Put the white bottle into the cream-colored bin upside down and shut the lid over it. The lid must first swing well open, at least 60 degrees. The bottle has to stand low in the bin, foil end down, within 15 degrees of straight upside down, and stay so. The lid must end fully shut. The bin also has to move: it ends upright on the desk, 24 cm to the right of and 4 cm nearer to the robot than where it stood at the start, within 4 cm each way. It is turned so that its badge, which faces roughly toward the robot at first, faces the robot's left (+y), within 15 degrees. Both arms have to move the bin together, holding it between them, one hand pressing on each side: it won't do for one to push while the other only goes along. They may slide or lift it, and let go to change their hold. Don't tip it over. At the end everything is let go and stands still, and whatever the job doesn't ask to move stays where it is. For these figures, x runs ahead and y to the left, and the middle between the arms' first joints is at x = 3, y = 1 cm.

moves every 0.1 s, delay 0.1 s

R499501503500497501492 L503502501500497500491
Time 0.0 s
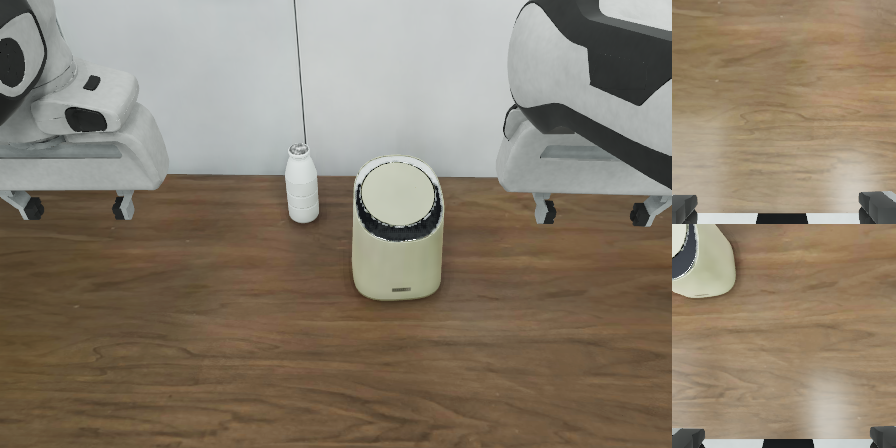C544 R557602358498600498600502496078e552534240 L430602363500600498600500498079e426534245

R497503506501493501492 L507503503500493499492
R494506514502486503493 L514507506500486498494
R491509521503479504495 L522510509500480497500
R487515530503471507488 L531516513501472496488
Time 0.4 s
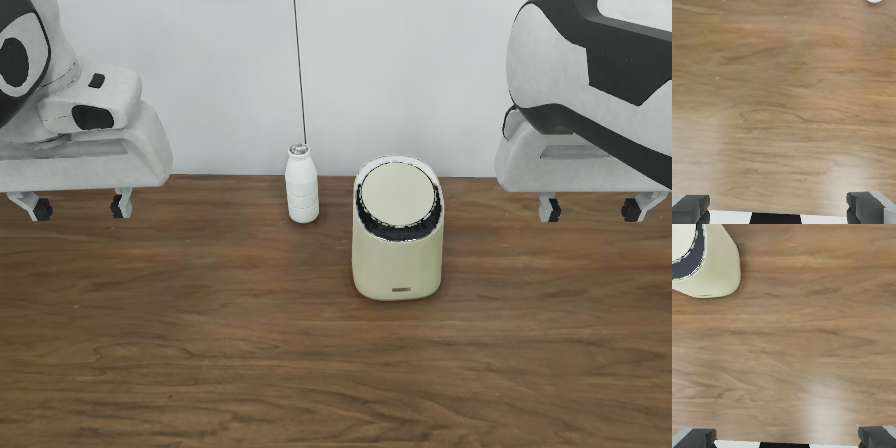C544 R557602360498600500600502503062e552533241 L432602363501600499600499505064e427534245

R484519537503465508500 L536522517500465496495
R482522543502460510489 L539528520500460495489
R480523548502457510500 L541531521499457494500
R480523551503455510489 L541531522499455494489
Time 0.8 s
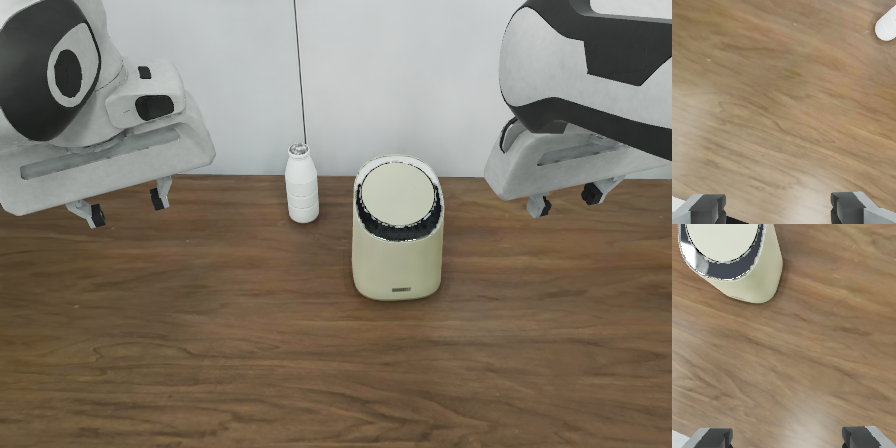C544 R552606370490599504590508543045e558530251 L445606367505600502590494544045e430532249

R480523552503455510495 L541531522499454494495
R480523552504455510488 L541530522499454494489
R480522552504455509500 L542529522499454493500
R480522552504454509489 L542529522499454493489
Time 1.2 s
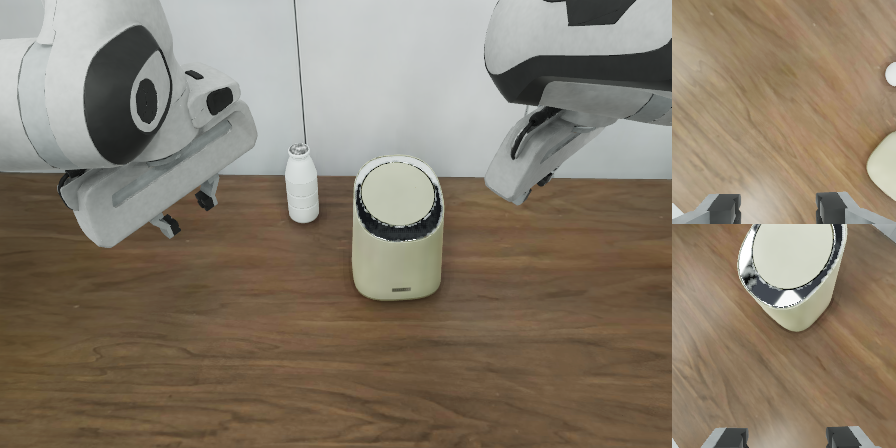C544 R547611381480598502564511576033e560526265 L456612372508599506564490576033e434530254

R480522552505454509500 L542529522500454493500
R481522552505454509489 L542528523500455493489
R481523552505455509495 L543527524499455493500
R481523551504454508488 L543527524499455492489
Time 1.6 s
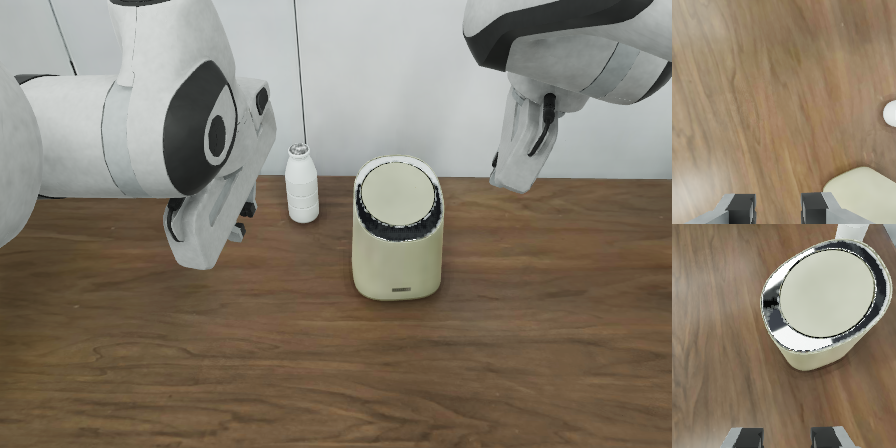C544 R542616394471596498521509597018e558526283 L469619376509599512522486597018e439529261

R481523551504454508500 L545526526499454492500
R481523551504454508492 L546526526499454491493
R481523551504454509500 L546527526499455491500
R481522550504455509493 L544526526499457492493
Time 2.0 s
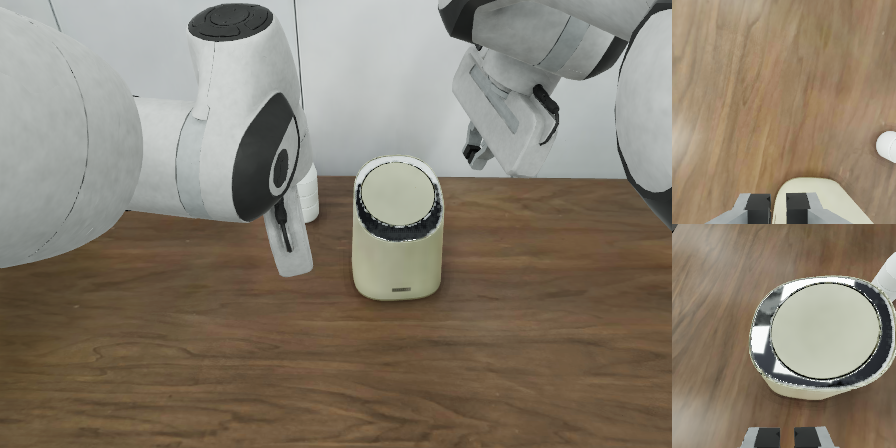C544 R536622409467594488468501595000e551530303 L484626382508598519468485594000e444528271

R482522548503457509500 L542525526499458492500
R485519543503462508500 L537522524499464493500
R487518538502467507500 L533519522499469493500
R491514530501475506500 L526515518499477493500
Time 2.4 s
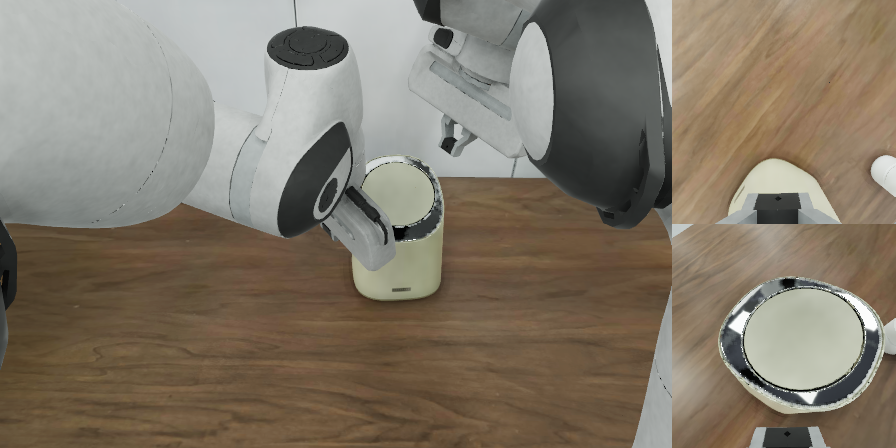C544 R532627419468592480436494577000e546536317 L494631386504597523437485576000e446527281

R493510523500481506500 L520512515499483493500
R496506515500489505500 L513509511499490494500
R498503509499494504500 L508507508499495496500
R500502505499497503500 L505505505499498497500
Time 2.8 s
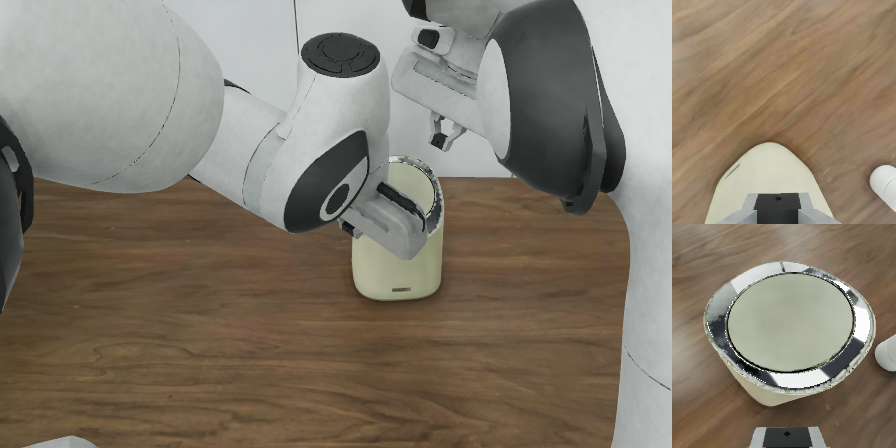C544 R530630426469592476424491564000e544541325 L499634389503597523424487564000e445527290

R500501502499498503500 L504504504
R499502502499498503500 L504504503
R499503501499498503500 L504504503
R500503502499498502500 L503504503
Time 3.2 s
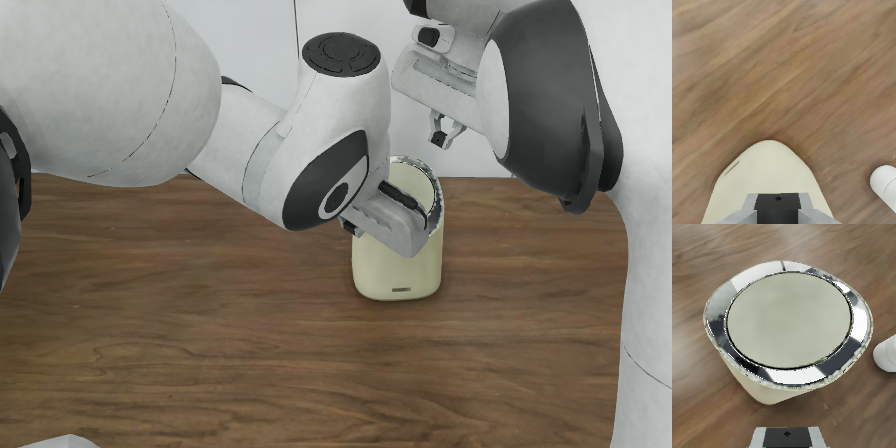C544 R530629426468592476423490563000e544542325 L500634390503597524423487563000e444527291

R500503502 L502503502
R500502502 L501502502
R499501502
hold
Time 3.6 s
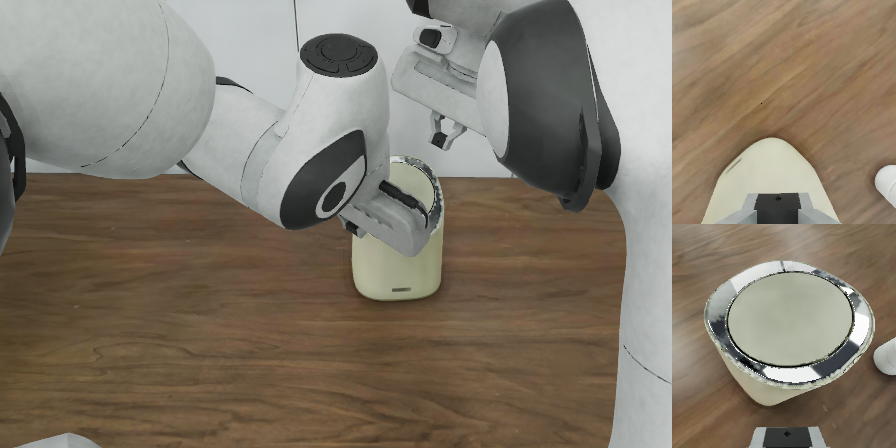C544 R530630427467591474423490562000e544543326 L500635390506597522423490563000e443527294

hold
hold
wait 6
R500504498 L499503499
R500508498 L499507500
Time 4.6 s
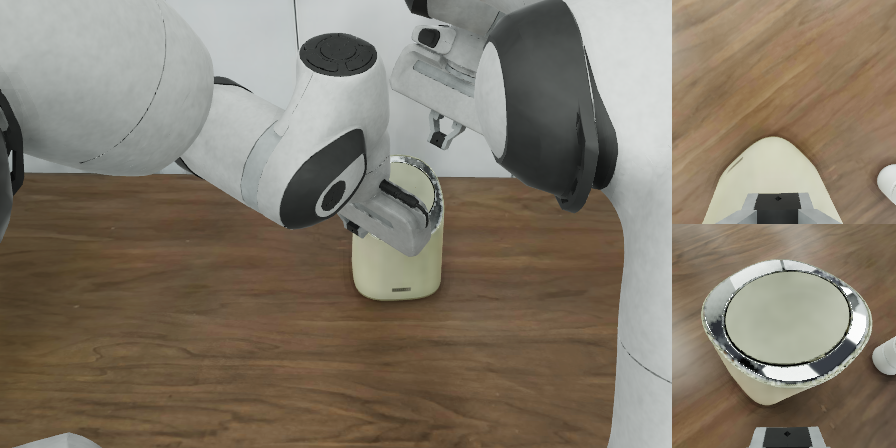C544 R530630427467591474422490562000e544543327 L501635390506597522423490563000e442527295

R499519497 L500516500
R498529496 L501525500
R497538496 L503534500498500497500
R497542497 L504539500496500495500
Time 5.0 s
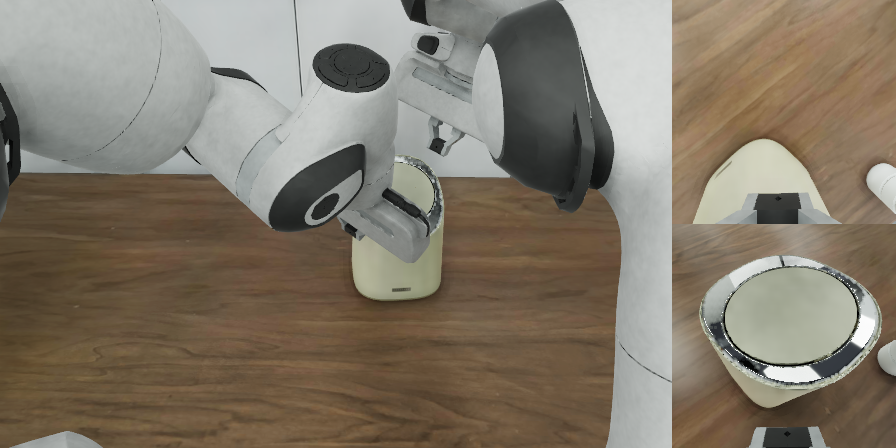C544 R530634426467591473422491562000e544544328 L500637391500596527423483562000e440528298

R497536496 L505536502494500494500
R497528495 L507531502494501494500
R496516494 L511520505495501496500e491511531
R494508493 L513510507497500497500e499508521
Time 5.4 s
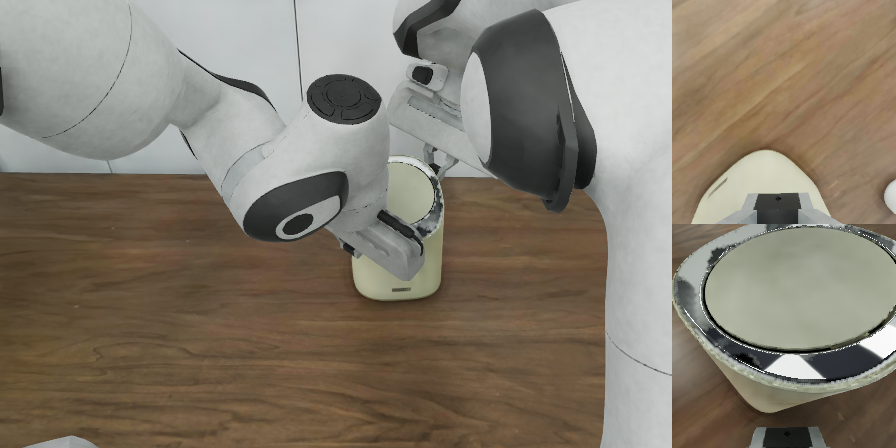C544 R529644425468591472422491562000e543546330 L500646391503597525423487562000e434530309

R493503492 L513504509
R493501491 L512501509
R492500488 L511500510
R491498485 L510501512
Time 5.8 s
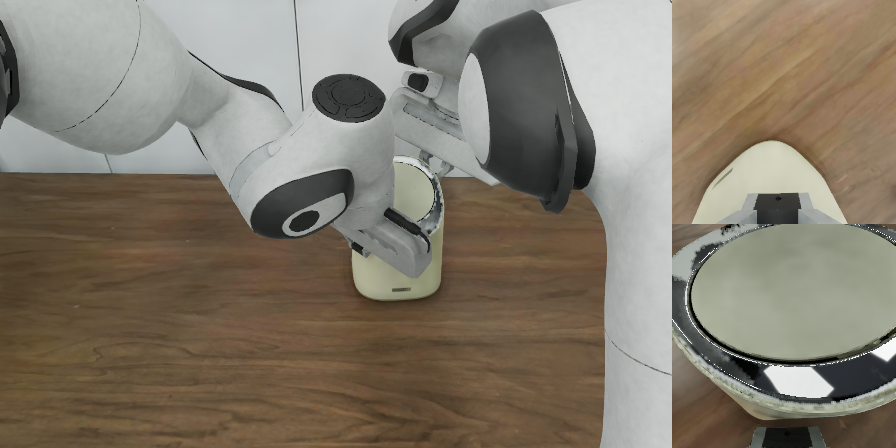C544 R527646424468590472422491562000e543546330 L502647393505597524423488563000e434531313

R491493484 L510498512
R489489481 L511493513e506503507
R490485480501502501500 L511486513498501499500e508501500
R490481479 L512479512498502498500
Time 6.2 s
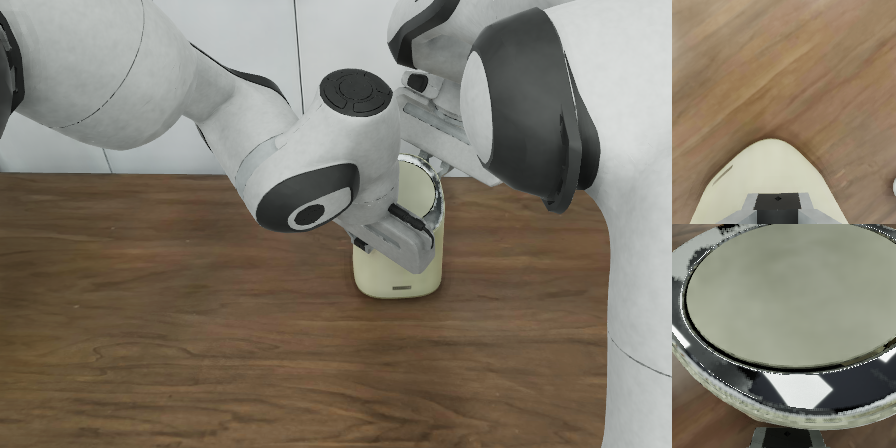C544 R527645425468591475423489562000e543545329 L503646394504597523423488562000e434532314

R495481476499505501500 L514475511499505498500
R499482473498508501500 L514471512500508498500
R506487470497512500500 L517472512501512499500
R510490467497516501500 L520474511502515499500
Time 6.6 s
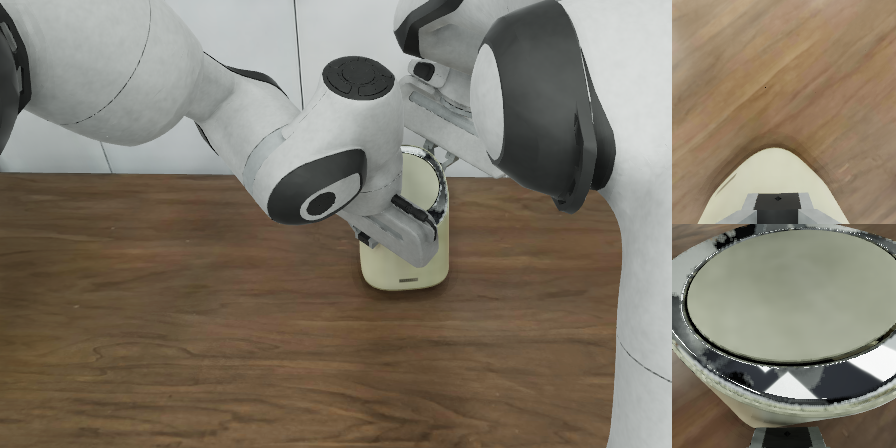C544 R530640424467592478426489566000e544542326 L505644395505598521427489567000e435532313

R516494465497520501500 L524478512501519498500
R519496463498523502500 L527482512501522497500
R523497460498526502500 L531485514500525497500
R526497459499528502500 L535489515499528496500
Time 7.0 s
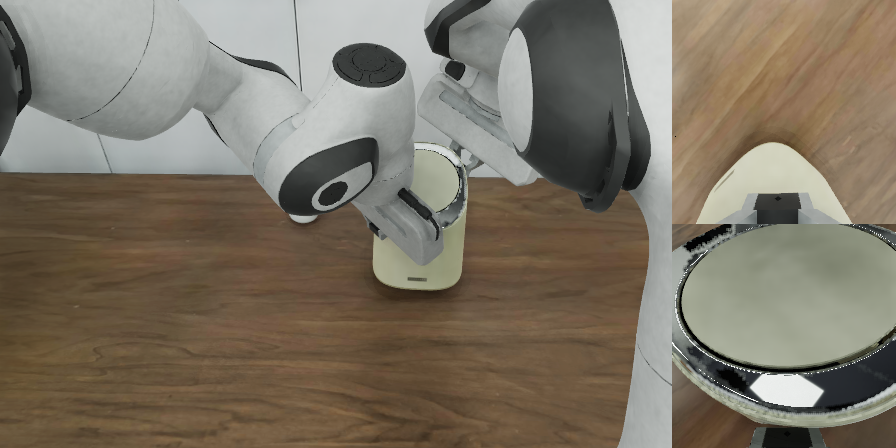C544 R540640420463591485441489580000e548538321 L509640396507597522442486580000e435532314

R528496457499531501500 L540494516497531496500
R529495457499533501500 L543498517496533496500
R529494456499535502500 L547501518496535496500e494525547
R529493456500536502500 L550502519496536496500e496529550
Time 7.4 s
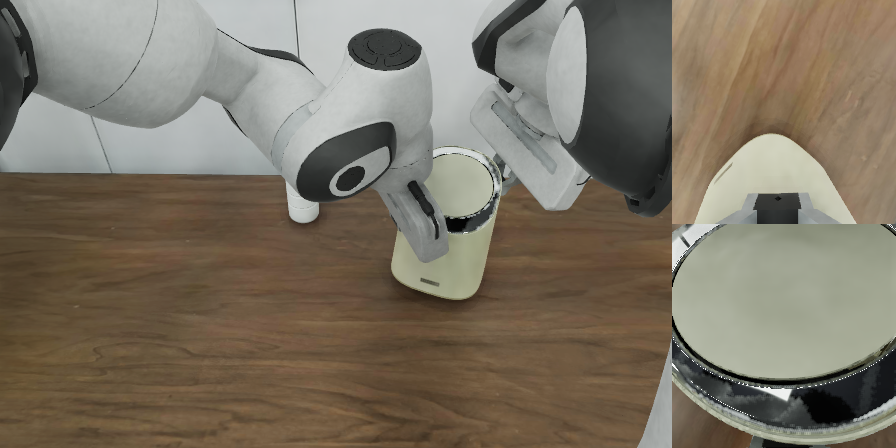C544 R552640414460592495465490593000e551534314 L516639398512597519465486593000e435534318

R528493456500536503500 L555504518496537496500
R526492456500537503500 L558505516497538497500
R523492457500537503500 L561506515497538497500
R521492459501536502500 L563507513496538497500
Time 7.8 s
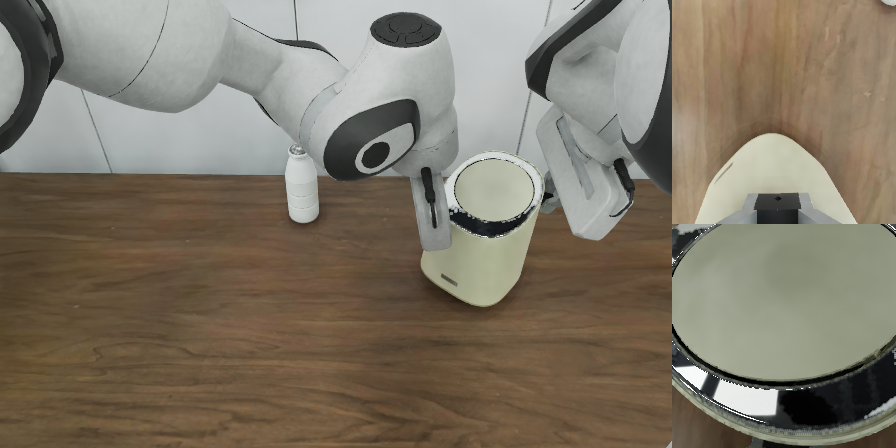C544 R566641405461592509501490600000e556530304 L527639402518598513500487599000e434540329

R518492462501535502500 L564507511496537497500
R515492464502534503500 L565506510496536497500
R512492467502533503500 L565506508496535497500
R509492469502531503500 L565506505496534497500
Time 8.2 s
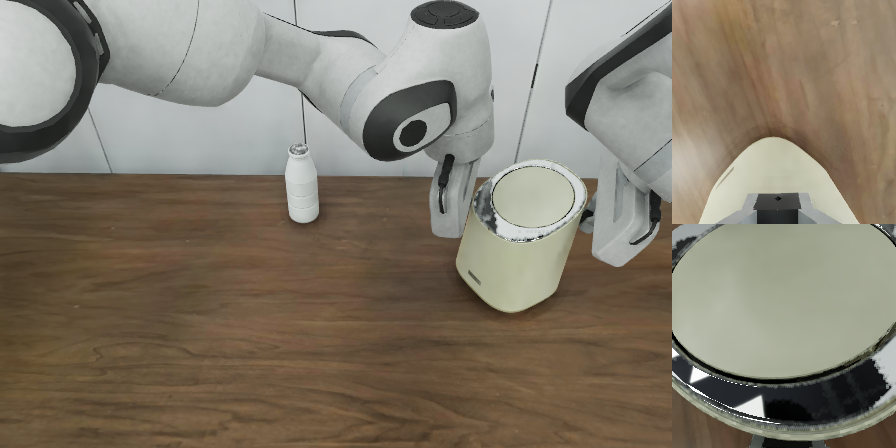C544 R577641396468592522536490593000e559527294 L539640406520598506534488593000e437550340

R506492473502529503500 L563506503496531497500e536544528
R503491476502527503500 L562506500496529497500e539542522
R500492480502523502500 L557507498496526497500
R497493484502520502500 L553507496496523497500
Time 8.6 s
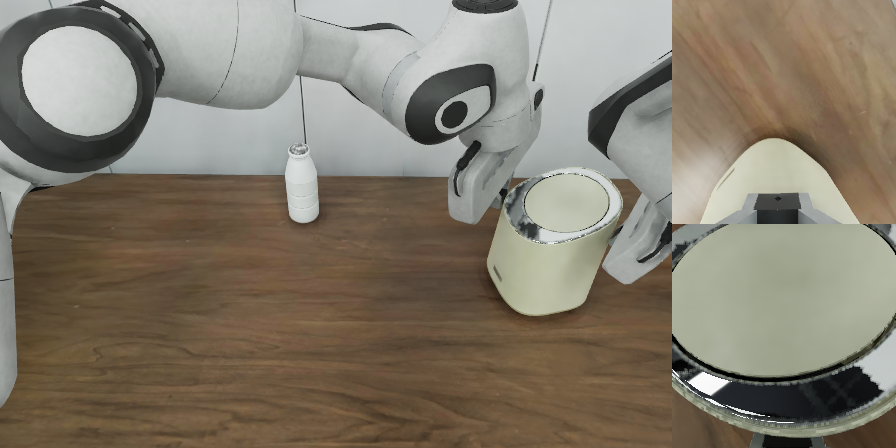C544 R585641388475592531561490578000e560526287 L551641409520598499559489580000e443560347

R493496488502515502500 L546509493496519497500
R490497491502512501500 L541510492496516498500
R487499494503508501500 L533512491497512498500
R485501496503506501500 L528512491497509498500
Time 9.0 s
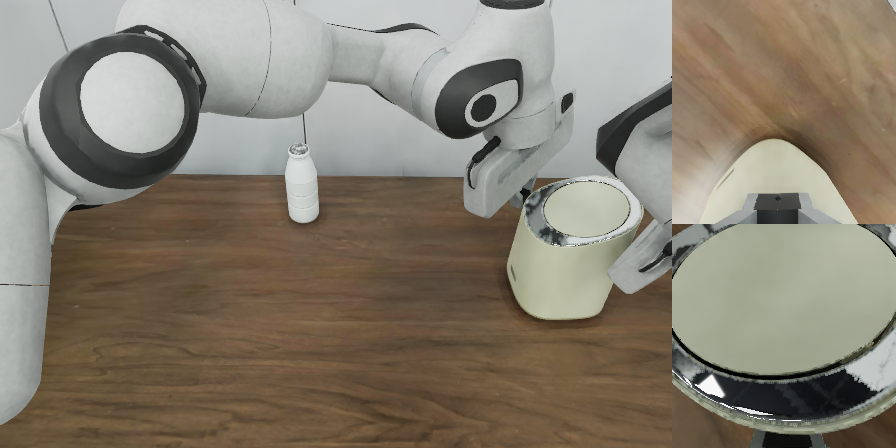C544 R589642384480592534573490568000e561526284 L559643410520598495571489570000e450567350

R485502497503503501500 L523512490497507498500
R485503499503501501500 L519512490497506499500
R487504498 L515510492498505499500
R489505497 L513509494498505499500
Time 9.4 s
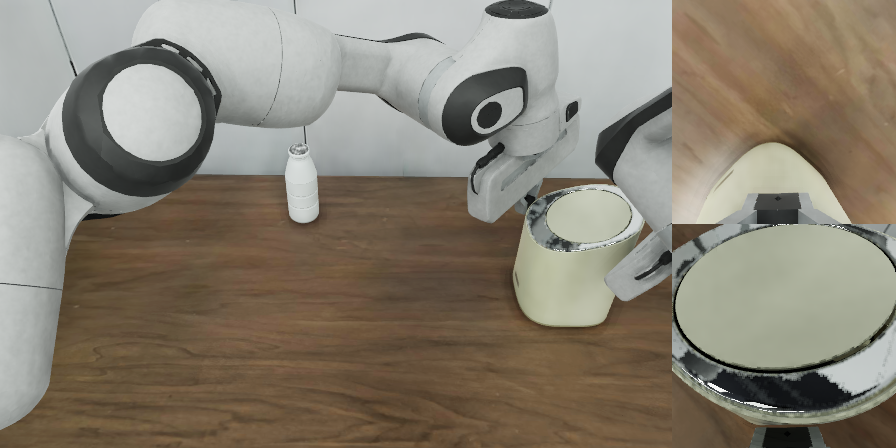C544 R589644383481591536576491564000e561526284 L561646411521598493573489568000e451570351

R493504494 L508509497498505499500
R498503490 L505509501498505499500
R502501487 L501508505498505499500
R506500484 L498507509498504499500
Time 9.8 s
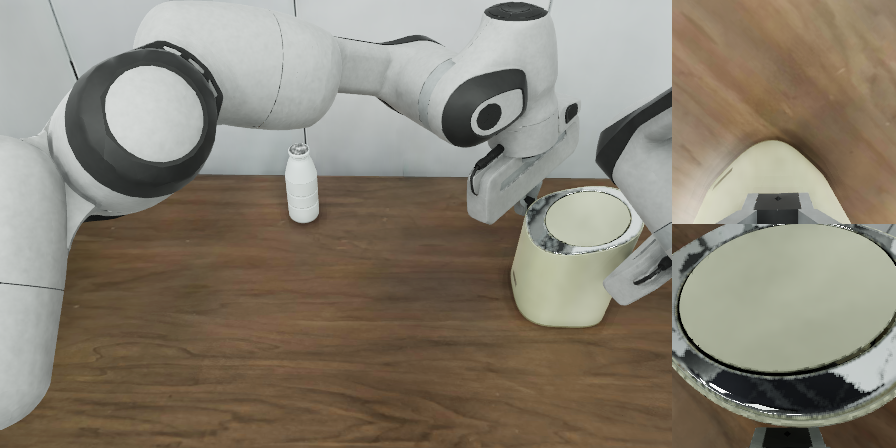C544 R589645382480591536576491564000e561526284 L561647411521598493573489567000e452571352

R506500483 L497505509498504499500
R504499483 L497504507498504499500
R501497486 L499503503498504499500
R499496488 L500503500498504500500
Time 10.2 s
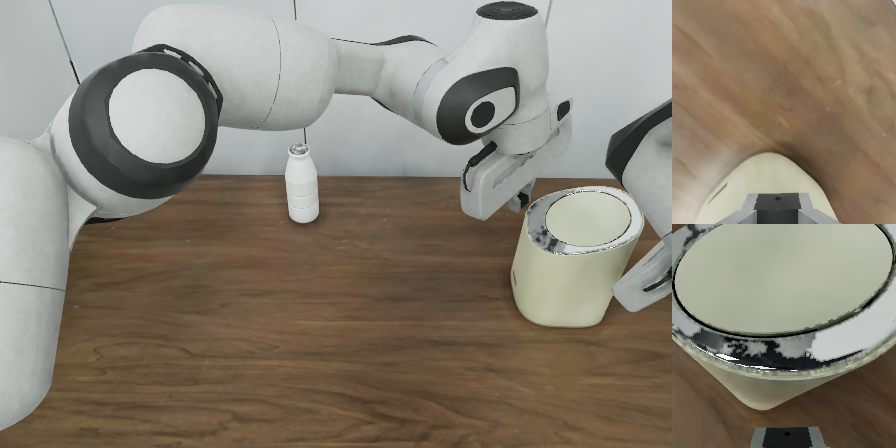C544 R591646380480591536577491564000e561526284 L559648414521597493573489567000e451572352

R498496489 L502503498498504500500
R498496489 L503503498498504500500
R498497489 L503503498498504500500
R499497490 L503503498498504500500
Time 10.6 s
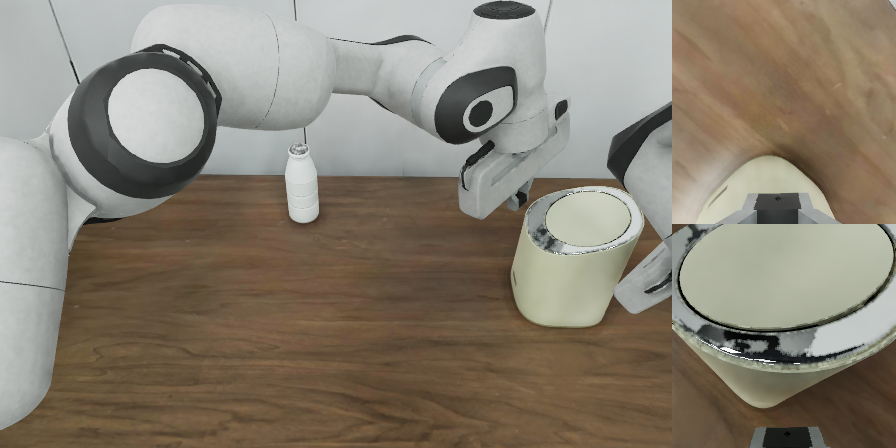C544 R591646379480591536576491564000e561526282 L559648414521597493574489567000e451572352

R499497493 L503502498498503500500
R500498496 L504501498498502499500
L504500498
L504499497
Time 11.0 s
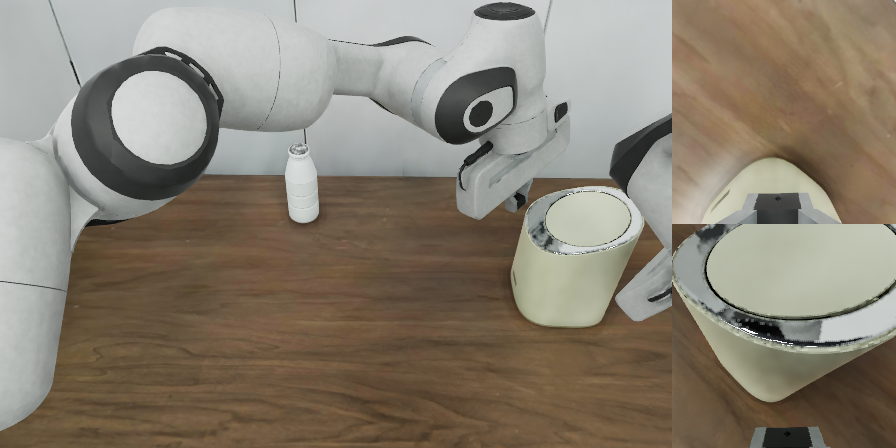C544 R590645377480591538576490565000e562526279 L559649414521598492576489565000e451573353

R501502502 L502499498
R501502502 L501498498
R501502502
R501502502
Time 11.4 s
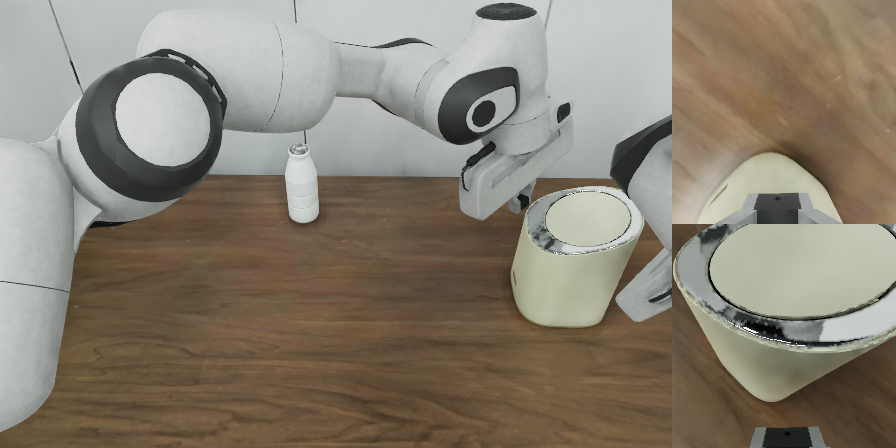C544 R590644377480590538575489565000e562526278 L560649414521597491576489565000e452574353

R501502502
R501502502
R501502502
R501502502
R502495502 L498493500
R502488501 L498485501
R502474501499500500500 L494471503500499501514
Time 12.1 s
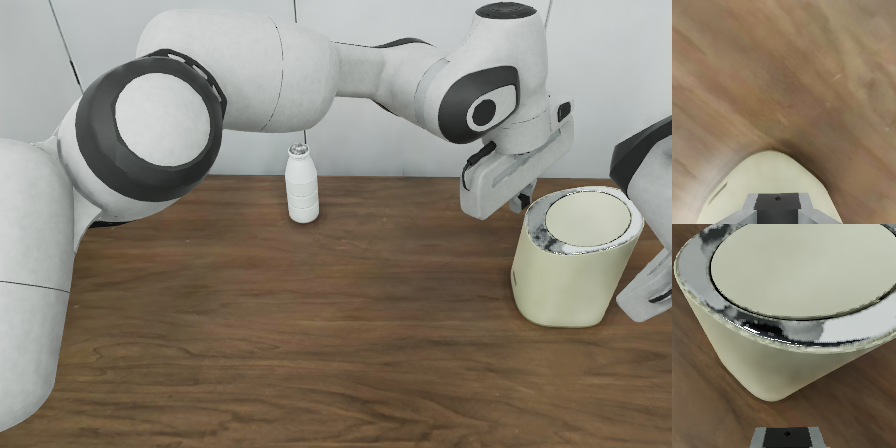C544 R591644377481591537575489566000e562526278 L560648414522597490575490565000e452573353

R500460500499500501500 L489458505500499501508
R494452501499497501500 L475452509501495503515
R489448502499494500500 L462451511501492504506
R482459506497489498500 L443463515502486506517
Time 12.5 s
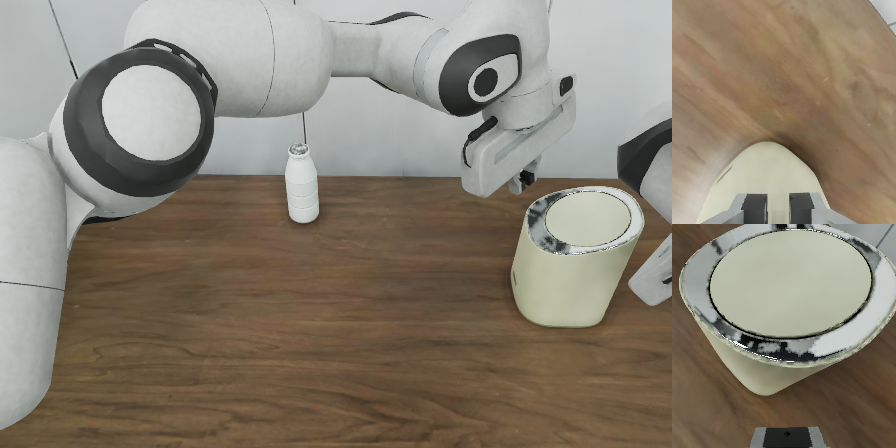C544 R592635378483593534571488570000e560526273 L558636416522597490574490567014e449569351

R477471509495486495500 L430476516501481507513
R474484513493483494500 L418490514501477509518e462455477
R473492516491482492500 L412499512500475510511e464455474
R474497518490481492500 L409503511501473511518
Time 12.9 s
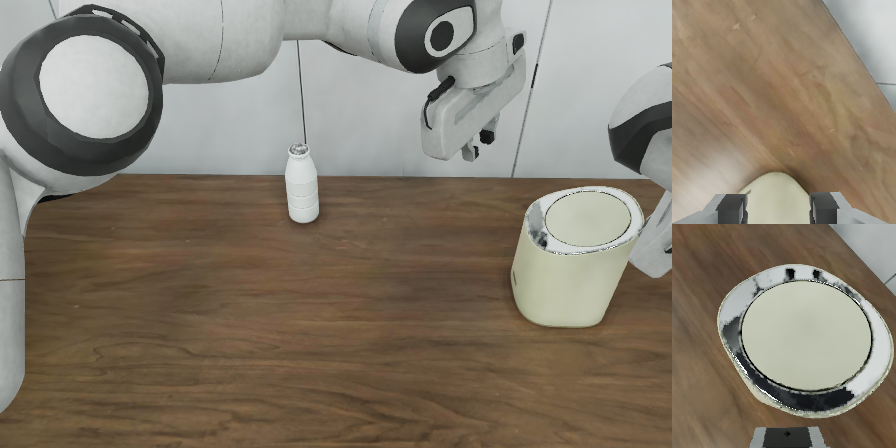C544 R586628381483595528558487580000e559526270 L541629424520598492563494577033e442562349

R475500522490480491500 L410503512502472511512
R475502524489480491500 L411502512503472510519
R474503526489479491500 L412502512503472510512
R474502526490478491500 L413502512503472510518
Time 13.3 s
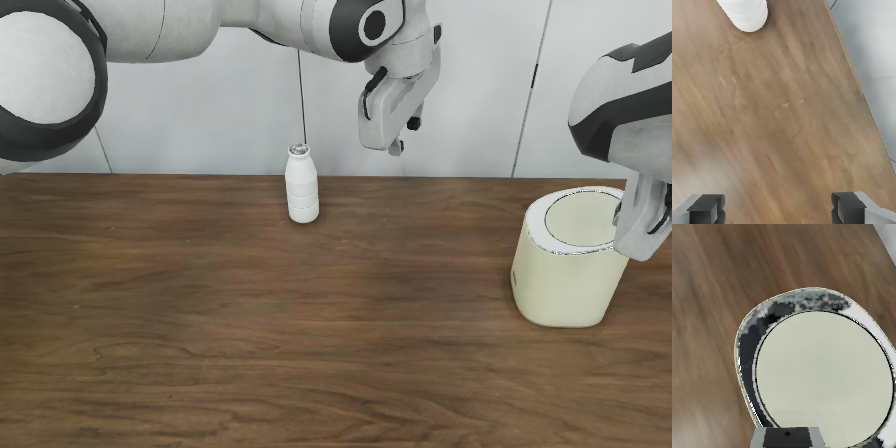C544 R579627386489598516539489592000e557525274 L516630431512599495543500590055e433554344

R474502526490478491500 L414502512503472509511
R477501524491480492500 L422502511503474508507e491476476
R479501521491482493500 L429502509503476508500e495479478
R484500517493486495500 L446501505503481507500
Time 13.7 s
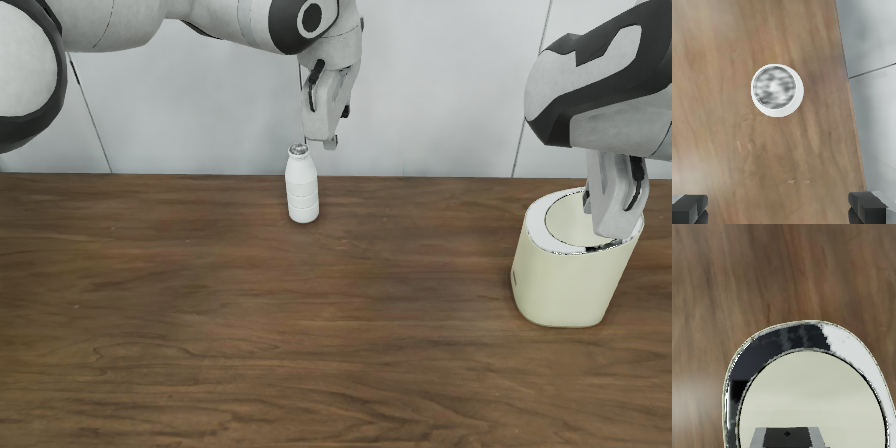C544 R572628392496600506518494598000e556525282 L492630437506600497520502598069e427550340

R488500513494489496500 L460500501503485506500
R492499509496493498500 L477500497503490504500
R495499505497496499500 L487500495503493503500
R496498503497498500500 L491500494503494502500
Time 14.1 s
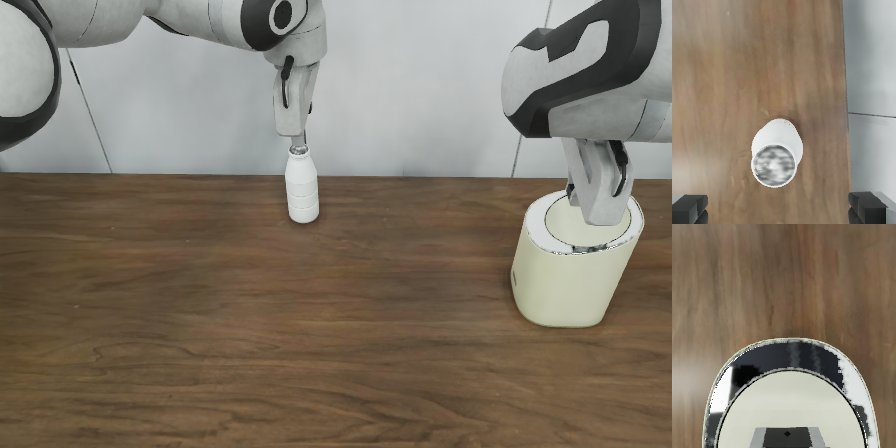C544 R569628396500600502507498600000e556526287 L481630440502600497509502600069e426548338

R497498502 L492500494503495502500
R496498502 L492500494503495502500
R496498502 L492501495502496502500
R497499502 L492501494502497502500
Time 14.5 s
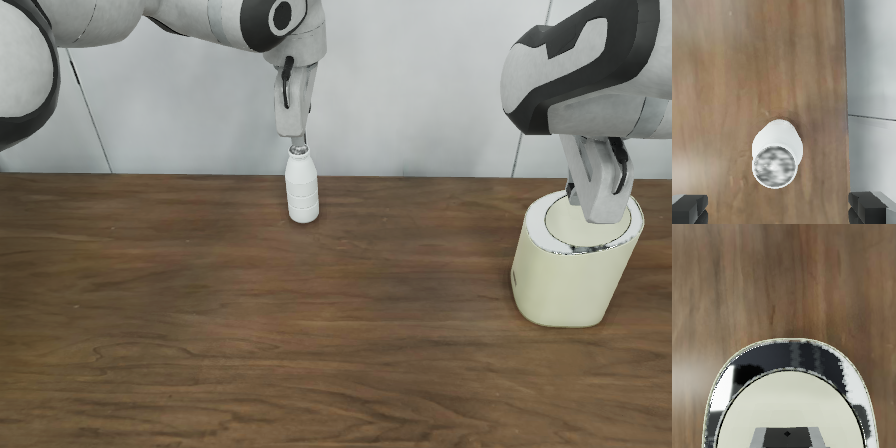C544 R569628396500600501506499600000e556526288 L481630440501600499506501600069e427547337

R497500502 L494501495
R498501501 L496501496
L499501498
hold
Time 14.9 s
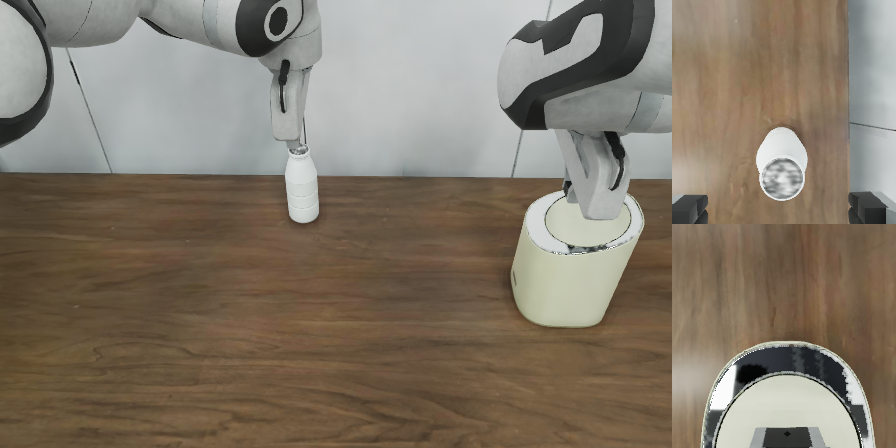C544 R569628396500600500506500600000e556526289 L479630438500600500504500600069e427545336

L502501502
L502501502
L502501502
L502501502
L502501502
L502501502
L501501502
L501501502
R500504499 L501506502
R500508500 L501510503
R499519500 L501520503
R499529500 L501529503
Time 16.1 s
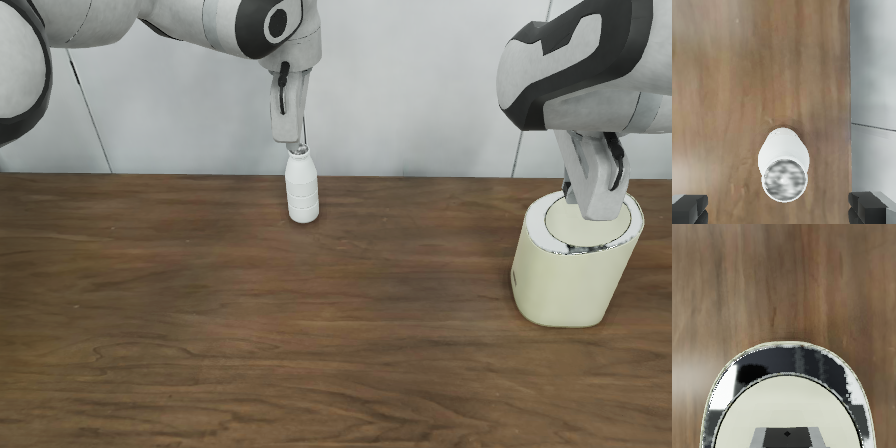C544 R569628396500600499506501600000e556526290 L479631438500600500504500600069e426545336

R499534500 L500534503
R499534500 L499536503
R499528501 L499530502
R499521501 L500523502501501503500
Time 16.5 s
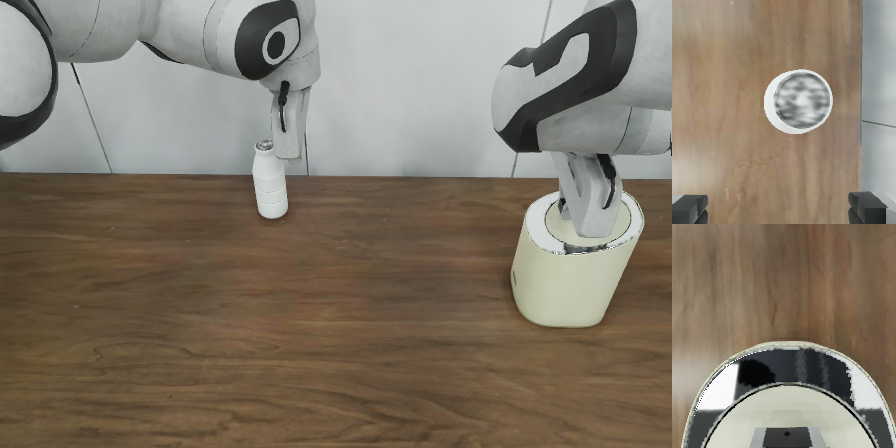C544 R569637396501600498506502600000e555527294 L479640438503600498504502600069e426548339

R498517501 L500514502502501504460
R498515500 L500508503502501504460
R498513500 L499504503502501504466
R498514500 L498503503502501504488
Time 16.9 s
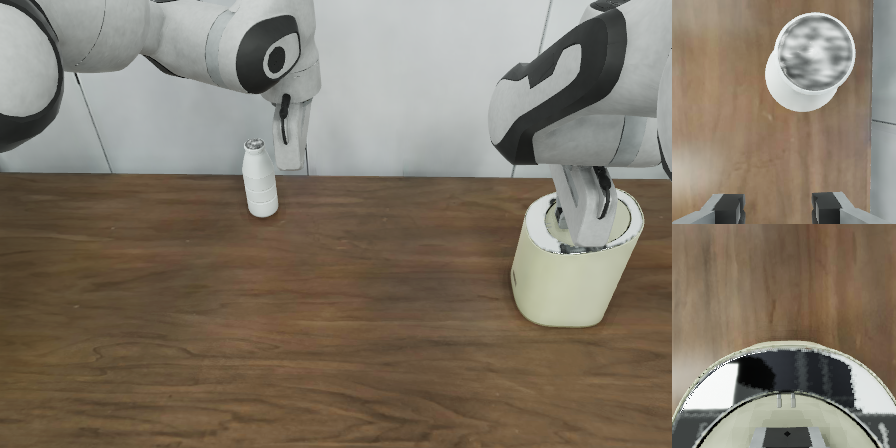C544 R569639396501600498506502600000e555527296 L479643438504600498504502600022e425549340

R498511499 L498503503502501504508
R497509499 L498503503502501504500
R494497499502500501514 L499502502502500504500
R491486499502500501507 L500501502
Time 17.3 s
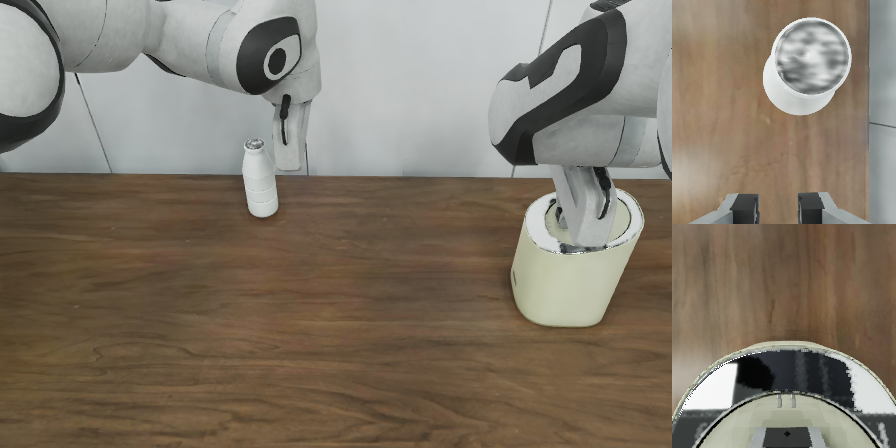C544 R569639396501600498506502600001e555527296 L479643439502600499504501600019e426549340

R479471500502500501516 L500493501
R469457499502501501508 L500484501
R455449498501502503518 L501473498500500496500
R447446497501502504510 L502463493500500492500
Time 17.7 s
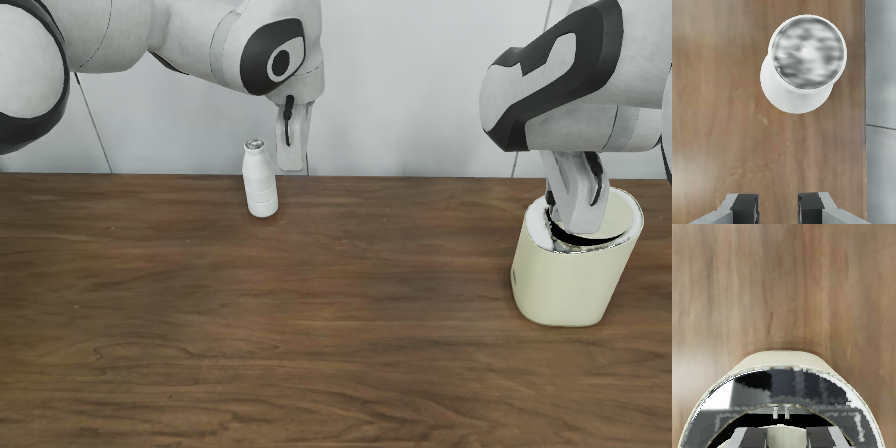C544 R564633398501600499504501600019e555527293 L480643439500600500504500600019e426549340

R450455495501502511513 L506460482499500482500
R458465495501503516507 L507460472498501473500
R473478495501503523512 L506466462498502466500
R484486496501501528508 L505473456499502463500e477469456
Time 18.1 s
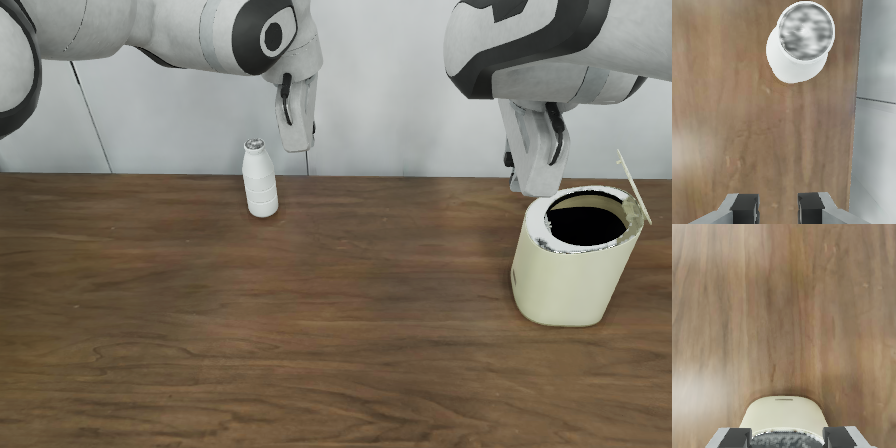C544 R548620398490599500505501600035e554526287 L484633437519598500503500600019e423546336

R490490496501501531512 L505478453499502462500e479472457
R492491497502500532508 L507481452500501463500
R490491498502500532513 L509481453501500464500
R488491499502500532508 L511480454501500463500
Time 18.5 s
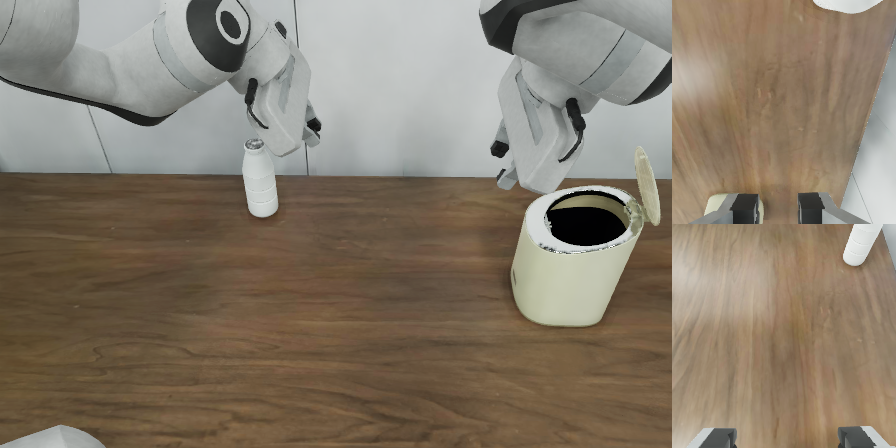C544 R544617398459591501505501600049e555526286 L488625427558582496504502600019e414540327

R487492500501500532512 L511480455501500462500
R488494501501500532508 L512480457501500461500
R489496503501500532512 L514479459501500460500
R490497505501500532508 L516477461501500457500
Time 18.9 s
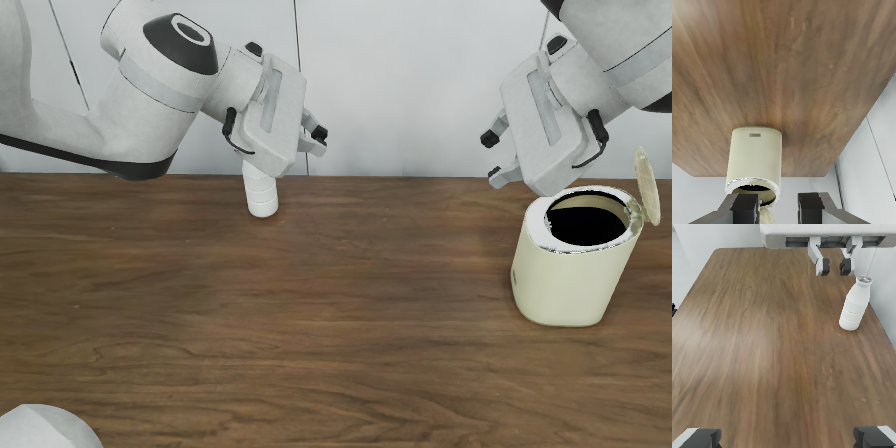C544 R539613396430571503504500600064e557526287 L491620415583556496503502600019e405539320

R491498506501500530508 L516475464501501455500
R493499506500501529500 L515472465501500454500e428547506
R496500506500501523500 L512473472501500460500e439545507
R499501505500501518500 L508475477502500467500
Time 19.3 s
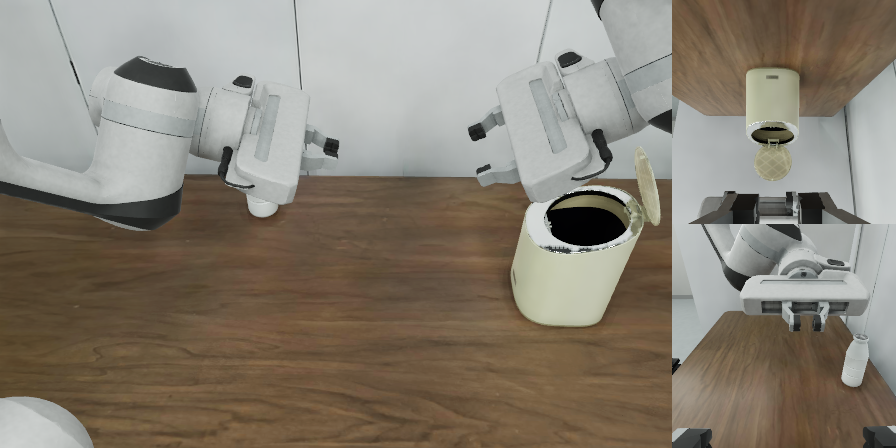C544 R535611396411546503503500600071e558527293 L496616405597524495504502600019e391545321

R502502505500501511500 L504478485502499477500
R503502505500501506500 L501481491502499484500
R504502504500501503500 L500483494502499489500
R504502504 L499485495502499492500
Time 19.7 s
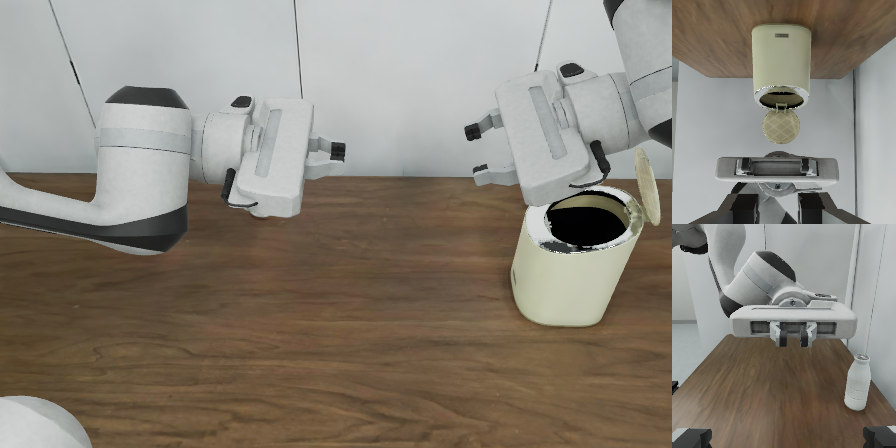C544 R534611397407536502503500600071e558528297 L497614401600506494505503600019e382553323

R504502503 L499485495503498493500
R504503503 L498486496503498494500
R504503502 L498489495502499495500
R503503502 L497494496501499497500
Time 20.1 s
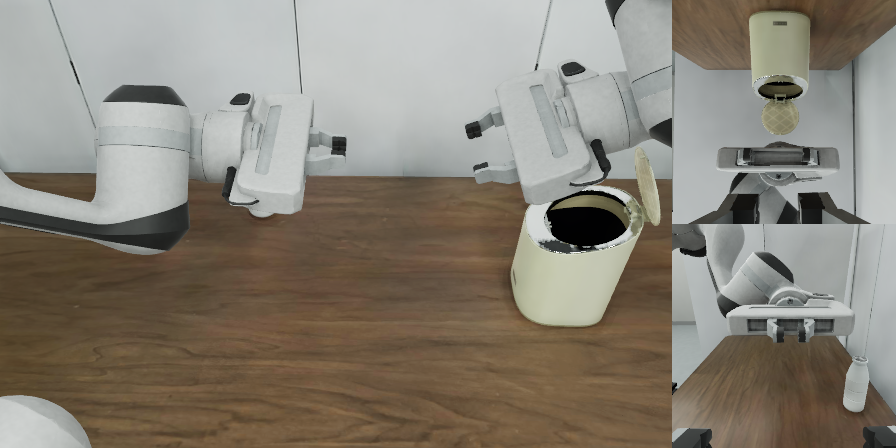C544 R535610397406535503504500600071e558528298 L498611400600502495505501600019e381554322

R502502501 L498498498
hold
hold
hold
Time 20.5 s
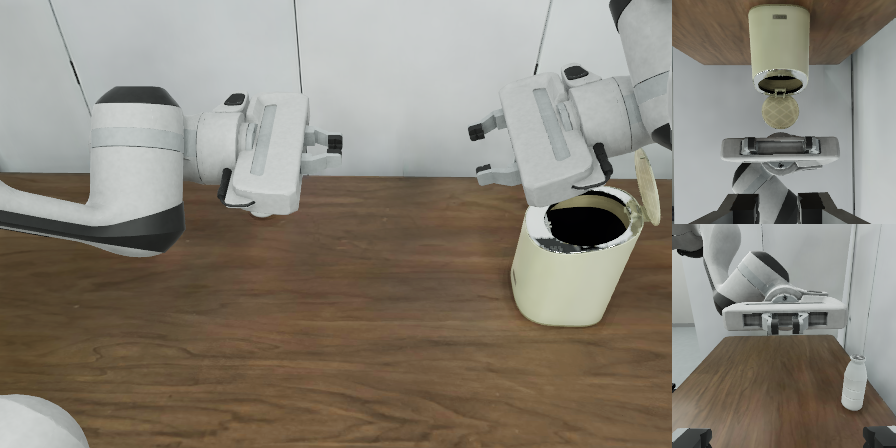C544 R535611398406534504504500600071e558528299 L497610400600500496504500600019e380554321

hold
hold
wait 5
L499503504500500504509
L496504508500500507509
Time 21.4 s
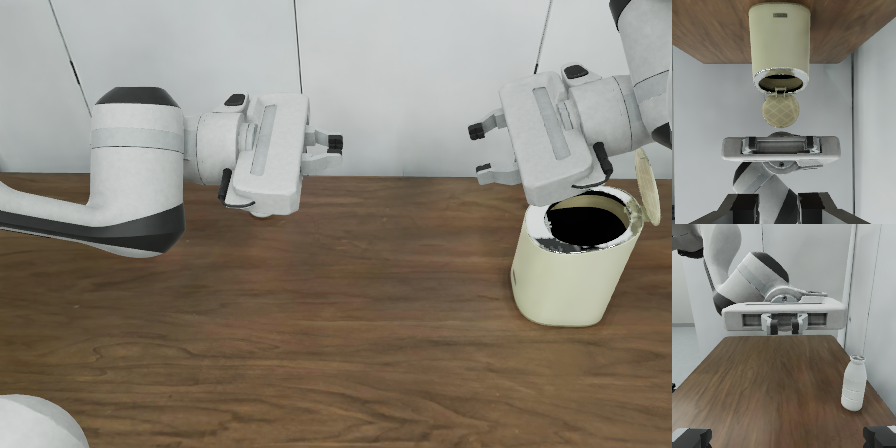C544 R535611398406534504504500600071e558528299 L497610400600500496504500600020e380554321

L489509516501500516513
L482513524501501525508
L474518533500501537513
L469521539500501546509
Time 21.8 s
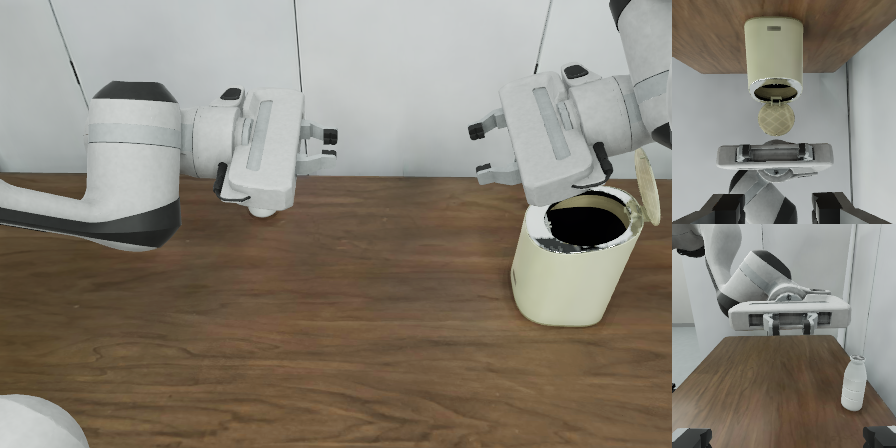C544 R535611398406534504504500600071e558528299 L494611403600508497503500600034e382552321

L467523543500501552513
L467521544501501554509
L467517543502501554513
L466512543502500553509
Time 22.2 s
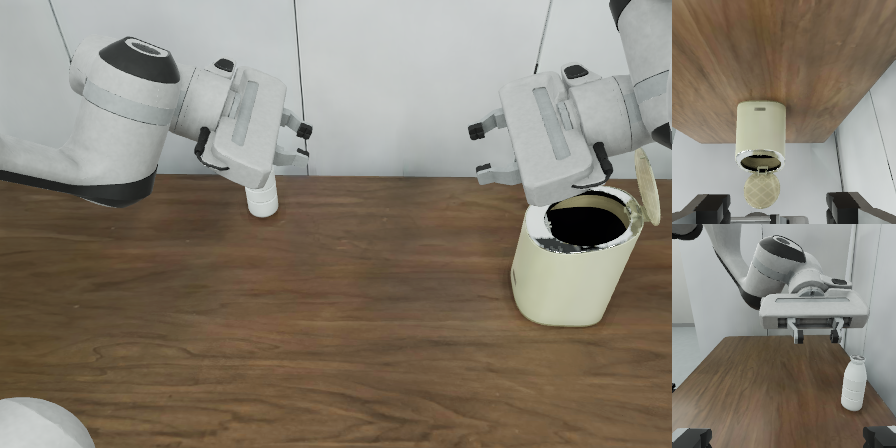C544 R535611398406534504504500600071e558528299 L485620415588548496504501600048e396543321

L463509542502500552513
L461507542501499550509
L459505542501499548513
L458504543502498547509
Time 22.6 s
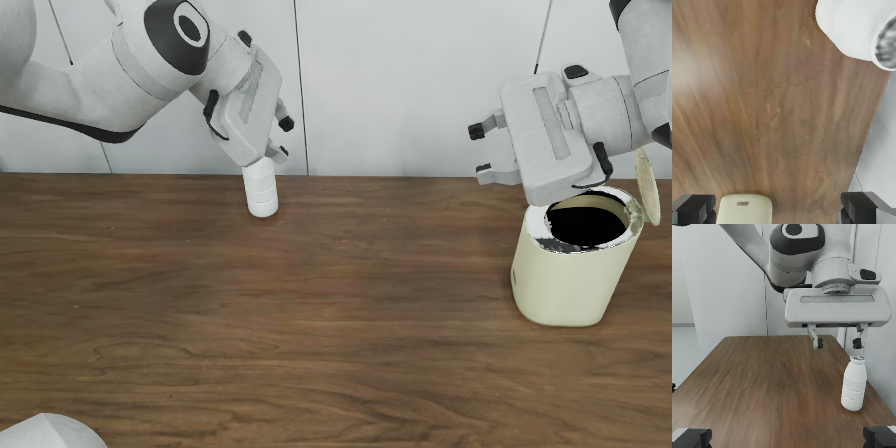C544 R535611398406534504504500600071e558528299 L475628428549587496507501600064e413539325

L461501541502498542506
L465499540502497538500
L473497535502497529500
L478495531502496522500
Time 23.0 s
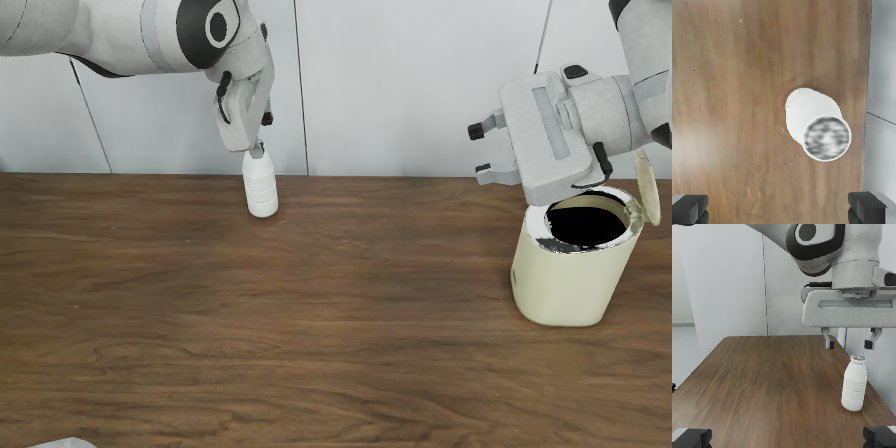C544 R535611398406534503504500600071e558528299 L466632436516599497508502600068e419542331

L483492524503496514500
L486488518503496510500
L487484514503496507500
L488482511503496507500
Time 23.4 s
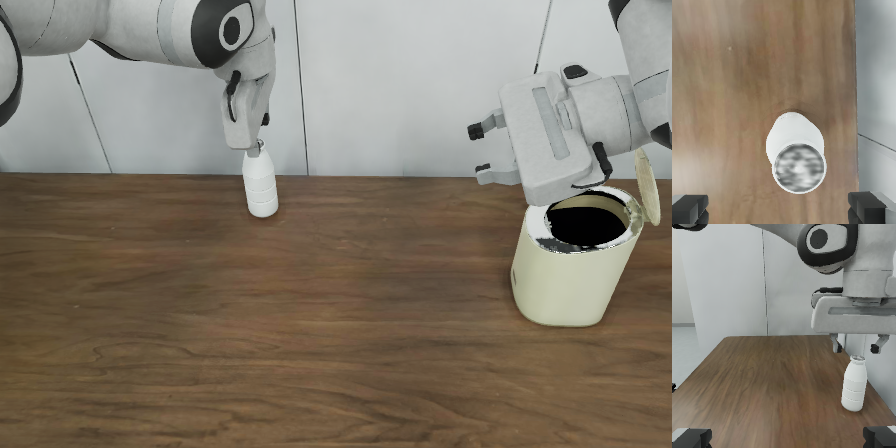C544 R535611398406534503504500600071e558528299 L464635440506600497508503600068e421545335

L489481510503496506500e508496496
L490481510503496506500
L492483508503497505500
L494486503502498504500
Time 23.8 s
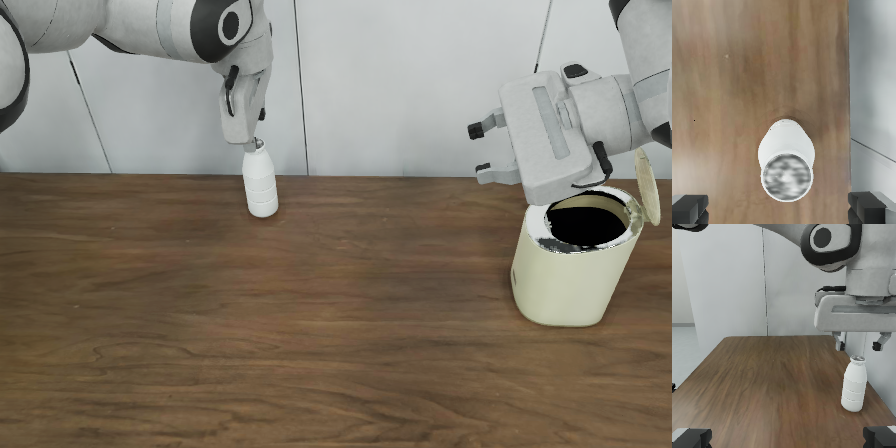C544 R535611398406534503504500600071e558528299 L463633442503600498506502600068e422546336

L496490499502499503500
L497495497
L498499496
L499502496
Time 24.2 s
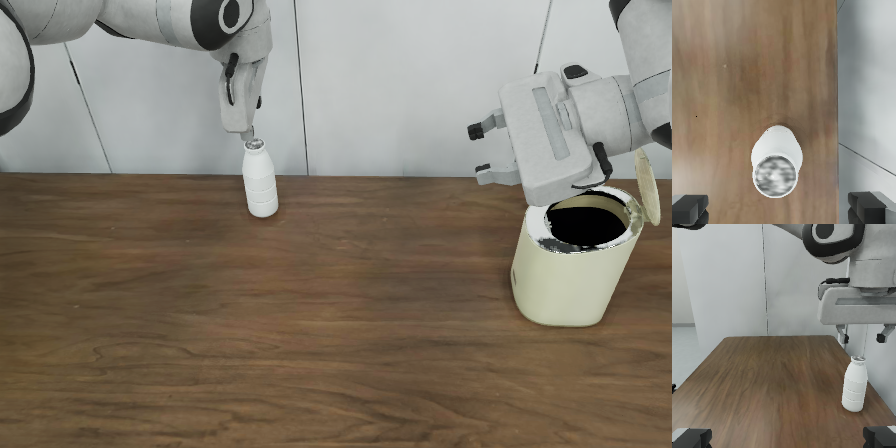C544 R535611397406534503504500600071e558528298 L462629444500600500504500600068e423545335

L499504496
L500503497
L500502498
hold
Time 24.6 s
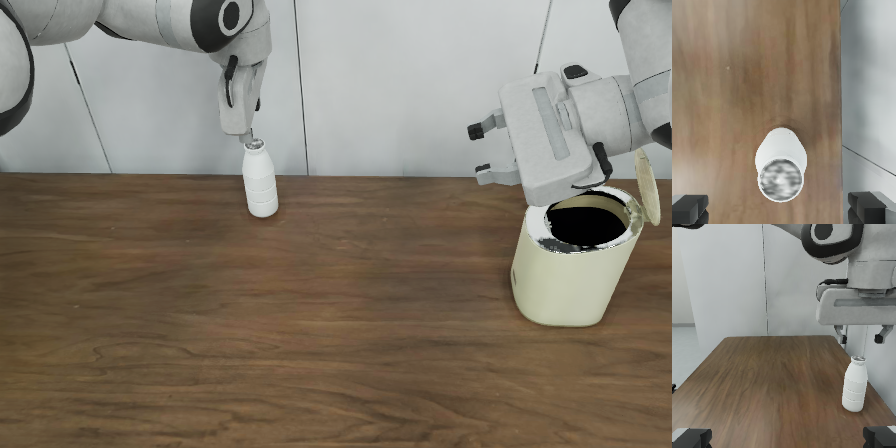C544 R535611397406534503504500600071e558528298 L462631443500600499504501600068e423544335

hold
hold
hold
hold
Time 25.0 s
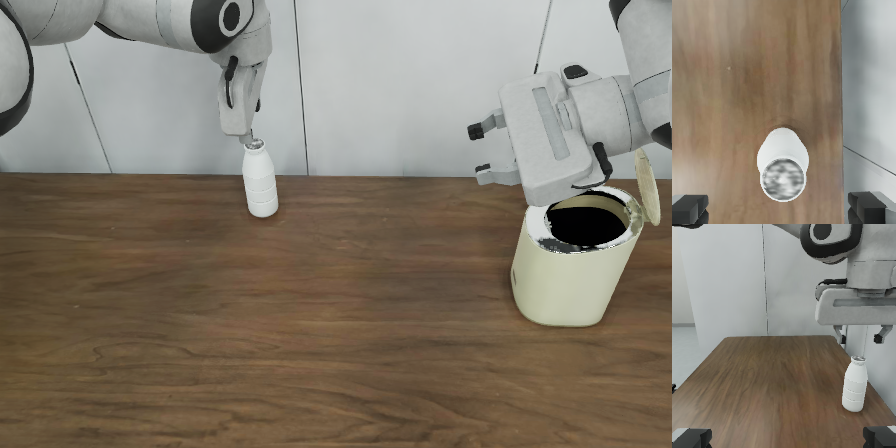C544 R535611397406534503504500600071e558528298 L462630442499600500505500600068e423544334

hold
hold
hold
hold
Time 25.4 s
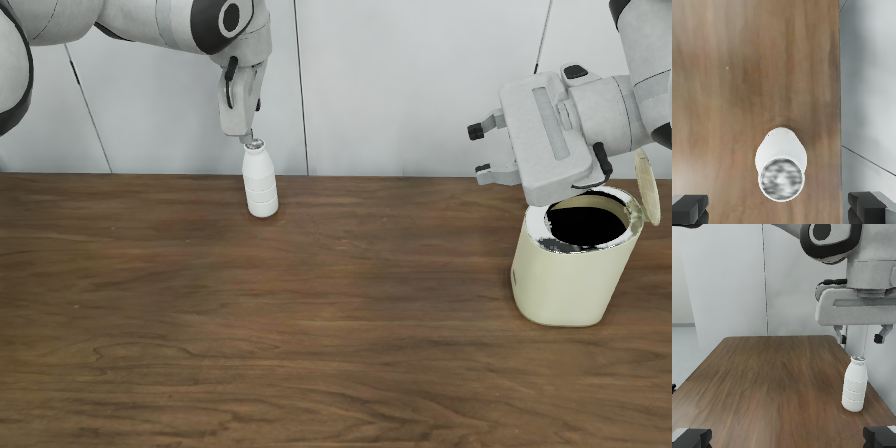C544 R535611397406534503504500600071e558528298 L462630443500600500505500600068e423544334

L500504500
L500509501
L500519501
L500527502
L501532503
L502535504
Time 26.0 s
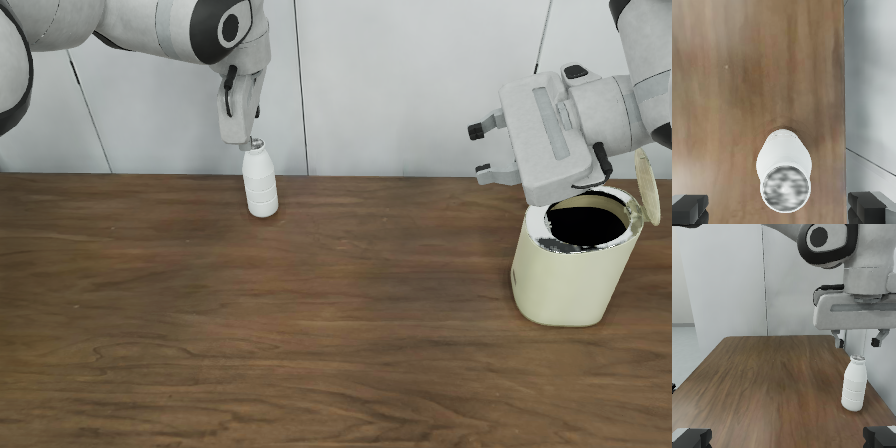C544 R535611397406534504504500600071e558528298 L461634442500600501505499600068e423544335

L503531505
L504526506
L504518507499500500460
L504512507500500500460
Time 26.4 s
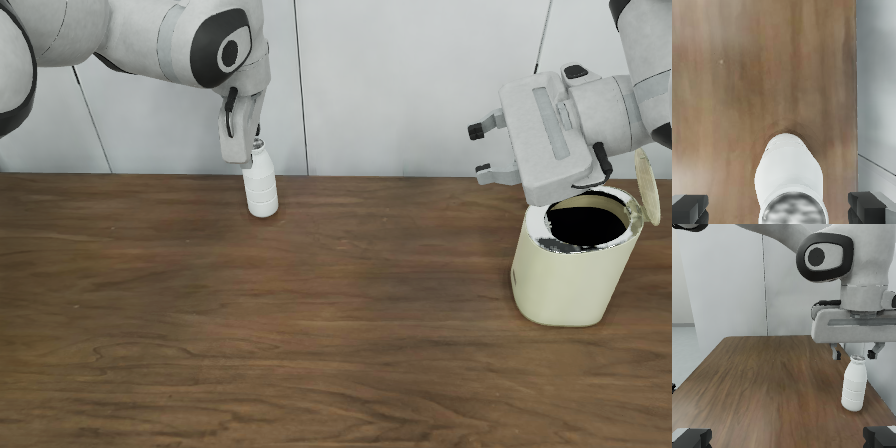C544 R535611397406534504504500600071e558528298 L460642441500600500505500600054e422546337

L505508507500500500466
L505506507500500501488
L505506507500500501490
L504506507500500501491
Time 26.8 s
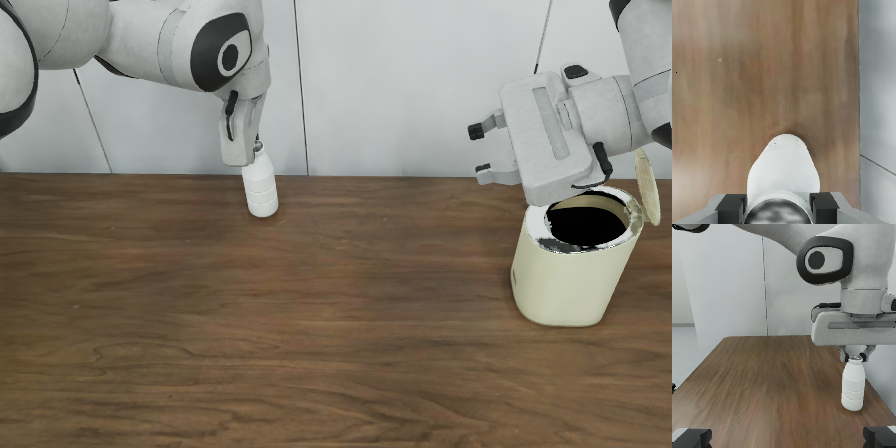C544 R535611397406534504504500600071e558528298 L461643441500600500504500600030e422547337

L504505507500500500491
L503504507
L502496506
L501488504
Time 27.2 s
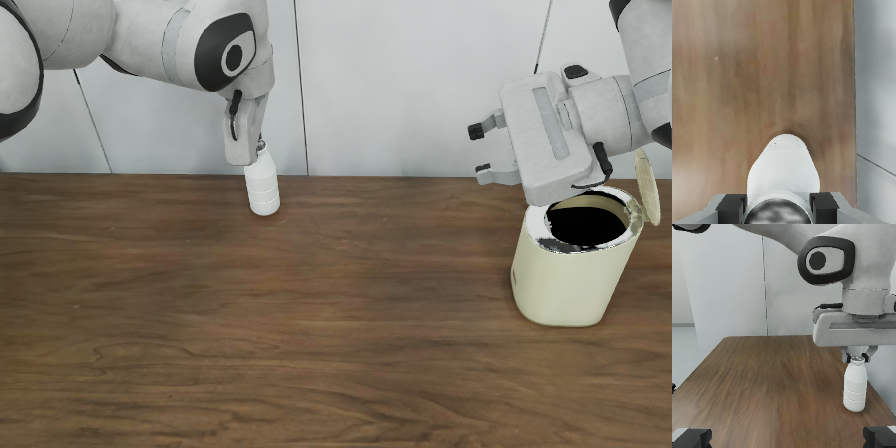C544 R535611397406534504504500600071e558528298 L462642443500600501505499600030e422547338

L503477498499500496490
L507467492498500492490
L515463480497500482490
L520461468497501473490
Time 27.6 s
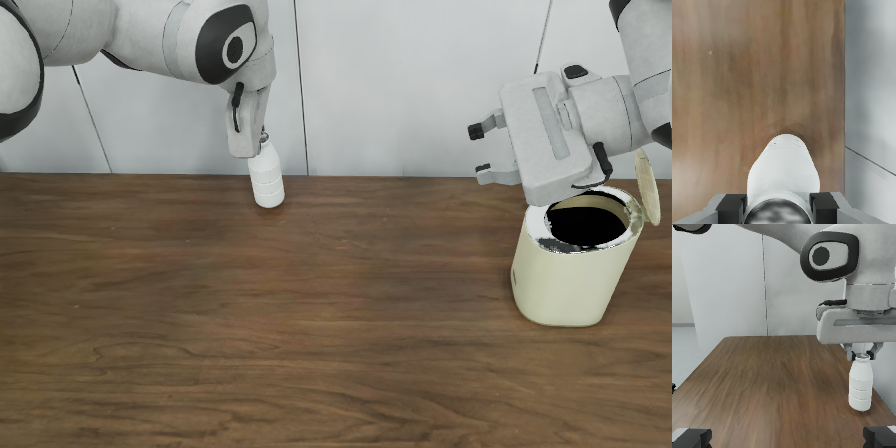C544 R535611397406534504504500600071e558528298 L464639444504600502503498600030e422547337

L521463458498502466490
L521468451499502463490
L521473447500502463490e491468453
L522477446501501463490e496471455
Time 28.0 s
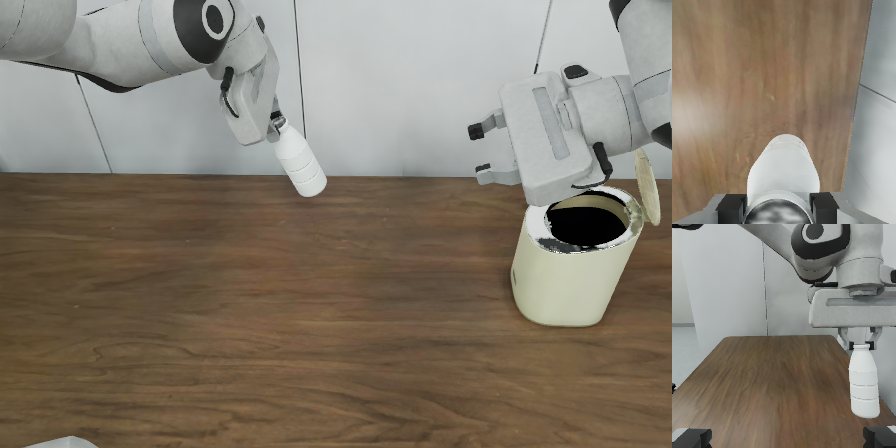C544 R535611397406534504504500600071e558528298 L473629437540592497503502600030e417543331

R500500500 L524479446501501464490
L526479447502500464490
L526480448502500464490
L525480449501500464490
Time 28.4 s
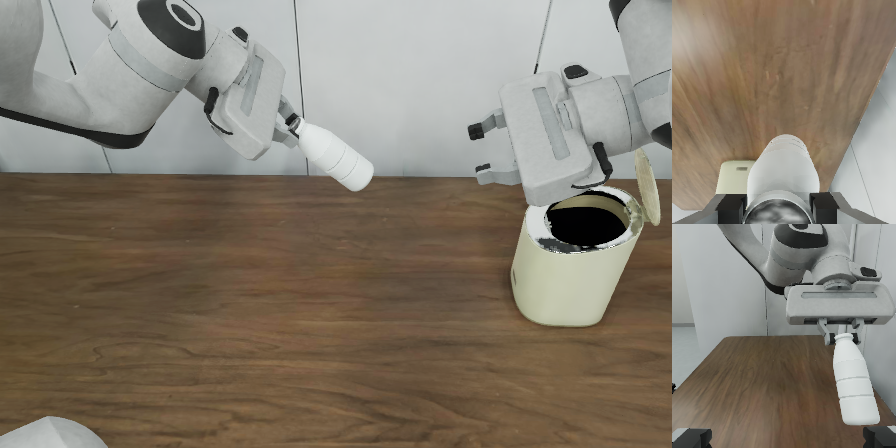C544 R535611397406534504504500600071e558528298 L482622424574567496504501600030e413538323

L525480449501501463490
R500499500 L525480450501501462490
L525480453501500463490e487497487
L526481456501500462490e482503494
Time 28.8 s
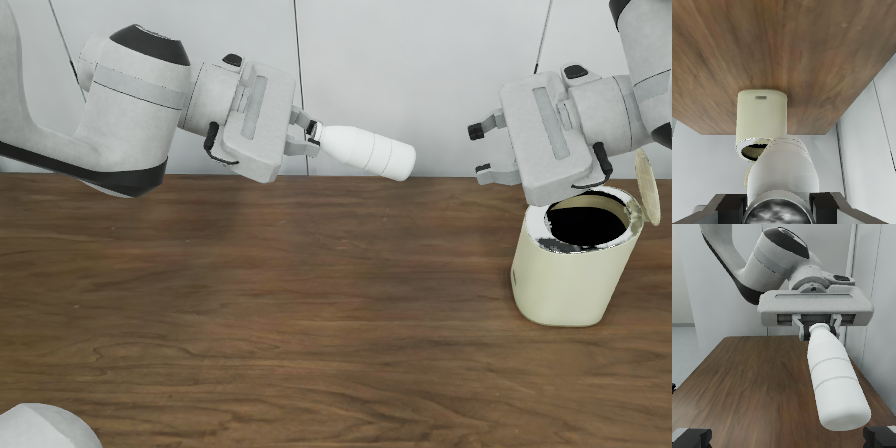C544 R535611397406534504504500600071e558528298 L490615411594535495504502600030e408536318

L521484465501499468490
L516487473501499474490
L508490483502498482490
L502492490502498487490
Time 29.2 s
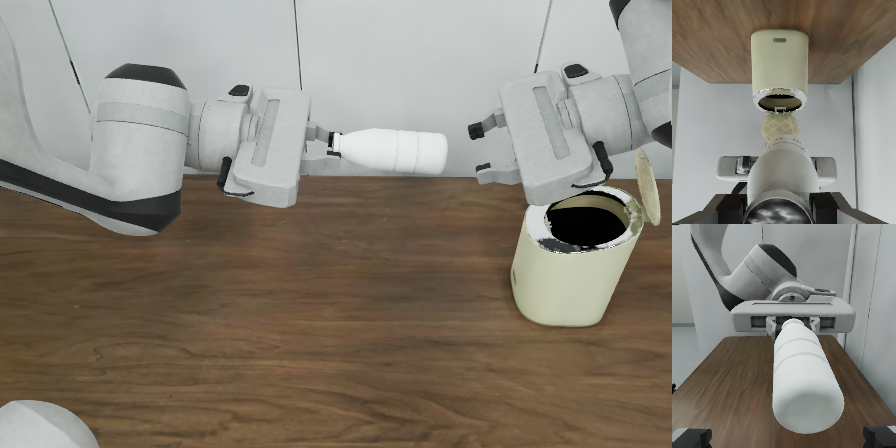C544 R535611397406534504504500600071e558528298 L497612402599509494506502600030e406537317

L499493494502498491490
L499494495502498493490
L499494494502498494490
L500494494503498494490
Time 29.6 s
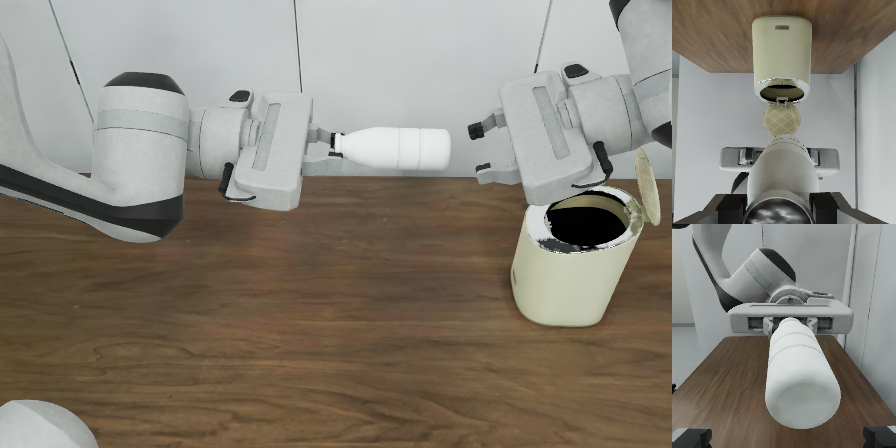C544 R535611397406534504504500600072e558528298 L497611401600504494506502600030e403538318

L499496494502498495490
L499499495501499497490
L499501497
hold
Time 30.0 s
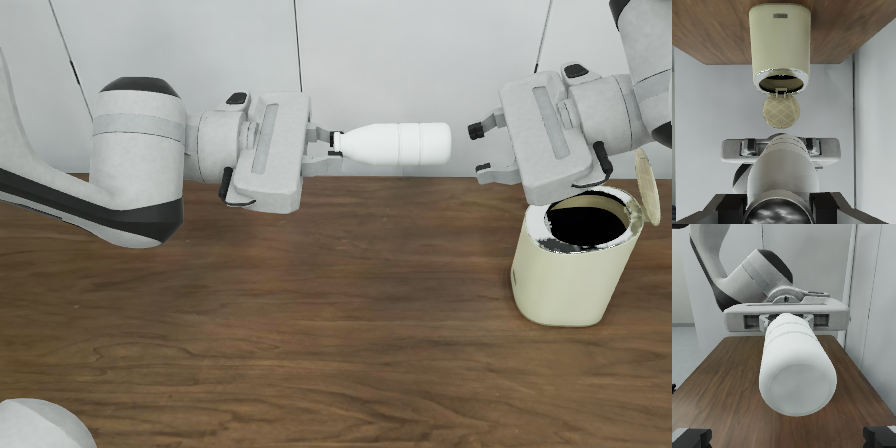C544 R535611397406534504504500600072e558528298 L497610400600500495505500600030e402538317

hold
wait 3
R496499501
R491498502500499500500
R483497504500497500500
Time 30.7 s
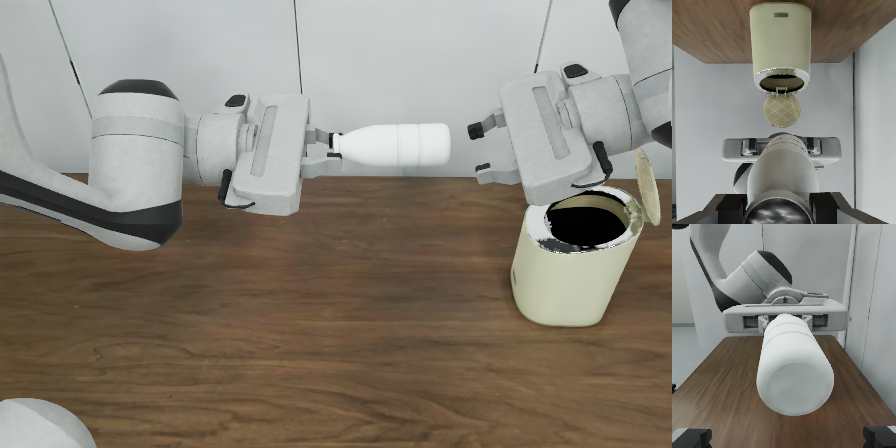C544 R535611397406534503504500600072e558528298 L497610399600499495505500600030e402538317

R476495506500496500500
R473495507501497500500
R473496507
R479498506
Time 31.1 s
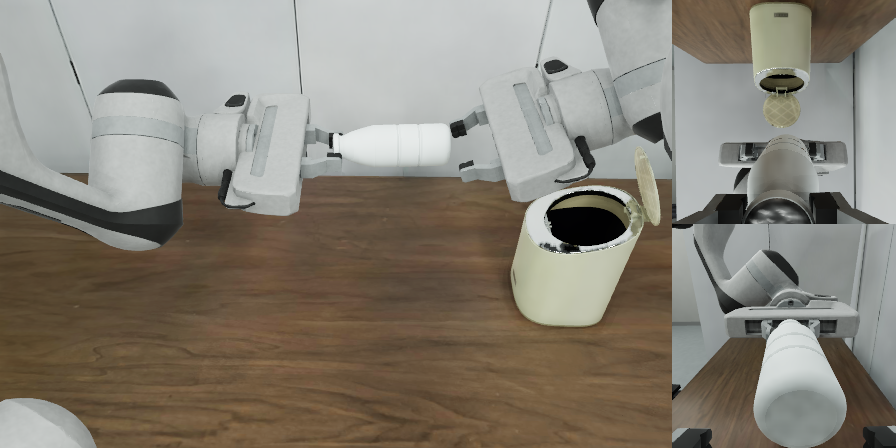C544 R529610398406535499500501600072e557528298 L497610399600499495505500600030e402538317

R484498505
R490497505
R494497505500502503500
R496497505500502503500
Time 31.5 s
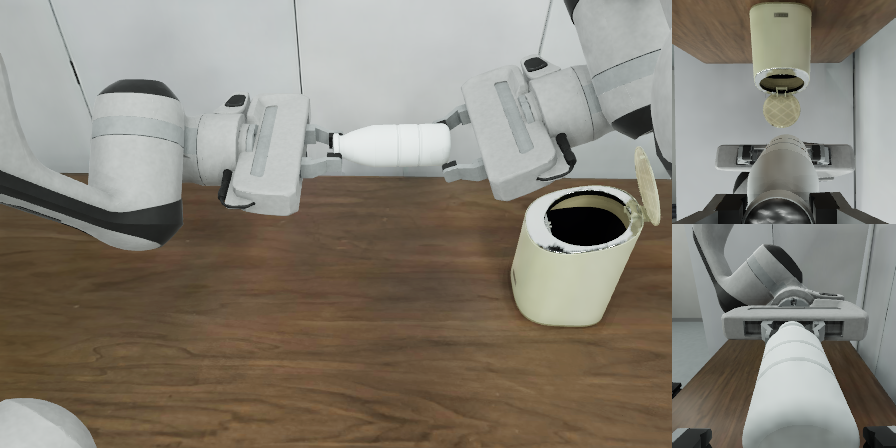C544 R525610398407536498498500600072e556528298 L497610399600499495505500600030e402538317

R496497505500502503500
R496497505500502503467
R496497505500502503467
R497498504500502502481
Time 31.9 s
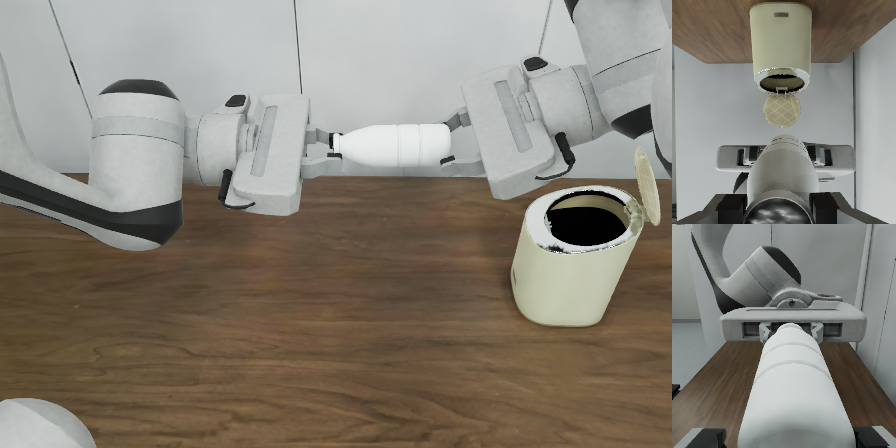C544 R525610398407536499499500600053e556528298 L497610399600499495505500600030e402538317

R496499502500501502492 L500500502
R497499501500500502492 L500501502
R497499501500500502492
R497499501 L500501501500499501533
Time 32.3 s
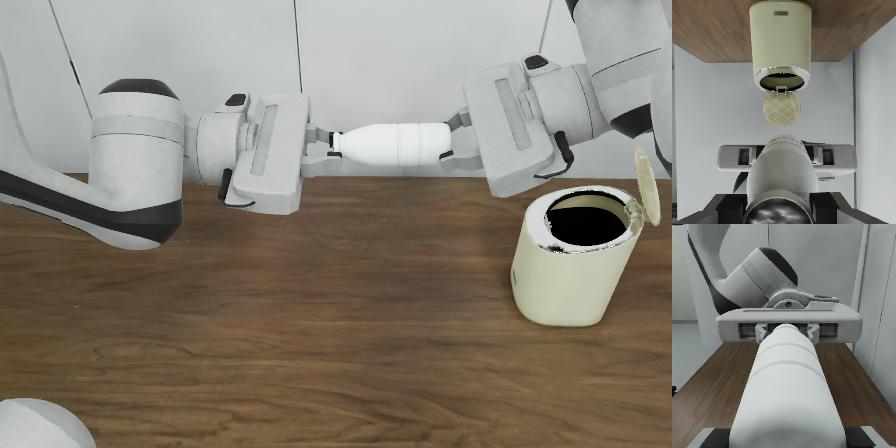C544 R525609399406535500500500600047e556528298 L497610400600499495505500600030e402538317

R497500501 L500502501500499501533
R498501500 L501502499500500501524
R503503499
R507503499
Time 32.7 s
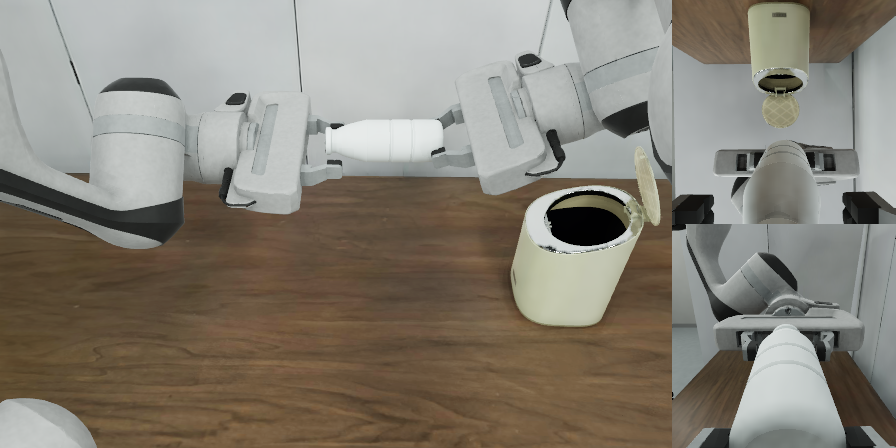C544 R522608399406533500500500600047e556528298 L497610400600500496504500600063e402538317

R507503499
R506503499
R505503499
R503503499
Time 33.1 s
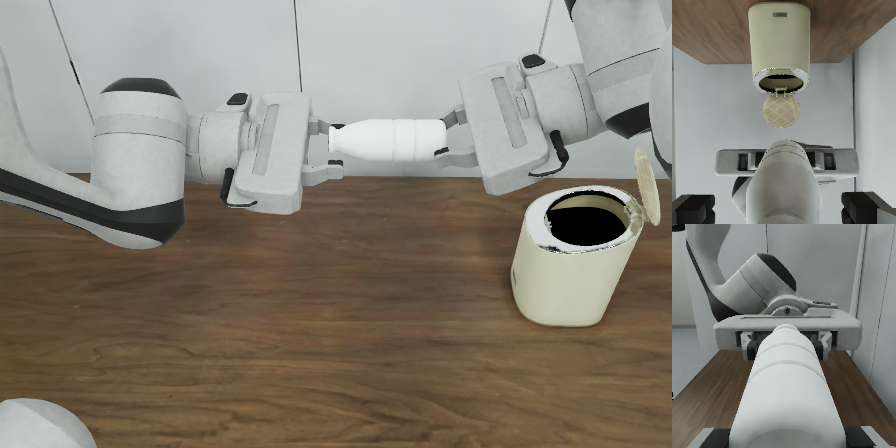C544 R523609399406533500500500600047e556528299 L497610400600500495505500600062e402538318

R505502499500499495490 L495500500
R507501499500499492490 L492500500
R514499500501500485490 L485499500500500502500
R520495502501501478490 L479498499500500503500
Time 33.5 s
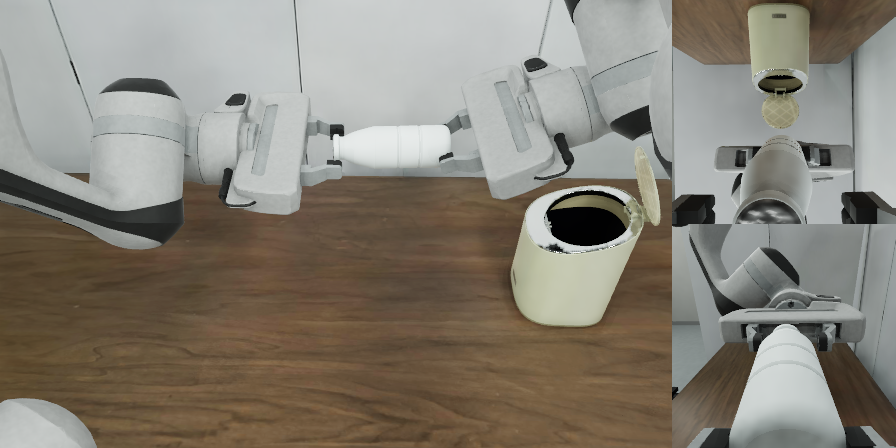C544 R526611398408538498499501600047e556528298 L496610400600500496504500600062e402538317

R528490502501502470490 L473495498500501508500
R533484501502503465490 L469492496500502514500
R535481500503503461490 L469488493500503522500
R535480499504503460490 L472487492500504526500
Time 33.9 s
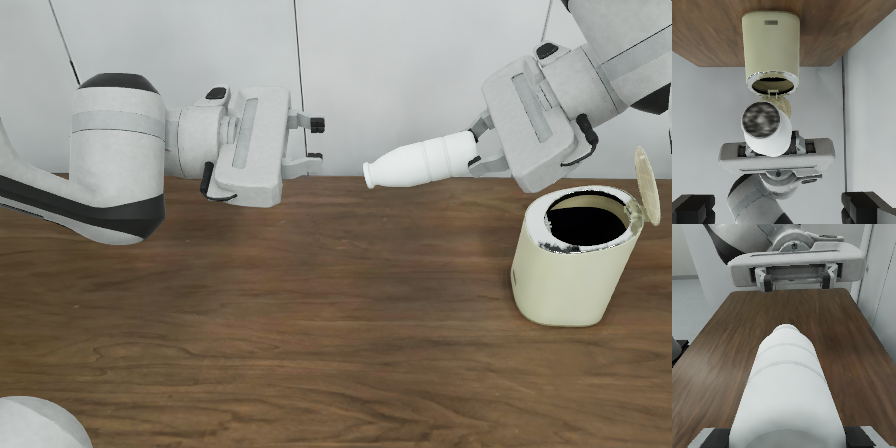C544 R535612398422562496499504600047e557527294 L490608402600502499501499600062e403536314

R521482499504503472490 L480496490499503527500e578470459
R522484500504503472490 L484505490497503530500
R527488500503502469490 L485511490495502531500
R535489501503502463490 L485508493496502524500
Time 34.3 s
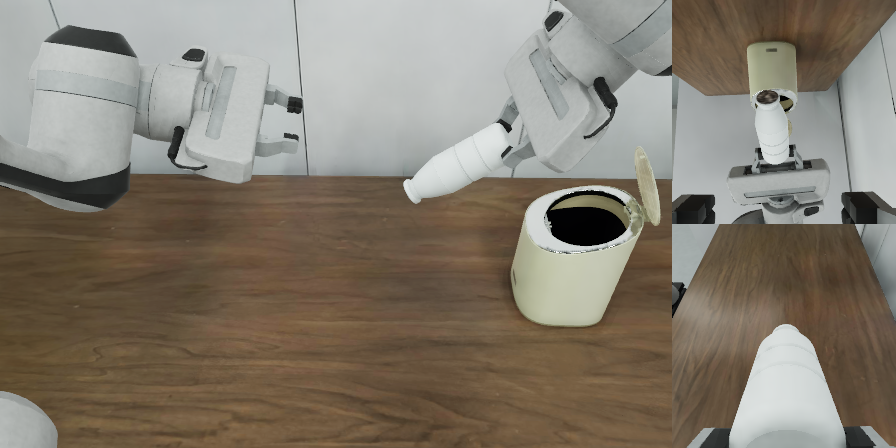C544 R545609397448585496501504600047e556526287 L484603402597524498503497600062e414529302

R536486502504502461490 L484498496498501516500
R536483503505502461490 L488496495498501509500
R536482502505502461490 L492497494498501505500
R535481502506501462490 L495500493498501503500
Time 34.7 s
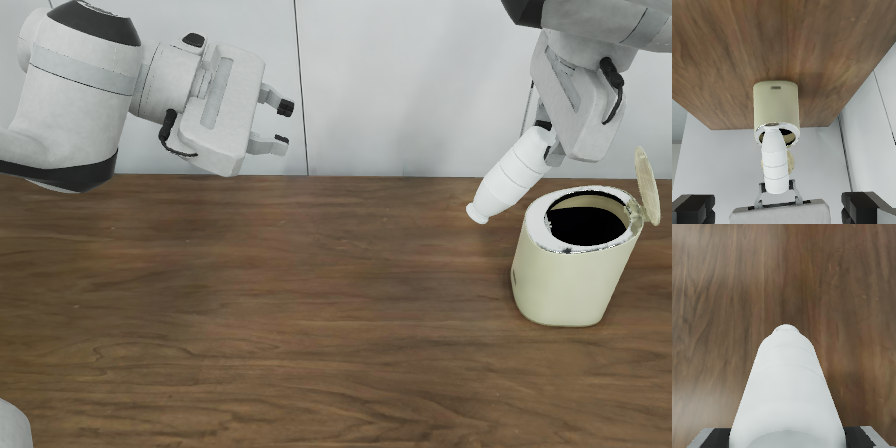C544 R558608396487599494503506600047e555525284 L481603402592540498504498600062e414528299

R535482502506501462490 L497502493498501503500
R530483502506500466490 L497504493497501503500
R525484501505500470490 L497504492497501503500
R517487500504500478490 L497503493498501502500
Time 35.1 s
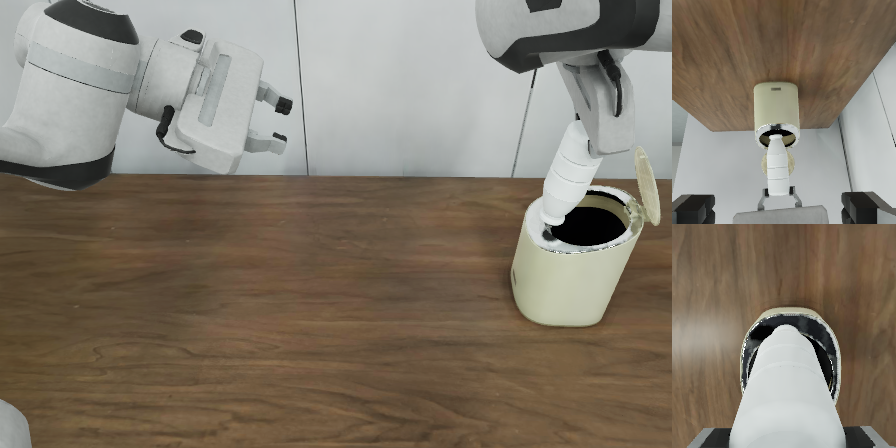C544 R570605397526596495505504600047e554525283 L481603402591541497504498600062e413528298

R511489499503500483490 L498502495
R504492500503500490490 L498502496
R499494500503500495490 L499502497
R496495501504500497490 L500501498
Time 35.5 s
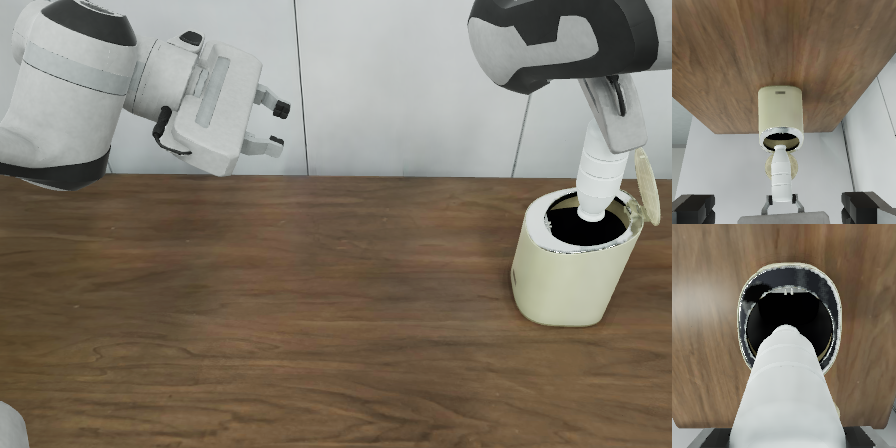C544 R575604396542591494506503600047e553525283 L480603400590542496505500600062e412528298

R496495501504499498490
R495495501503499498490
R495496501503499499490
R495496501503499499490
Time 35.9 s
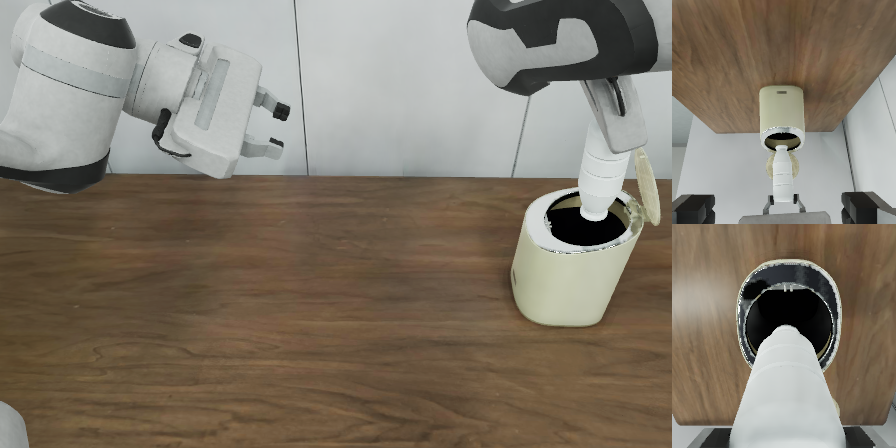C544 R575603396543590495506503600047e553525283 L480603400591542496505500600062e411528297

R497496500503499500490
R499496500
R500497499
R501499498
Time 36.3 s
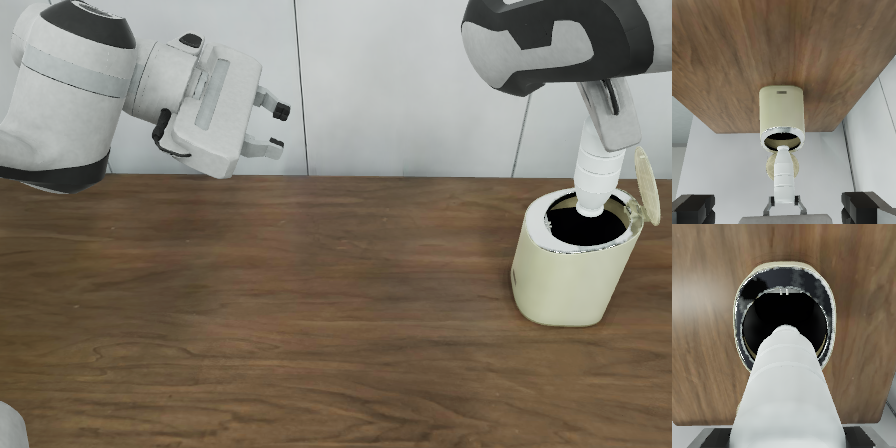C544 R574602397544590497506501600047e553525282 L480603400591542496505500600062e411528297

hold
hold
hold
hold
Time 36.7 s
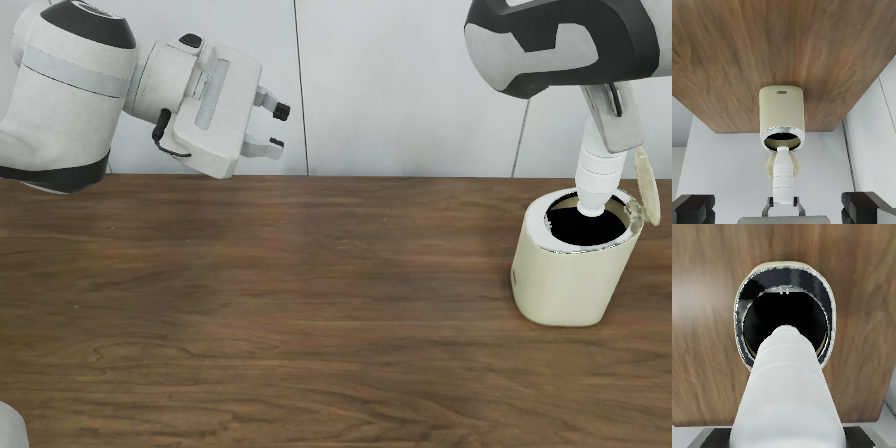C544 R574602396544590498506500600047e553525281 L480603400591542496505500600062e411528297

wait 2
R501506501
R502512501
R505527501
R508540501
R510552501
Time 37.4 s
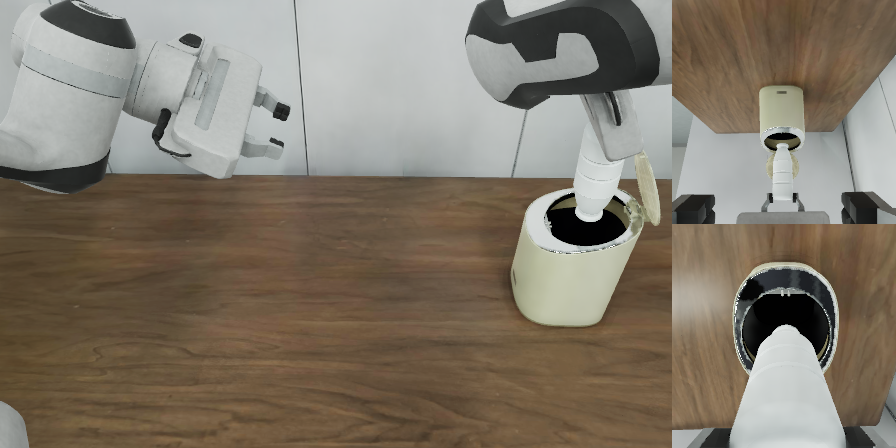C544 R575606396543590499504499600047e553525281 L480603400591542496505500600062e411528297

R512560503
R512562504
R512562505
R510554506
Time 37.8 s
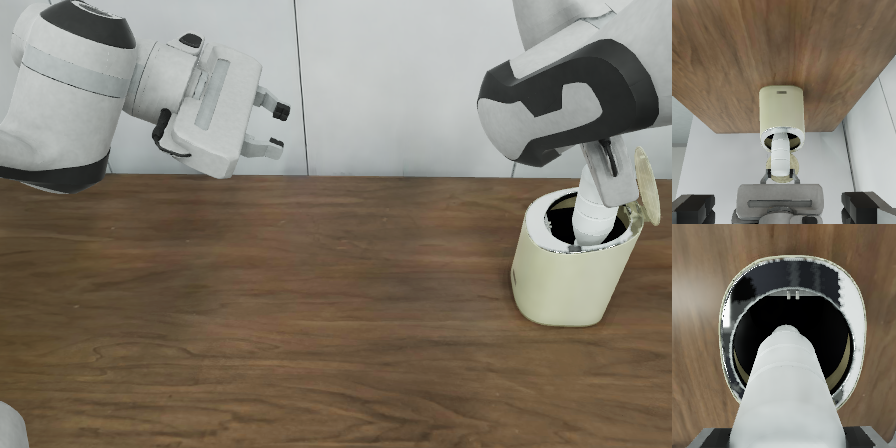C544 R577621394543590499504499600047e554526285 L480603400591542496505500600062e411528297

R508546507498502499490
R506535507
R505528507
R504523507
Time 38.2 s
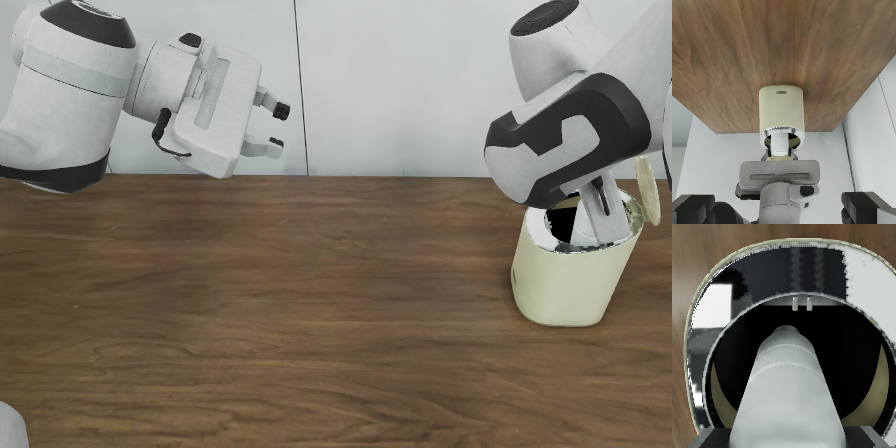C544 R579634394543590498504500600047e554527293 L480603400591542496505500600062e411528297

R505521506
R505518506
R505516506
R504512506
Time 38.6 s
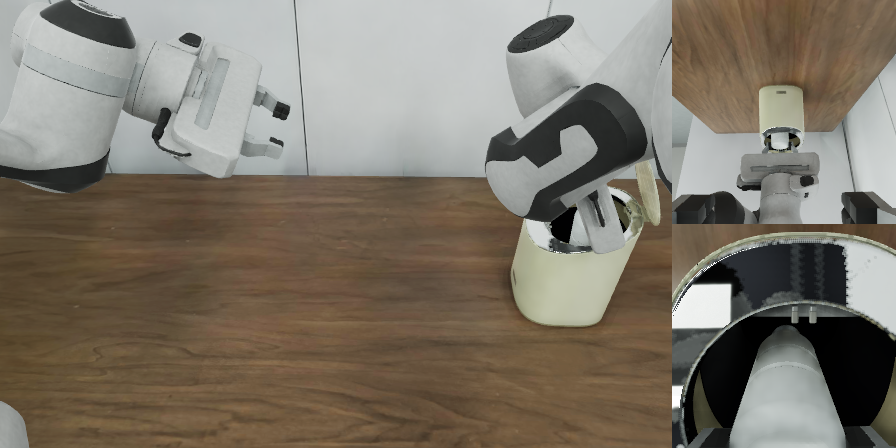C544 R579638394544590498504501600047e555527296 L480603400591542496505500600062e411528297

R504510506
R504508506
R504507506
R504507506
R504507506
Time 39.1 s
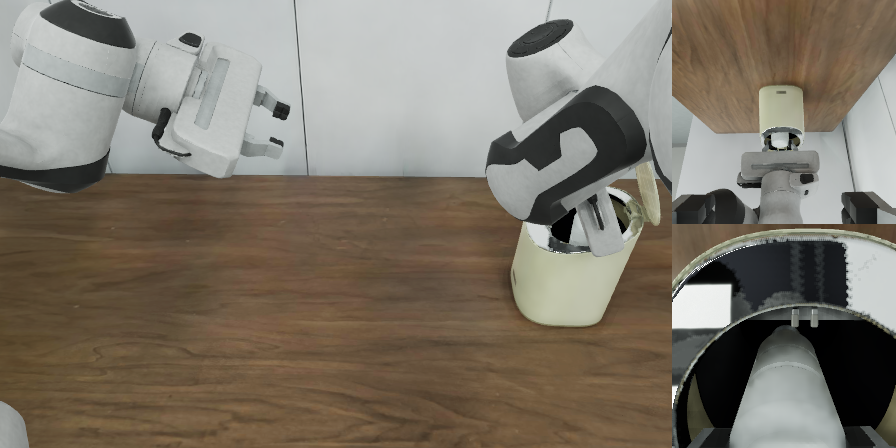C544 R580639394544590498504501600047e555528297 L480603400591542496505500600062e411528297

R503507506
R502505506
R501502506
R500500504
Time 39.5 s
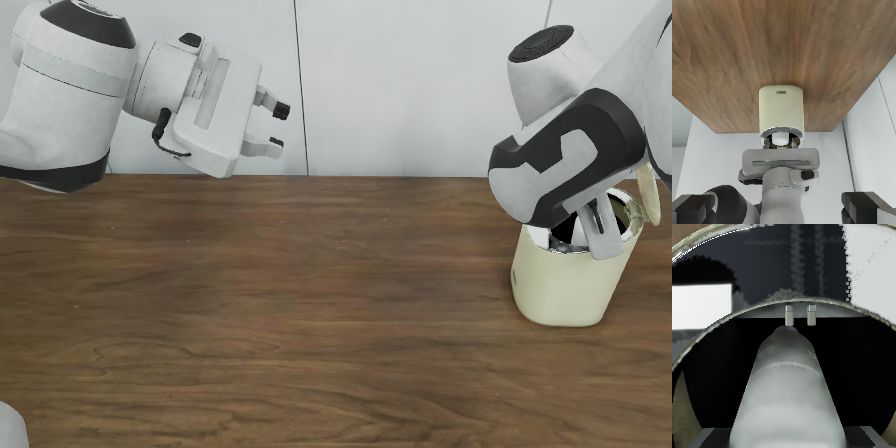C544 R580641395544590497506501600047e555528298 L480603400591542496505500600062e411528297

R499499502
hold
R499499499
R499499498
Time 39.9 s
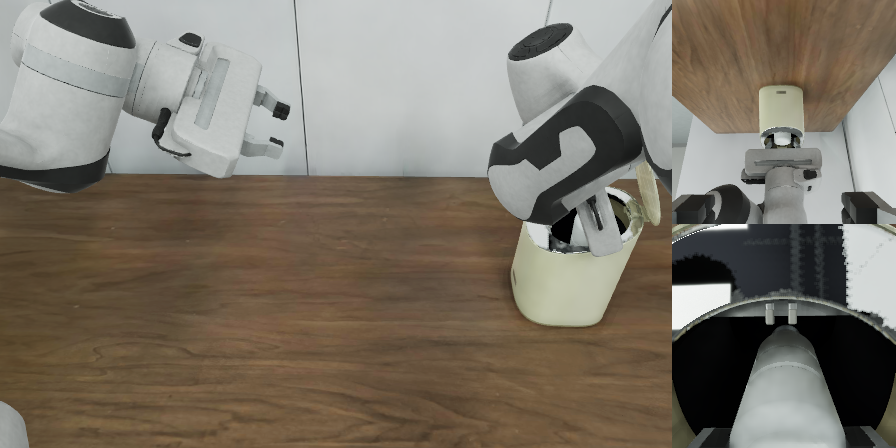C544 R581641396544590497506501600047e555528299 L480604400590543496505500600062e411528297

R499499498
R499499498
R499499498
R499499498
R499499498
R499499498
R499499498500500500514
R500499498500500500509
R500499498500500500507
hold
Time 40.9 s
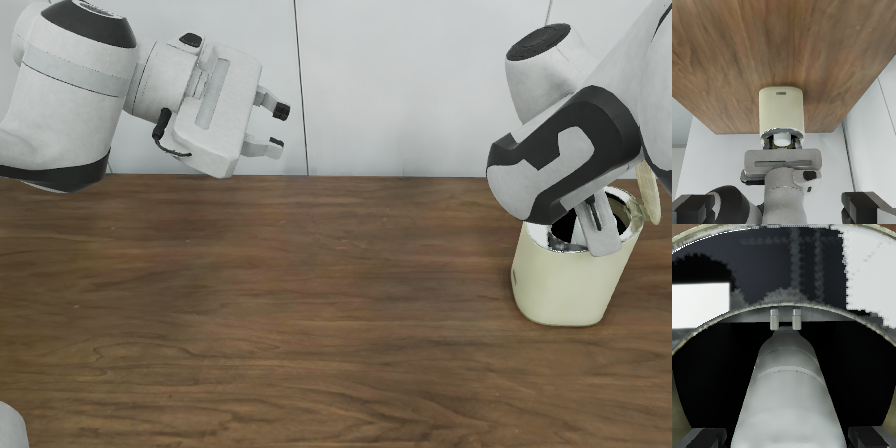C544 R580641396544590497506501600057e555528299 L480603400590543496504500600062e411528297

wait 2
R499497499
R498495499
R495489499
R492483500
R488470500500500499500
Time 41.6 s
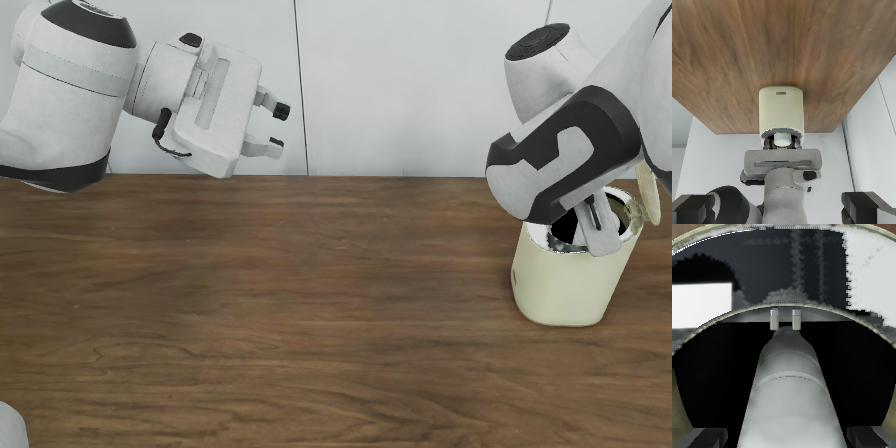C544 R580640396544590497505501600056e555528298 L480603400590543496504500600062e411528297

R485459500500500497500
R486442500500500490500
R487430499500500483500
R494421499501500476475
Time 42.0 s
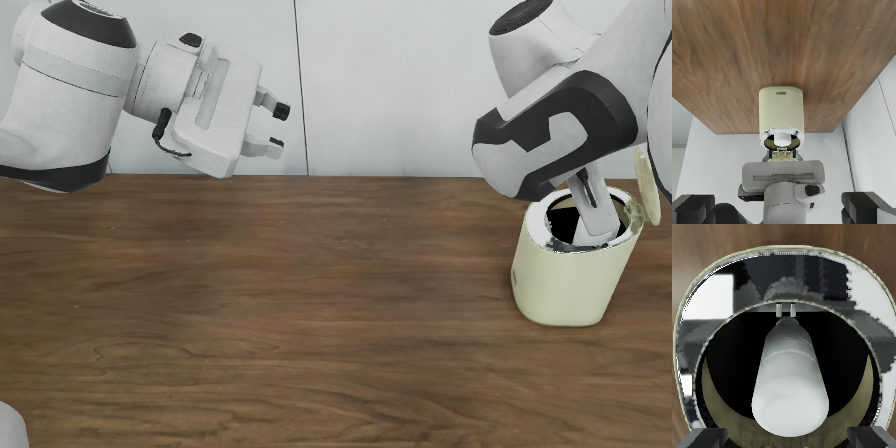C544 R578629396550586496506502600056e554527294 L480603400590543496504500600062e411528297

R500418500501500471475
R515434500501500476460
R528451500500500481478
R540478500500500490487
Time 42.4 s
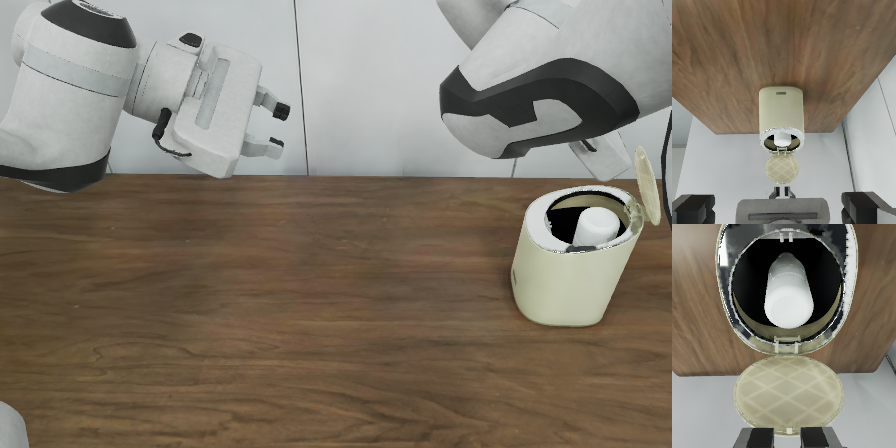C544 R579606396572569496506500600006e552526287 L480603400590543496505500600062e411528297

R548496499499500495500
R542506499
R532511499
R517511500498497501500
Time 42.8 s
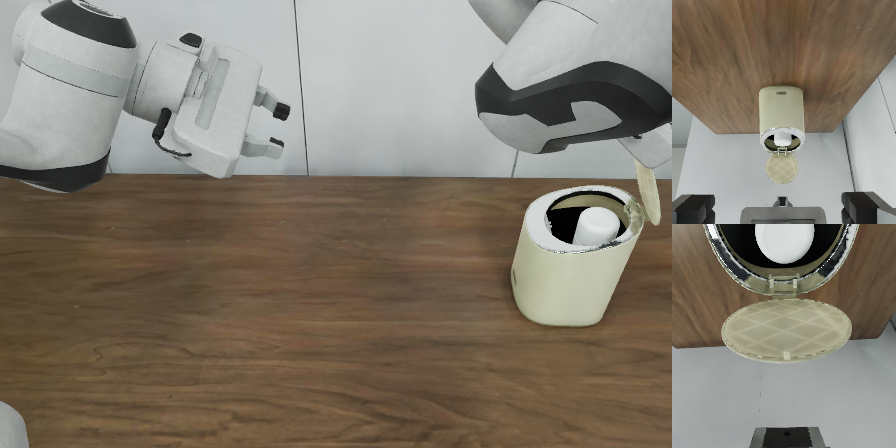C544 R592602395577563494509498600000e553526286 L480603400590543496505500600062e411528297

R507508502498497501500
R502506503498496502500
R501505504498496502500
R501505504498497502500
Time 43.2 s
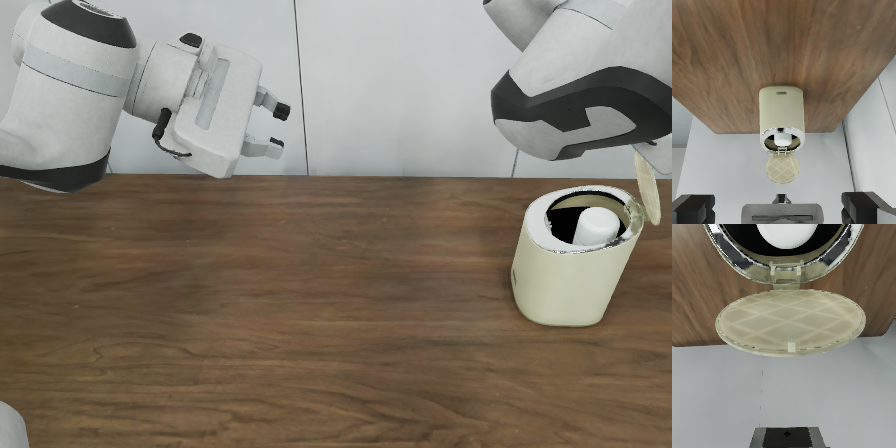C544 R594603394577563494509498600000e553526286 L480603400590543496505500600062e411528297

R501504503498497501500
R502504502498498501500
R502504502
R501503502
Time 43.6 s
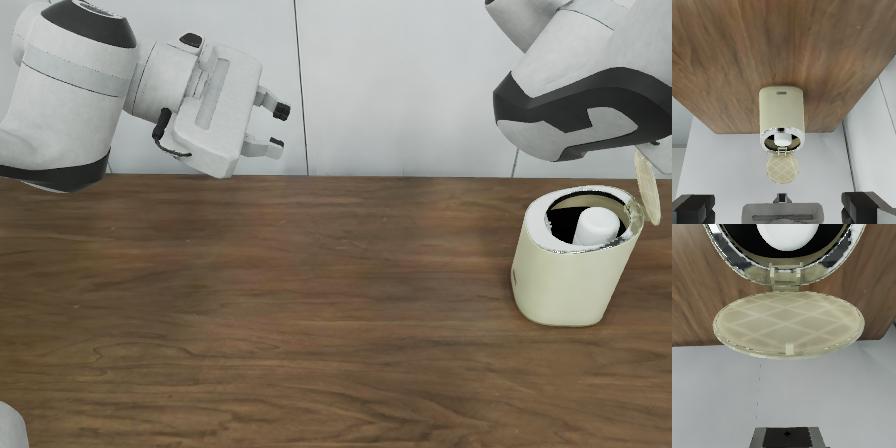C544 R594604395577564495506500600000e553526286 L480603400590543496505500600062e411528297

R499502502
R499501501
hold
hold
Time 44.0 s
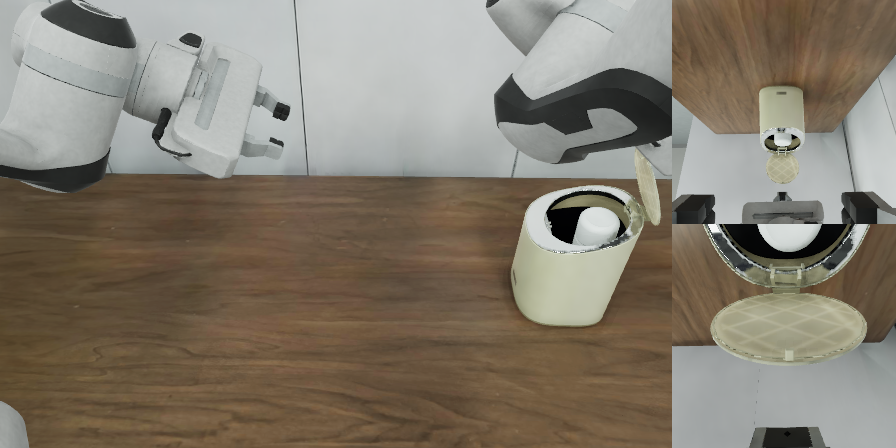C544 R594605395577564495506501600000e553526286 L480603400590543496505500600062e411528297

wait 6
R500502501
R500506500
R500515500
R499523501
R495528501
R491530500
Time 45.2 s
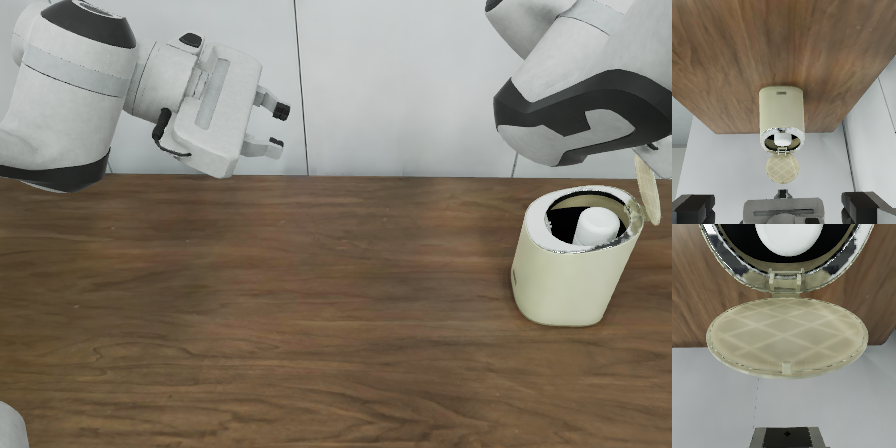C544 R594608395576565495506502600000e553526288 L480603400590543496505500600062e411528297

R482527499
R474522499
R467521499
R463523498
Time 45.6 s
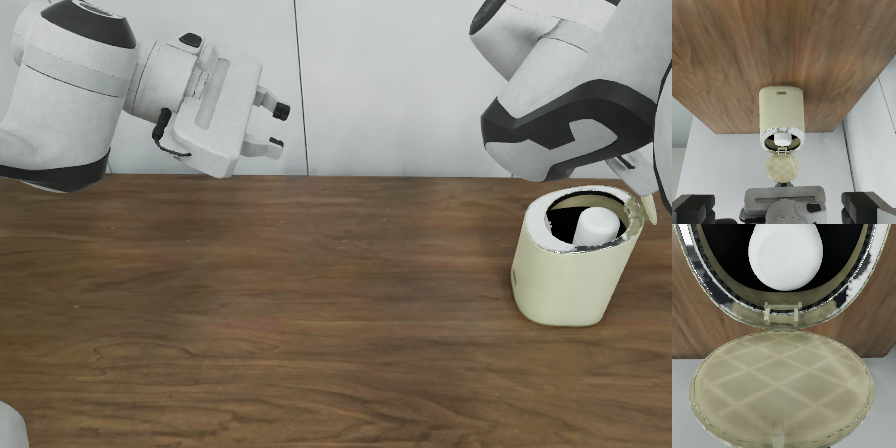C544 R589614397576565495505501600000e553527292 L480603400590543496505500600062e411528297

R462530496
R462534495
R466539495
R469541494
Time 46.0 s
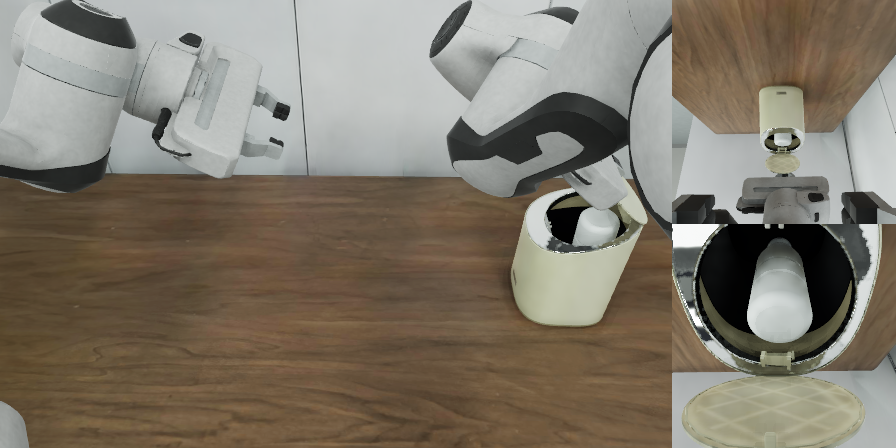C544 R579621398577564498503500600000e551527296 L480603400590543496505500600062e411528297

R474542494
R478543494
R483539494
R487534495
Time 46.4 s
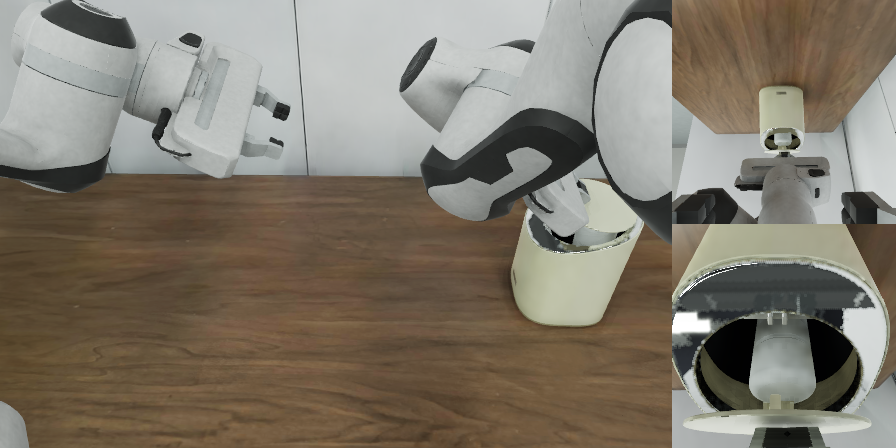C544 R573630397577564496504501600000e550529302 L480603400590543496505500600062e411528297

R491527497
R494521498
R495517498
R495516499
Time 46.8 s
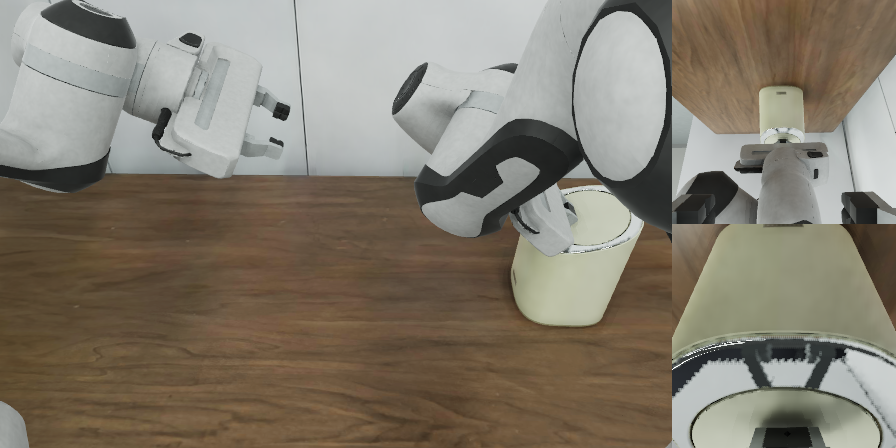C544 R571638397576565494506502600000e550531306 L480603400590543496505500600062e411528297

R495516499
R495518499
R495516499
R495513499
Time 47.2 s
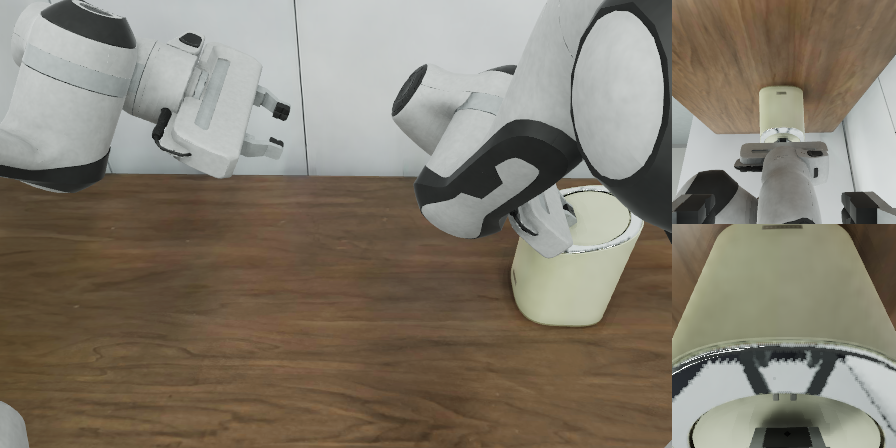C544 R571638397576565494506501600000e550531306 L480603400590543496505500600062e411528297

R493502499
R492491499
R486476499
R481461499
R472450496
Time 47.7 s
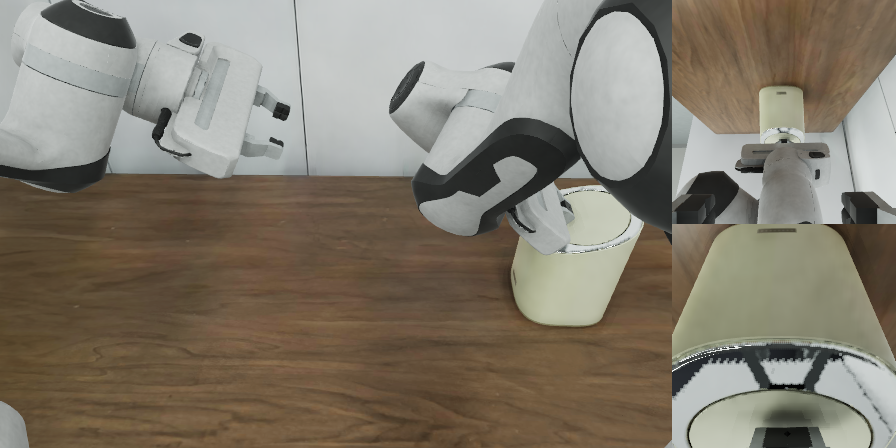C544 R570635398576564495506500600000e549530305 L480603400590543496505500600062e411528297

R466444494
R468452492
R474463491
R484478491
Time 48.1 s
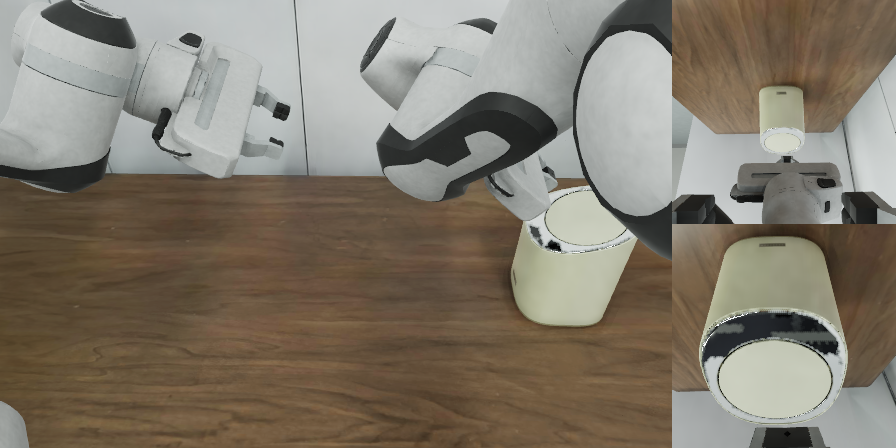C544 R562623399577564496506499600000e548529301 L480603400590543496505500600062e411528297

R493489491
R497494491
R498496491
R498496491
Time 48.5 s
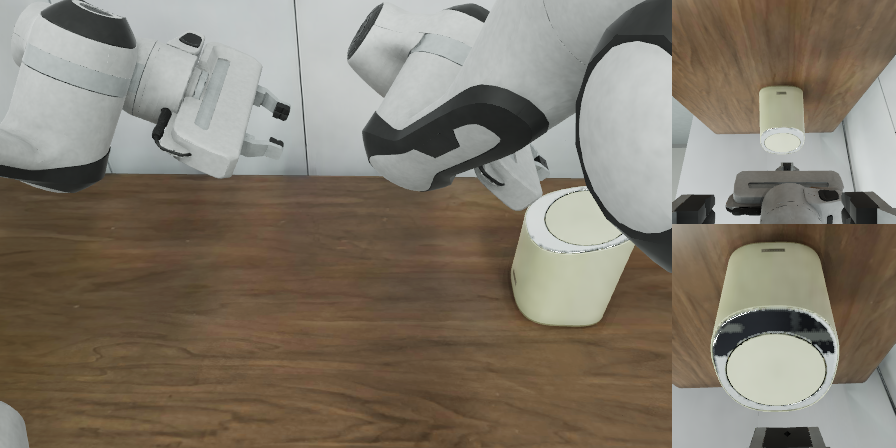C544 R559620399577564497505499600000e547528299 L480603400590543496505500600062e411528297

R498496491
R498495492
R498495494
R499496496
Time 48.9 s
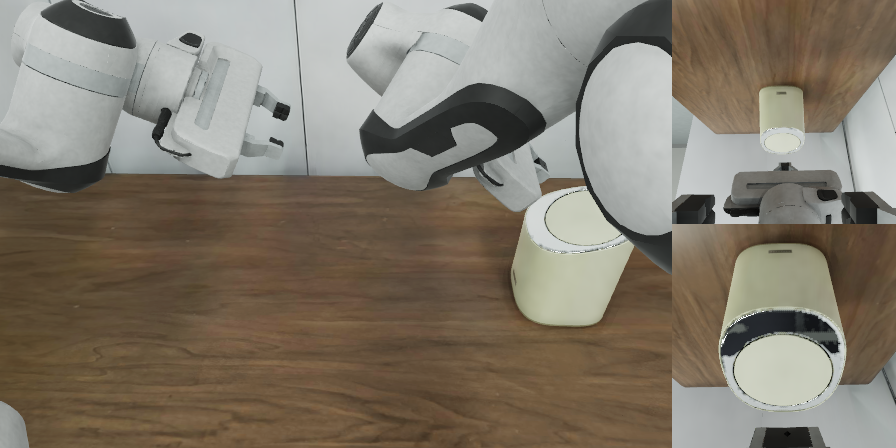C544 R559619398577564495506501600000e547528299 L480603400590543496505500600062e411528297

R501498497
R502500498
R502502498
R501502498
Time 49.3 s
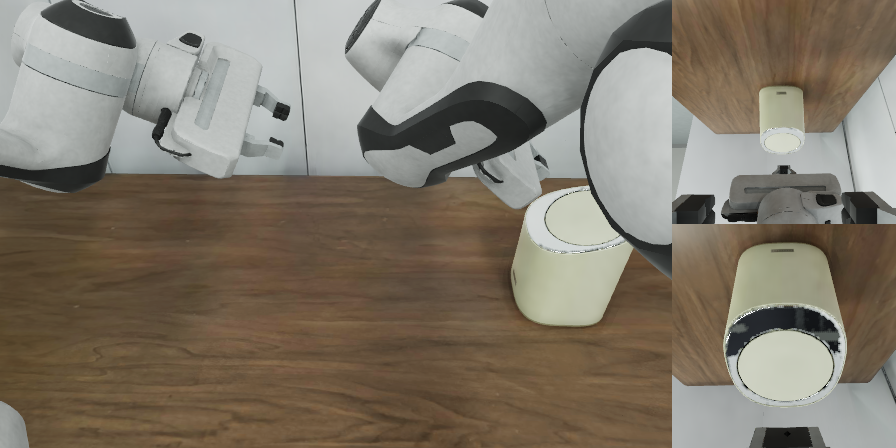C544 R559618397577564495506501600000e547528298 L480603400590543496505500600062e411528297

R500502499
hold
hold
hold
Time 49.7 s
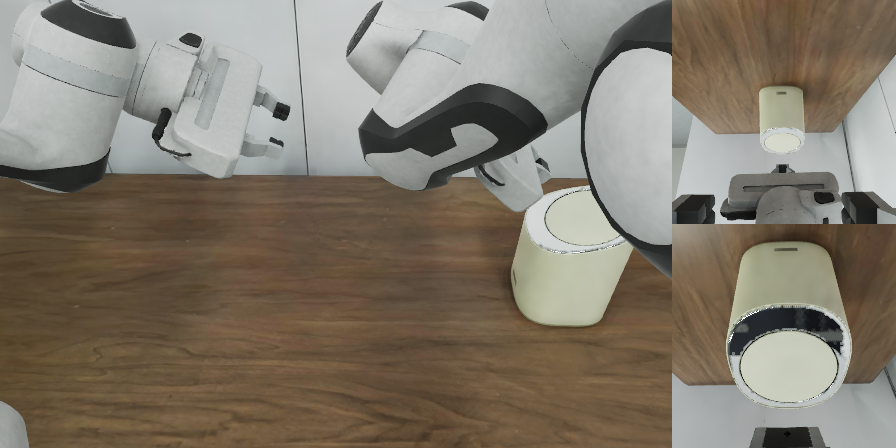C544 R559619397577564494506501600000e547528298 L480603400590543496505500600062e411528297

hold
R499500501501499500540
R499500501501499500540
R500501501501499500540
R500501501501499500540
R501500501501500500531
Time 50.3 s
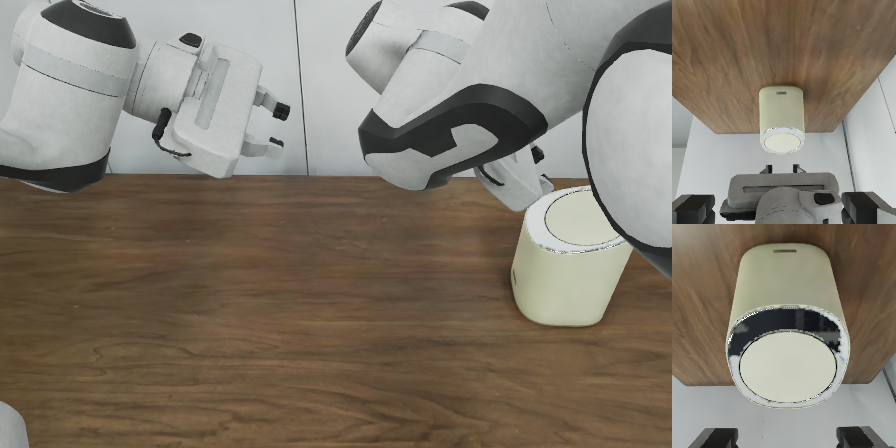C544 R558619397576564495506501600060e547528298 L480603400590543496505500600062e411528297

R501500501501500500517
hold
hold
hold
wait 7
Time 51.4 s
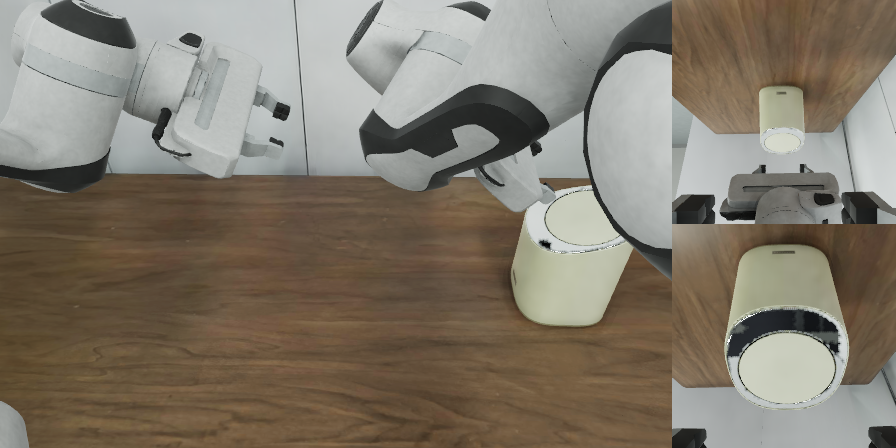C544 R559619397576565496506500600077e547528297 L480603400590543496505500600062e411528297

hold
hold
hold
hold
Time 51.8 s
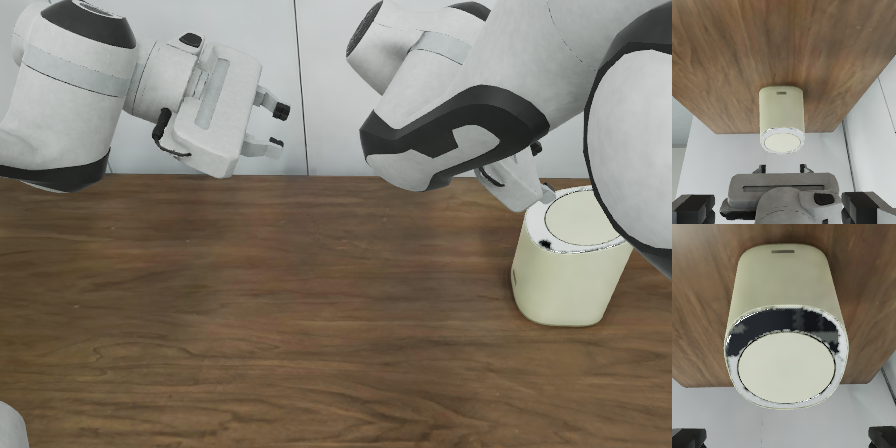C544 R559619397576565496506500600077e547528297 L480603400590543496505500600062e411528297

hold
hold
hold
hold
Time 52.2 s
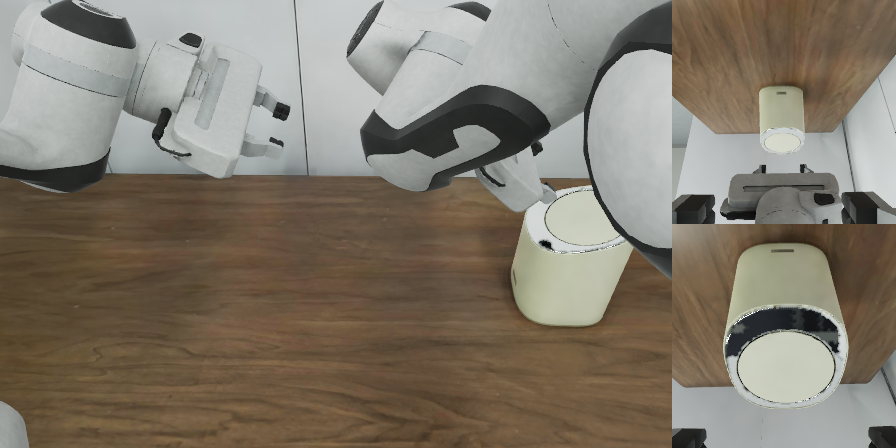C544 R559619397576565496506500600077e547528297 L480603400590543496505500600062e411528297

done
